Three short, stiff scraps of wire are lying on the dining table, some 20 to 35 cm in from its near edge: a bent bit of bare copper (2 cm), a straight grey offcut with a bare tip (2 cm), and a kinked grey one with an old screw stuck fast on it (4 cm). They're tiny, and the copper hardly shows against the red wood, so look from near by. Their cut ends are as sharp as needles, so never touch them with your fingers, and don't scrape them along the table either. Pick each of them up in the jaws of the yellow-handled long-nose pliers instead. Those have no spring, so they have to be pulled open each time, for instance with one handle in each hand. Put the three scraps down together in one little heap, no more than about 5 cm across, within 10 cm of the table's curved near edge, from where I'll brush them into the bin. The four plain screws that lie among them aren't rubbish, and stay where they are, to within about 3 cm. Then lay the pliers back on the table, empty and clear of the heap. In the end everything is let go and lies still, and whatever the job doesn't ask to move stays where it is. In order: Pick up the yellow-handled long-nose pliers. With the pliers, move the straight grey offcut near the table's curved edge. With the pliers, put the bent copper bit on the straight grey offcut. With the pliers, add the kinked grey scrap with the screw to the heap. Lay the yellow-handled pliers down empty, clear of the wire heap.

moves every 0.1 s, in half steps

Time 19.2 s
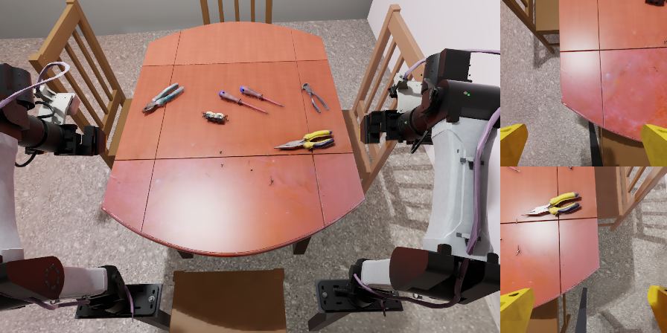C556 R576633362499587550600501500094 L400634357502587548600499498095

R495510509501492498500 L511512499495500496494
R490518518499484496500 L524524497490500491494
R484534535501470492500 L544546495480502483483
R478544549501458490500 L557562493472502476486
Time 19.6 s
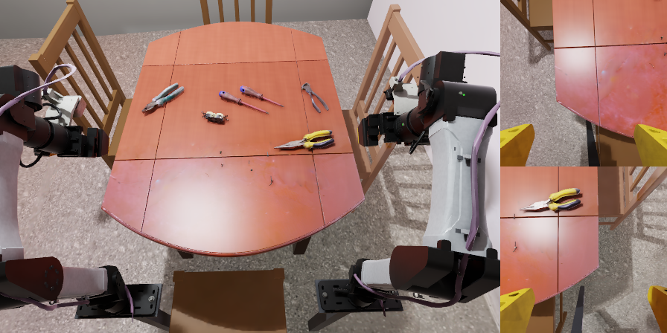C556 R575637363498588548600499506094 L404638357505589544600496497080

R476536547503462490500 L548554495475500479493
R472534552505458491500 L553556492474498477487
R469532555509454490500 L559558488473498474487
R472528548509460492500 L552548488476498477493
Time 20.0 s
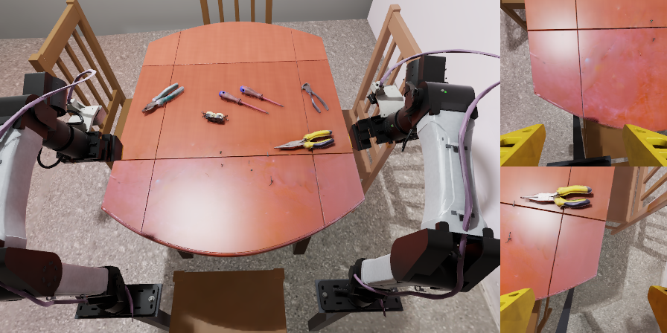C556 R573644369494589546597494524094 L411646356514593533599486496064

R471534551506456494495 L554552490473498474486
R469536555507452492495 L560556490473498474486
R472530548506458494500 L552548490476498477493
R467538548504456493500 L558552491475498475487
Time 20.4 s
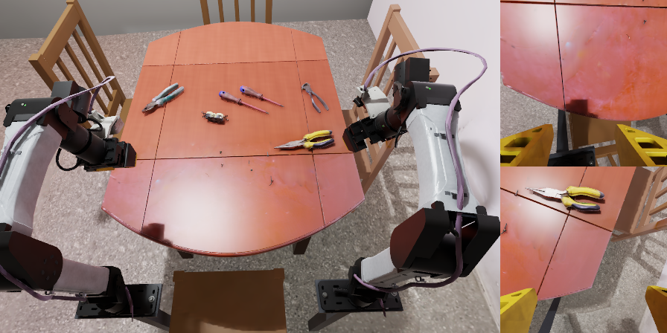C556 R570650376490589544591490541090 L419654355523595521597477498048

R464538551506452494500 L561552495473498472487
R469532544506458496500 L552544494478498476493
R466538546504456495500 L559550494475500475486
R465540548504452493500 L561552493473498472487
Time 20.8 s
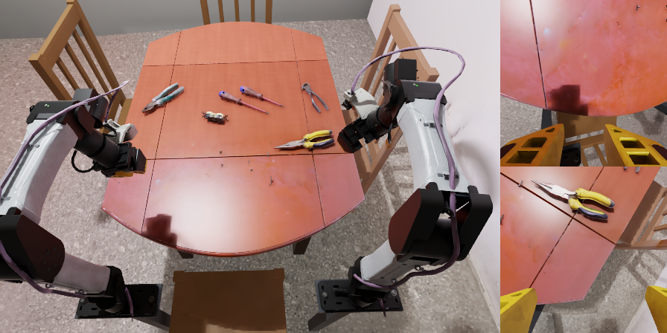C556 R567656382486590541581487557090 L426662355533594510594467501030

R467532542506458496500 L555544493476500477493
R466536546506456494500 L558548491475498475486
R465534550506452494500 L564550491473498472486
R465528541506458496500 L554542488476498475493
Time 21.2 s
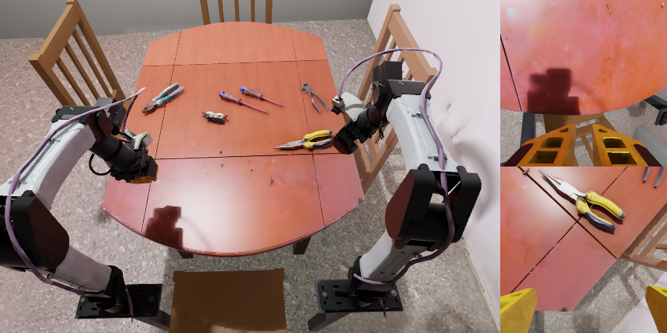C556 R564664387482592536568484572090 L434670355542591499591458505013

R465530548506456496495 L558546490473500474487
R465528550508452494495 L562548491471500474487
R466518546509458497500 L556540491474500477500
R463528549506454496500 L537526489480498483500
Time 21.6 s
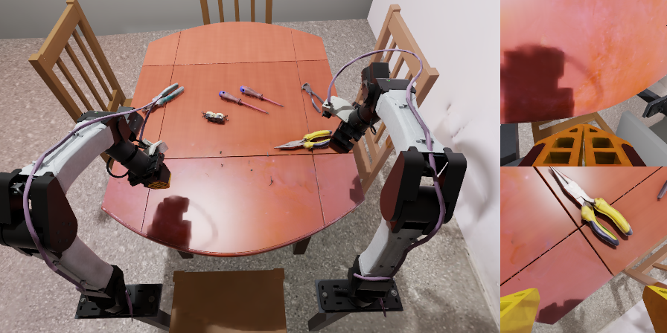C556 R561670393480593532552482583086 L441678355550586489587451508000

R462534551506450494500 L520504490489496488500
R457542560504444493500 L512496489492496491500
R456552557502440492500 L511496487492498493500
R456552557502438492495 L509498486492498493500
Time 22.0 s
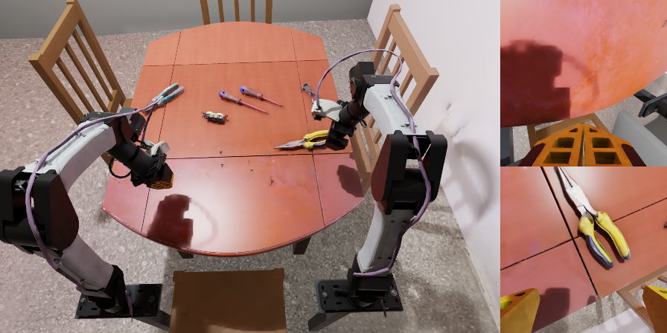C556 R558678402478594528530480593085 L442678355552585489585449509000

R455550553501438492495 L507498485491498495500
R465532531501454496500 L506498487493498496500
R465530522499456496500 L504498489494498498500
R469530517497460497500 L501498490
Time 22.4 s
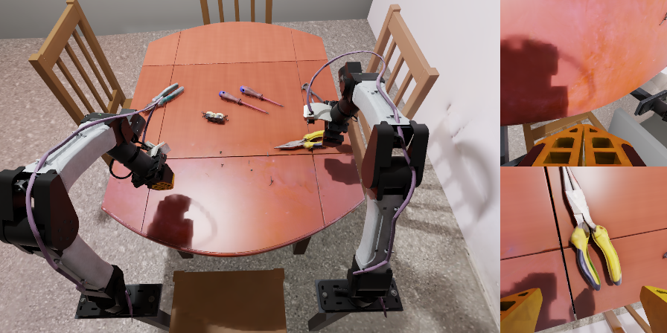C556 R554684409478594524508477597082 L443678354554583488584447512000

R469532525497460497500 L501498492
R471530512494470498500 L499498496
R474528502494472500500
R477520501494476500500
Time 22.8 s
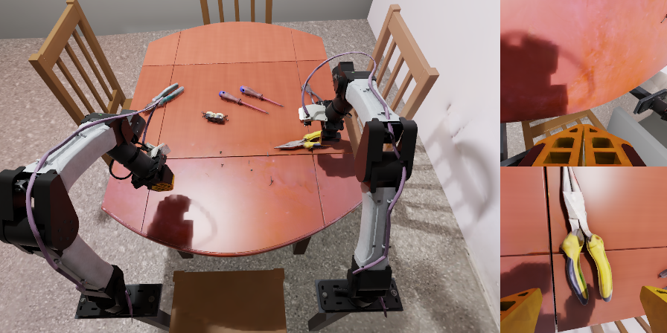C556 R552688413477595521494477597082 L443678354554583486584447513000

R477518507496476499500
R477522505494478500500
R477524499492480499500
R479522499492482499500
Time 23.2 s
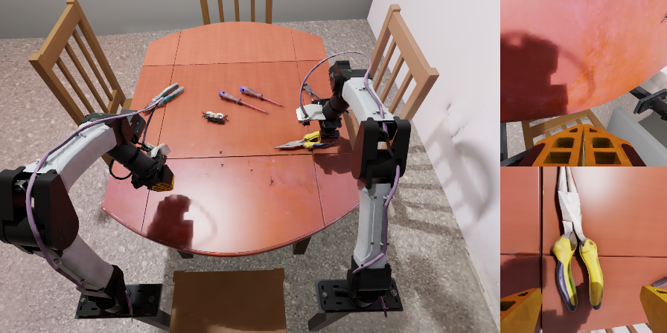C556 R551690416477595519486477596082 L443678354554583486584447513000

R480522498492482499500
R482520496494484500500
R484518493494488500500
R485514489494490500500
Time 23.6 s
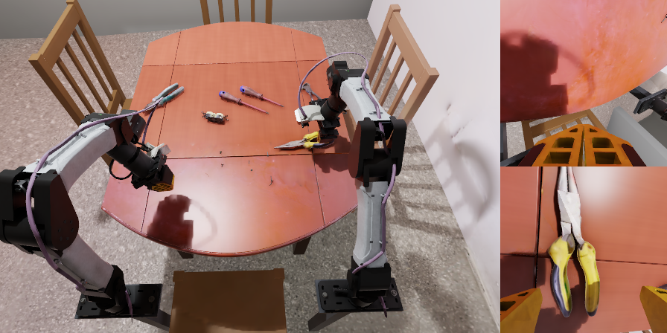C556 R550692417477596518481477595082 L443678354554583486584447513000

R487510489493492502500
R487510489493494502500
R487512489493494502500
R489512490493496502500
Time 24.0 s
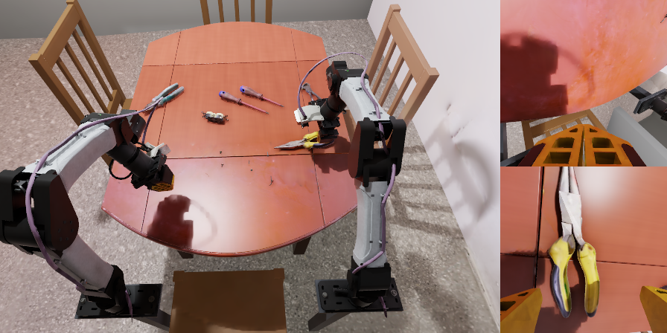C556 R550692417477596518479478595082 L443678354554583487584447512000

R488510492493496502500
R492506493
R493500496
R497498497
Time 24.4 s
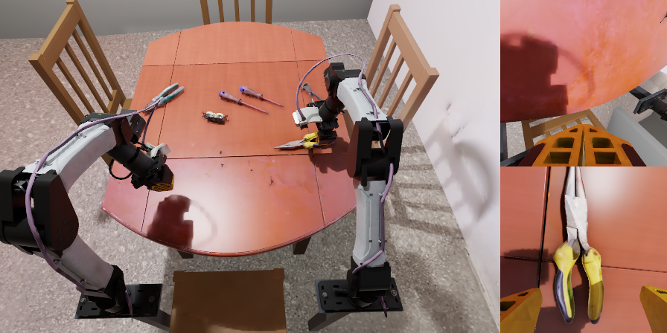C556 R549693416477596515478480595082 L443678354554583487584447512000

R496498499
R497498501
R497498501
hold
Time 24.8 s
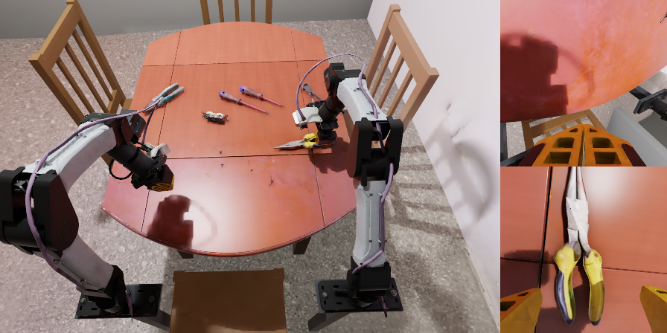C556 R549693416476596514478480596082 L443678354554583487584447512000

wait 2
R502510501499502496500
R504522499494504492500
R507540498489506488500
R511554497485508482500
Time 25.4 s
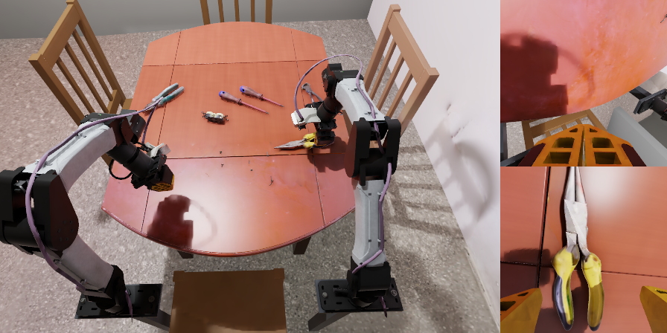C556 R548696417477596513478482596082 L443678354554583487584447512000

R516556495483510480500
R517548493485510480500
R517536493489508482500
R516526495490506484500
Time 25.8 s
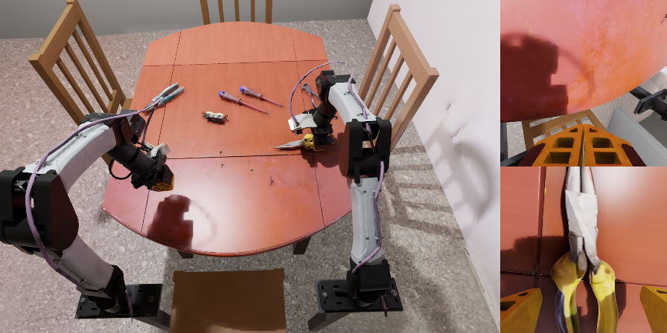C556 R548703416483598507479489597082 L443678354554583487584447512000

R516524497492506485500
R516520497494506487500
R515522492493504489500
R515522494495504490500
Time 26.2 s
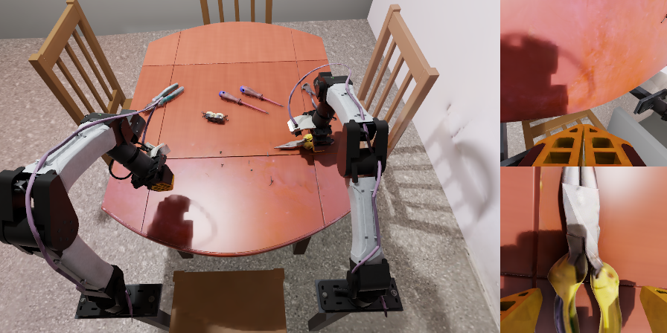C556 R548705416485599505479492597082 L443678354554583487584447512000

R514526496495504490500
R512522496497504491500
R511518497496504492500
R511514497498504493461
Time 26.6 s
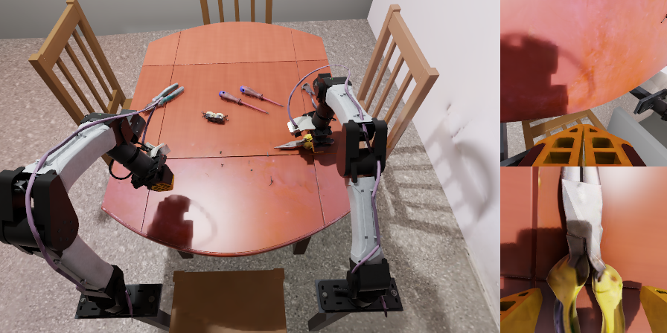C556 R548706416486599505479492598073 L443678354554583487584447512000

R512514496498504493461
R511514497498504493479
R512514496498502493488
R512514496498502493488
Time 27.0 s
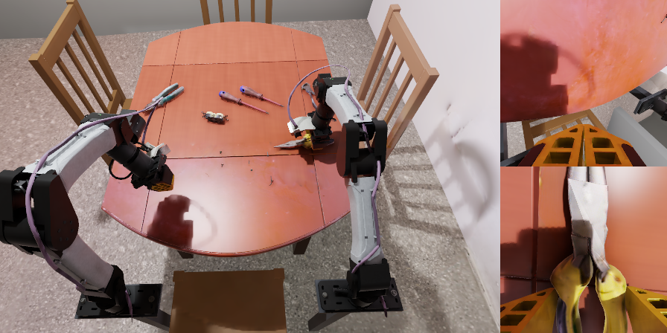C556 R548706416486599505480493598055 L443678354554583487584447512000

R510514495498502493488
R510512495498502493490
R510514495497502495490
R510512495497502495490
R508512494497502495490
R510512495497502495490
R510514495496502494490
R510514495497502495490
R510512495498502493490
R508504494497504495490
R508496490497508495490
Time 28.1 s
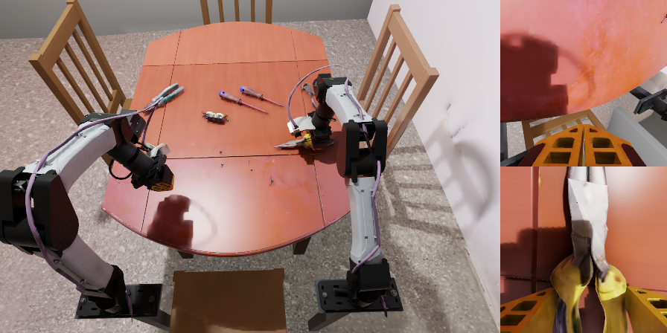C556 R548706416487599505480493598055 L443678354554583487584447512000

R506480483499512497490
R504464480501516498490
R502456469501528498490
R499446464503540499490
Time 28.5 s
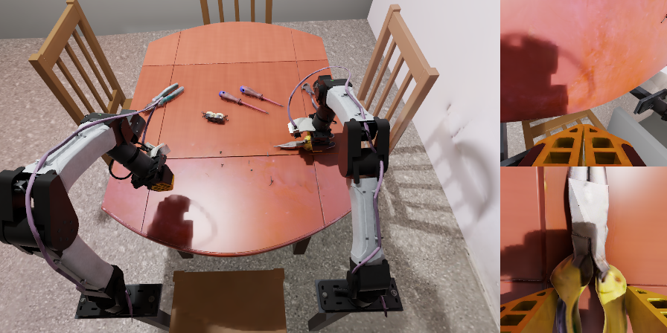C556 R549706413488599504489495599055 L443678354554583487584447512000

R498446461504550499490
R495446469509554499490
R497446482513558500490
R497446491517558499490
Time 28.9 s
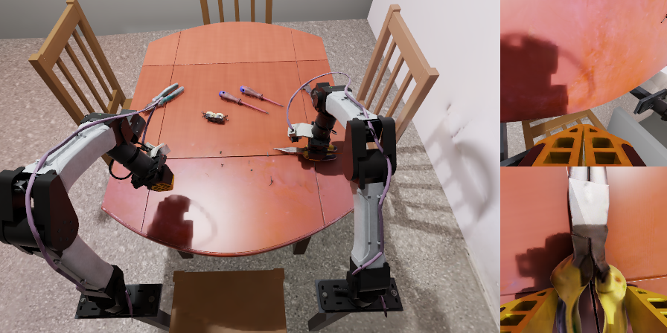C556 R548705404490600501514500599055 L443678354554583487584447512000

R498448493517560499490
R499450489518560497490
R497450489518560497490
R497452489518560497490
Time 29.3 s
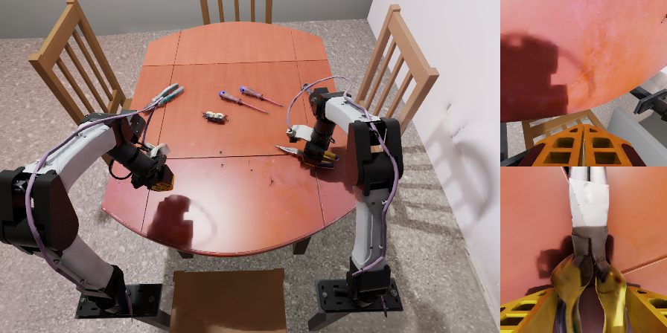C556 R547705398494600503540499592055 L443678354554583487584447512000

R499452491517560499490
R499454489517562499490
R502454488517562499490
R500454487517562499490
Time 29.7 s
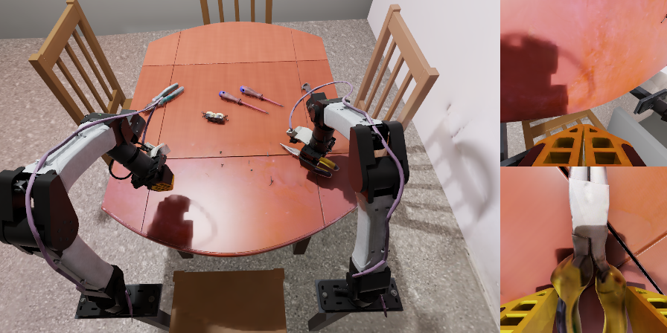C556 R547704393498600505564498577055 L443678354554583487584447512000

R500456487518560497490
R499458489518560497490
R500468487518560497490
R501476490517556499490
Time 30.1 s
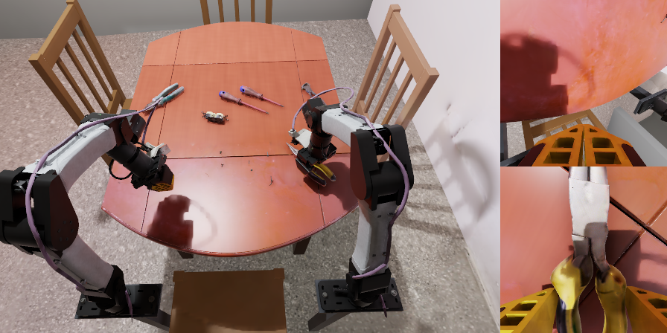C556 R546704387501600506582496557055 L443678354554583487584447512000

R504476499517544499490
R506480508517532499490
R505480516519524500490
R503480518519518500490
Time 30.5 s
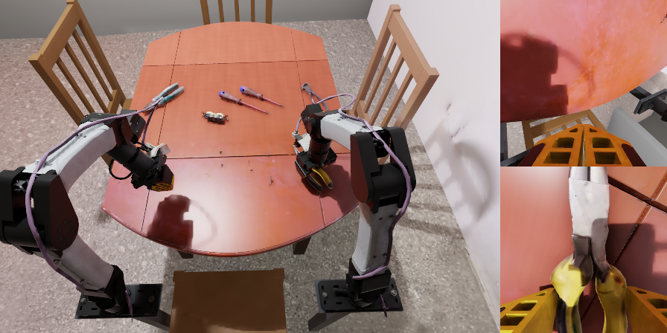C556 R546706385503600506590495543055 L443678354554583487584447512000

R503486516517516499490
R503486516515512499490
R503492516513508498490
R503496516511504497490
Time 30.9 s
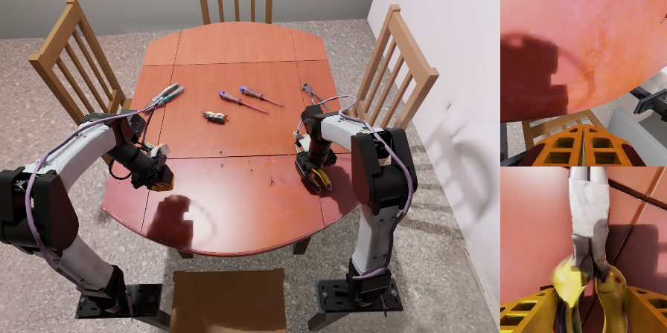C556 R546706385502600508592495538055 L443678354554583487584447512000

R503500516512504496490
R503500516512502496490
R503498516511502497490
R503498516509502497490
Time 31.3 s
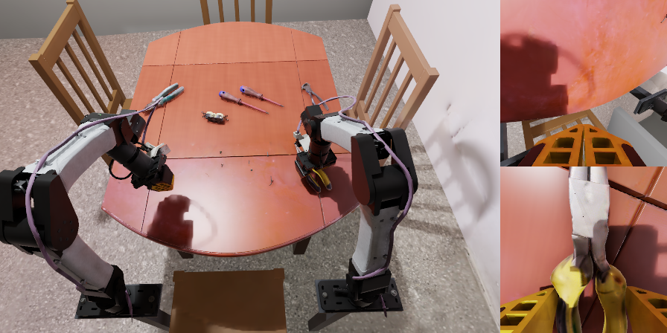C556 R546706385503600509592494538055 L443678354554583487584447512000

R503498516509502497490
R503498516509502497490
R503498516509502497490
R504498514509502497490
R505498510507500498490
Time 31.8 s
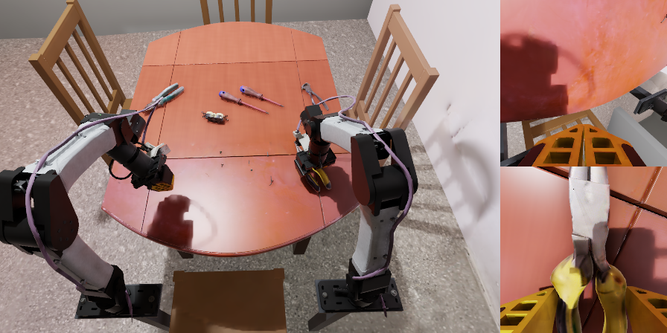C556 R546706386503599511593493537055 L443678354554583487584447512000

R504498506
R504498506
R505498504
R505498504
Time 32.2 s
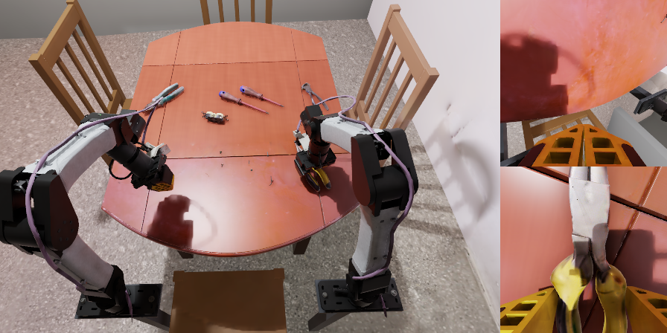C556 R546706387503599512593492537055 L443678354554583487584447512000

R506498502
R506498502
R504498501
R504498501
R504498499501500498514
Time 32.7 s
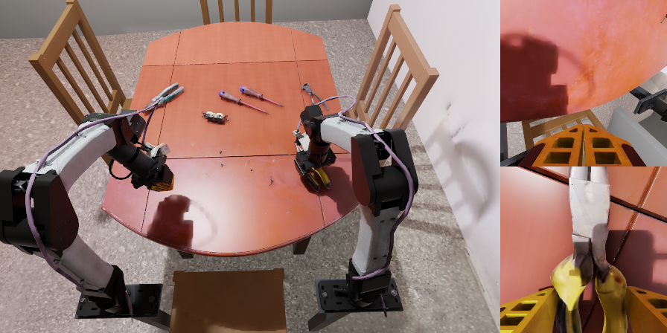C556 R546706387503599513593492537056 L443678354554583487584447512000

R504498499501500498514
R504498499501500498511
R500496500
R498496499
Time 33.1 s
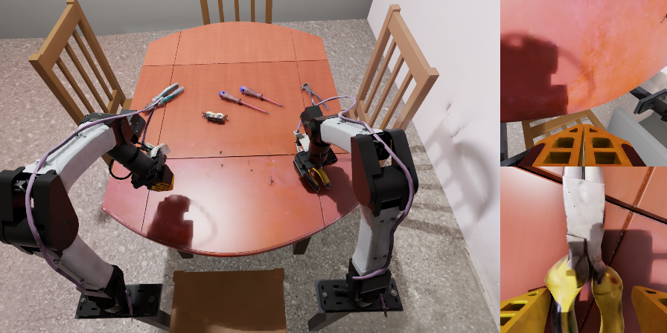C556 R547707387505599514593490537067 L443678354554583487584447512000

R498496499
R498486499501500504500
R498476499504502508500
R498456499510502514500
R499436497517502520500
R506436494524504531500
R511448493530504537500
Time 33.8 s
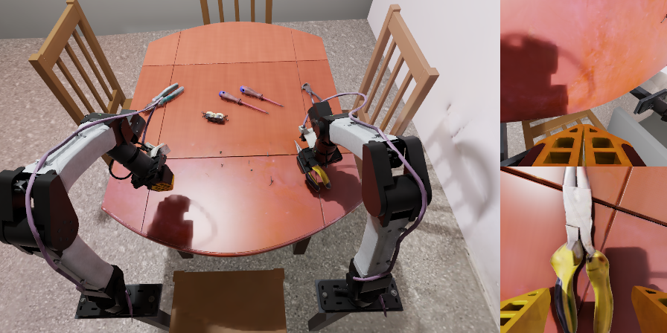C556 R549699386498598522594495534067 L443678354554583487584447512000

R513468492533504540495
R509476497534502543495
R504474506540500545489
R504466512544498546492
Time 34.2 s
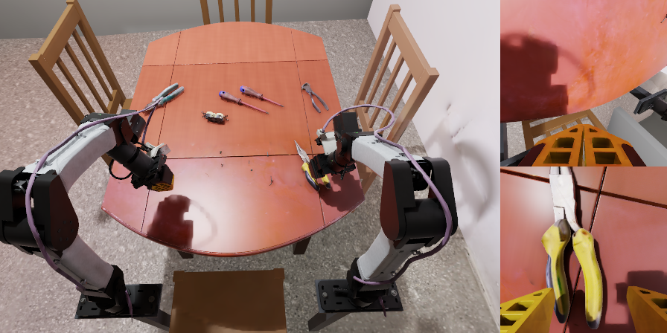C556 R554698380483592534596507528058 L443678354554583487584447512000

R502462513546498545487
R501458515548496545490
R499458516547496543485
R499458516544496538490
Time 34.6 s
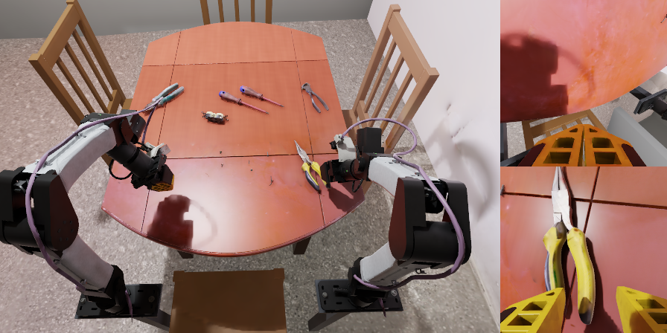C556 R558696378468581550594521526040 L443678354554583487584447512000

R496458518540494532495
R490460518532492525500
R493460516529494522490
R494464511528494524490
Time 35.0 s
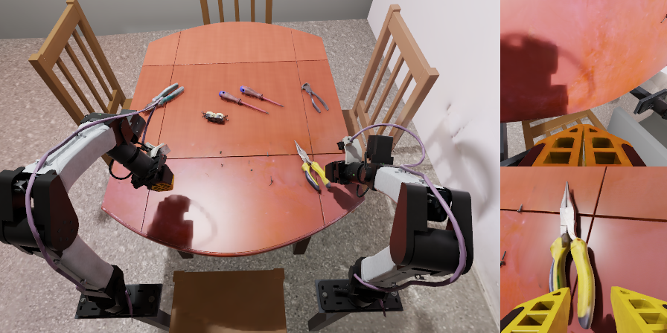C556 R559694379461571559592527529031 L443678354554583487584447512000

R500466506527498526495
R501468504527498526500
R495466509524496518500
R491466510521494513500
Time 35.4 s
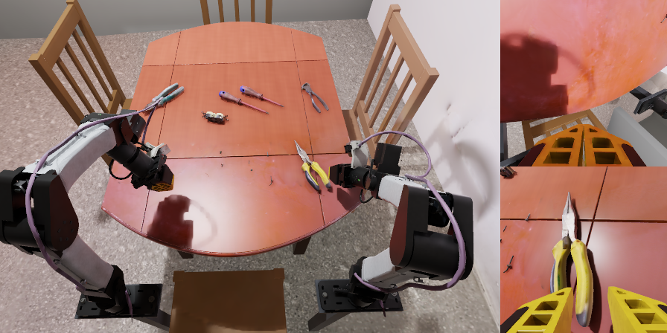C556 R561693378456563564590532529029 L443678354554583487584447512000

R490468511518494510500
R491474508514494509500
R494480506510496508500
R494482506508496507500
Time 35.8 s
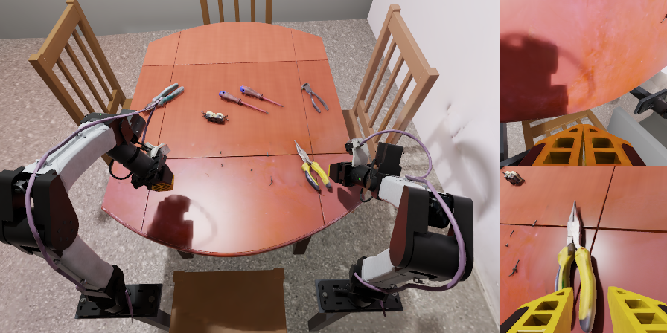C556 R561691379454560566589533532029 L443678354554583487584447512000

R494486504507498504500
R495490503
R498494499
hold
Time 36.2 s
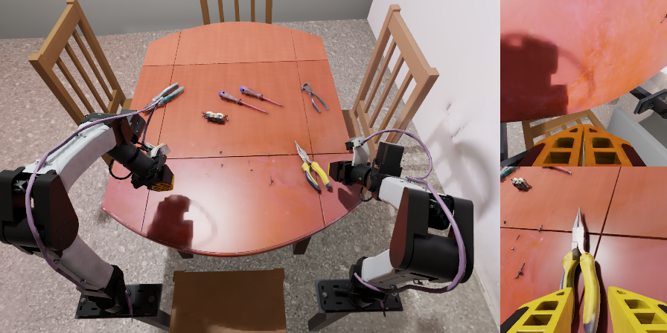C556 R560690379453557567588533534029 L443678354554583487584447512000

hold
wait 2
R497512503
R494522506
R487540513
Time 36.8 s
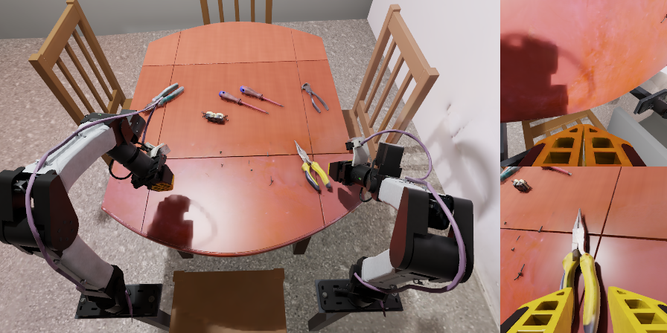C556 R560690380453556568588534534029 L443678354554583487584447512000

R484556518
R484548516
R490540518
R494530519504504495500
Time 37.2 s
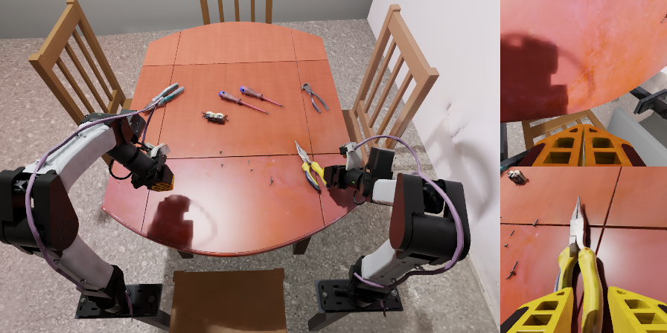C556 R557697381451556566587536534029 L443678354554583487584447512000

R493534516502504494500
R492536510
R494530511
R497526510
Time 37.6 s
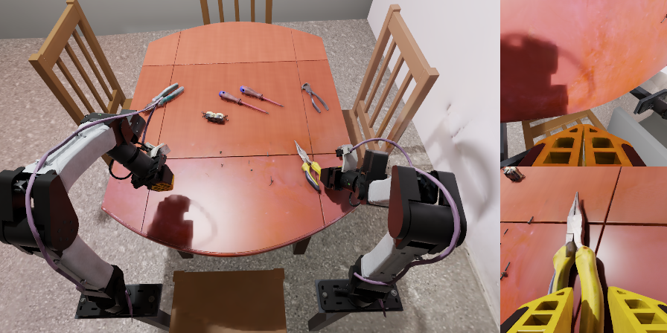C556 R555701382451556567587535534029 L443678354554583487584447512000

R498526508
R496526505
R497528503
R497528503
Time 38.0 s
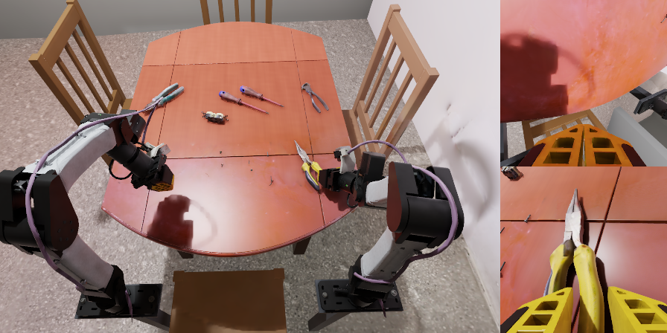C556 R555703382452556567587535534029 L443678354554583487584447512000

R499522504
R499518504
R499514504
R499514502
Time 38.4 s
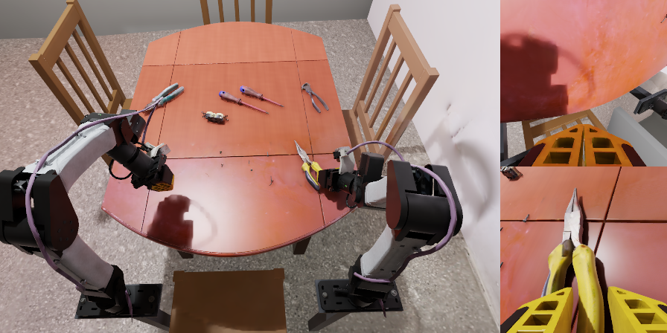C556 R554704382452555568588534534029 L443678354554583487584447512000

R500516500497502497472
R500516500497502497472
R501516498497502497480
R501516498495502496480
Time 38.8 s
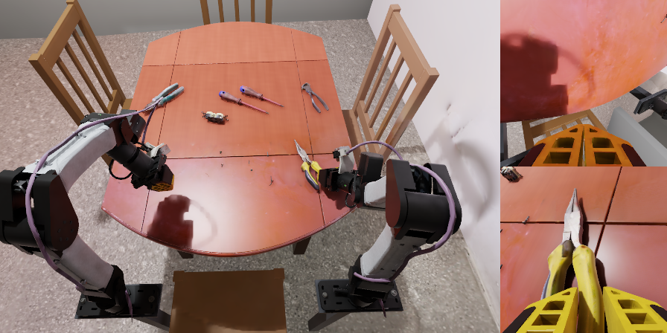C556 R554704383452555569588534534021 L443678354554583487584447512000

R501516496495500496481
R502514494495500496490
R502514492494500498490
R502514492494500498490
R502514492494500498490
R502514492494500498490
R502514492494500498490
R502514492494500498490
R502514492494500498490
R504506495497500497490 L515510499497500497500
R504500495 L530518499496500494500
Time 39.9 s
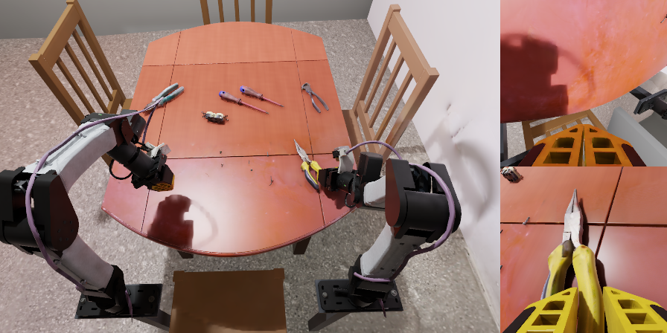C556 R554704383452554569587534535021 L444678354554583487584447512000

R504488499501500496490 L554534497490500491500
R504474501506500496490 L572544498485500487500
R503470503508500494490 L565542502485498487500
R487460494508504496490 L566548505483496486500
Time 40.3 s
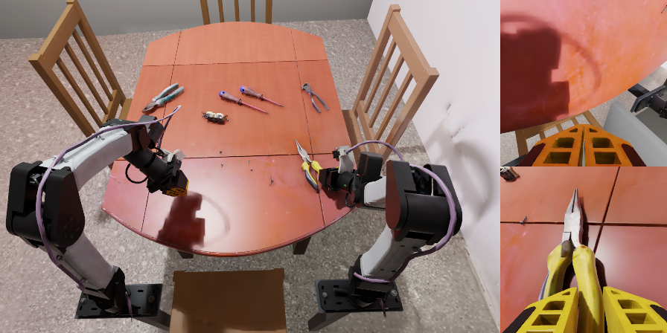C556 R554704383454556569589532533021 L453683352556580481583445512000

R470448488507506498490 L570548506484494484500
R466446487506506500490 L561542505486494485500
R459444489503508503490 L568546503484496484500
R459442491503514505490 L572546505484494484500
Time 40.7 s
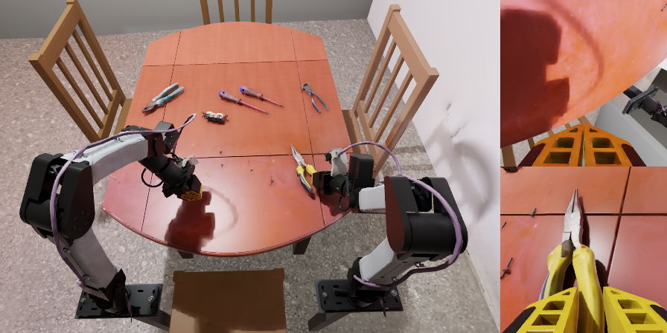C556 R548702378458560568591529530021 L462690352561576477579441517000

R463446492504514506490 L564542504486496485500
R459446489502516507490 L570546500484496484500
R461448491500520506490 L573546503484496484500
R466448495502518507490 L564542504485496487500
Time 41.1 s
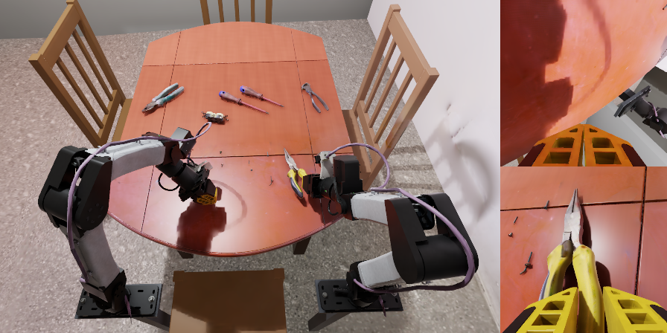C556 R540700373462565566592529525021 L472696352565571473576438520000

R458446493501518509490 L544530502489496490500
R454444491501522511490 L522514505492496491500
R439438486498524512490 L511506506496496494500
R434430489500526513490 L506508502495498496500
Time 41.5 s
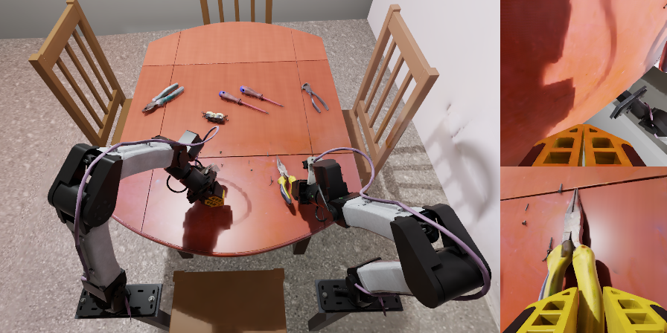C556 R531699366466570562594529518021 L476698352567569472574437522000

R433426493498532514490 L504508501495498496500
R430426494498534514490 L503508499495498496500
R454432506501532515490 L501510498494498498500
R454434504501532517490 L499508497
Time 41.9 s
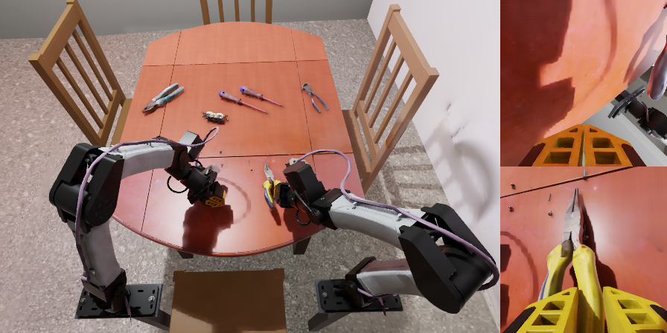C556 R520695361471575560595530509020 L477698352568568471573436523000

R448436500499534516490 L498506499
R452440505501528515490
R439436501501528517490
R441438500498532518490
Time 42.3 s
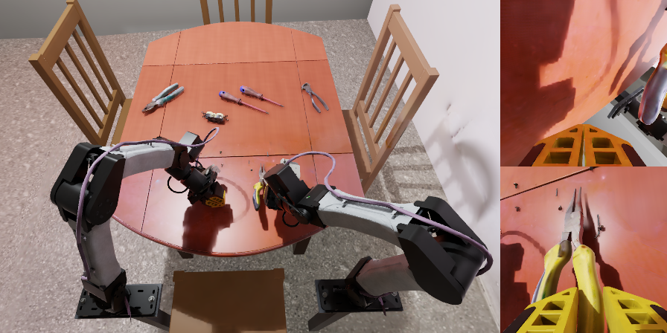C556 R513692357476578558595530498020 L477699352568567471573436524000

R452442505501528515490
R448442504501526517490
R458446505501528517490
R454446504501528515490
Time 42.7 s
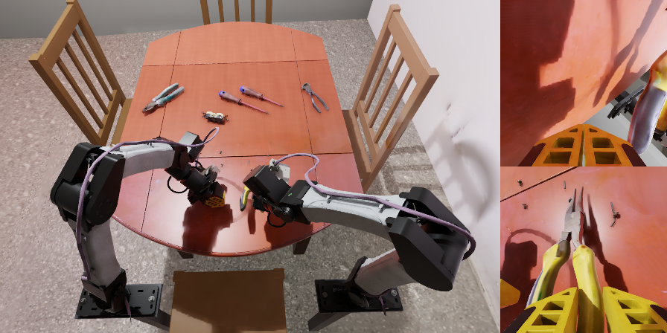C556 R505690354480581556595530489020 L477699352568567471573436524000

R460448506503522516490
R466450514502516507490
R471454518501512498490
R470454520502508494490
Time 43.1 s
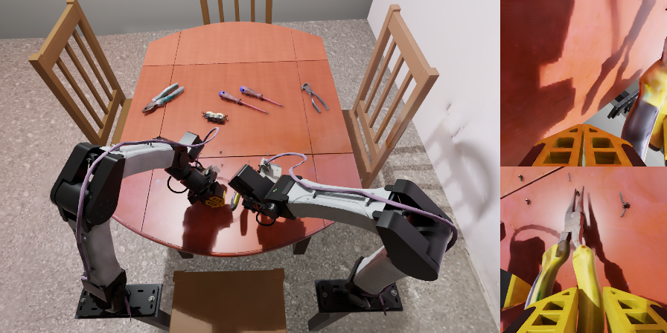C556 R500689353485584553595527484020 L477699352568567471573436524000

R475458519502502488490
R483462520502496482490
R489464522503496484490
R489466522502492482490
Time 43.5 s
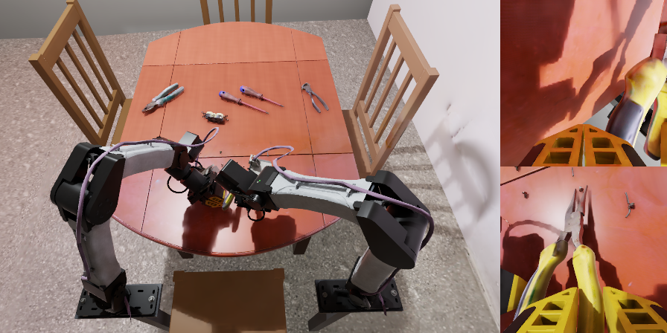C556 R497689354493587549598516486020 L477699352568567471573436524000

R487466521503488478490
R485466520502490482490
R491468516504494489490
R497468510505498497490
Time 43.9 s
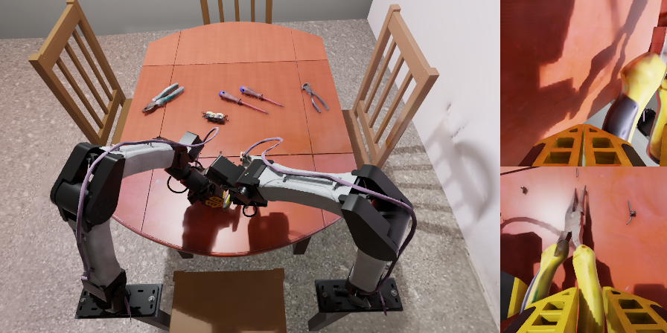C556 R496688356499588547599505491020 L477699352568567471573436524000

R499470508
R497470510505500504490
R497470510505500504490
R495470509507502504490
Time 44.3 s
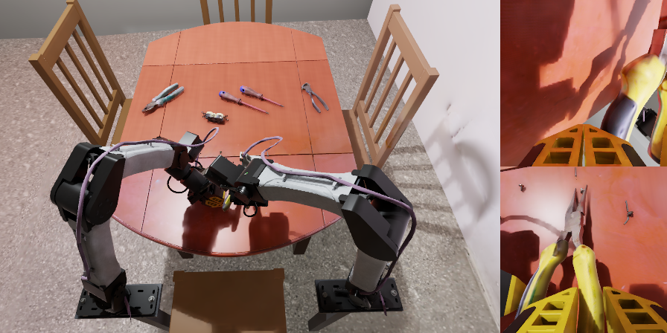C556 R496688356501588547600503492020 L477699352568567471573436524000

R494474511506502506490
R494476511506502506490
R495480509506502506490
R495482509506502506490
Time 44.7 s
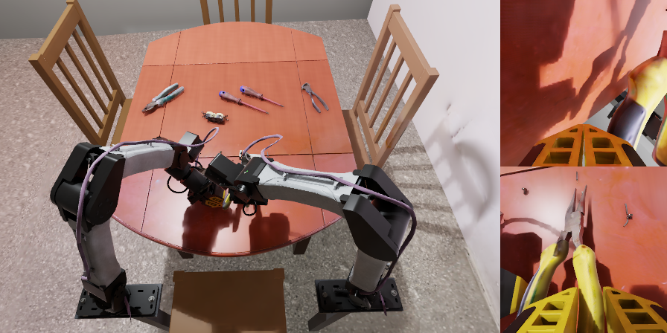C556 R496686356500588548600504492020 L477699352568567471573436524000

R496486507504502506490
R496490505503502505490
R496496505
R497500503
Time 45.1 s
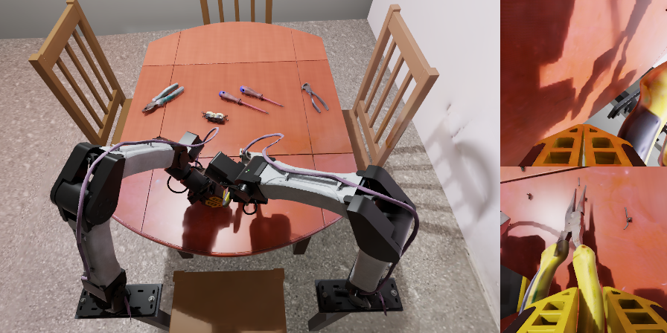C556 R496685356499587549600505492020 L477699352568567471573436524000

R497500503
hold
hold
hold
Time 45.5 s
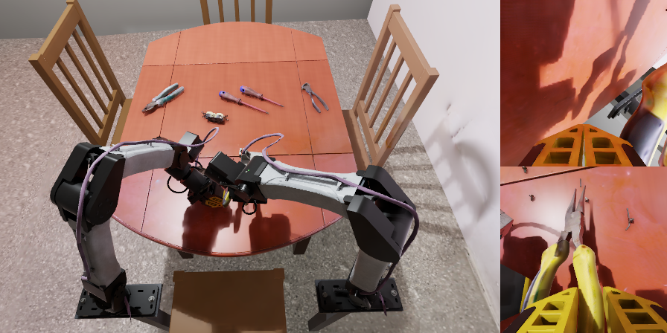C556 R495685357499587549600506492020 L477699352568567471573436524000

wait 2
R500502500499500502490 L499500502499502502500
R499504502501502504490 L498498506501502504500
R500506506499504508490 L496498513499504508500
R503508509499506510490 L494492523503506511500
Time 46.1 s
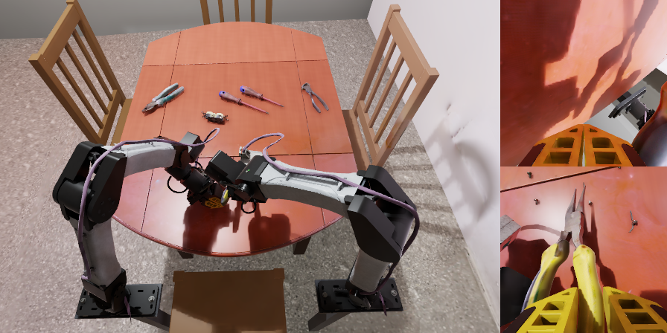C556 R494684358497586551599509491020 L476700352566568469575439526000

R507512511498506512490 L494488530506510513500
R506520508496506513490 L489488526506510515500
R504522499495504509490 L491492516505510510500
R501524496493502508490 L487494513503508511500
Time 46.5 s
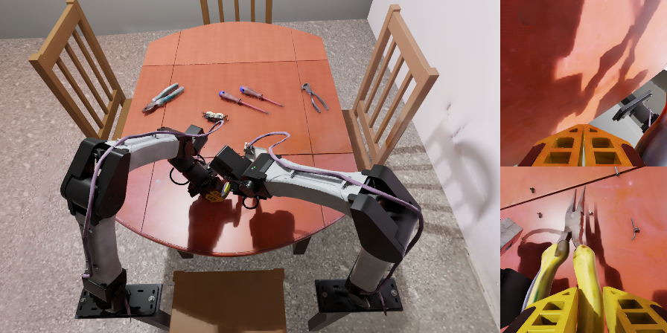C556 R495683361494585553598516487020 L476699356561573468579443522000

R501524496492502510490 L487496513503508511500
R503524497492502510490 L490494518503508511500
R505526497493502508490 L492498518506508508500
R503530497493500508490 L491502514504508508500
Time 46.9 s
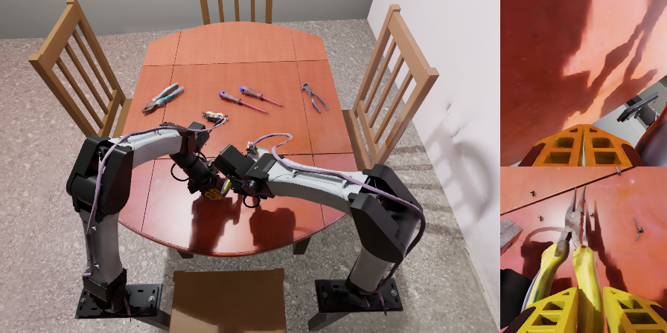C556 R495685362491585553597520484020 L475699357556575466583447520000

R501528492494500506490 L492504510504506506500
R501524490494498504490 L495500509503504503500
R501518490495498503490 L496496507
R501516490496498501490 L497494510
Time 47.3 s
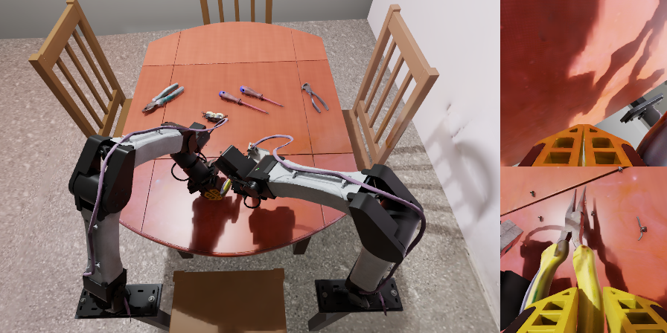C556 R495686363490584553596522484020 L474700357554576465584449520000

R504516489494498500490 L499494510504504499500
R504518489494498500490 L499494510504504499500
R504516489494498500490 L499496508
R502512492 L498496506
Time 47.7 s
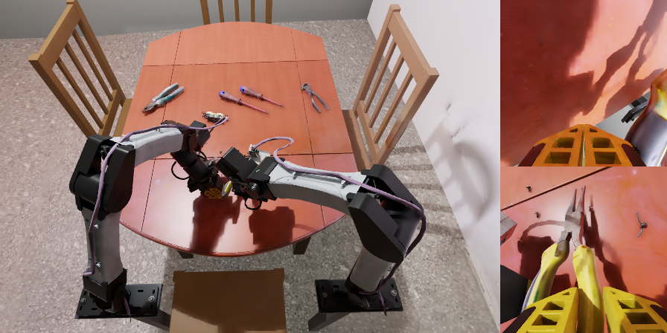C556 R495688362489585551596522484020 L474699358554577465584449518000

R501504496
hold
hold
hold
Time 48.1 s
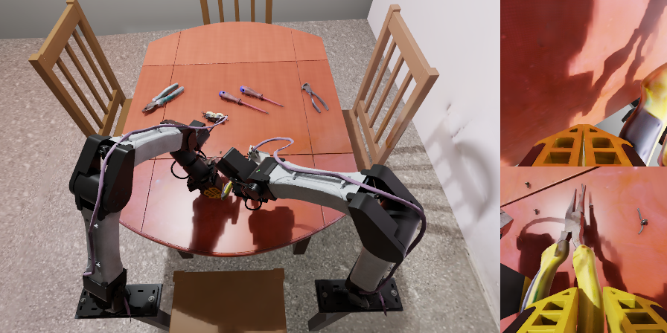C556 R495688361489586550596522484020 L474699358554577466584449517000

hold
R501504503 L502506501
R501510504499500496490 L503512503499498497500
R501512504 L503516503
R501516503 L504518501
R501516503497500495490 L504512501499500496500
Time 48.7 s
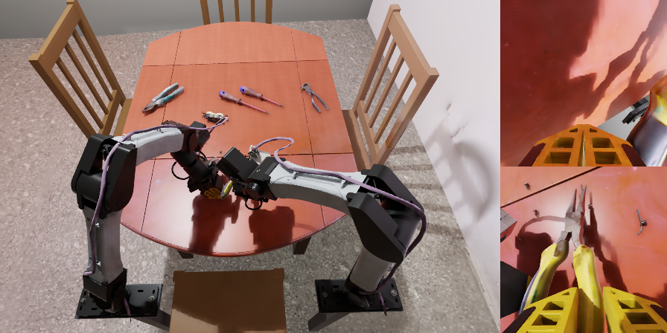C556 R495688362489586550596522483020 L474701359554577465584449518000

R501518503497500495490 L504510499
R499518502497500495490 L503510497
R499518502497498495490 L505506497
R500516500497498495490 L507504498
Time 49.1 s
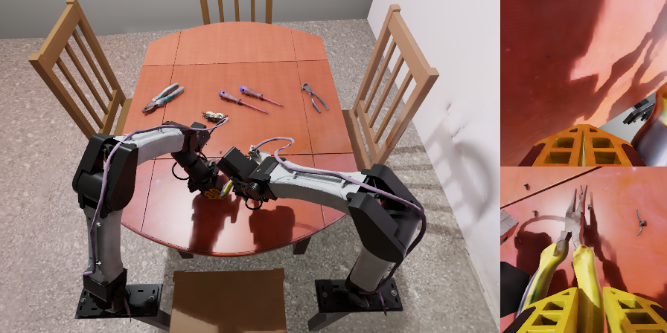C556 R496688362489586550596522483020 L474701359554577465584449517000

R500516500497498495490 L509502499
R500516500497498495490 L516502497
R498514499 L520502496
R498506499 L525500495
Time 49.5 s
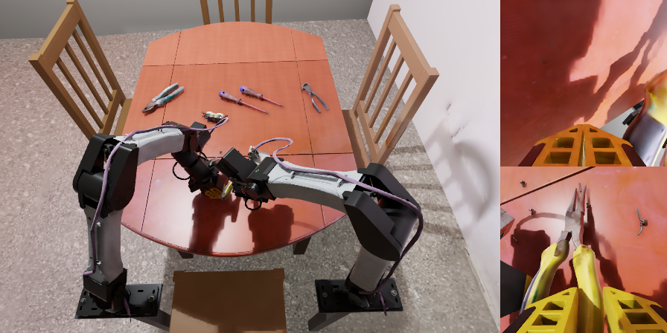C556 R496690362490586550596521483020 L475702360554576466584448517000

L527498496
R501502498 L527494496
R501500498 L528492499
R501498498 L527488502
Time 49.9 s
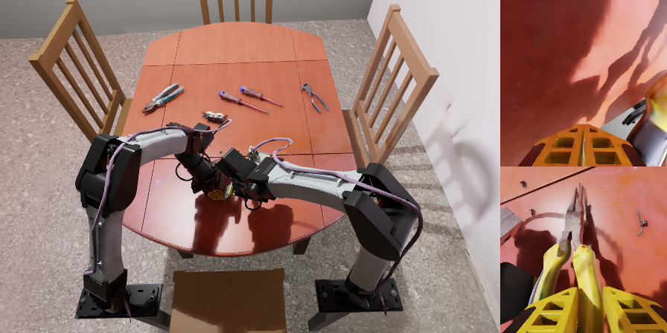C556 R495690362490586550596521484020 L477702359554576465584448517000

L527488502
R500496500 L524488504
L520490502
L516492503
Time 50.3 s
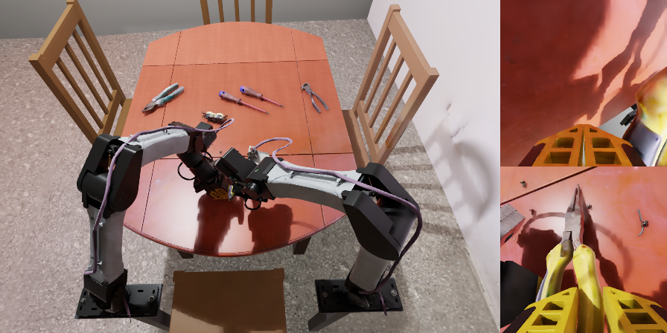C556 R495690362490586550596521484020 L478701359554576465584448517000

R501496498 L515494501
R501496498 L515494501
R501496496 L515494501
R501496498 L512494502
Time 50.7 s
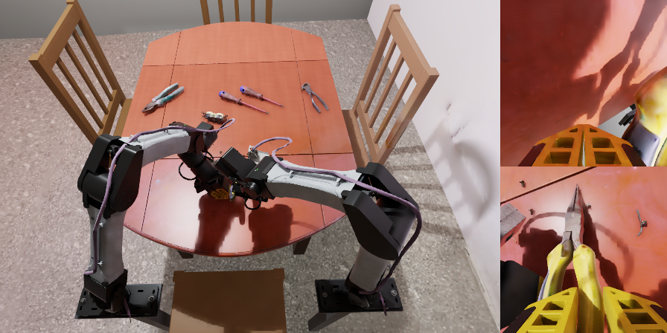C556 R496690362491586549597520484020 L479701359554576465584448518000

L508496502
L508496502
L506496502
L504496501
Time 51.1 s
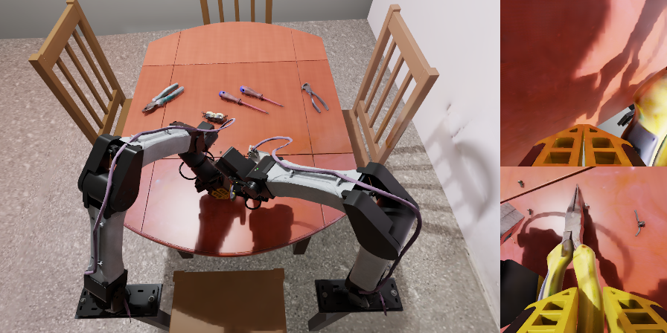C556 R496689362491587549597519483020 L479701359555576465584448518000

L504498501
L504498501
L502498501
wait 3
R496496499502502507490 L500494500501500503500
R496492499503502509490 L497488501503502505500
R496484499504504514490 L495478503504504512500
R496478499506504519490 L491472501505504516500
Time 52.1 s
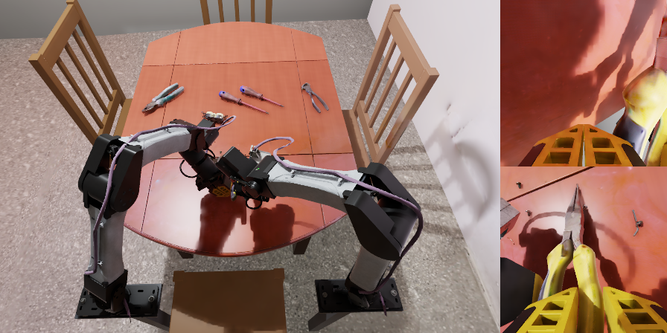C556 R497689362491587549596520482020 L480699360554577466584448517000

R494470500509506524490 L485468499505506523500
R489462503512506529490 L476468496505506529500
R487458508513508530490 L470468496505506529500
R486458510514508528490 L466474493503506530500
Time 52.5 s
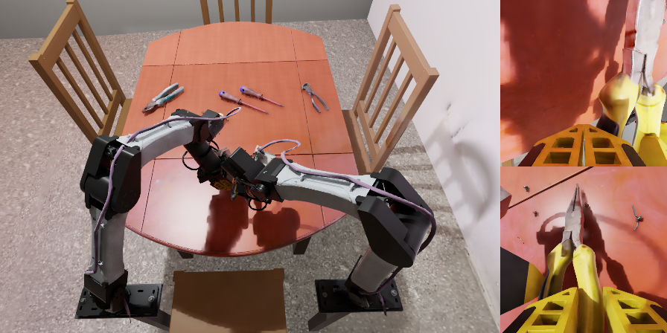C556 R497687360485585550594528480020 L481693362548581468587453512000

R487466513512506521490 L468488489500504525500
R489474513511504516490 L470496488499502521500
R492480512509504511490 L473506487497502516500
R492480512509502511490 L475506487497500516500
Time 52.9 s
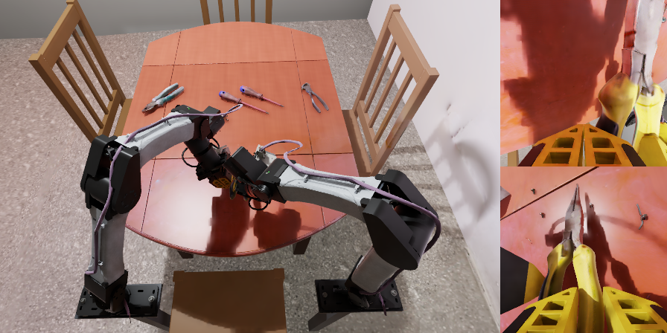C556 R496686360482584551592532479020 L480691362545583468589456511000

R494480513511504510490 L477506488498500514500
R493480515511504510490 L476506490498500514500
R494480513510502508490 L480504491498502512500
R496482511509502505490 L484504493499500508500
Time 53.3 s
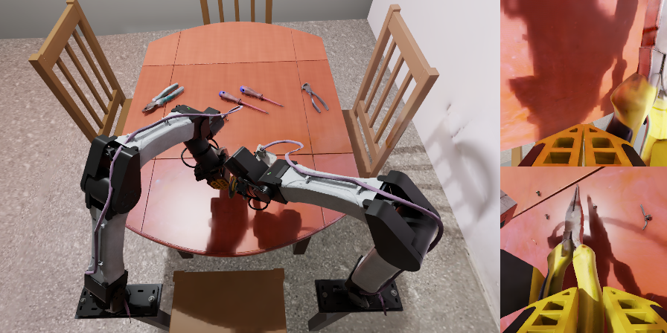C556 R496685361480583552591535480020 L478692361541585467591461511000

R497486510508502502490 L491502495
R498490508506502502490 L496500499
R499492508
R499494508
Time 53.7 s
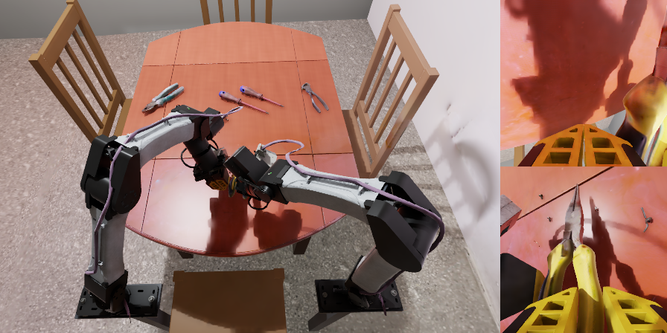C556 R496684361480582553591536480020 L477692361539586467592462511000

R498494506 L499498497
R497494503 L501496498
L504492501
L505490504
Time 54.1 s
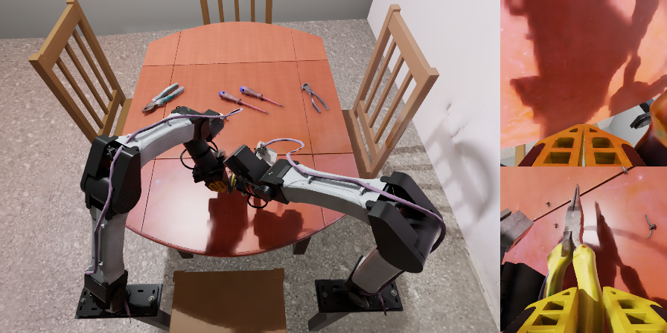C556 R495682363478580556590539480020 L477693360538586466593464512000

R502508494 L505490504
R504512493495498496490 L505490504
R502512492495498496490 L505492504
R502510492495498496490 L505494504
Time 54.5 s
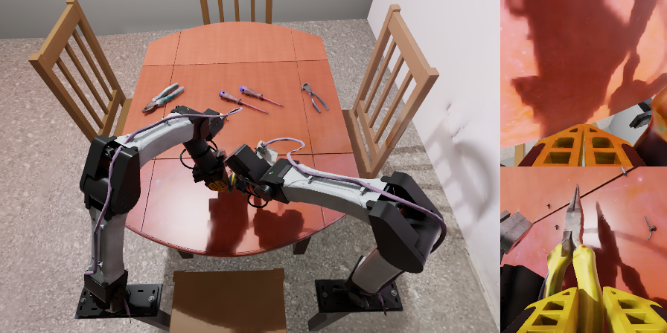C556 R495682363479580557590539480020 L477692360538586467592463512000

R502510492495498496490 L505496504
R502510492495498496490 L505496504
R502510492495498496490 L505496504
R502510492 L503496503
R500508494 L503498503
R499506496 L503500503
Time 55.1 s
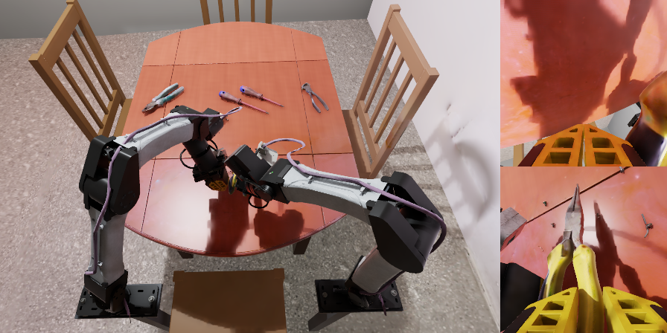C556 R496683362479581555590537479020 L477692360540586467592462512000

R497504497
R497502501 L497504501
R497502501 L497504501
R496502501 L497504501
R497500503 L497504501
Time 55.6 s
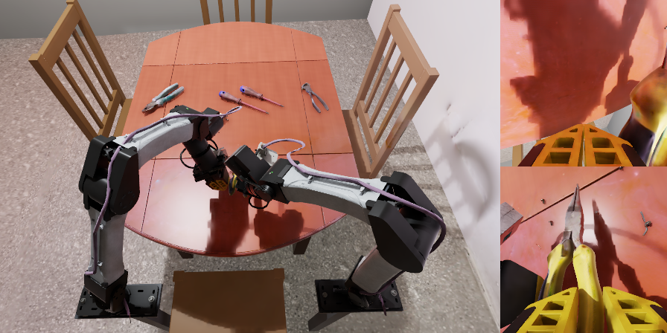C556 R496683362480581554591537479020 L478691360541585467591461512000

L497504501
R497498503 L497504501
R497496503 L497504501
R497494503 L497504501
R497494503 L497504501
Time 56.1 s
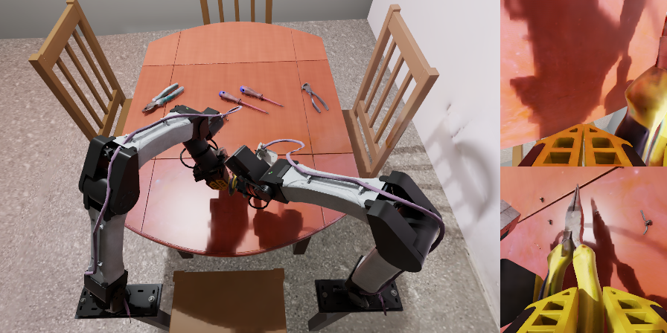C556 R496684362480582554591536479020 L478691360541585468591461511000

R497496503 L498504499
R497496503 L496504499
R497496503 L496504499
R501496492 L500504487
R504494482502498501490 L503502478
R510494463501496503490 L508502456497496501500
R517494447499494502490 L516500438497494501500
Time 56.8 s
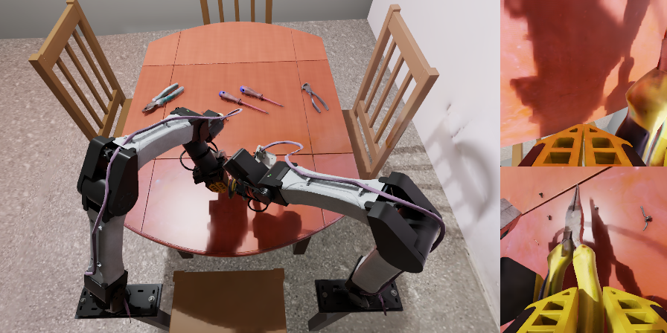C556 R496684359480582553592535481020 L478692357539586467592463513000

R523490436501494504490 L524496428500492500500
R526486435501496504490 L527492429501490496500
R527488435500496506490 L529492430501488496500
R527490435501498504490 L529496430501488496500
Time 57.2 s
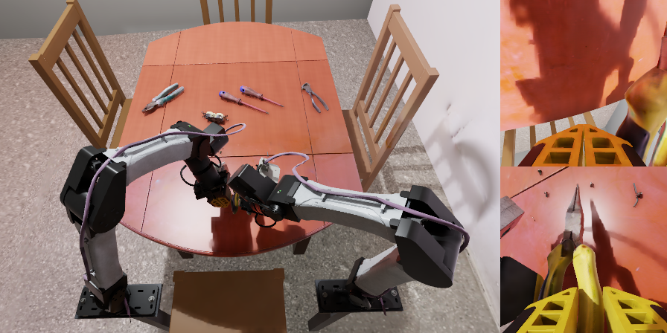C556 R498683348476583551593535487020 L480691345539586467592464515000

R529492436501498504490 L532496428501486496500
R530492434501500504490 L532498428499486496500
R532492435503500505490 L532498428499486496500
R532492435503500505490 L534498429500486494500
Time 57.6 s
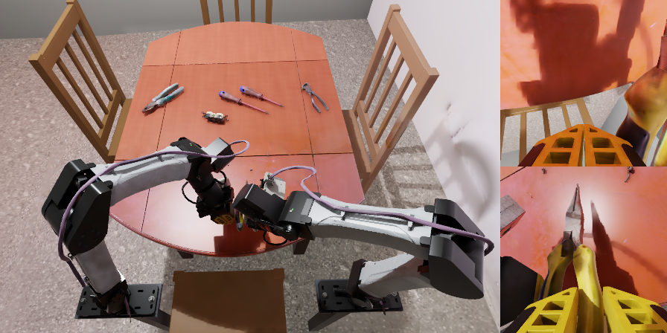C556 R501683336473583549594535493020 L483690332539586468592465519000

R532494435503500505490 L534498427500484494500
R532494435501502504490 L534498429500482494500
R534494435501502504490 L536500430502482494500
R533496437501502504490 L535500431502482494500
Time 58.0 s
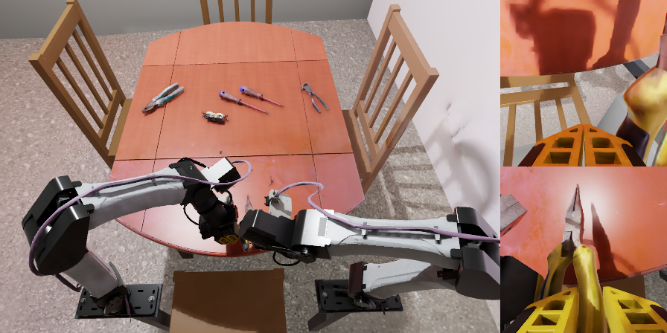C556 R504682323470584546594534499020 L487690318541586469591465524000

R534496440503504505490 L536500434502482494500
R533496444503504505490 L536500440502480494500
R532496447503506505490 L535502444504480495500
R533496450503506505490 L534502446504478495500
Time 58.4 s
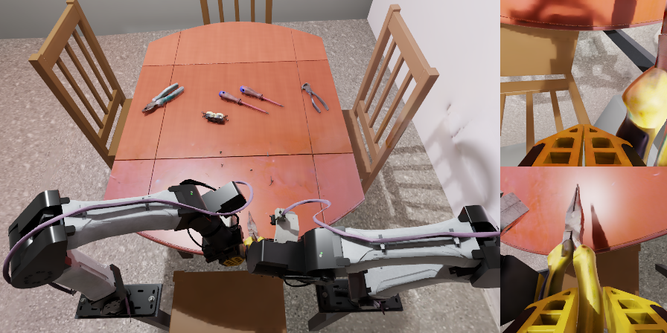C556 R507681311467584543594534504020 L490689304541586469590466527000

R532498454504508506490 L535502452504478493500
R530498461504510506490 L533502458504478493500
R526498479506512506490 L529502476506480494500
R524502491506512506490 L525508487506482494500
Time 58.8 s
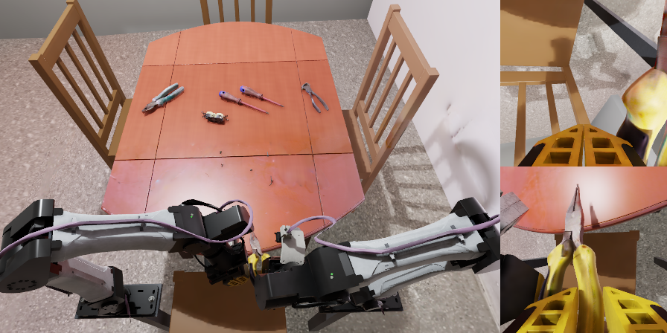C556 R510681301466585540594535507020 L493689294542586470589467532000

R521506499506512506490 L523512493507484492500
R519508500509510505490 L521514494507486492500
R516508501509510505490 L518514495507488492500
R515512511510510503490 L518512504507490492500
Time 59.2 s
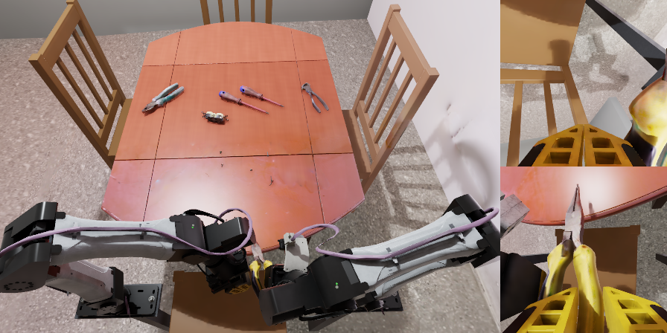C556 R511682297464585539593536507020 L493691291542586472588468535000

R515518520510512501490 L518512510508490490500
R513522523510510501490 L517514514508492490500
R512524521510508501490 L513518511505494491500
R512522521510508501490 L513514511505494491500
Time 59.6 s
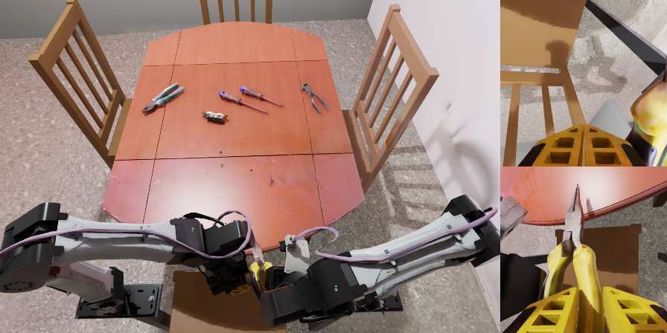C556 R511684297464584540593538505020 L493693291543586474587467536000

R512516521511508499490 L514510509505496491500
R514512521511506497490 L516506509505496491500
R514510521511506497490 L516504509505496491500
R514510521511506497490 L516504509505496491500
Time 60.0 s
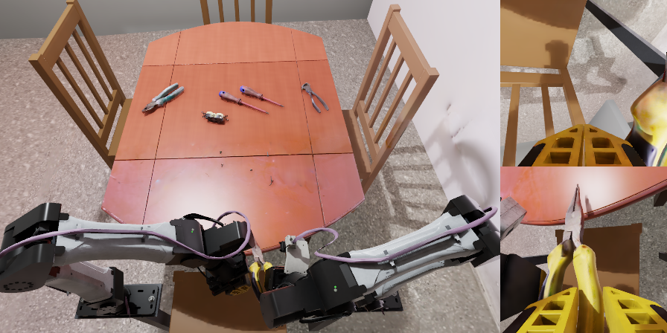C556 R511685297464584540592538504020 L493694291544586474587467537000

R514510521511506497490 L516504509505496491500
R513506519509506497490 L515502507502498492500
R510504514507504498490 L511500504502500494500
R508500509 L508500502
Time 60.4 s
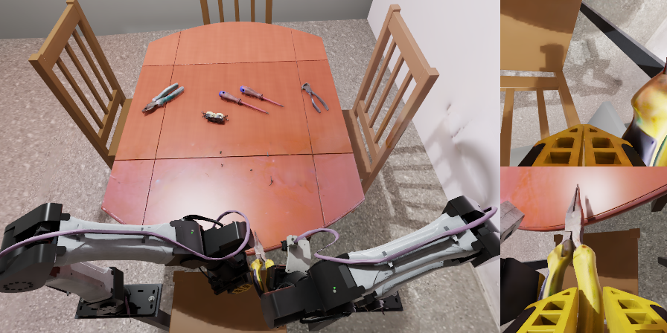C556 R512686299465583544593537504020 L495694293546586477585464537000

R506500506 L504500501
R505500504
hold
hold
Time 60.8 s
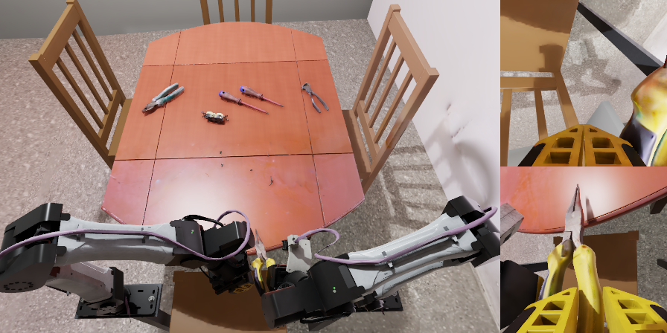C556 R513686300465582545593537504020 L495694293547585477585463537000

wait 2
L496502499
R500500500501500498490 L499504497500498500500
R500502500501498496490 L499506497501498498500
R500504500502496492490 L501512498500496494500
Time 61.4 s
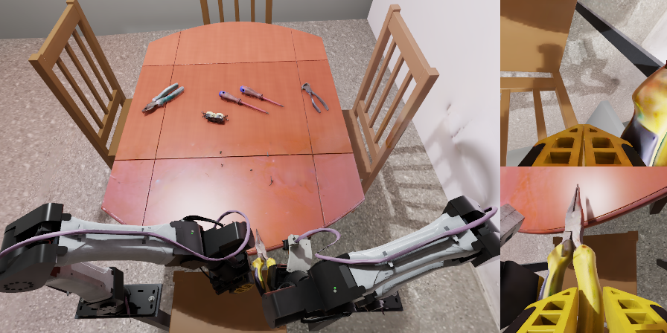C556 R513686300465582545593537504020 L496695293549584477584461537000

R500504500502494488490 L501512498501494492500
R498506499502492486490 L503512497501492490500
R500504500503490484490 L505506497504492489500
R501502498503490484490 L504504499504490487500
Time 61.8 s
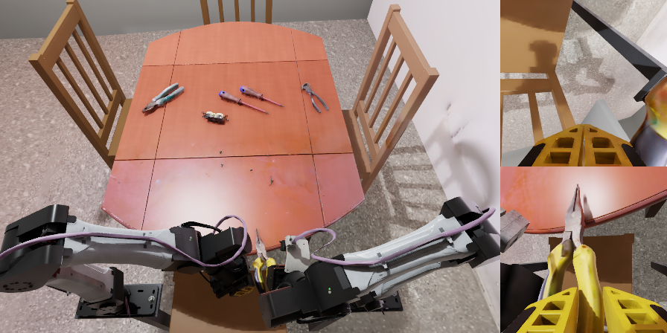C556 R513687300468583546594533507020 L496698292553582478582458539000

R499500497502490482490 L504502501504490487500
R501502498502490482490 L504498501505490485500
R504504499502490480490 L508496502505490485500
R509506499501490479490 L508494502505490485500
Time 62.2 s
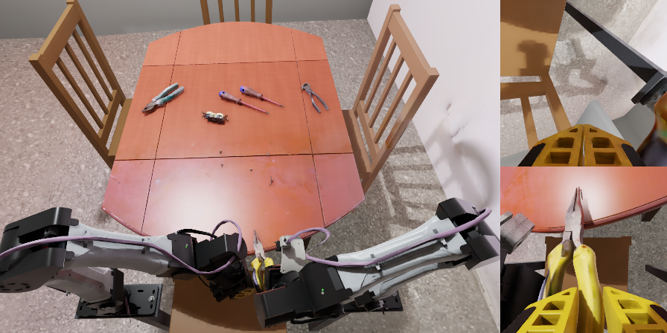C556 R511687300470583547595528511020 L497701291558579482578452540000

R509506497501490479490 L510496503505490485500
R509504497501490479490 L506494502504490487500
R510502495500490481490 L501490503504492489500
R512500496499490479490 L499490502502492486500
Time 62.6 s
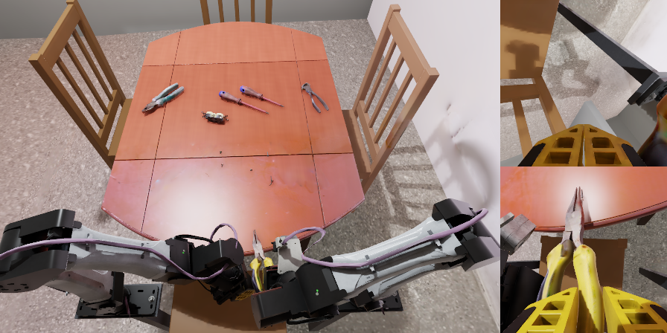C556 R511688300473584547596523514020 L497702291563576485574448542000

R512500496499490477490 L496490501503490484500
R512500496500490475490 L496492499503490484500
R514502496500490475490 L497492497505490485500
R516502497498490474490 L502490501506490483500
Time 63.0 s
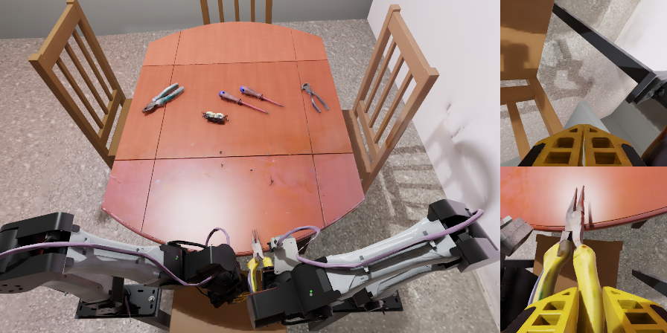C556 R510687301476584548597517517020 L496703290567573487570443543000

R516502497498490474490 L502490501506490483500
R516502495497492478490 L503486503502490486500
R515504492496494480490 L504484506502492488500
R517506493495496484490 L506482506502494492500
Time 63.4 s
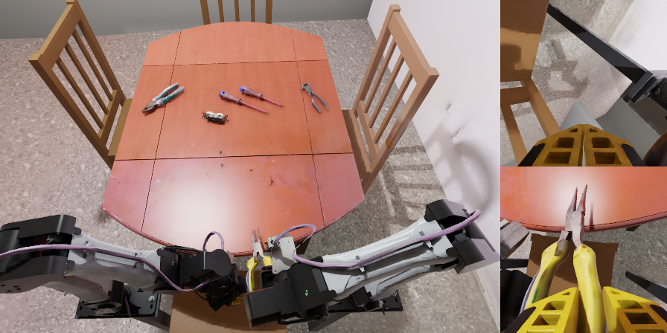C556 R510687301479585549597513520020 L495704290571570490566440545000

R515506492494496485490 L504482506502496494500
R515498492494496485490 L503478505502496494500
R513492494496496488490 L503472505502496494500
R508478494496498492490 L501462504
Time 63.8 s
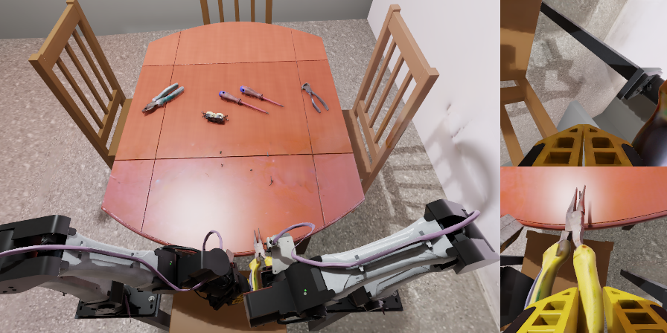C556 R511686301481586548597509521020 L496701290573568491564437545000

R508470496496498494490 L499460504
R500466513497496495490 L493460515501494503500
R497468528497492495490 L489462528501490504500
R492480544497488495490 L482476542501486504500
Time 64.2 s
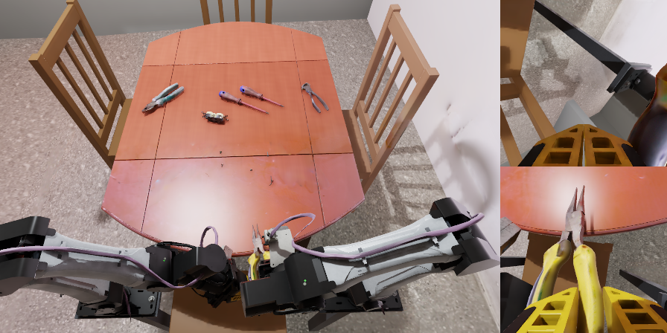C556 R510681304482586548597508521020 L496695292575566493561436546000

R486488548497482495490 L475490551500484506500
R476494549497476497490 L472498554498484506500
R465498548497474501490 L471502551498486506500
R459498550497470503490 L469504551500488506500
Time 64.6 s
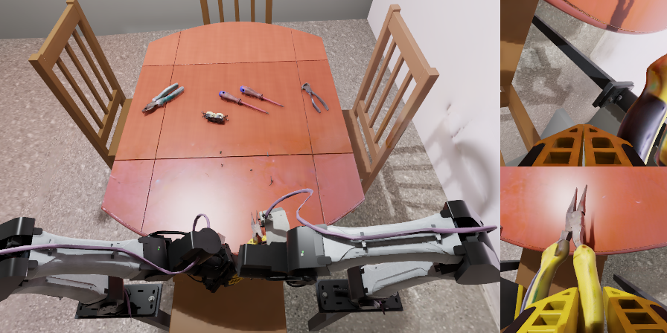C556 R509680314484587547597504526020 L493694302575566502556436553000

R453498552496470505490 L465508550500490506500
R450500557496468507490 L462510553500488506500
R444502562496466507490 L459510554500488506500
R436502566498464508490 L460510557498488506500
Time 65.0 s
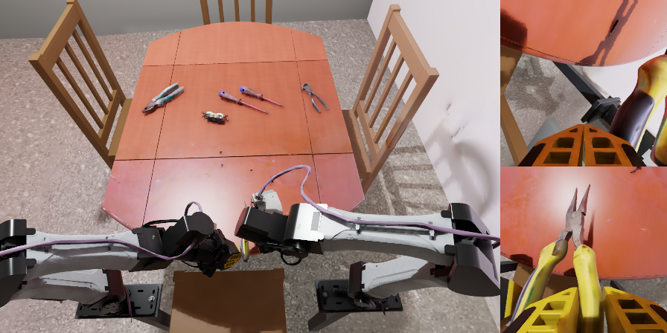C556 R506681326482588544594503534020 L489694313574566510550436558000

R430496567497464510490 L460510557498488506500
R430488553498466512490 L467510542498492506500
R427482556499468516490 L468510540498492506500
R425484562501468517490 L468510546499492504500
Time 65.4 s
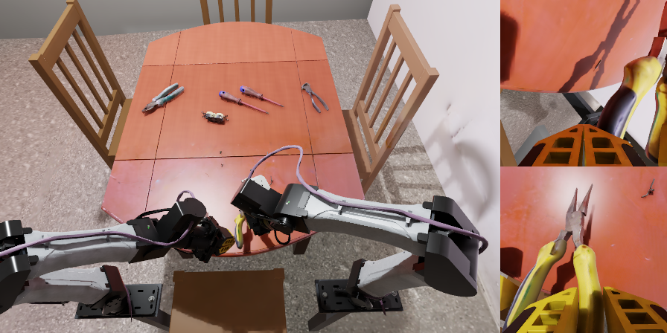C556 R502683336480589540590501544020 L484694323573567517544436563000

R425484562499468516490 L469508549499492504500
R427484562501470517490 L472510548498492506500
R432482554501472517490 L479508539497496503500
R436482547500474519490 L484502537497496503500
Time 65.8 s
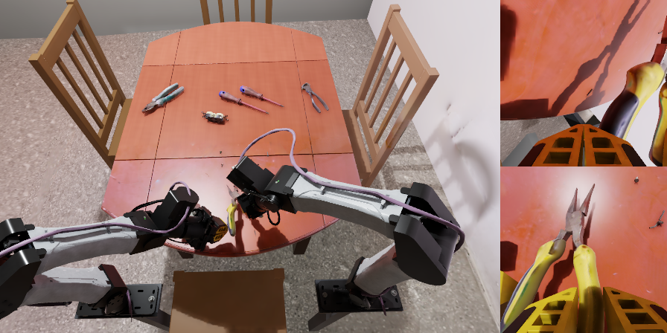C556 R497683346476590537586501552020 L479696331570568522540437567000

R440482541500478519490 L489496532499498502500
R443482532500480519490 L494494525500500500500
R448482523500482519490 L496496518
R453488516500486519490 L496500511497504501500
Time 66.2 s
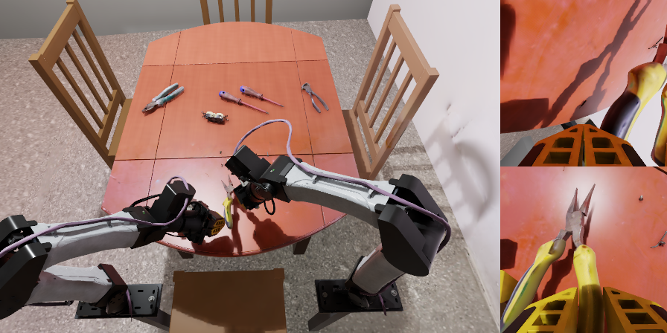C556 R494683351474590535583502556020 L477696335569568524538438569000

R456492513498490520490 L499500510497504503500
R456496513497492522490 L499502510496504505500
R456496513496492524490 L497504510496504505500
R455496515496492524490 L495506509496504505500
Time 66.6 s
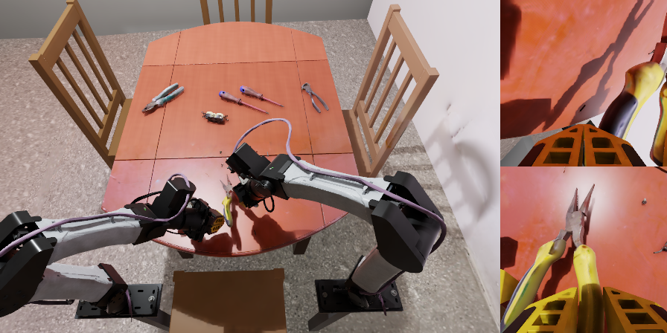C556 R493685353472590534582504557020 L476697337568569524538439569000

R456496511496494524490 L494506506496506505500
R460494506497494522490 L497504503496506505500
R461490502498494520490 L500500500497506503500
R462488500498492518490 L501498496497506503500
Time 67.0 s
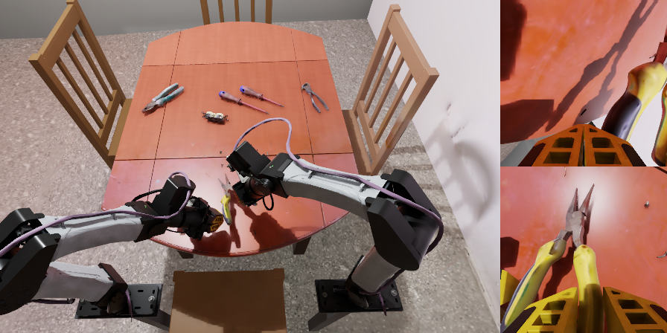C556 R492686354471590533582506557020 L476698338567570523539440569000

R464488501498492518490 L501500496497504503500
R464488501498494518490
R468488500499494516490
R475490500500496513490
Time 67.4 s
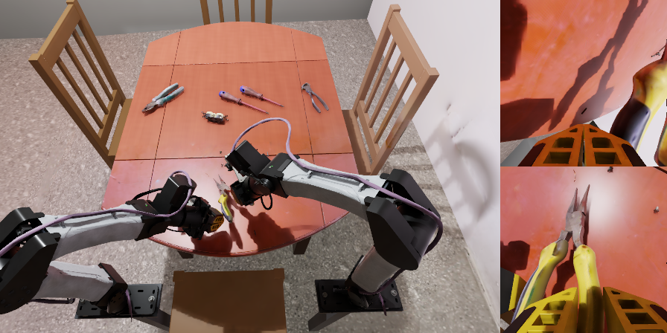C556 R490685354465588532580510559020 L476697338567571522541440569000

R483494501499498508490
R492496499
hold
hold
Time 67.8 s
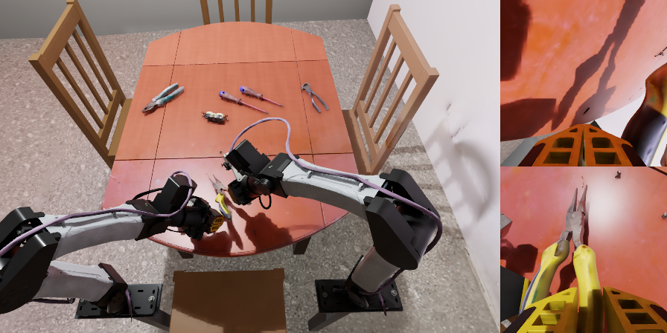C556 R488684355462587531579513559020 L476698338567572521541441570000

hold
L501498503
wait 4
R504502501
R504502501
R504502499
R504502499
R503502499
hold
R500502500 L497498503
R499504504499502502490 L494498504497502501500
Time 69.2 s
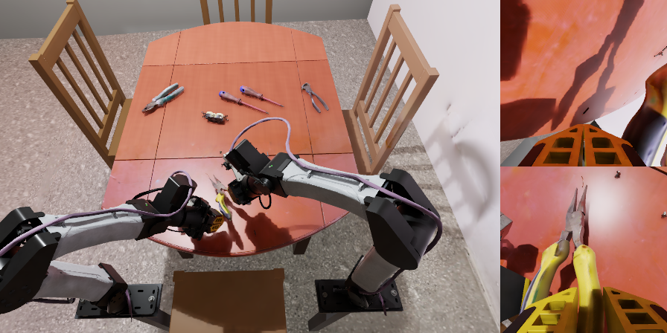C556 R488684354462587531580513559020 L476697338567572521541441570000

R496504507496502505490 L489498507496504505500
R491506510496504507490 L485498508494506506500
R487506513495504509490 L482502503493508508500
R483502513494504513490 L480506498491510510500
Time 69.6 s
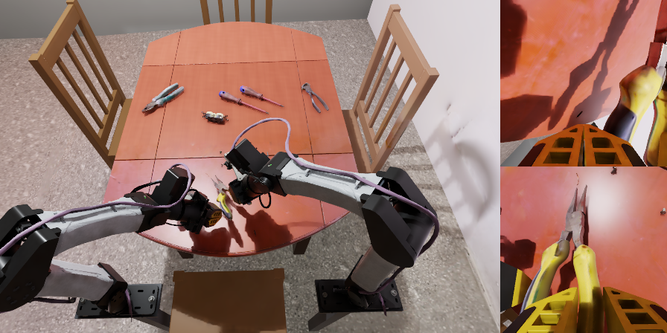C556 R488686355463588530581514557020 L474696341565573521542442570000

R482498511496502513490 L484510491491510510500
R479494512496502513490 L485508489491510510500
R477496512495502515490 L482508490491510510500
R477496512498502514490 L484508491491508508500
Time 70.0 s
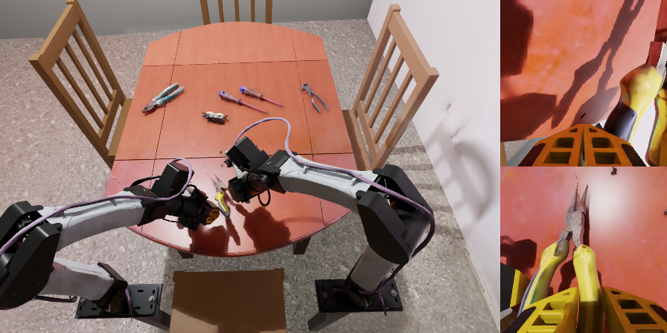C556 R488687357462588529582518554020 L473696343563575517546445570000

R480500508498502514490 L487514489491508508500
R481504506498500512490 L490518486492508506500
R484504505499500510490 L492516487492506504500
R486504504499500508490 L494510487493504502500
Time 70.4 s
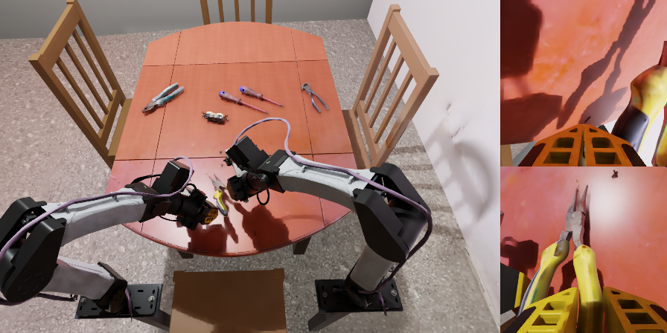C556 R486687358460587529582520553020 L471697343562577515548448570000

R489502501499498508490 L496506488496504501500
R489502501499498508490 L496506488496504501500
R489502501500498506490 L496506488496504501500
R490502499500498506490 L496506488496504501500
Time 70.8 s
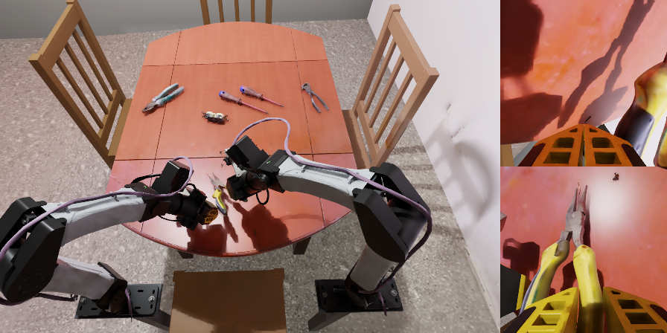C556 R486687358459586529582521553020 L471697342562577514549448570000

R492504498 L497506489
R497504497 L497506491
R501506496 L498504493
R503506497 L497504495
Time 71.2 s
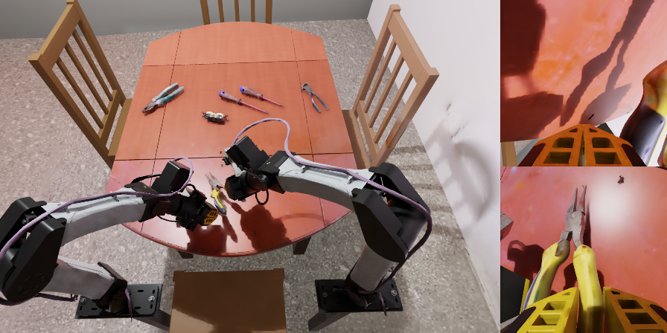C556 R485687358456585529581523554020 L471698341562577512550449570000

R503504497 L499504497
R503502499 L499504497
L499504497
hold
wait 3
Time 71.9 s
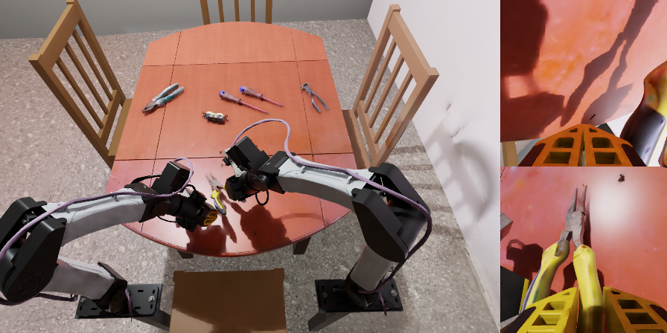C556 R485687358456585529581523554020 L471698341562578512550449570000

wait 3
R503506499499500497490 L502504501
R503512499 L502510501498500499500
R503516499497500497490 L502512501497498497500
R504518499496500494490 L504512501
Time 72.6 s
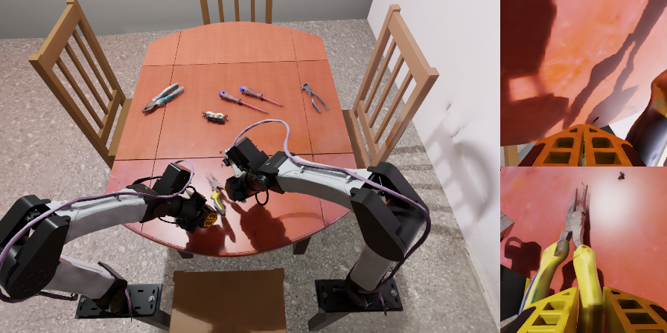C556 R485688358457586528581523554020 L471700340562578511550451571000

R503516499 L504506501
R503510499 L505500504
R503506499 L505496504
R503506499 L505496504
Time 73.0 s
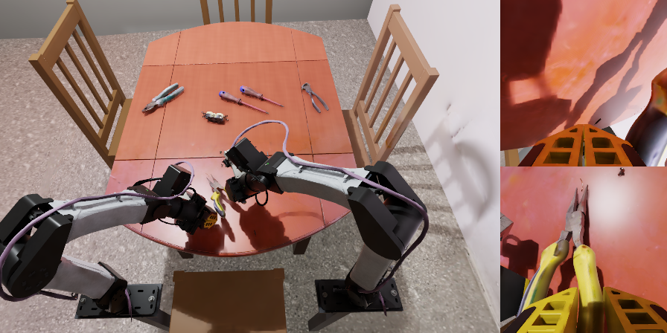C556 R485689358458586527581523553020 L471701340562578511550450571000

R503506499 L506496506
R503506499 L508496507
R503506499 L511498510
R503506499 L517494514
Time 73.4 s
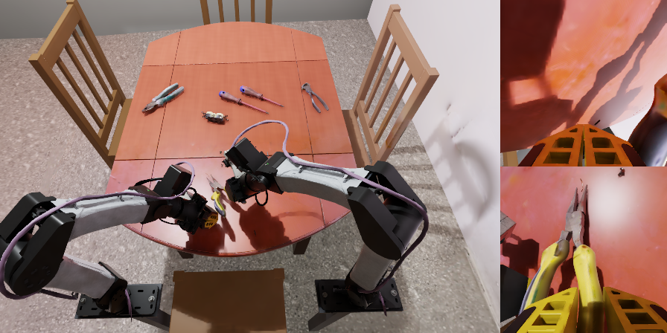C556 R485689358458586527581523553020 L471702341562578510549451572000

R503504499 L519490519
R504502499 L522484524
R504502499 L522480524
R505500497 L522480522
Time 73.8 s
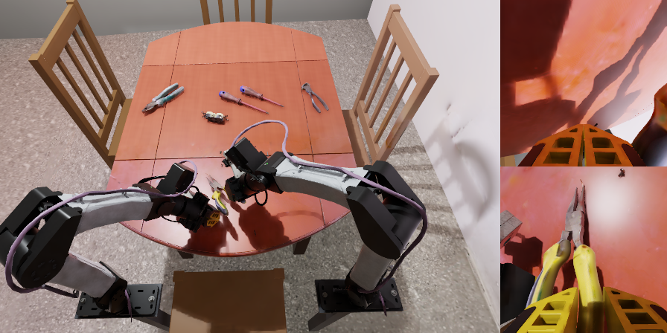C556 R485689358458586527581523553020 L472702342562578510549452573000

R505500497 L522480522
R505500497 L520482521
R505498497 L519482519
R505498497 L515482518
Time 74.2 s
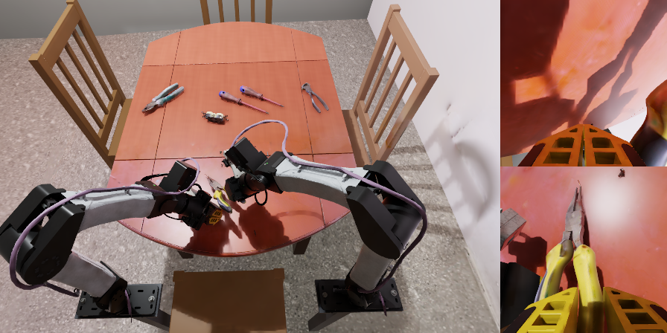C556 R485689358458586527581523553020 L474702343562578510549451572000

R505498497 L514482515
R503498497 L512484514
R503500497 L511486512
R503500497 L509486511
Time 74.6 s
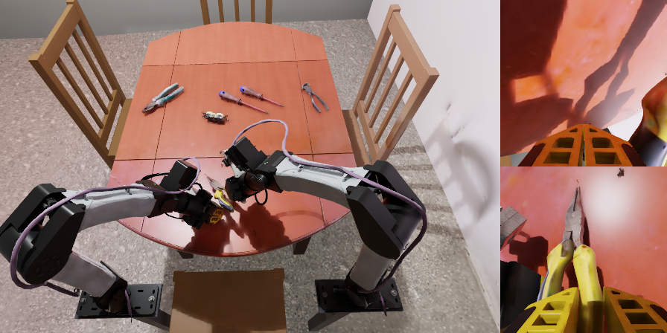C556 R485689358458587527582523553020 L475701344562577510549451572000

L509486511
L507488511
L508490509
L504494508
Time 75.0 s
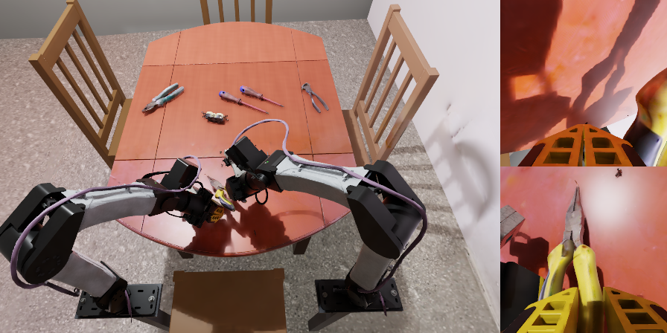C556 R485689359459587527582523553020 L475700345562577511549451572000

L504494506
L503496505
L503496505
L503496505
L503496505
L503496505
L503498503
L501498503
L501498503
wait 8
R499498497500500506490 L499494502501502503500
R499494497499502508490 L497490501500504506500
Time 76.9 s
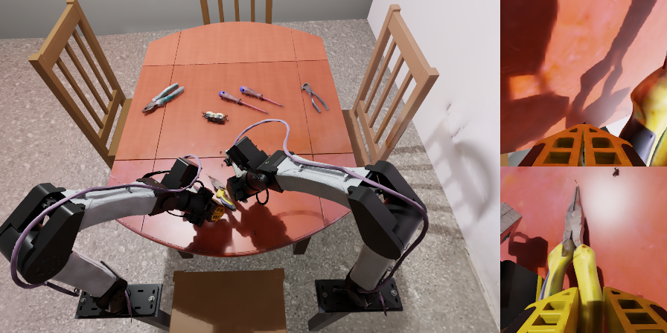C556 R486689359459587528582522552020 L476700345563577511549450572000

R496486499498504514490 L494482500499506510500
R491480501496506518490 L489478496495508515500
R485472501494506523490 L480478491493510523500
R480462502494508530490 L473478485489512526500
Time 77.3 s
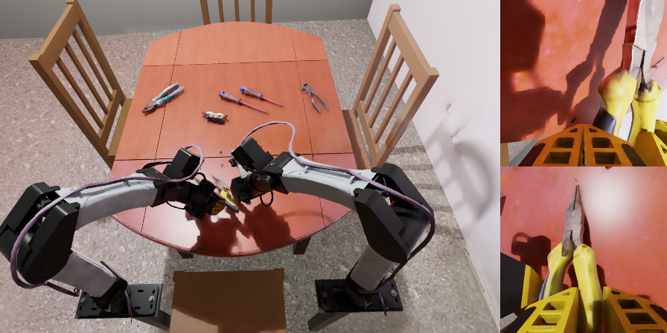C556 R489689357458587526584525548020 L477694348560579511552451570000

R475458506496506532490 L470484476487512527500
R472454510498506533490 L466494468485512527500
R470456520504504527490 L464514461481508525500
R474456527510506522490 L462528454480506523500
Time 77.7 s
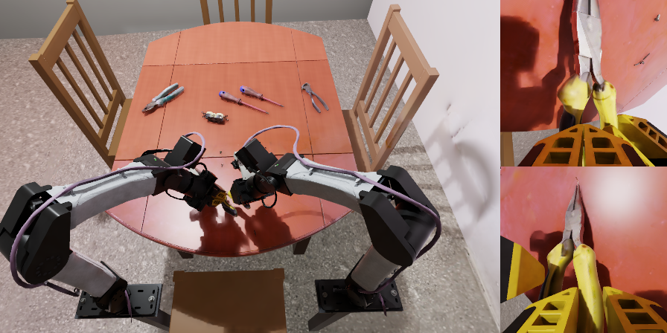C556 R488689354453586520582535545020 L477688350556582511556452568000

R476458534515506520490 L466534455479506518500
R478460535515504518490 L471530461482506517500
R477460537518504516490 L473528462482506515500
R477460537518504516490 L474528464485504514500
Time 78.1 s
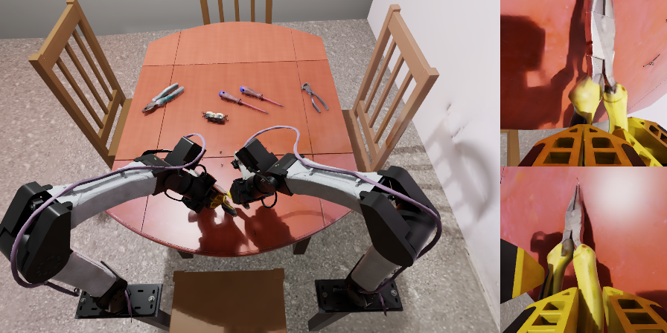C556 R488688354451585520582536544020 L475689349554584508558456568000

R480462536516504516490 L476524469486504512500
R481466532515504513490 L482520473488502511500
R483470526513502511490 L484516478489502507500
R487480515508500507490 L490512486492500504500
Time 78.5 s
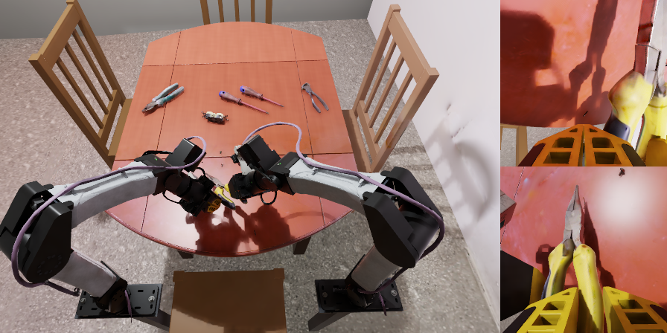C556 R486685357447581525581539545020 L473691346550586504561461569000

R492488510 L494508492
R496492507 L497506495
R499496504 L499504496
hold
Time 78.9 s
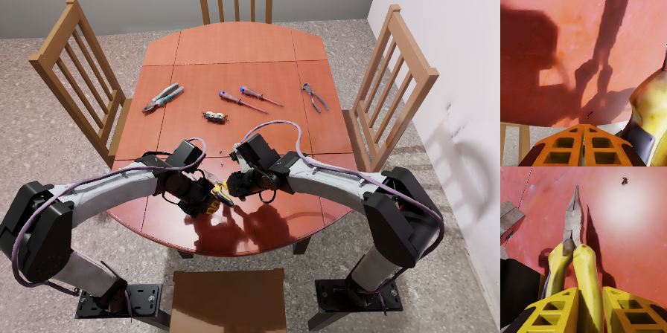C556 R485684358446580526580539545020 L472692345549587503562463569000

hold
L503498503
L504496501
L503498503
L503498503
L503498503
L503498503
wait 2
R501502496501500496490 L501500498503500499500
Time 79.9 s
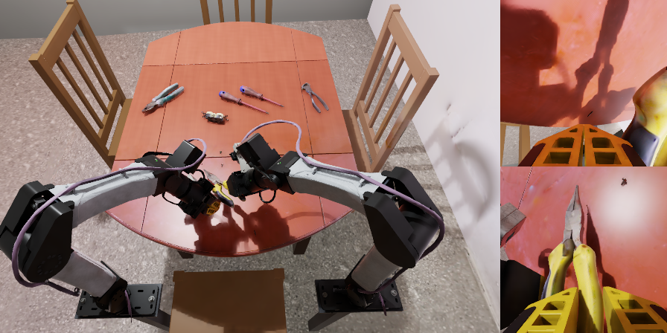C556 R485684358446580527580539545020 L473692345550587502562463569000

R502502492502500492490 L501500492504498495500
R503500484504498489490 L501504484505498491500
R505500478505498485490 L501500477509498486500
R501498471507496484490 L507490479513498481500
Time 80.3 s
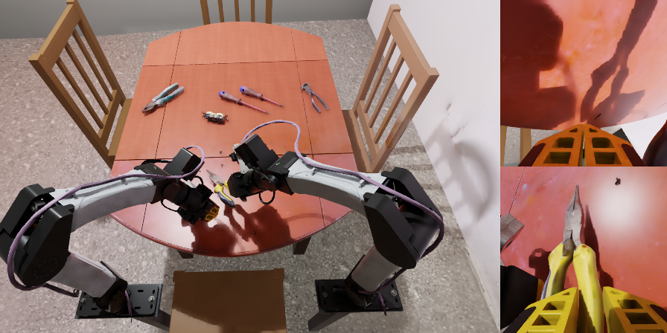C556 R486684357450582529582534545020 L471696341551586503560462570000

R502496469507496484490 L510484482514496477500
R505496472508496482490 L513484485514496477500
R508496475508496482490 L513486485514496477500
R508498475508496482490 L513486485514496477500
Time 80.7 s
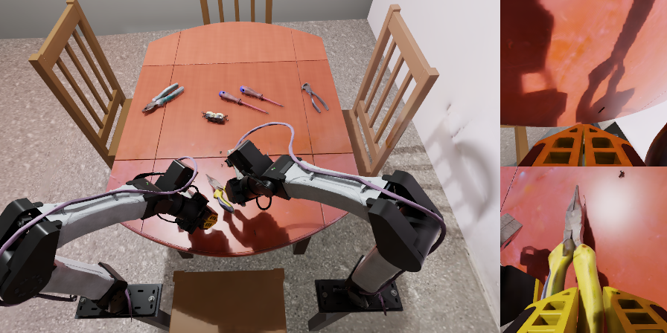C556 R485683353455584530583527549020 L471697337558581507556454569000

R511498474508496482490 L514486488514496477500
R511498474506498481490 L514486488514496477500
R510498476506498481490 L516486490513496479500
R507498484505498485490 L514482496512498483500
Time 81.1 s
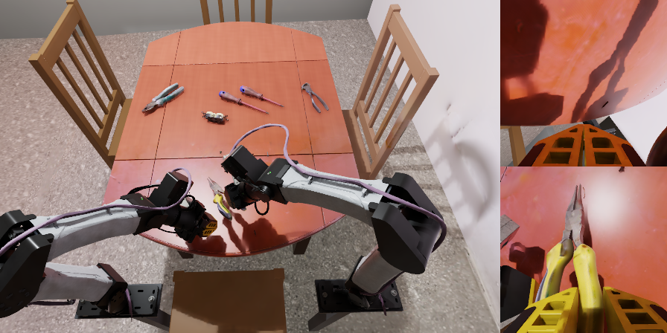C556 R486683350461586532584519551020 L472698333564576510551448569000

R509500484504500487490 L515480499512498483500
R509502484504500487490 L513482498511498485500
R510504482504500487490 L511486493509498484500
R509506480501500490490 L508486494508500488500
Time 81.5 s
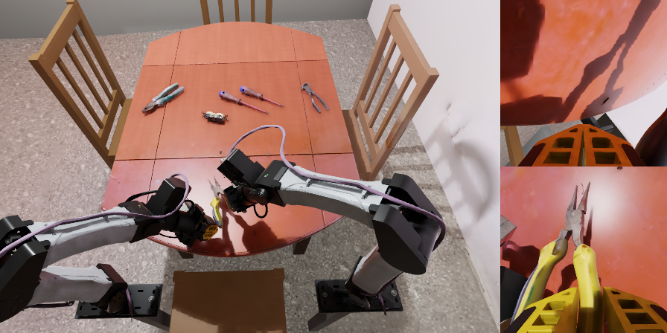C556 R486683349465587534584514552020 L472699331567573512548445568000

R508510482497504495490 L506486496505502491500
R509510484 L507484498504502493500
R509508486 L506484500506502494500
R509508486 L506484502506502494500
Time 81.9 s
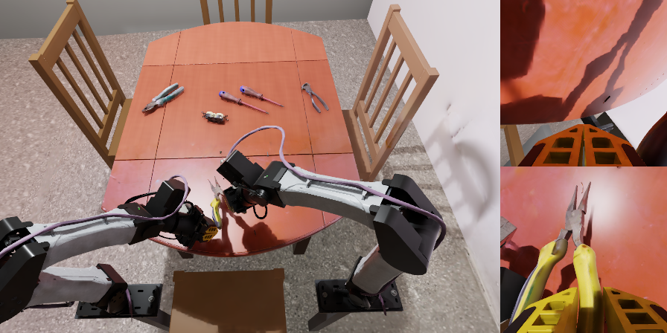C556 R486683348465587534585514551020 L472699331568573511548444568000

R509510486 L506484502506502494500
R509512486 L506486502506500494500
R509512486 L506486502506500496500
R508512488 L505486504506500496500
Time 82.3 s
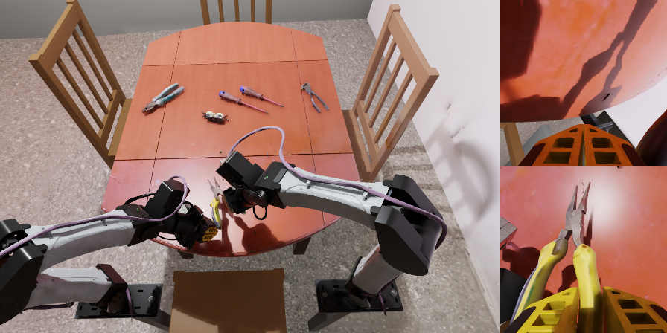C556 R486682348465587534585514551020 L472698330569572512548443567000

R509512490 L504488506
R508512494 L503494505
R506508496 L503496505
R503504497 L501498503
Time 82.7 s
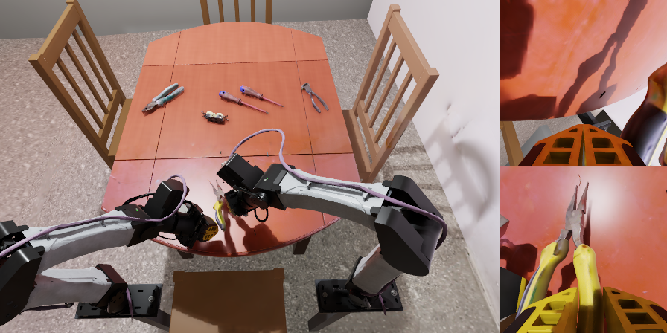C556 R487684347467588533585513550020 L473697331570571513547441566000

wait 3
R497500503 L495500503499502502500
R494500504499502504490 L492498504499502504500
R489502507498504508490 L487498508496504507500
R486504512494506511490 L482496509492508510500
R480506515494506513490 L481496513492510512500
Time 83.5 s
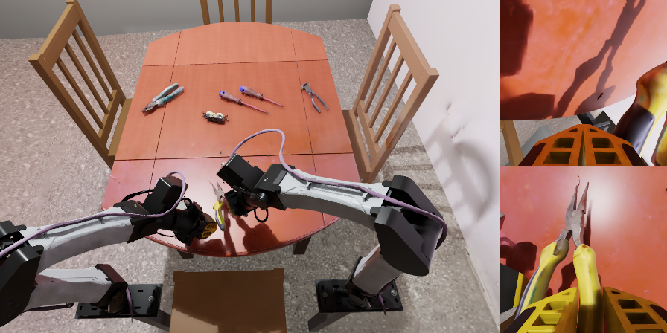C556 R487684347467588533586514549020 L472696333568572513548443566000

R477508518493506515490 L479502506489512513500
R480508515494504513490 L482508496490510511500
R479512514492504512490 L481510494490510511500
R479514514492506512490 L480508496490510511500
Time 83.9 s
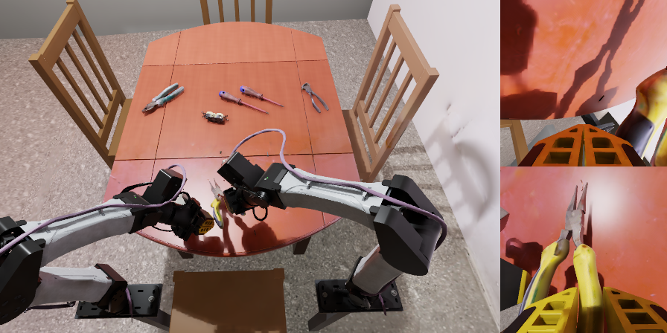C556 R486684348464587533586519547020 L469695334566575509552446566000

R480516517490506511490 L481506500490510511500
R480518517492506512490 L484510499490510511500
R480522515492504510490 L487514496491510510500
R483520513495502509490 L487516494491508508500
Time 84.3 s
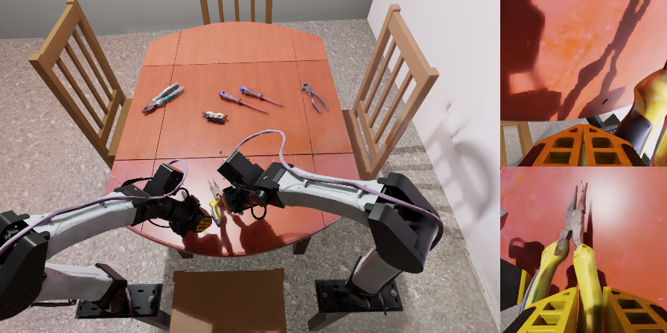C556 R484685348462587532587522544020 L468696335563578506556450566000

R484518511495502509490 L490512492492506506500
R488514511496500507490 L494508494492506504500
R488510511496500505490 L496506494493504502500
R490510511 L497506495495504503500
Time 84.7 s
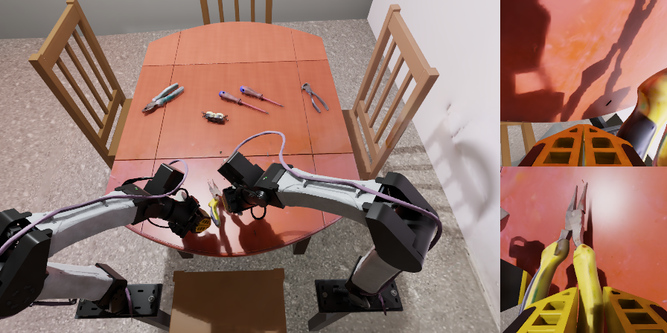C556 R484686349461587531587524543020 L467697335562578505557451566000

R488510511 L497504497495504503500
R491508510 L497504497495504503500
R492500506
R494496504 L499502496
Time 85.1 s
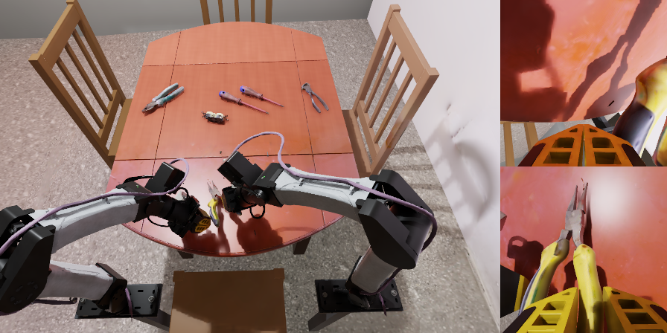C556 R483688350460587530587525543020 L467697335561579502558453566000

R495494503
R497494503
R497496501
R497496501
R497496501
R497496501
R497496501
R497496501
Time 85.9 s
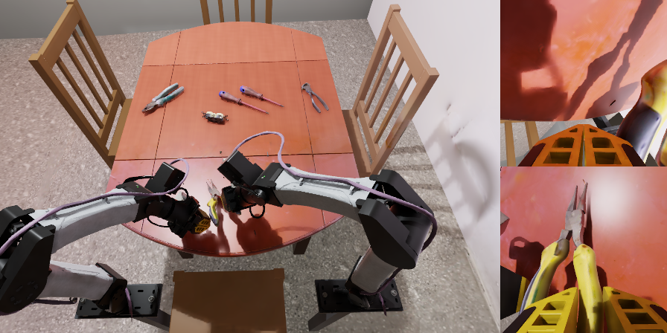C556 R483687350460587530587526543020 L467697334561579502559453566000

hold
hold
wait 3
R504504499499502502490 L499500502499500502500
R504504499497504503490 L499498504499500504500
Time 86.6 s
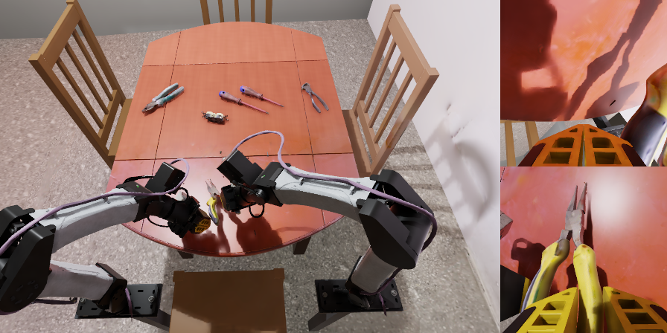C556 R482687350459586530586526543020 L467697335561579501559453566000

R506508500496504505490 L499500504496502505500
R509514499495506509490 L497504501495504509500
R509516497496504507490 L496508499496504507500
R510514495495502503490 L495508496498504508500
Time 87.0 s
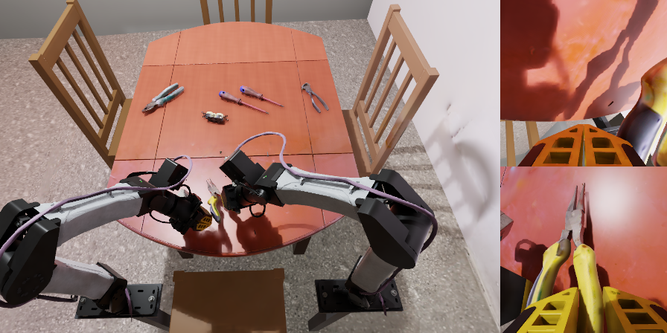C556 R483688351457585530587529541020 L468697336560580499560456566000

R506506494 L492506493
R506504496 L493506496
R506502496 L493506496
R508504496 L493504496
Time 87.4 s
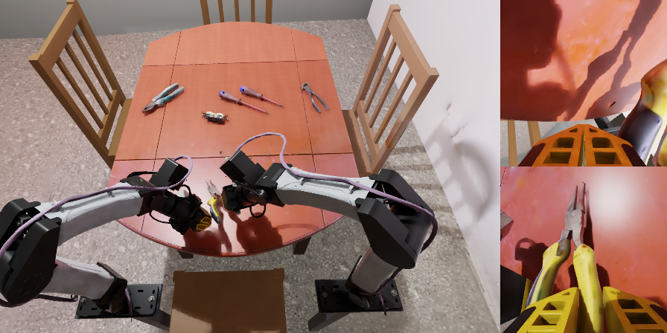C556 R483688351457585529586530541020 L467697335559581499561456566000

R508504496 L495504496
R508504496 L497504497
R505500497
R503496499
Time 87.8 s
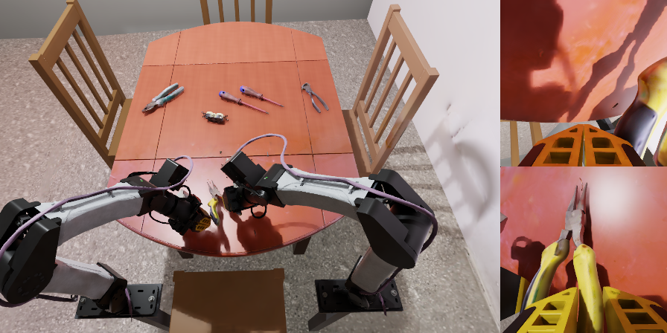C556 R483689350457586528587530540020 L467698335558582499562457566000

R501494498
R501494498
R500496500
hold
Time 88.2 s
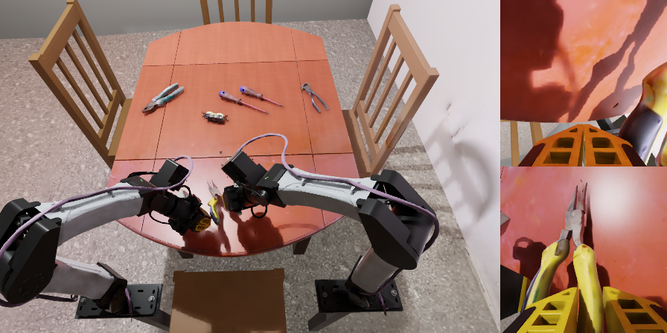C556 R484689350457586529587530540020 L467698335558582499562457566000

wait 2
R500504500 L500504500499500497500
R500508500 L500508500
R501510498 L501510498
R501512498499500497490 L503514499497500495500
R500510500 L501514496
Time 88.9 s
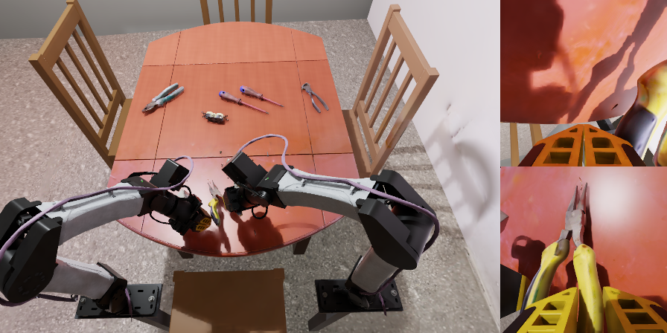C556 R484689350457586529587530540020 L467698335558581499562457566000

R499508502 L501512496
R499508502 L502508494
R499508502 L501506496
R498508499 L503506497
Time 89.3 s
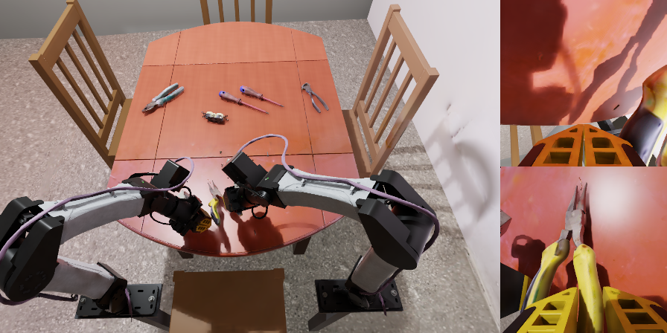C556 R484689350457586529587530540020 L467699335558581499562457566000

R498508499 L507506498
R500508500 L512506502
R498508499 L515504507
R498508499 L515500511
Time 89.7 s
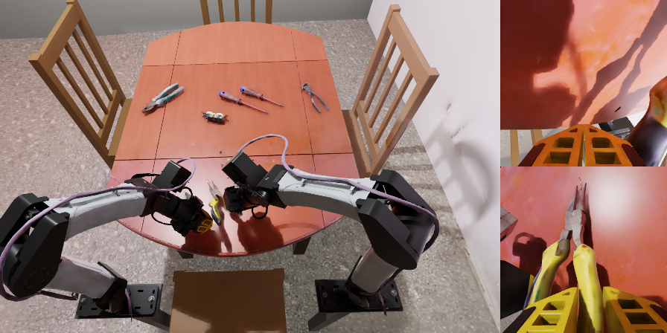C556 R484690350457586529587530540020 L468700335558581497562458566000

R498506499 L521494513
R499504502 L520488515
L521484519
R502500501 L522484522
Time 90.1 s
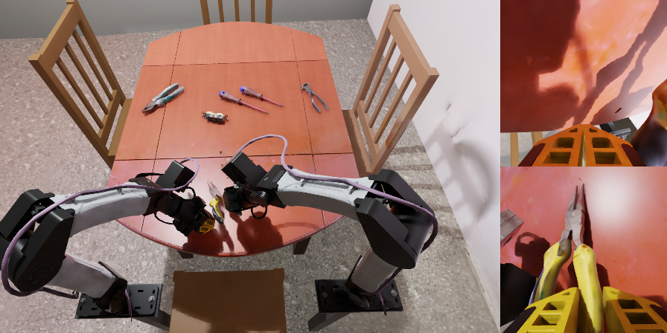C556 R484690350457586529587530540020 L469701336558581496563458566000

L520484521
R503498499 L519484519
L513486517
L512488514
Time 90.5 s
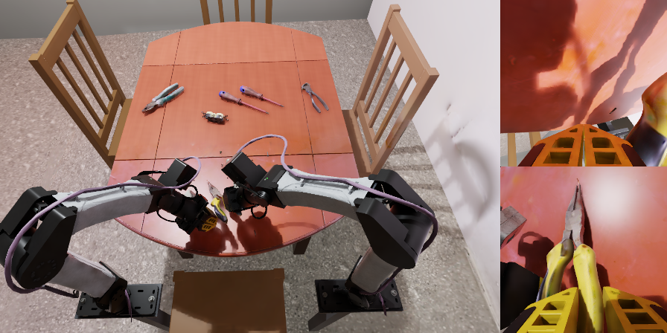C556 R484690350457586529587530540020 L471700337559581496562458566000

L509490511
L509490511
L509488511
L509490511
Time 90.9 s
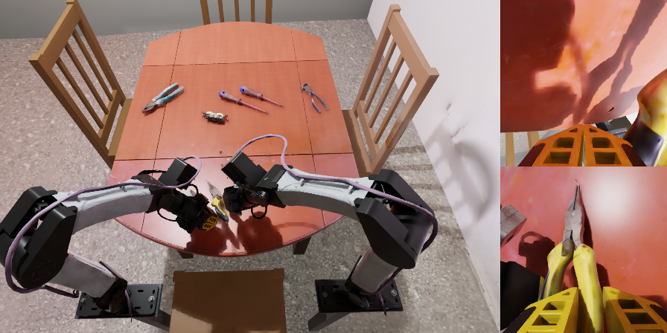C556 R484690350457586529587530540020 L471700337559581497562457566000

L506494508
L504496508
L503496505
L501498504
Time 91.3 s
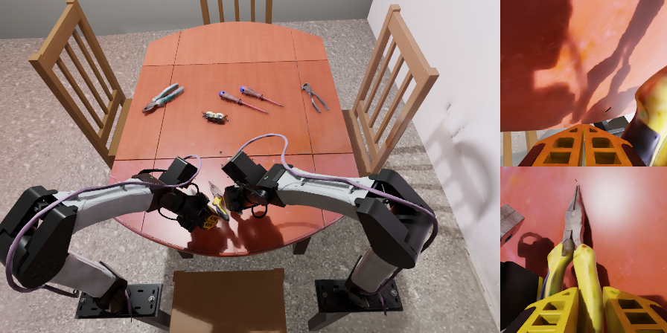C556 R484690351458586529587529539020 L472699338559581497561457567000

L501498503
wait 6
R498498499 L499496502504500501500
R498494499501500503490 L499492504
R498490499501500504490 L499488504503500503500
R496486499500500506490 L497482503503500505500
R496482499501502509490 L495478503502502507500
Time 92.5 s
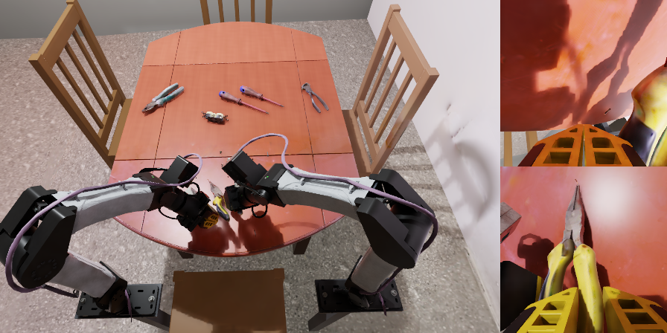C556 R484690351458586529587529539020 L472699338557582498562458566000

R497480497500502513490 L494476500500504506500
R495478496499502515490 L492478498499504508500
R495476496499504516490 L490482492497506510500
R493476496498502518490 L487488487496506511500
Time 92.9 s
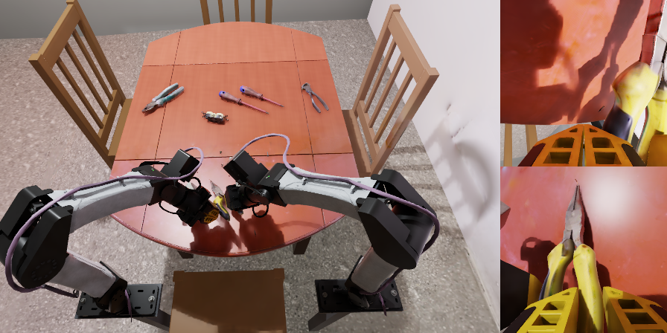C556 R485689351458586529588531537020 L472695340555584499563459566000

R491476495500502519490 L486494485494508511500
R490478497501502517490 L487500483493506508500
R489478501503500516490 L487506483494506506500
R489478503504500514490 L487510483494504506500
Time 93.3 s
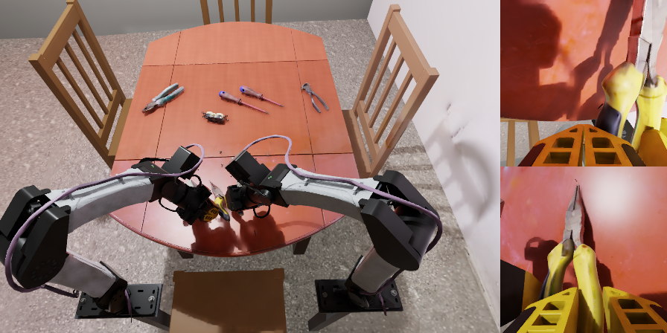C556 R485689350456586527587534535020 L472693340554584498565460565000

R488478504506500515490 L487510483494504506500
R490478505506500513490 L487510483494504506500
R489480507505500510490 L488508486494502504500
R491484508504500508490 L490506491
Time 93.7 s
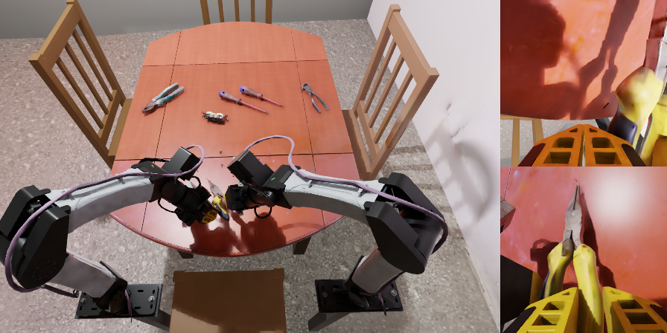C556 R485688350453583528586537535020 L471694339552585496567463565000

R492490506 L496504494
R494494504 L497504495
R497496503 L499504497
R497496503
R497496501
R497496501
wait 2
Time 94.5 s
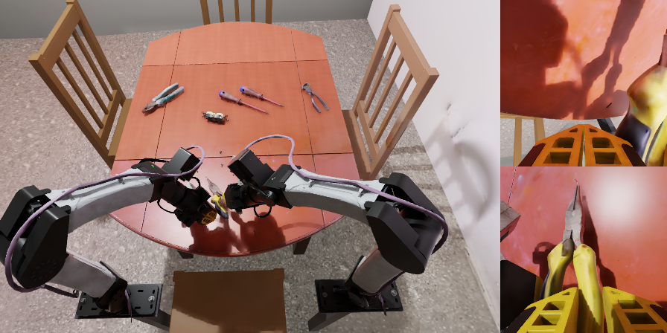C556 R484687350451583529585538535020 L470694338551586495567464565000

hold
hold
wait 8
R509500486501502498490 L508496488501504498500
R518498472501506498490 L514494475501506498500
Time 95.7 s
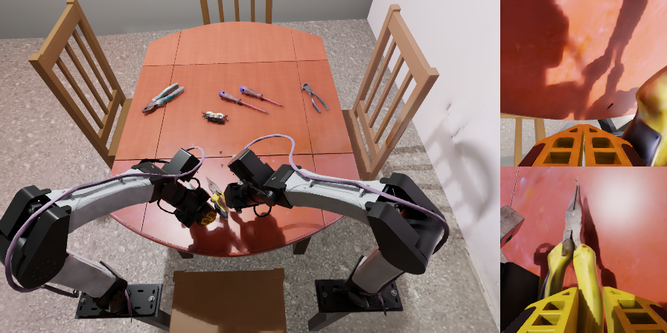C556 R484686350451582530585539535020 L470695337551586494567464565000

R530498447499510497490 L525492456501510498500
R541504425497514497490 L533488439500514500500
R552516418494518492490 L534482435501512498500
R560526421491520489490 L533480439501510498500
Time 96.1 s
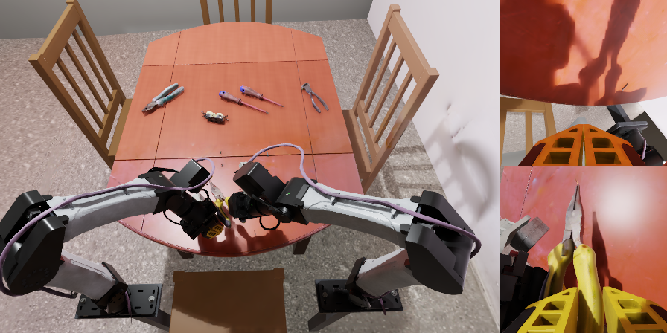C556 R488681340449579534585541532020 L476695327550586488574465558000

R558530426492520487490 L530482447501508498500
R558532431492520487490 L531484451503506499500
R556532432492520487490 L529484455503506499500
R555530436492520487490 L528484459504504499500
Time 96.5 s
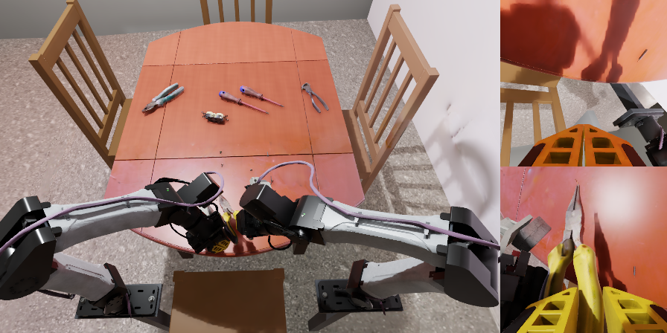C556 R494680329451579536587542526020 L481694317549585482579466552000

R555530440494520485490 L529482463505504497500
R557530443494520485490 L530482466505504497500
R555530447496520486490 L531482470506502496500
R556530451497522484490 L532480473506502496500
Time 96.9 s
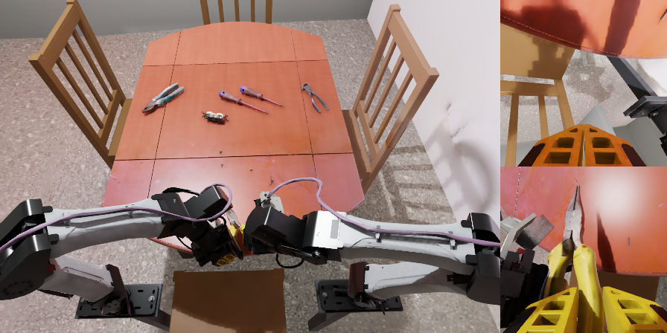C556 R498678319452579537588544520020 L484693308547585477582467546000

R557532455497522484490 L533478475506502496500
R555532459499522483490 L535478478506502496500
R556532464499520483490 L535476482506502494500
R559530469502520482490 L538474485506500494500
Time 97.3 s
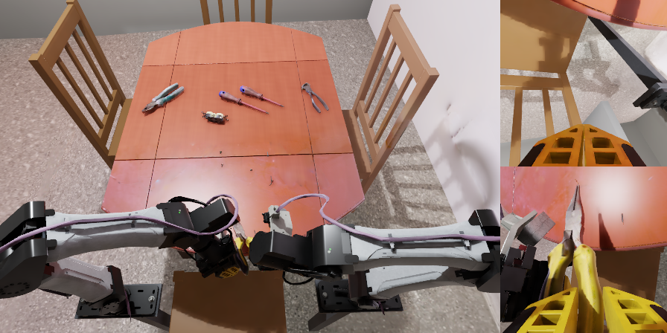C556 R502678310453580537588545514020 L487693300545585474585468541000

R559530473504520482490 L540476486506500494500
R559530475506520481490 L540476486506500494500
R557528479507520479490 L542478488506500494500
R555526480509520480490 L542478488506500494500
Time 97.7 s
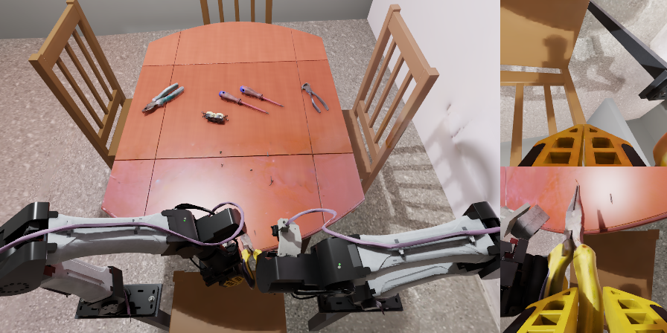C556 R506679303456582536589544508020 L490692295544585472587468537000

R552526488510520482490 L541482490506500494500
R546526494512520483490 L536488493506498494500
R541524505513520485490 L533492496506498494500
R536524512516516484490 L531490502504496493500
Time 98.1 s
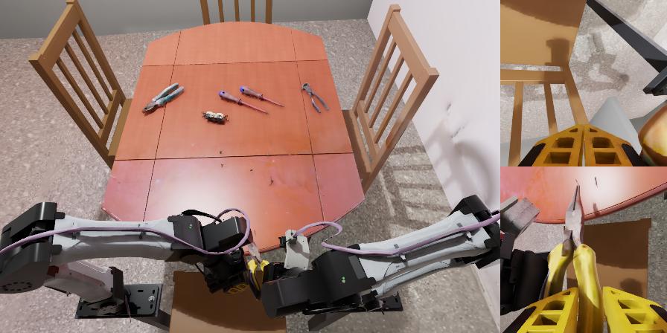C556 R510680297459584536590543502020 L492693291543586471588467535000

R531524521518514485490 L525494506504496493500
R527528526520510485490 L522498511504494493500
R525532527521508486490 L519504513504494493500
R523538526521506486490 L517508512504494493500
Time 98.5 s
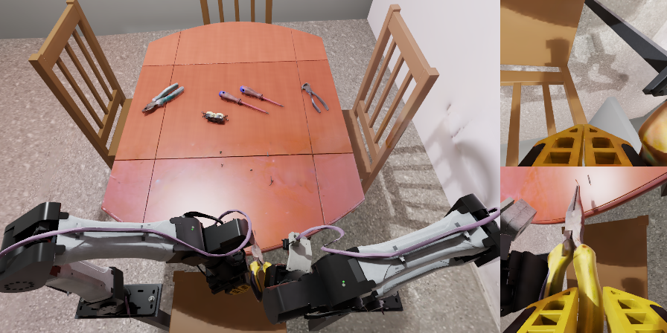C556 R511682296460584536590543499020 L493694291544585472588467535000

R520536528521504486490 L516508509504496495500
R518530527520504485490 L514502509504496495500
R518524527520504485490 L514498509504496495500
R518522527521504486490 L511496510504496495500
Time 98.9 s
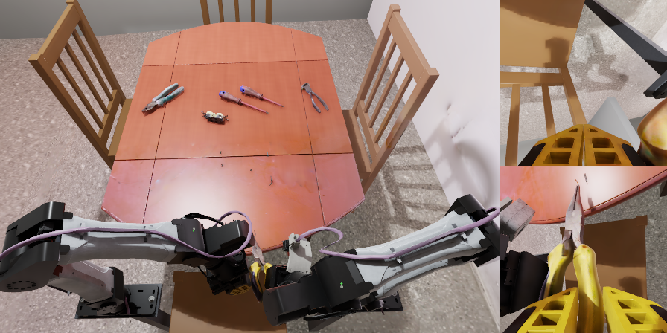C556 R511683296461584537590543499020 L494695291544585472588466535000

R518520527521504488490 L511496510504496495500
R518520527521504488490 L512494508504496495500
R517516525518504489490 L513494506504496495500
R513508519515502492490 L509494505
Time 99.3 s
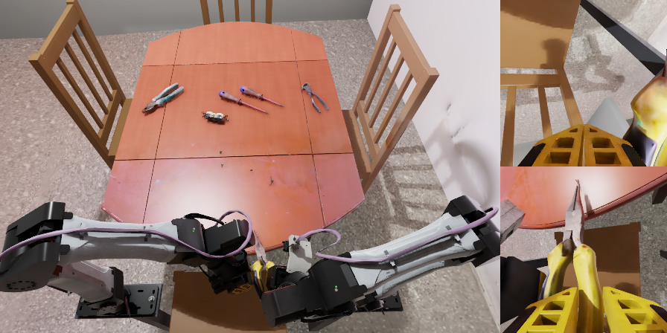C556 R512686298465584541592538500020 L495695292546585474586464535000

R508500515509502497490 L503498503
R504496512507502498490
R504496508
R504496508 L496500499
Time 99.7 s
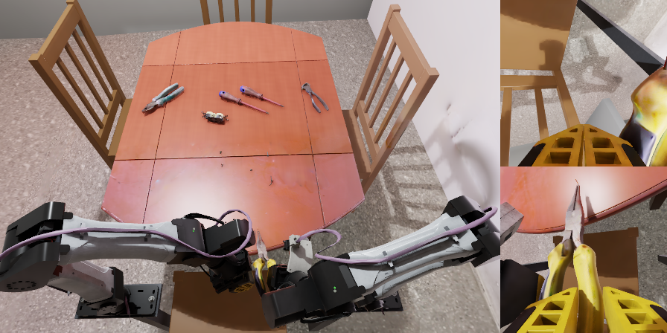C556 R513686299466583544593538501020 L496694293547584475585463536000

R503498505 L494500498
L494500498
L494500498
L494500498
L494500498
L494500498
L494500498
L494500498
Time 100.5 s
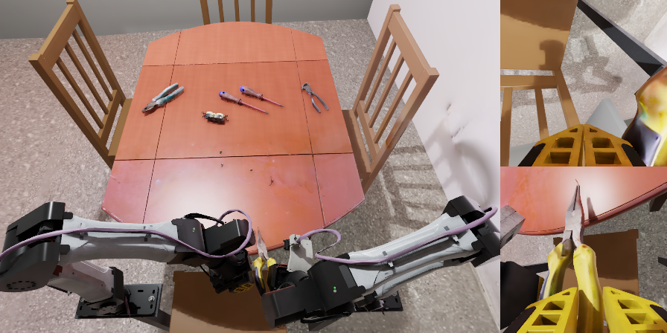C556 R513686300466583545593538501020 L496694293547585475586463536000

L496500499
hold
hold
hold
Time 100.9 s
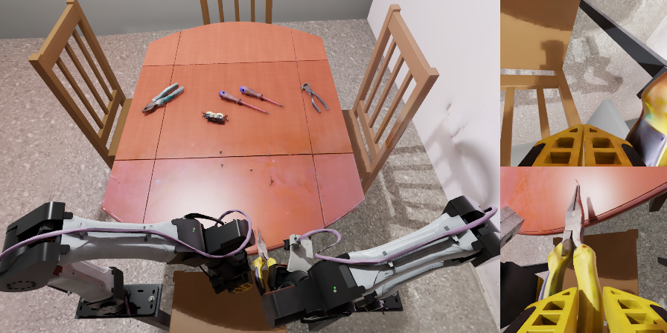C556 R513686300466583545593538501020 L495695293546585475586464536000

hold
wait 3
R499500497501498498490 L503500499
R499500497499496496490 L503502499501498496500
R498502499500494494490 L504508499502496492500
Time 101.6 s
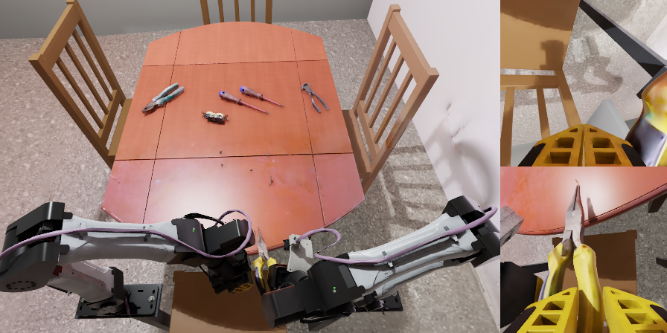C556 R513686300466583545593536502020 L495694293547585475586463536000

R500506500501494490490 L507512498504494489500
R501508498502494488490 L504520499504492489500
R501510498501492485490 L506522500504492489500
R501508498501492485490 L510520503502492486500
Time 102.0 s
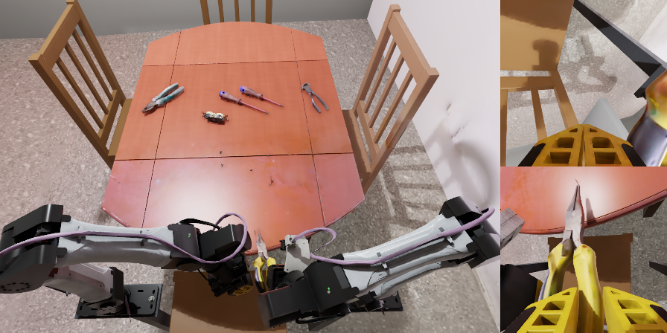C556 R513686300470583546595531506020 L495696292552582476583459538000

R503508499499492485490 L510516501503490484500
R504510495499492485490 L512516502503490484500
R504510495499492485490 L512514502506490483500
R504512495499492485490 L515512505506490483500
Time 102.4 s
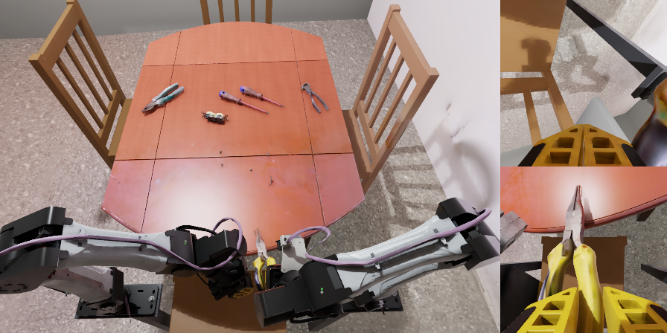C556 R512687300473584546596525510020 L496699291557579478579454540000

R504512495499494485490 L513514504506490483500
R505510497498494487490 L511508506505490485500
R506506496497496489490 L509506505504492487500
R505504497496494488490 L505504504503492484500
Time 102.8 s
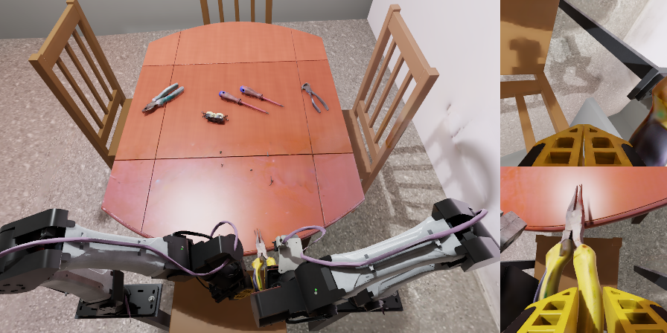C556 R512687300476585547597520513020 L497700291562576481575449541000

R506504496496494486490 L504506501503490484500
R506504496497492484490 L502508501504490482500
R506506496497492482490 L504506499504490482500
R508506496497492482490 L508502502504490480500
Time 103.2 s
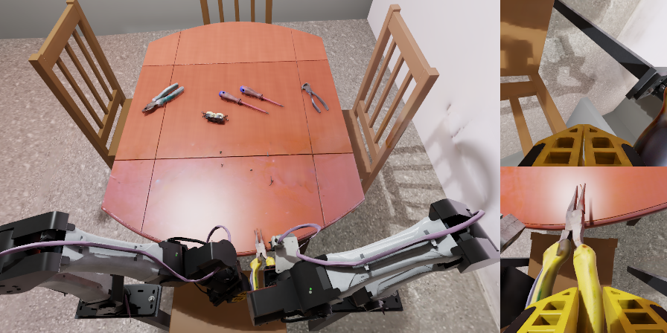C556 R512687301480586547598514516020 L495702290567573484571444543000

R508506496499494483490 L508500502504490480500
R508506496498496487490 L509498505505490485500
R508506496497498491490 L508496507504492489500
R508506496496498492490 L508494507503494490500
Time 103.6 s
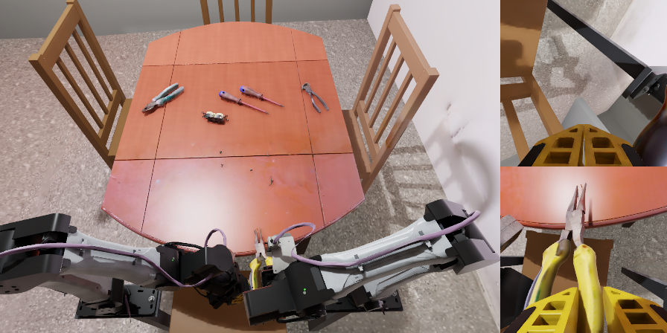C556 R511686301482586547598510519020 L496702290570570486567441544000

R508506496496500494490 L506496506502496492500
R506500494495500496490 L504492506502496494500
R506492496 L503486505502496494500
R503478497 L501474504
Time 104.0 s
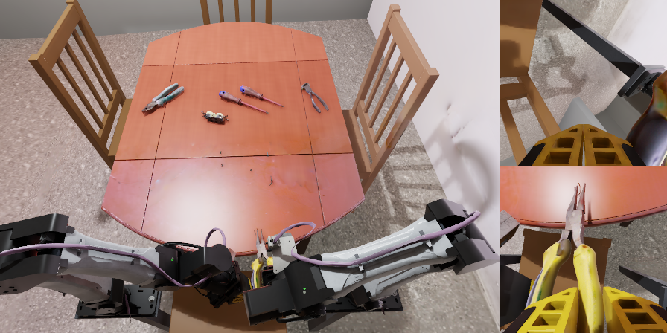C556 R512686300484587546598508519020 L496700290572568487565439544000

R501468498 L501466504
R499466504498506499490 L494468513502502501500
R499468510499510497490 L489472520501508503500
R498480518499514497490 L484484529501514504500
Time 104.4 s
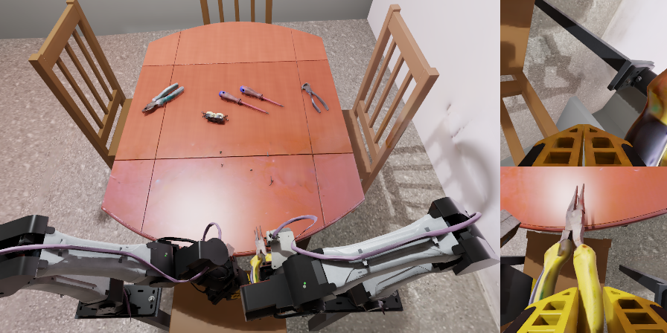C556 R511680301485587546598509516020 L496695293573567488564437544000

R494494523499516497490 L479494531501518504500
R494504525499518497490 L476502528501524503500
R490504524498520499490 L475502524499528502500
R486502525498520499490 L477500524500532500500
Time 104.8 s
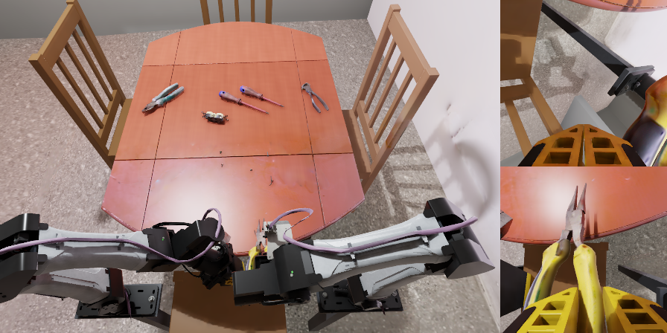C556 R510680306491587548600507507020 L492694300571568484568439541000

R483500526499520502490 L479496525501532498500
R483502526499520502490 L479500525500534500500
R483502526499520504490 L477506524500534500500
R483502526499520504490 L479508520497532501500
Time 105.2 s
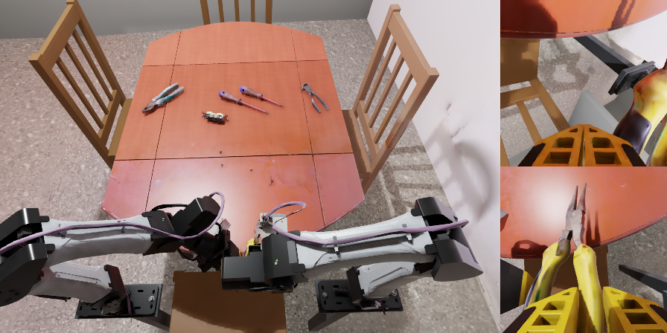C556 R507680311496588548600506498020 L489693307570568478571438533000

R483502526499520504490 L477508518497532501500
R484502524499518504490 L478508516496530501500
R484500524499518504490 L478506516496528501500
R484500522499518504490 L479506514496528501500
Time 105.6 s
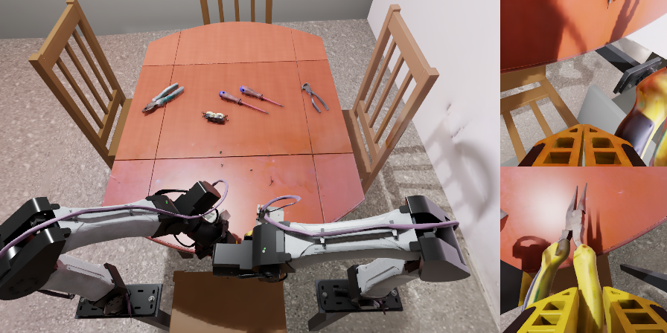C556 R505680315501588548599505489020 L487694313567568471574438525000

R482502522499518504490 L479506512496526501500
R485502520499516504490 L481506513494526500500
R487502521501516504490 L479508514494524500500
R487502521501516504490 L480506515494524500500
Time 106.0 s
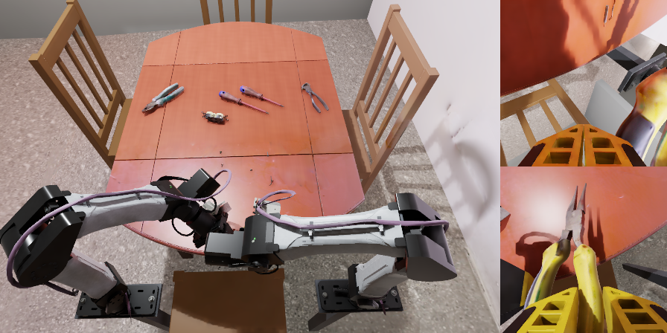C556 R503680319504588548598506482020 L485694318564569466576438518000

R487502521501516504490 L479506512494522500500
R486502523499516504490 L481506513492522499500
R488502523499516504490 L481506513492520499500
R488502523499516502490 L481506513492520499500
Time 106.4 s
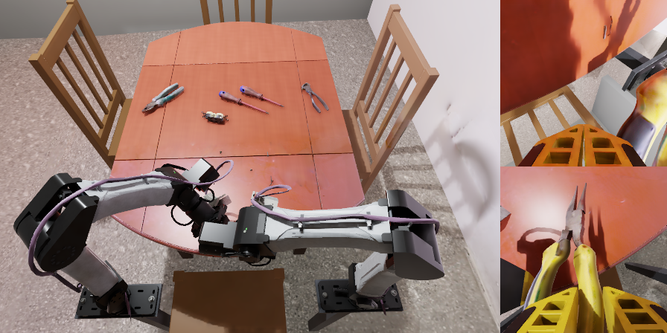C556 R501680323506588548597506475020 L483694323561569462578438512000

R489502522501516503490 L481504513492520499500
R487502521501516503490 L481504513490520499500
R488502523501516503490 L480504515490520499500
R490502524499516502490 L480504515488520498500
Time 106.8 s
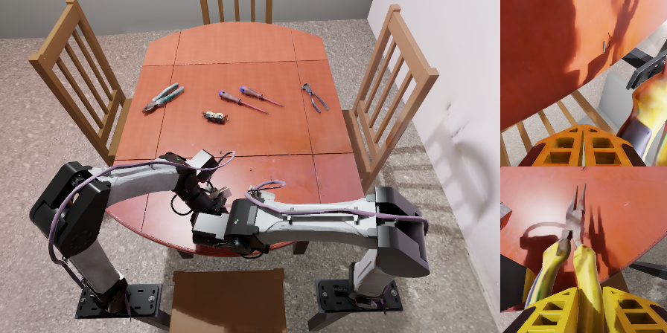C556 R499680326509588547595507469020 L481694329558570458578438505000

R491502527499516502490 L480504515488520498500
R494502523499516502490 L482504511487518500500
R494502519500514500490 L484504505487516500500
R495502515500512500490 L483504501487514500500
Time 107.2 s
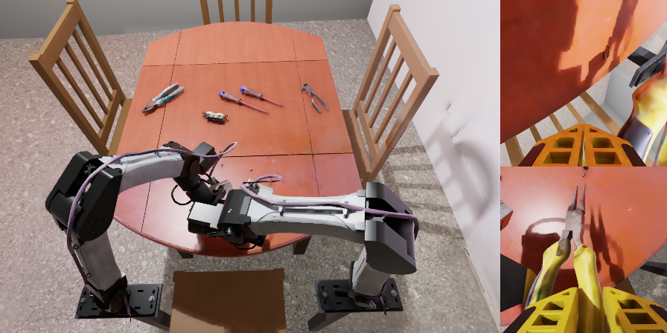C556 R497680330512588547593508463020 L480694333556569454578437500000

R499502510500510500490 L485504493487512502500
R501504509500510500490 L485506493487510502500
R501504509500510500490 L487506496487510502500
R500504513500510500490 L485508501488508504500
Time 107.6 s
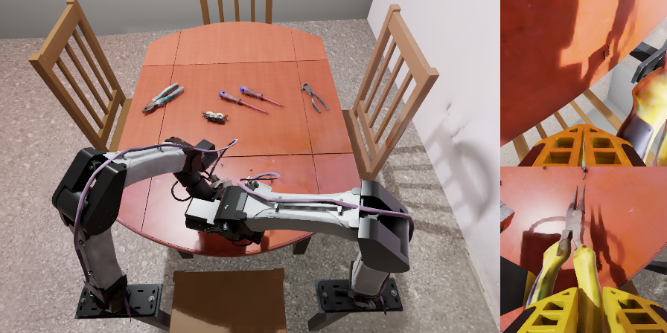C556 R497680332513588546591508460020 L479694335554569452577437496000

R498504512500510500490 L486508504488508504500
R499504508500508500490 L485508499488506504500
R501504504500506500490 L487510494488506504500
R504504501 L487510487488504504500
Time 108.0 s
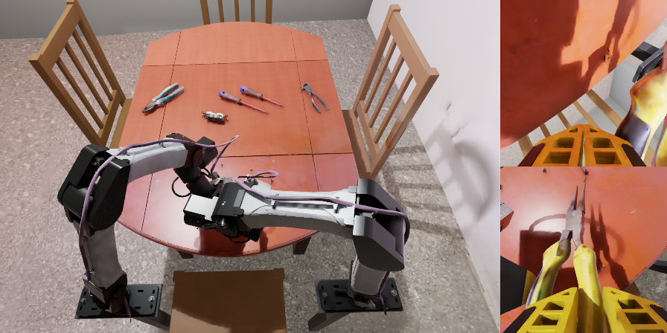C556 R496680333514588546590508458020 L479693337553569450577437494000

R504502501 L489510488488502504500
R504502501 L489510488488502504500
R504502501 L489510488488502504500
L492508491489502503500
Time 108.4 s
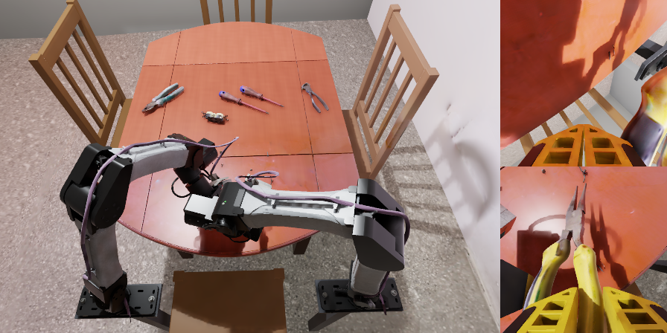C556 R496680334514588546590509457020 L478695336551568448578438495000

L496502494493500502500
hold
L501496498
L503496499
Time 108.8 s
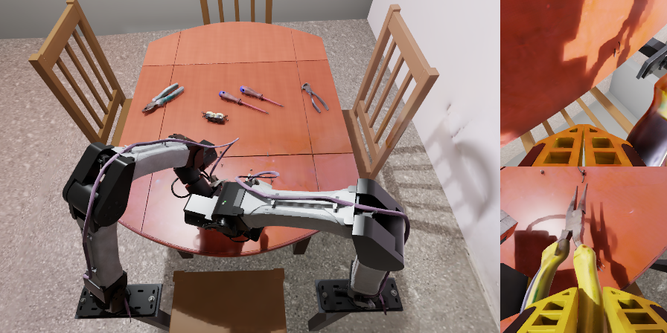C556 R497680333514588546589508456020 L477695335551567446579438497000

L503496499
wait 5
R498502508500504500490 L499498510500504500500
R494504513500506500490 L496500518
R493504516500508500490 L494502523500508500500
R492500512501506503490 L493510516499508502500
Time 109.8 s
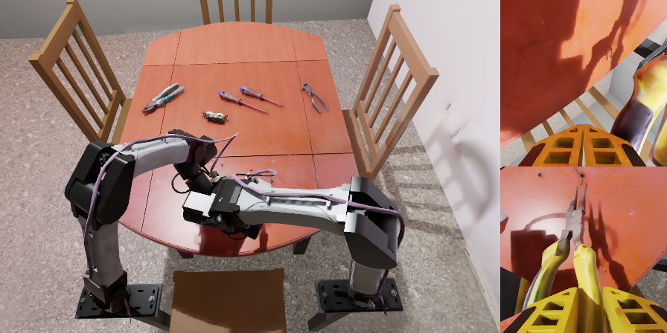C556 R496681335517588545588507454020 L477693339551567447577437495000

R493502508503506505490 L489518509498510506500
R494506504504506508490 L488520504499510508500
R494512506504508508490 L487524508503510511500
R493518508505508510490 L484526510503510511500
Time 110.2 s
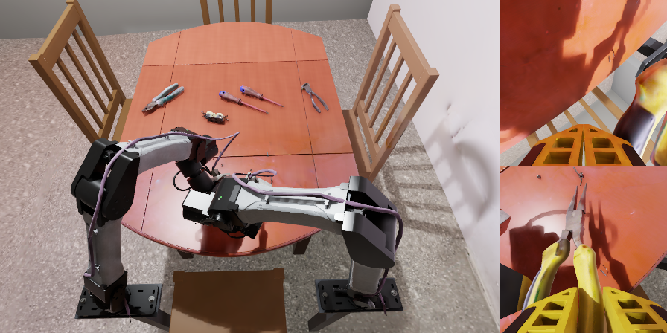C556 R496682336516588545587509451020 L477694340549568445578438493000

R496518505504506508490 L485524506503508511500
R499514504503504505490 L487522502501506509500
R497508503 L487518500499506508500
R499506502 L489516501499504508500
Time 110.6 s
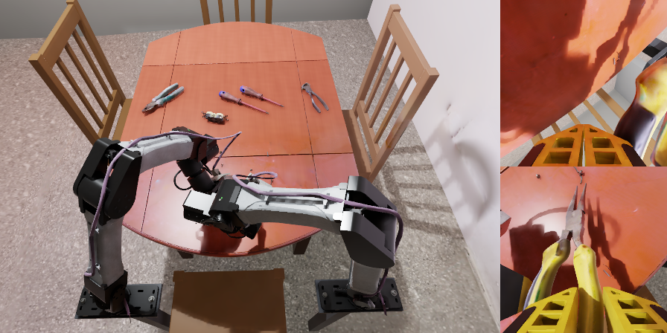C556 R496683336516588546586511450020 L477695340547569445578439491000

R499506502 L489516501499504508500
R499506502 L489516501500504506500
R499504502 L491514501500504506500
L494508500
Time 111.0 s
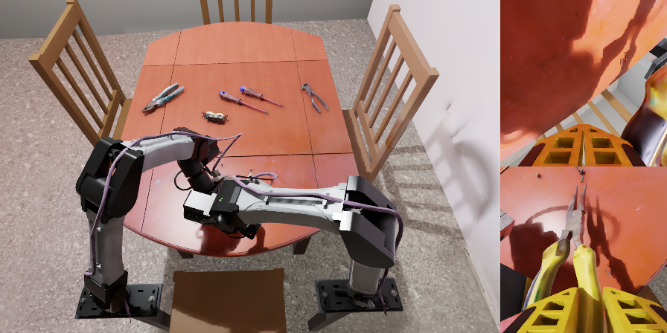C556 R495684337515588546585512449020 L476697340545570444580441490000

L497502501
hold
hold
hold
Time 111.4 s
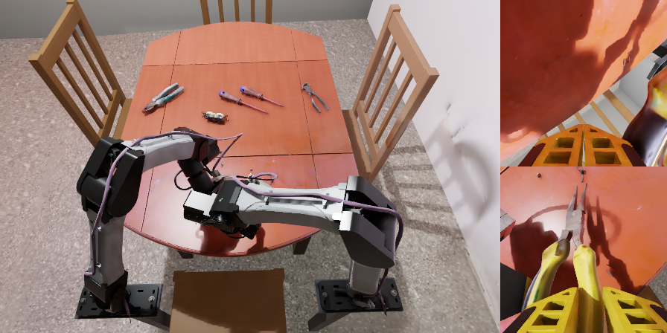C556 R495684337515588546585512449020 L475697341544570444580442489000

hold
R505502504504502501490 L503500505501502503500
R506502508504502506490 L502498513503502505500
R507504517509506511490 L501498523507506511500
R505498525511508516490 L500498525508508515500
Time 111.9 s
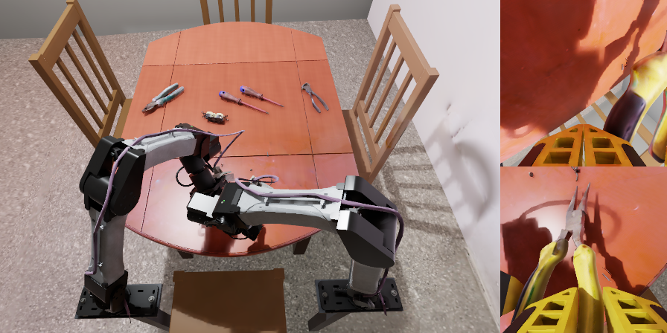C556 R497687337516588546584512448020 L476696344542573446581444487000

R499488523513508519490 L498500518506508515500
R493482523514506521490 L496502511503508516500
R493482521515506520490 L494504506501508515500
R493484523513506519490 L498504508501508515500
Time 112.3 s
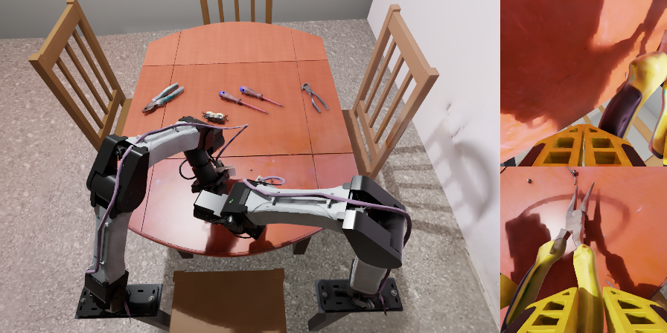C556 R498688339512587547582518445020 L476696348536577447584449482000

R493484521513506517490 L498504506503506511500
R492488518512504514490 L497508501501506509500
R491490514511502512490 L497514495499504508500
R491490514509502511490 L499516496498504506500
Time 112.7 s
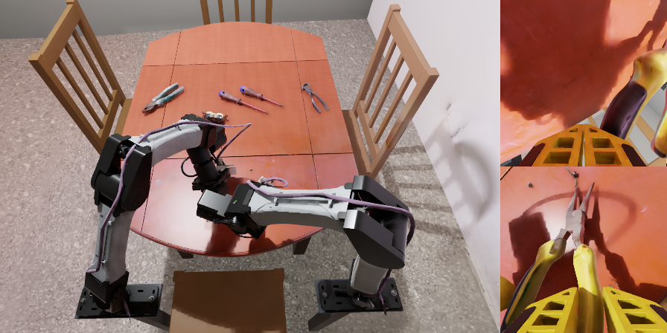C556 R499690340511586549580522444020 L475697349532579447586453480000

R492486512510502509490 L502512494
R491484510508502509490 L504508495
R491484508506500508490 L504504495
R491484508506500508490 L506502496
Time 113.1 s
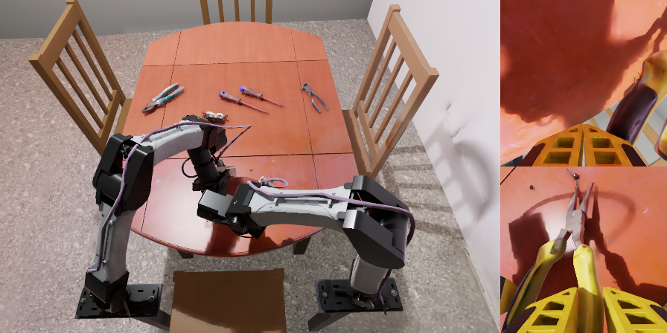C556 R499690341511586550580523444020 L475698349531579447586453480000

R491484508506500508490 L506502496
R492484506506500508490 L504502495
R494486506504500506490 L501502496
R496490505
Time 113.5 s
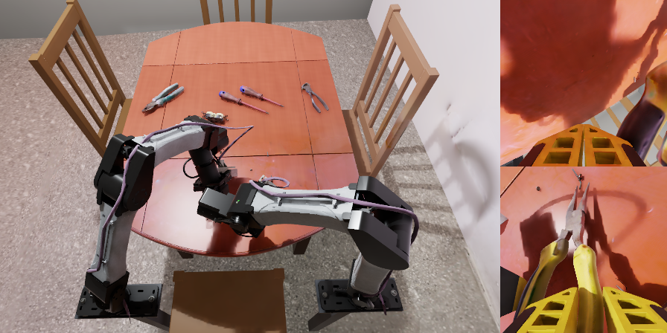C556 R498688341508586551579526444020 L476698349530579447586453479000

R499496502
hold
hold
hold
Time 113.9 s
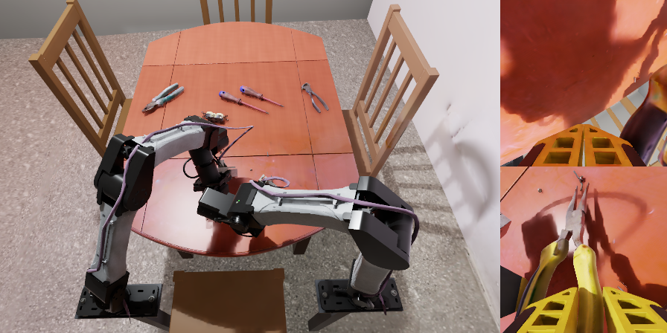C556 R498688342508585552579527444020 L476698349530579447586453479000

hold
R497500501 L497502501
R494500504 L497502503
R492504506 L494506504
R491506508 L494506506
R491506508 L496504505
R490506505 L497502503
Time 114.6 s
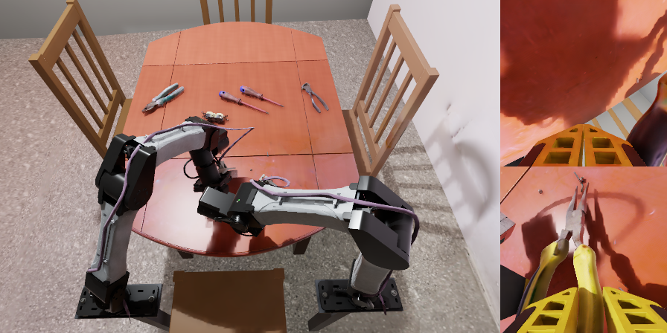C556 R498688342507585552578527444020 L476699349529579446586454479000

R490506505 L499500504
R491506503 L499500504
R492506504 L499500504
R495506503 L499500504
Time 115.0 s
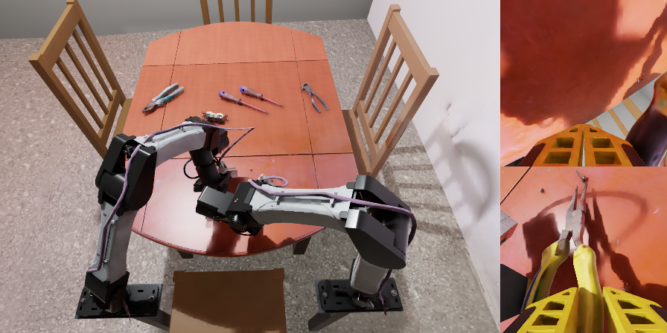C556 R497688343508585552578527444020 L476699349529579446586454479000

L499500504
L499500504
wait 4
R503506499 L502508501501500498500
R503512497497500495490 L504516501499500496500
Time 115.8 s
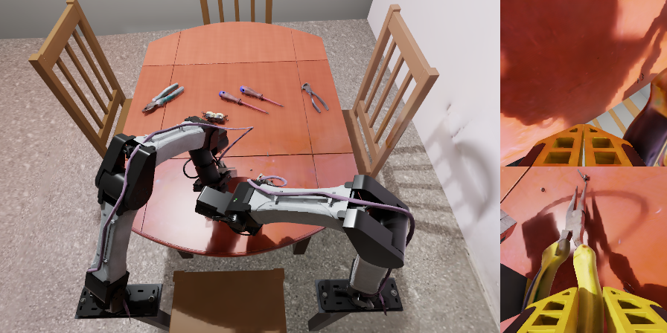C556 R496689343508585552579527444020 L475699349529579446586454479000

R503518497497500495490 L504522499498500493500
R505520497496500492490 L505526497496498492500
R505514497 L506520496496498492500
R503510497 L508514496498498493500
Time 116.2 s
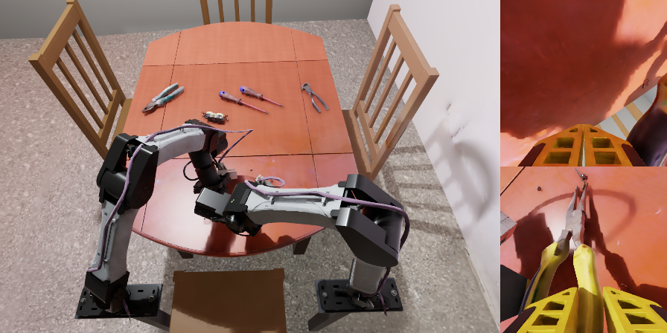C556 R497691343510585552579525444020 L475702349531578446585452479000

R504508495 L508506496
R504508495 L506504496
R502508494 L508502494
R502508494 L511502493
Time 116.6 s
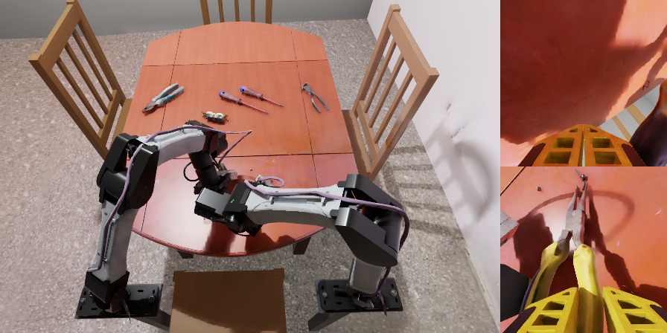C556 R497691343510585552579525444020 L476703349532578446585451479000

R502508494 L516500490
R502508494 L519498487
R502506494 L521496486
R502504494 L522494484
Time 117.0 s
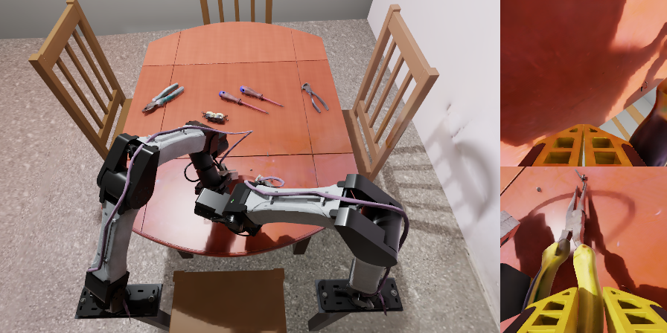C556 R497691343510585552579525444020 L477703349532578446584451479000

R502504494 L521494486
R502502494 L521492486497498501500
R502500494 L521490488
R502500494497500501490 L520490490
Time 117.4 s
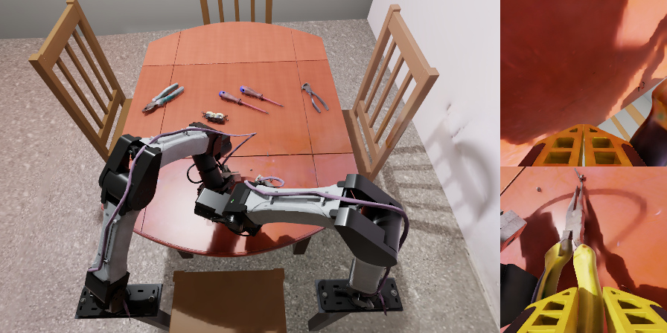C556 R497691343510585552579525444020 L478703347531578446584451478000

R502498494 L518488491
R502498494 L515488494
R500498494 L514488496
R502498494 L514488496
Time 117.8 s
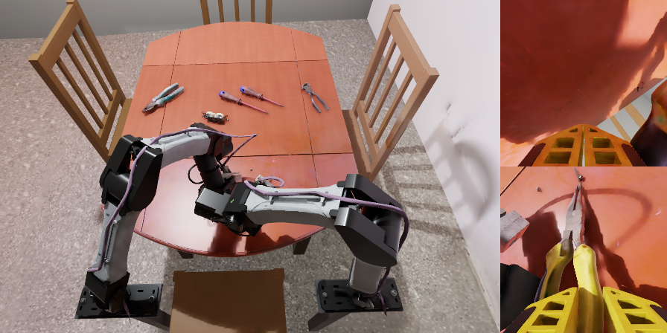C556 R497691343510585552579525444020 L479703347531578445585451479000

R502498494 L514488496
R500498494 L514488496
R500498494 L513488498
R499498496 L513488498
L511488499
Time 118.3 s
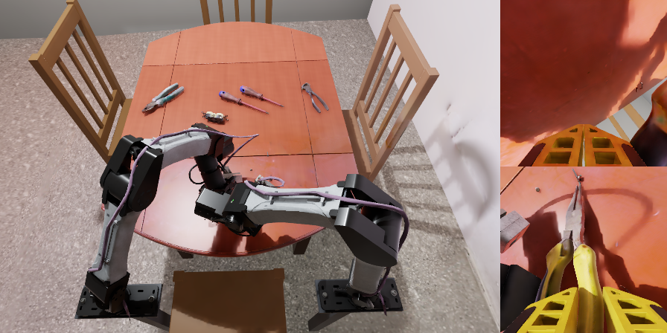C556 R497691343511585552580524444020 L479703346531578445585452480000

L508490501
R497498497 L506490502
R497498497 L506490502
L504492501
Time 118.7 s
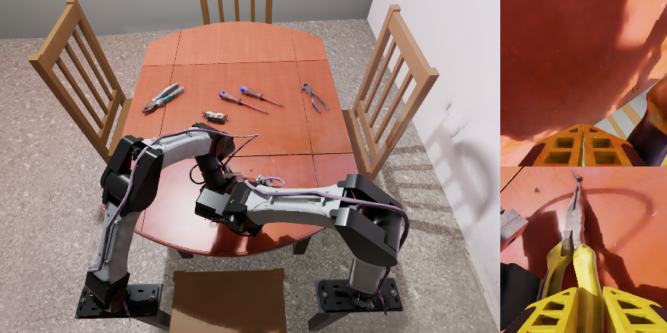C556 R497691343511585552580523444020 L480703347532578445585451480000

L502494501
L500496500
R496498501 L498496499
R496500501 L498496499
hold
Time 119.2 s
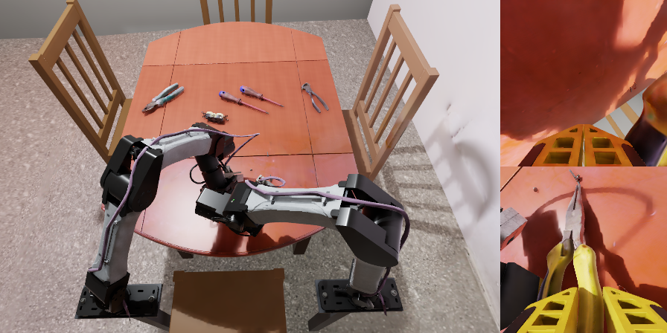C556 R498691343511585551579523444020 L481702347532577445585451480000

R496500501
hold
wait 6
R497496501501500504490 L496498499501500504500
R497490501 L496492501
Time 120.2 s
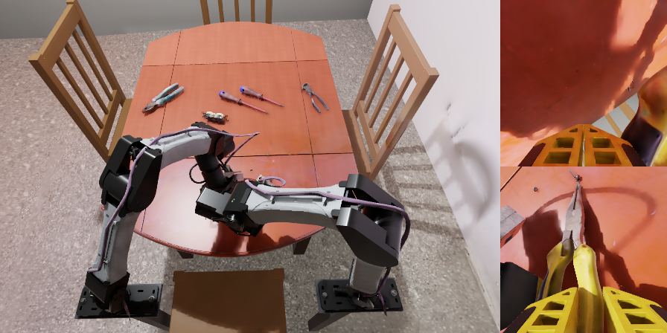C556 R497691343511585551579524444020 L481701347532578446585451480000

R495484503504500508490 L493482502504500508500
R495478503505500510490 L493474502504500512500
R497472503509502511490 L492468506506502515500
R500468506511502512490 L494466506508502515500
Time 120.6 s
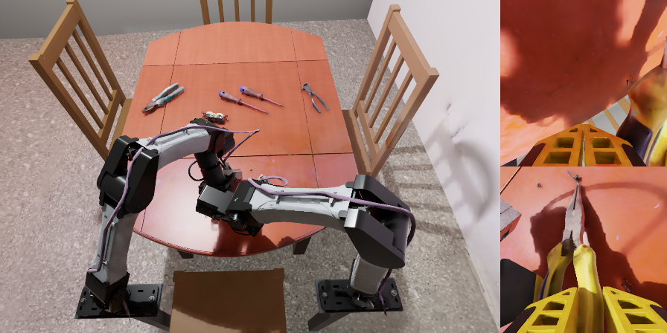C556 R496689342506587550578527443020 L480698347529580447586454479000

R503470509513504511490 L494470506506504515500
R503472509513504511490 L490476505505504516500
R503478509514506509490 L490484505503504516500
R505484510515506507490 L489492503503504516500
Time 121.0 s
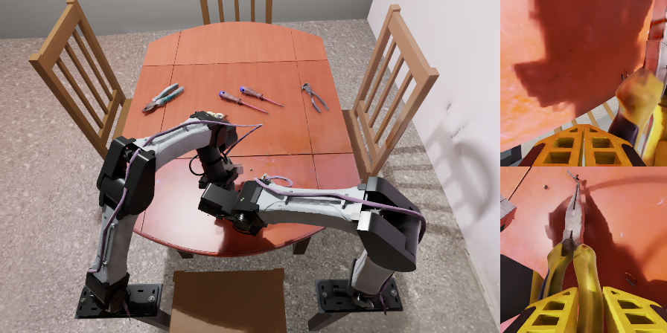C556 R496686342501586551575533443020 L480693348525583450588459476000

R505486510512504502490 L489498501502502513500
R507488511513502500490 L490504499501502511500
R507488511511502497490 L491504501499500508500
R507486511511502497490 L491504501499500508500
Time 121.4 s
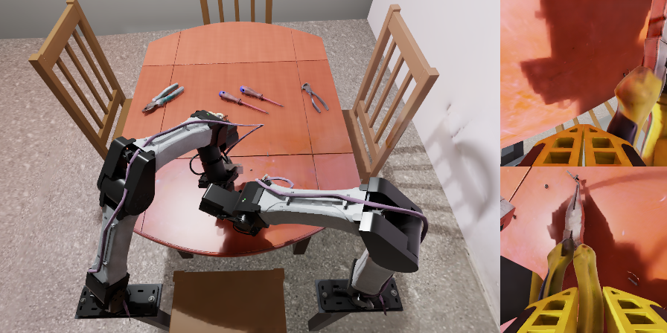C556 R496687342499586551574535442020 L479693348523583450589461475000

R507486511511502497490 L493504502500500506500
R509486511512502496490 L493506502
R510490509510502495490 L496506501
R508492509508502496490 L497506501
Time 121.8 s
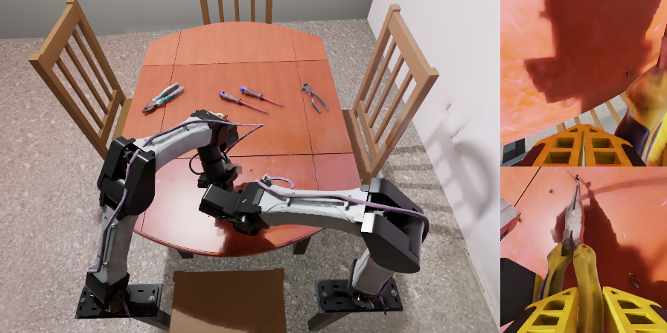C556 R496685342500584554574537443020 L479693348521584450589463475000

R506496506 L499504502
R505498504 L500504500
L500504500
L500504500
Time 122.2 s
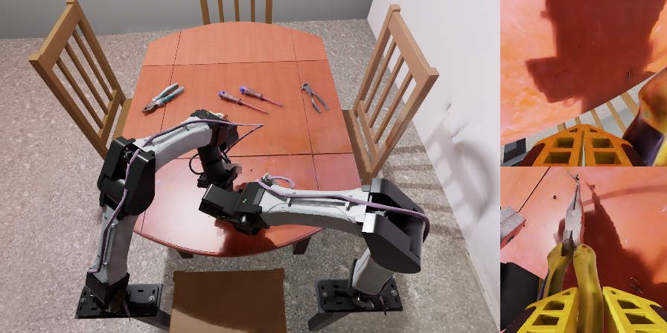C556 R496684343501583556574538444020 L478693348521584451590463475000

R501504498 L500504500
R501504498 L500504500
R501504498 L500504500
R501504498 L500504500
R501504498 L501504498
L502504501
L500504500
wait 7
R502502492498498499490 L502500492500498500500
R505500485498494499490 L506500483500496500500
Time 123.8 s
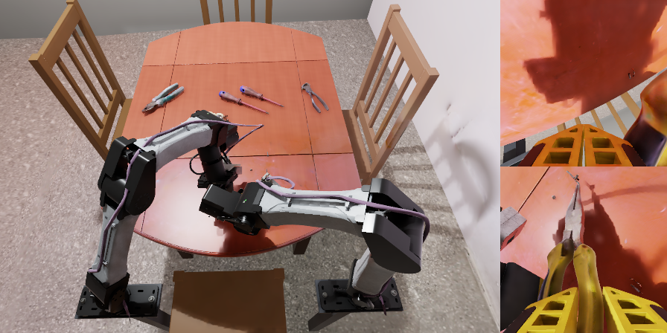C556 R497685343501583556574537444020 L478694348521584450590463475000

R509500471498490499490 L509498467500490500500
R511494459499486502490 L512492456503486499500
R509490453499482502490 L517480455508484496500
R509490453499480502490 L524468459511482493500
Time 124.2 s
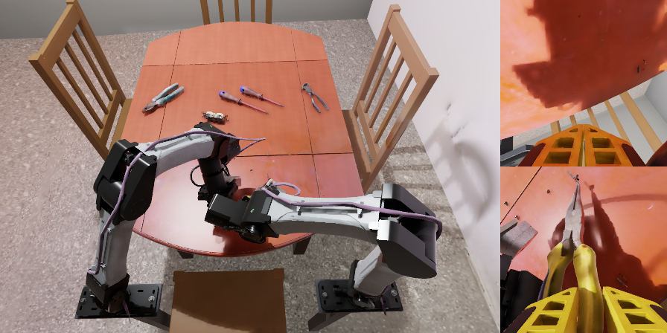C556 R499685338498583556577537448020 L479696339520582447592465481000

R509492453497480501490 L525468462513480492500
R511496453498480499490 L523474461511478493500
R512496451498478499490 L524478459510476495500
R514496452498478499490 L527478463508476494500
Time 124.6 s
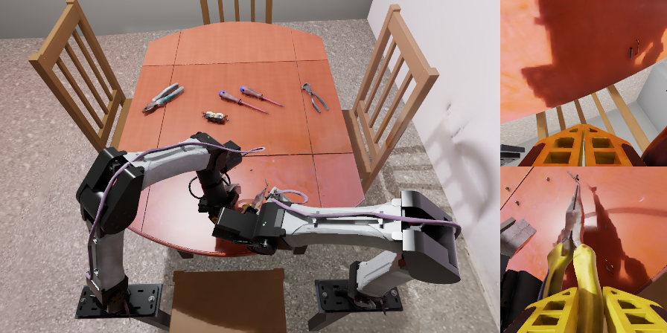C556 R501684331492582556581538455020 L481695330525583450593466489000

R516496452499478497490 L527478463508476494500
R516496452499478497490 L527478463508476494500
R517498453497478495490 L526478460508476494500
R520498452497480495490 L528478461509476492500
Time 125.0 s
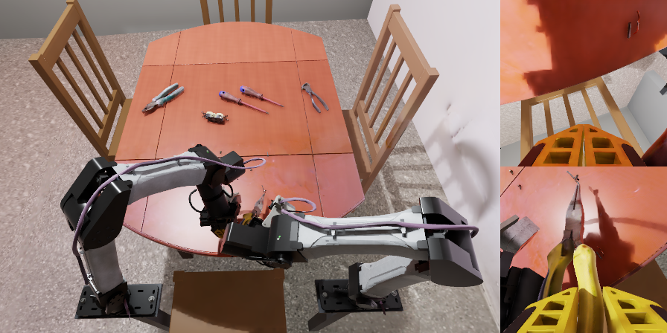C556 R503683324485582555584540463020 L484694322528584453594467497000

R522500452497480495490 L530478461509476492500
R522500452497480495490 L529478463509476492500
R525500456497480495490 L530480466509474492500
R525500456497480495490 L531480464509474492500
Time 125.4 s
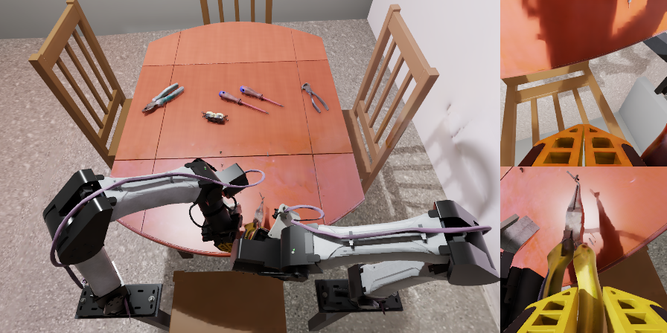C556 R505682317480582554587540472020 L486693313532584456594467505000

R525500456498480493490 L531480464509474492500
R526502454498480493490 L532478466509472492500
R526502454498480493490 L532480466508472494500
R527502456498480493490 L531482468508470494500
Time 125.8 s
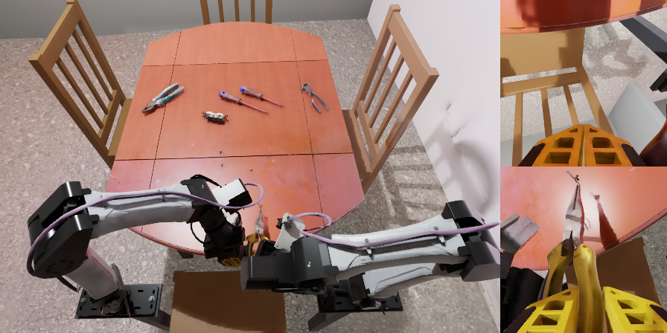C556 R508681310474582551590540482020 L489692304535584459594468514000

R529502457500480494490 L532482466510470495500
R529502455500480494490 L535482465511468493500
R531502456500480494490 L536480466511466493500
R530500459500482494490 L537480470509466490500
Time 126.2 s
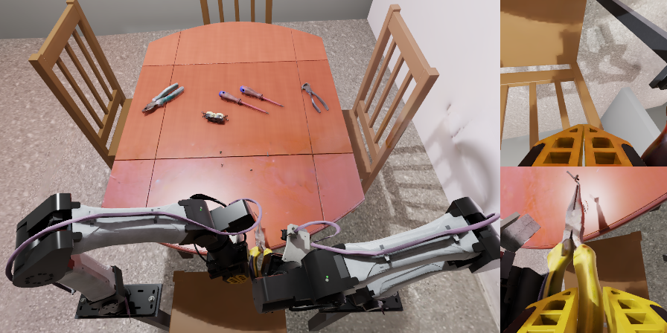C556 R511680303468582547591540493020 L492692295538585463592469523000

R528502473502486494490 L532482485509470490500
R526508479502488494490 L530488493509472490500
R522514484502490492490 L526492498509476490500
R520516485502492494490 L525492495509480490500
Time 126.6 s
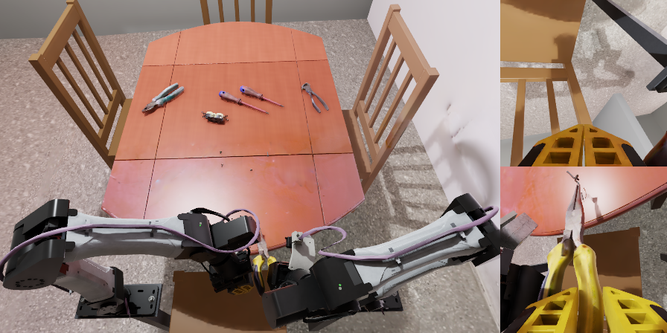C556 R513681299465583544592539499020 L495693290540586468590470532000

R514512490504494495490 L521488501510482489500
R512514496 L518490508510486489500
R509514499 L515494513508490488500
R506518502 L514496515508492488500
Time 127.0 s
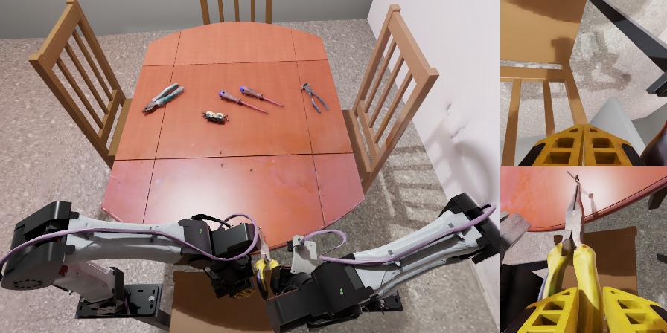C556 R515684298466583543593538501020 L495694289541586470589470535000

R502518501 L512500514508494488500
R500514500 L512500514508494488500
R498508499 L512496514508494488500
R498504499 L515490513508496490500
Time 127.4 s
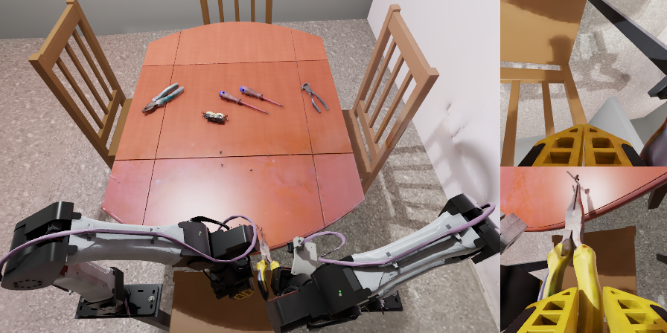C556 R515686298466583543593538500020 L495696289542586470588469536000

L515488513509496490500
L513488513509496490500
L512488514509496490500
L511488510507496492500
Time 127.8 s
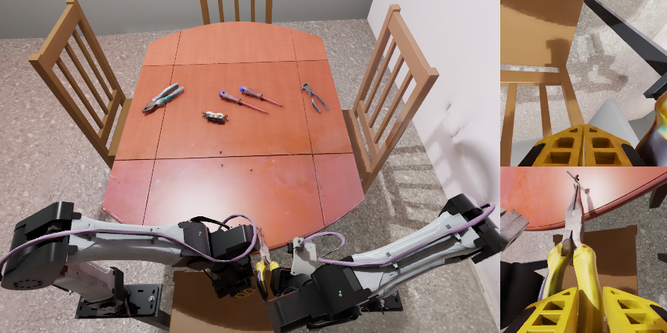C556 R515686297465583543592538501020 L496696290544586473587467536000

L506488506504498493500
R501500504 L503490503
R501500504 L500496500
R501498504
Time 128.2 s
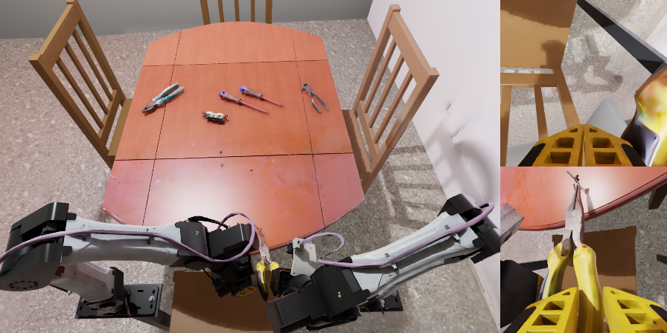C556 R515686297466583544593538501020 L497694291546585475586464536000

hold
hold
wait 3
R502502501499498497490 L503502499501500498500
R502502501499498496490 L506504500501498496500
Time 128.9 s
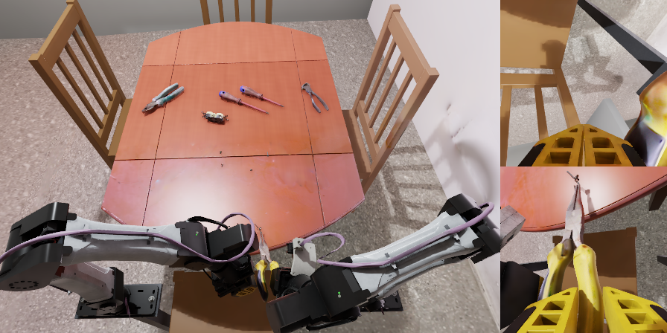C556 R515686298465583544593538502020 L497695291547585475586464536000

R502504501501496492490 L506508500501496492500
R502506501502494488490 L508510501501494490500
R500506500501492485490 L510510501502492486500
R498504499501492485490 L516504501503492484500
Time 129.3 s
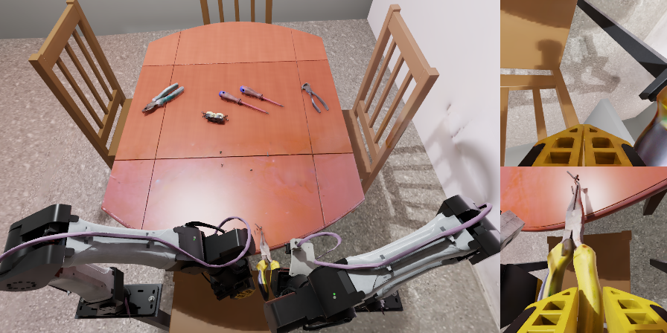C556 R515687298469583546595532505020 L496698290549584476584462538000

R497502497498492487490 L520502502504492482500
R496500492497492489490 L522500505504492480500
R494498492496492488490 L520500504504492480500
R494498492496492488490 L520500504506492481500
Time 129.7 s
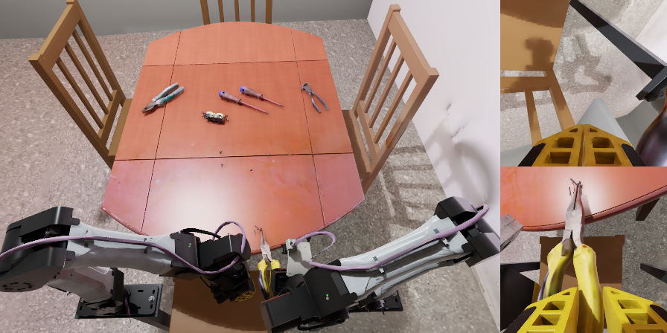C556 R515688299473584547596526509020 L497700289555580478580456540000

R494498492494492487490 L522498505506492481500
R497500491494492487490 L523498506504492480500
R496498488493492489490 L519496506504492482500
R497496489493494489490 L515494505503492484500
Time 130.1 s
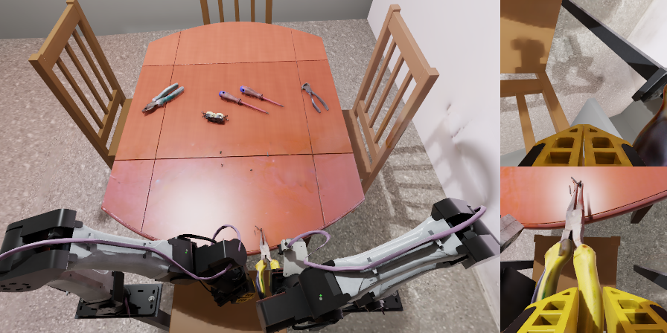C556 R515689299476585547597520512020 L497702289560577481576451542000

R497494491493494489490 L512492502504492482500
R497494491494494487490 L508492501504492480500
R497494491494492485490 L508492501504492480500
R497494491494492485490 L510492503504492480500
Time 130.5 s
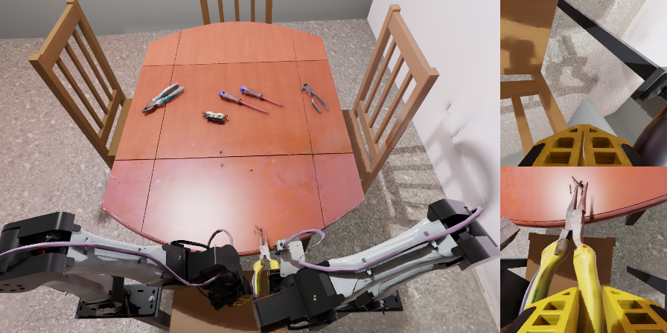C556 R514688299480586548598515515020 L496703288565574483572446543000

R499494491494492485490 L511490504505490478500
R499494491494492485490 L512490502505490478500
R499496489493494489490 L514488502504492482500
R499496489492498493490 L519482506502494486500
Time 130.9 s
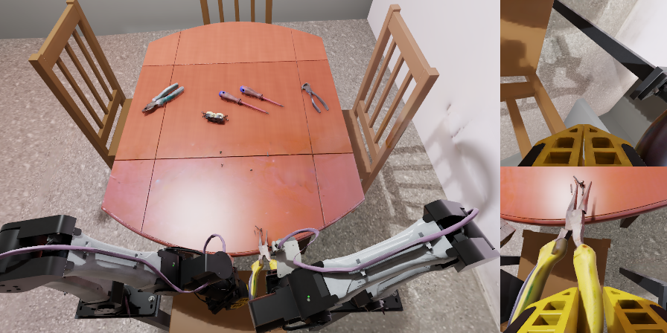C556 R514688299483586548598509519020 L495704287569571486568442545000

R501496490491500495490 L520480509504496489500
R499496489490500497490 L518482508503498490500
R499490491490500497490 L516476507503498490500
R499484491492500499490 L515470505503498490500
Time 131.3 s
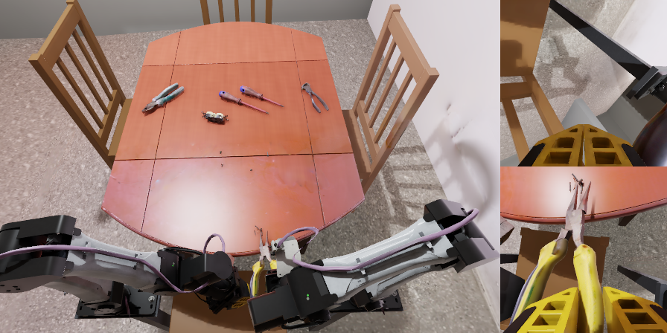C556 R514687299484587547598508518020 L496703288570570487567441545000

R500476494 L515460505502498492500
R504470495 L515456505
R510472495496502505490 L517460506499502502500
R516476495495504509490 L520466504500504506500
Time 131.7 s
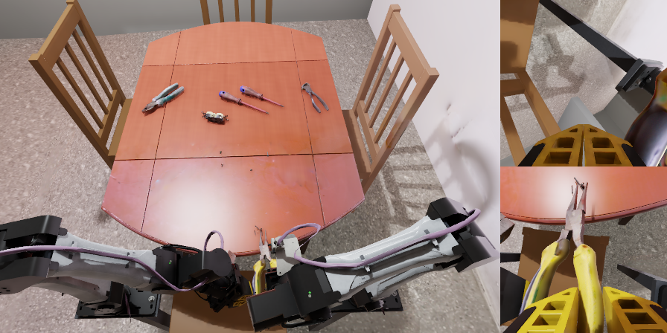C556 R514683299484587546598509518020 L497698288572568488565439545000

R525484495496506513490 L520476502498506512500
R528490492496508513490 L516484501499508516500
R530498493496508513490 L514492502498510518500
R528504497496510511490 L510502503498510518500
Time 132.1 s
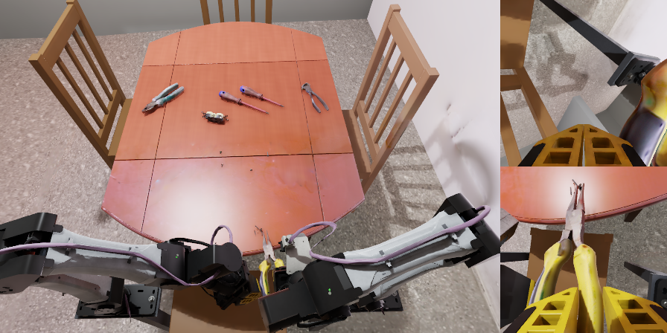C556 R517681298478587544597516516020 L501693288569571486568442544000

R527506500497510510490 L504508501498508518500
R523504499499508510490 L504508499498510518500
R523504499499508508490 L506504500499510516500
R525504500499508508490 L510502501497510516500
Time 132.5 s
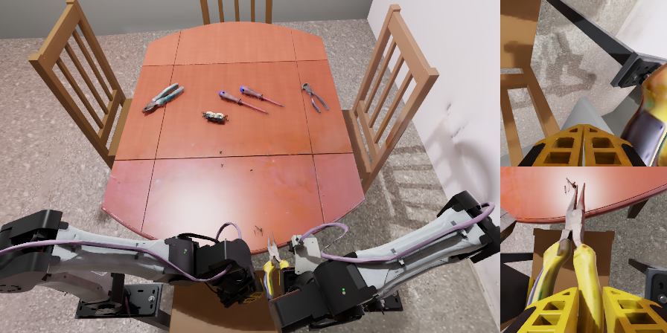C556 R520681297476587543597521512020 L503692288564575483573447543000

R518504504502508507490 L504504501498508512500
R513504504503506505490 L501508503499506510500
R506504506503504503490 L497510501499504508500
R506504506 L499508502500504506500
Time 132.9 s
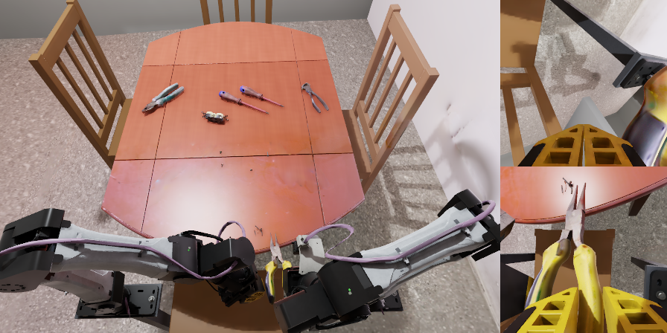C556 R522681297475587542597523510020 L503692288562576482575449542000

R506504506 L501506503499504504500
R506504506 L504504501
R504502506 L502504501
R501500504
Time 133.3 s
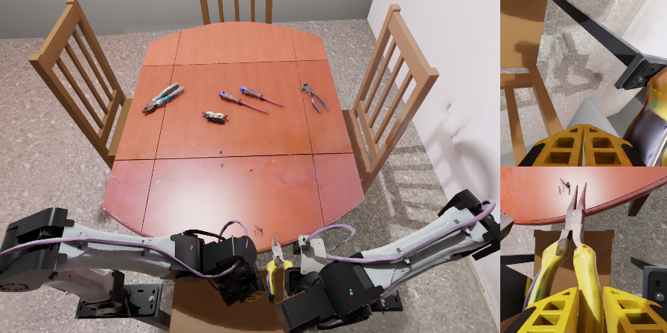C556 R523681297475587543597523510020 L503693288561577481576450541000

R499498504
hold
hold
hold
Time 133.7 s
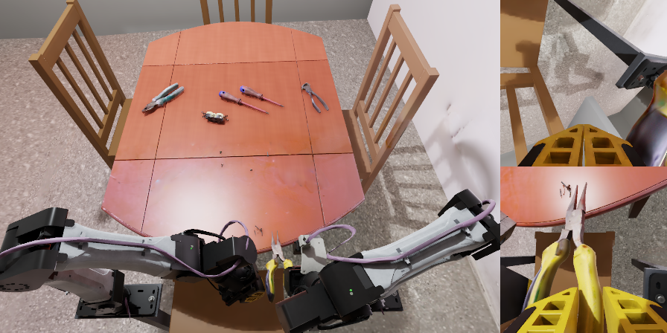C556 R522681297475586544597524510020 L503693288560577481577450541000

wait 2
R504500499501498503490 L508498501501498504500
R508502501502496507490 L514496502502496507500
R515502501503494511490 L525494502503494511500
R518502504501494515490 L527496502503490516500
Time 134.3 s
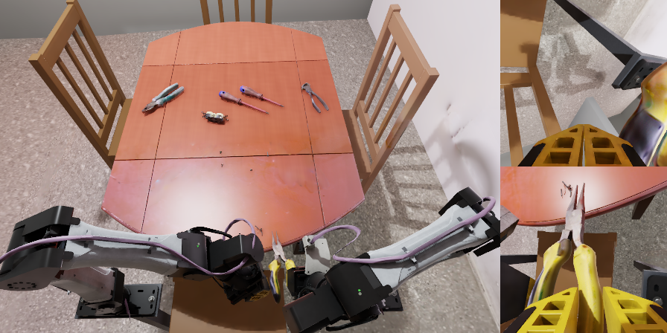C556 R524682297470585544595527513020 L507692289559579481578452541000

R518500504500494519490 L528500503503488522500
R519500506502494520490 L524502504503486524500
R519500506502492520490 L520506504502484526500
R516502507503494518490 L515508505501484528500
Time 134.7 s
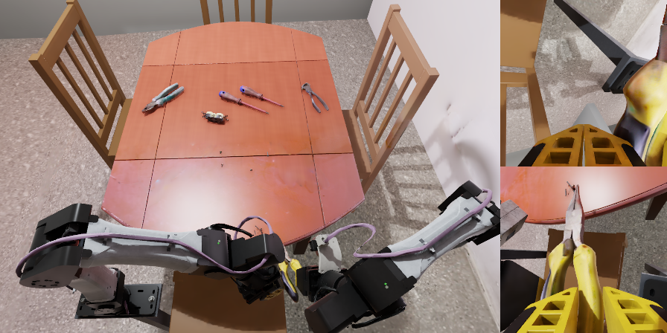C556 R528682298459581541591537518020 L514690289553584484580458544000

R513500519504498514490 L487504500501486521500
R507498530505500510490 L463494498503490516500
R505498542506502508490 L433478493503492509500
R507500549507500504490 L415460489503494505500
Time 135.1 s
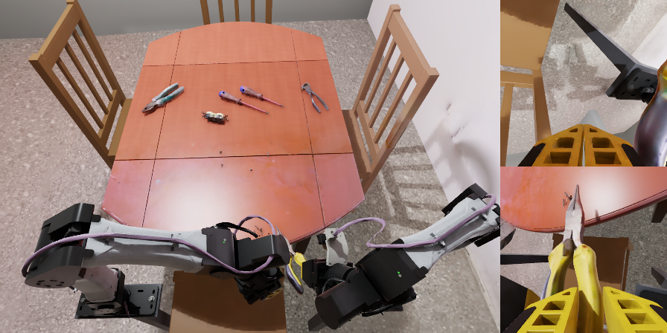C556 R532683303455578544589542516020 L511688289548587486581463546000

R504500539506494500490 L415460489501496504500
R496498518504488499490 L440476491501496504500
R487500494501484498490 L462502494499496508500
R483502482496484499490 L470518494501496511500
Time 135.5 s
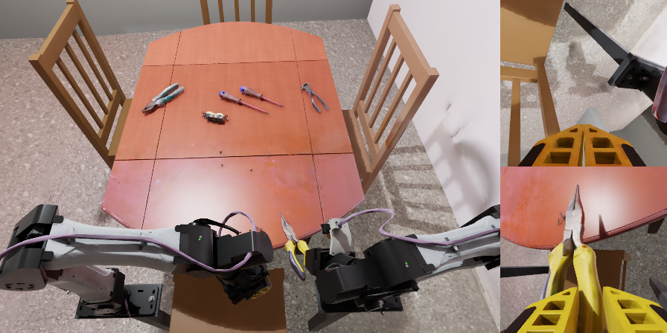C556 R533682309456576548589541518020 L505682288549586486580462546000

R485504482494488500490 L474518496501496509500
R488504486494492500490 L478514497502496507500
R488504486494492500490 L480514498500496506500
R489502488493496502490 L484506497
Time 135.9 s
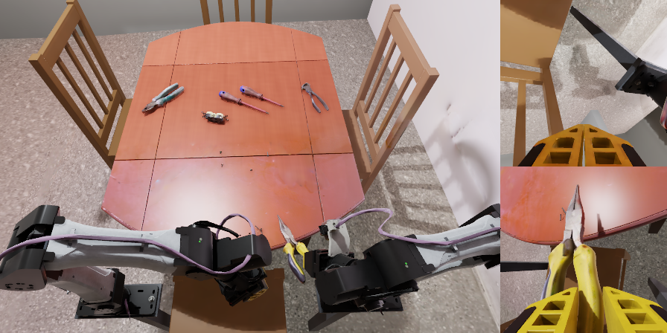C556 R533683308455576546589540521020 L502684288546588486581465547000

R490500491493498502490 L492498499
R494500494 L496494499
R495500496
hold
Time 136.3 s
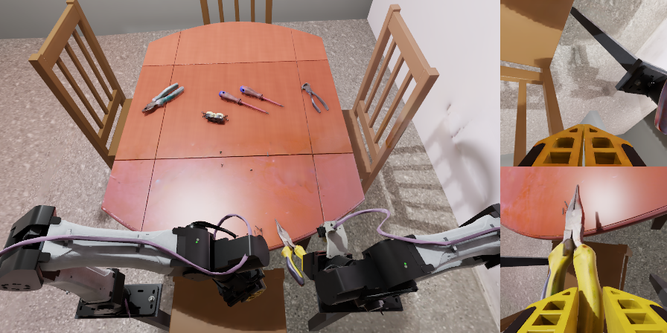C556 R532683307454577544589541521020 L502684288547588487580464548000

hold
hold
hold
R501498511 L492488506
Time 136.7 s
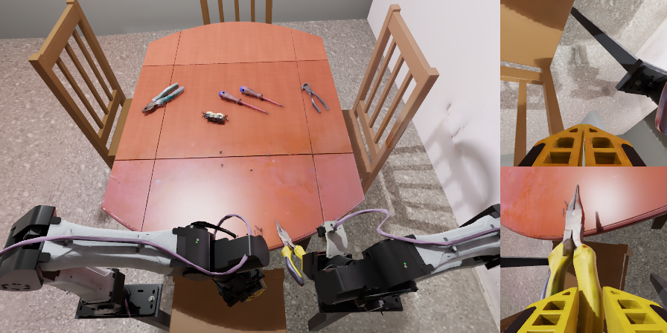C556 R532683307454577544589541520020 L501684288546588487580465548000

R501498517 L484478510
R501498530 L468454519
R498498531504492501490 L458436524
R496498520504488501490 L468444521
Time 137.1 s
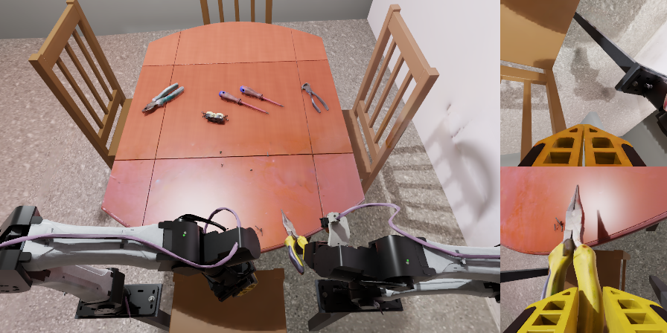C556 R534683313458577548590541513020 L496678291546588489579465549000

R487498515504480501490 L468438519
R482496515501480503490 L464436520500506500500
R484494516501486504490 L469448517
R480492517502482507490 L467438519501506498540
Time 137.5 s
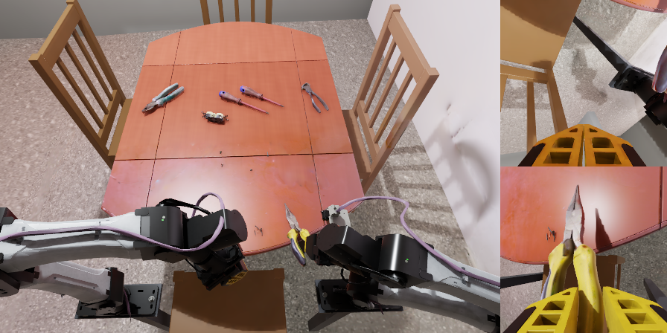C556 R535684317460578548592538513020 L491670294547588490579464550007

R475492519501478509490 L461434517498508499540
R477492518501484509490 L468446515498506499540
R475488524503482509490 L481462506498506499540
R469488530505478510490 L490484497497508501540
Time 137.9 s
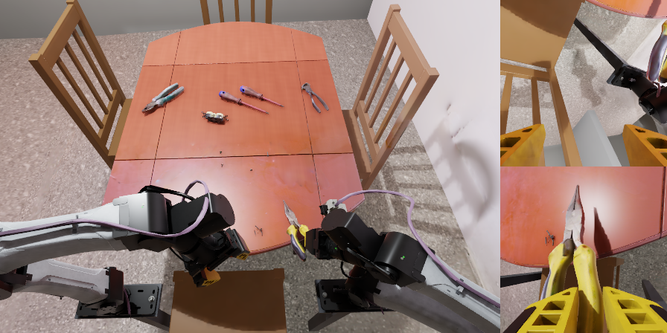C556 R536684322460579547592538514020 L486664296546588489579464549073

R476488555504484512490 L499492497498506499530
R475486570506482513490 L506488500499506497513
R471482577510478514490 L508488502499504496505
R466476584514474515490 L508488502
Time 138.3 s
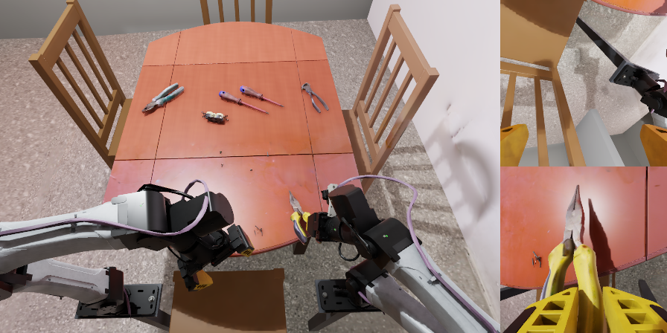C556 R539687333465582546593536508020 L486663296546588488580465548093

R462468570518474516490 L506496502
R467464575524474518490 L504498499
R476456587527478519490
R479454584527482519490
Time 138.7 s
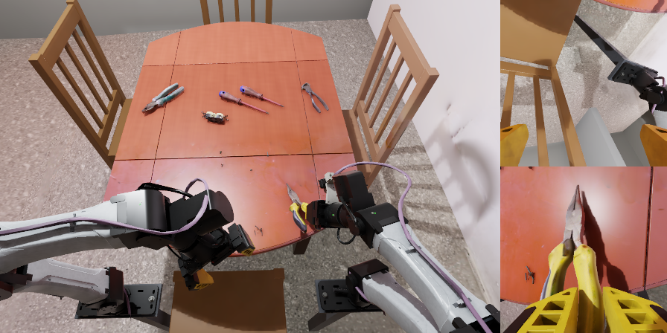C556 R540690342462582544592537511020 L486662296547587487580464548093

R485452590530482518490
R489456593532480519490
R490456583530482518490
R497458587532482517490
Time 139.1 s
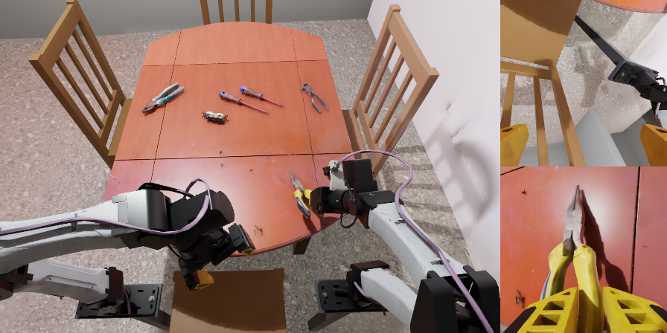C556 R544692353461579547592538513020 L487662296547588487580464548093

R500458590534482518490
R497460581532482517490
R502462585533484515490
R502460589535482516490
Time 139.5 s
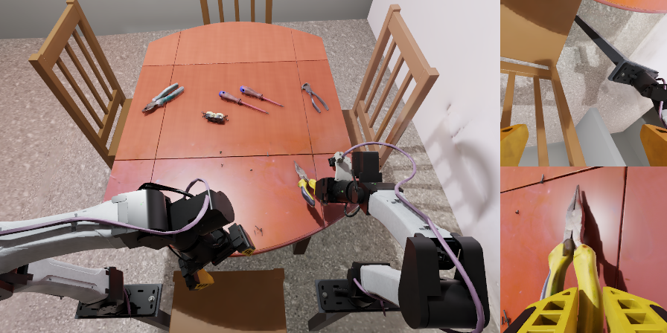C556 R548694363459576551591539516020 L487662296547588487580464548093

R500460582533482515490
R507464587535484514490
R507464589537482514490
R500464578534482513490
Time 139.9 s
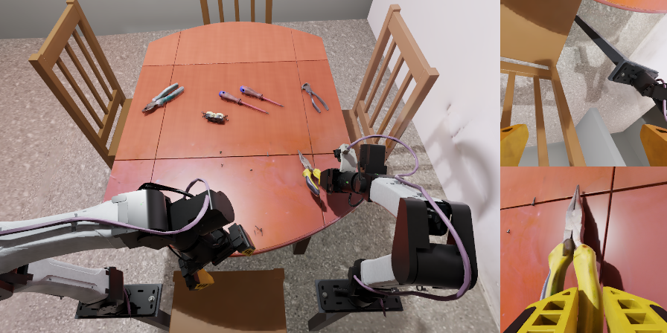C556 R554696373457571555590539519020 L487662296547588487580464548093

R497470568534484511490
R491472558537482510490
R488484549537484510490
R488494538533484509490
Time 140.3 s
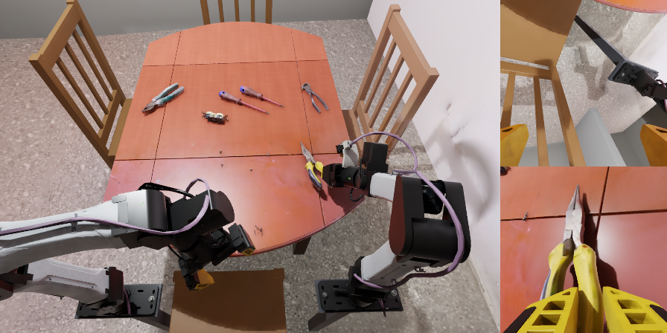C556 R556699380456566561590537524020 L487662296547588487580464548093

R482498524531486508490
R477500513529484507490
R477490512527486507490
R477484513525486508490
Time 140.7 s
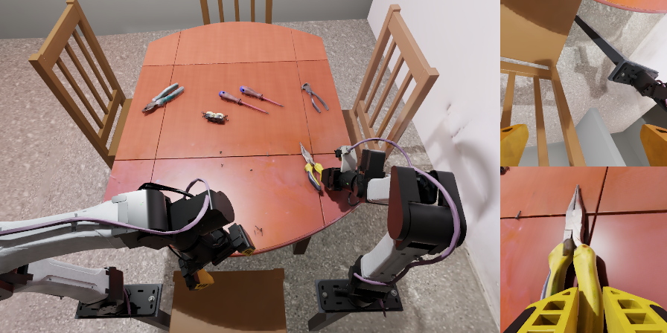C556 R556703381456562565590534528020 L487662296547588487580464548093

R479486512521488507490
R479490508519488506490
R478494503516488507490
R479498501513488506490
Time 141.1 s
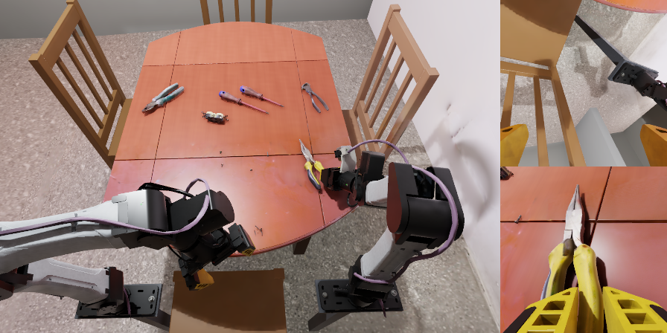C556 R556704383456558569590532531020 L487662296547588487580464548093

R479504499510488508490
R482508496506490506490
R484508493503490505490
R485508489501492504490
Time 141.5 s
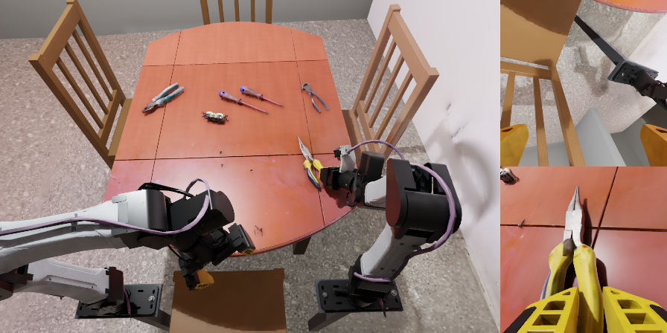C556 R556704384454554570589532534020 L487662296547587487580464548093

R485508487499492504490
R485508487499492504490
R485508487498492506490
R483508486498492506490
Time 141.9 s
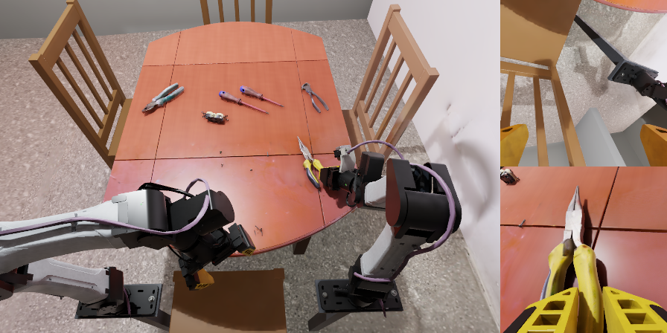C556 R555703384454554571589531534020 L487662296547587487580464548093

R485508487496494505490
R487508487495494503490
R491510489495496503490
R491508489495496503490
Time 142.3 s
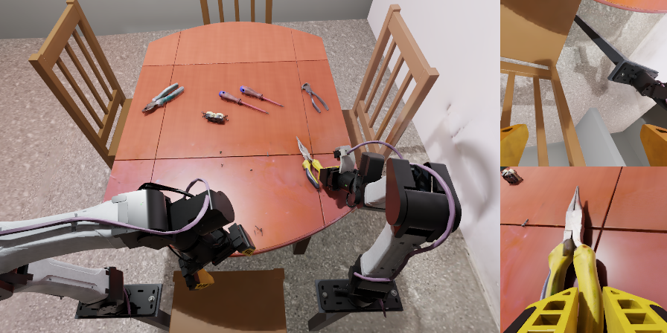C556 R555703384452553570588532536020 L487662296547587487580464548093

R493508489495498503490
R496508492
R497506495
R499506496
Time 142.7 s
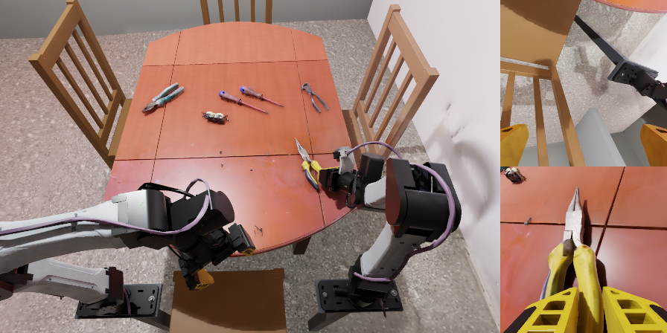C556 R554704383451553570587533536020 L487662296547587487580464548093

R499506496
R499506496
R499506496
R499506496
R499506496
R499506496
R499506496
R499504497
R499504497
R499504497
R499504497498500499514
R501504498498500499510
R501504498498500499508
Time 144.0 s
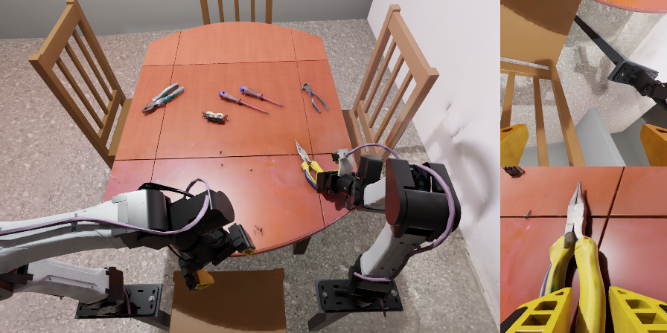C556 R554705382450555568587534536030 L487662296547587487580464548093

R505492510
R505492510
R505492510
R507484511
R511474512
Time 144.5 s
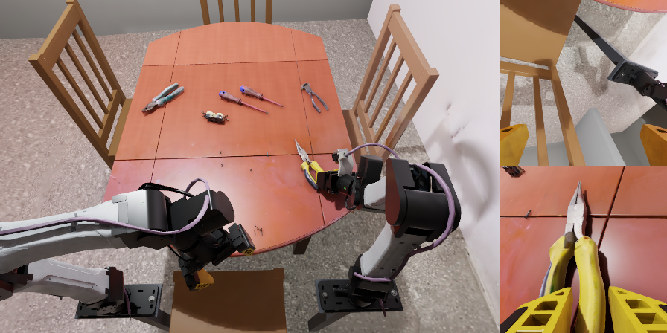C556 R554705382450555567587534536029 L487662296547587487580464548093

R517456514
R522440516
R525416519509500499500
R527400521513500498500
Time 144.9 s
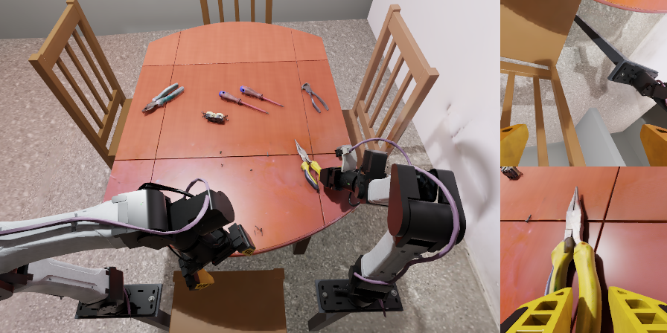C556 R556700382452557566587535533029 L487662296547587487580464548093

R522388518513498500500
R516382509510496501500
R515378507508494501537
R514374502508494501537
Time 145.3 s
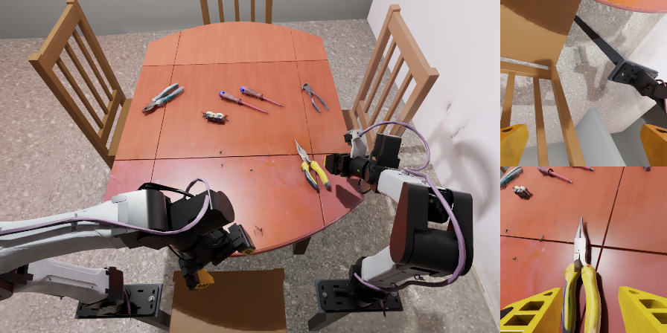C556 R559685384453556568588534533055 L487662296547587487580464548093

R508408501508494502520
R501444496506496502500
R497472495506496502500
R500474500508496501500
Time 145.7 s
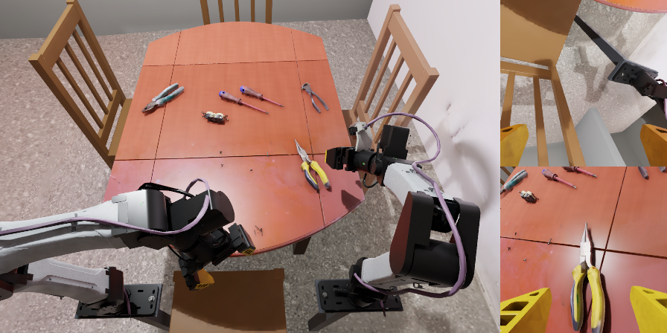C556 R560680383452558566587536533065 L487662296547587487580464548093

R502468507513496500500
R501466509515496501500
R503466511515496499500
R503468511513498498500
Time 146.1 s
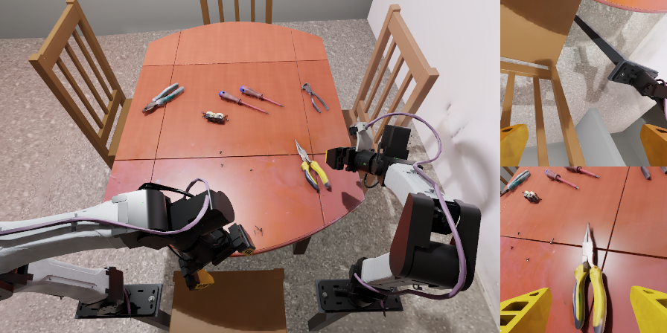C556 R559678383451557566587536535065 L487662296547587487580464548093

R503474511511498499500
R503484509509500499500
R502492507
hold
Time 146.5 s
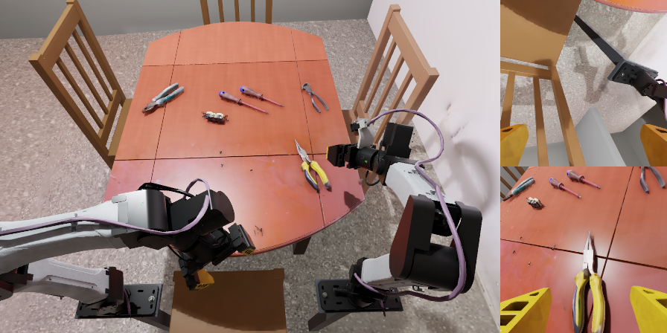C556 R560675384450554568587533537065 L487662296547587487580464548093

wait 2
R501504498
R499504497
R501504498
R501504498
R501506498
R501506498
R501506498
R501506498
R501506498
R501506498
R501506498
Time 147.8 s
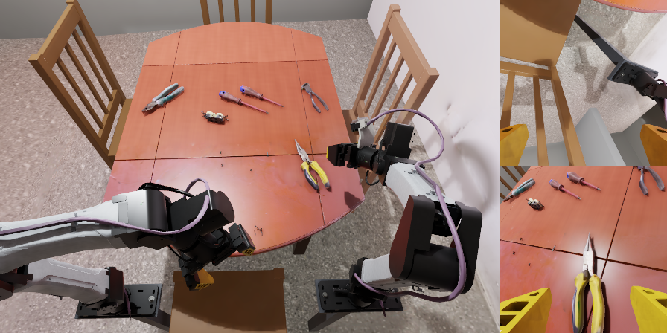C556 R560675384451553569587533537065 L487662296547587487580464548093

R501504498
hold
hold
hold
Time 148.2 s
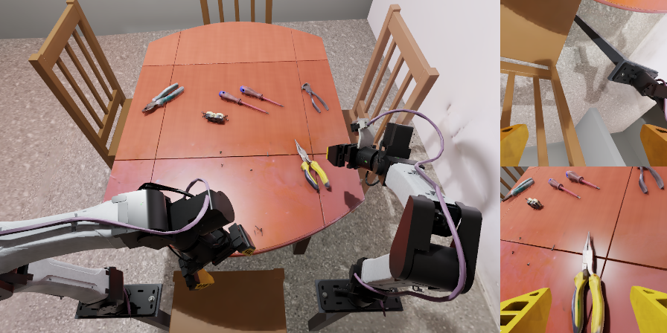C556 R560675384451554569587533536065 L487662296547587487580464548093

hold
hold
hold
hold
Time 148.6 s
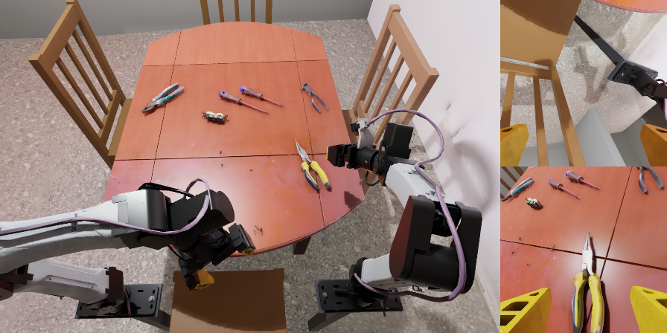C556 R560675384451554569587533536065 L487662296547587487580464548093

hold
hold
hold
hold
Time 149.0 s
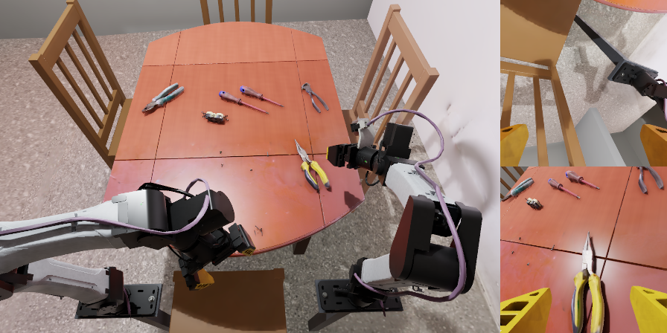C556 R560675384451554569587533536065 L487662296547587487580464548093

done
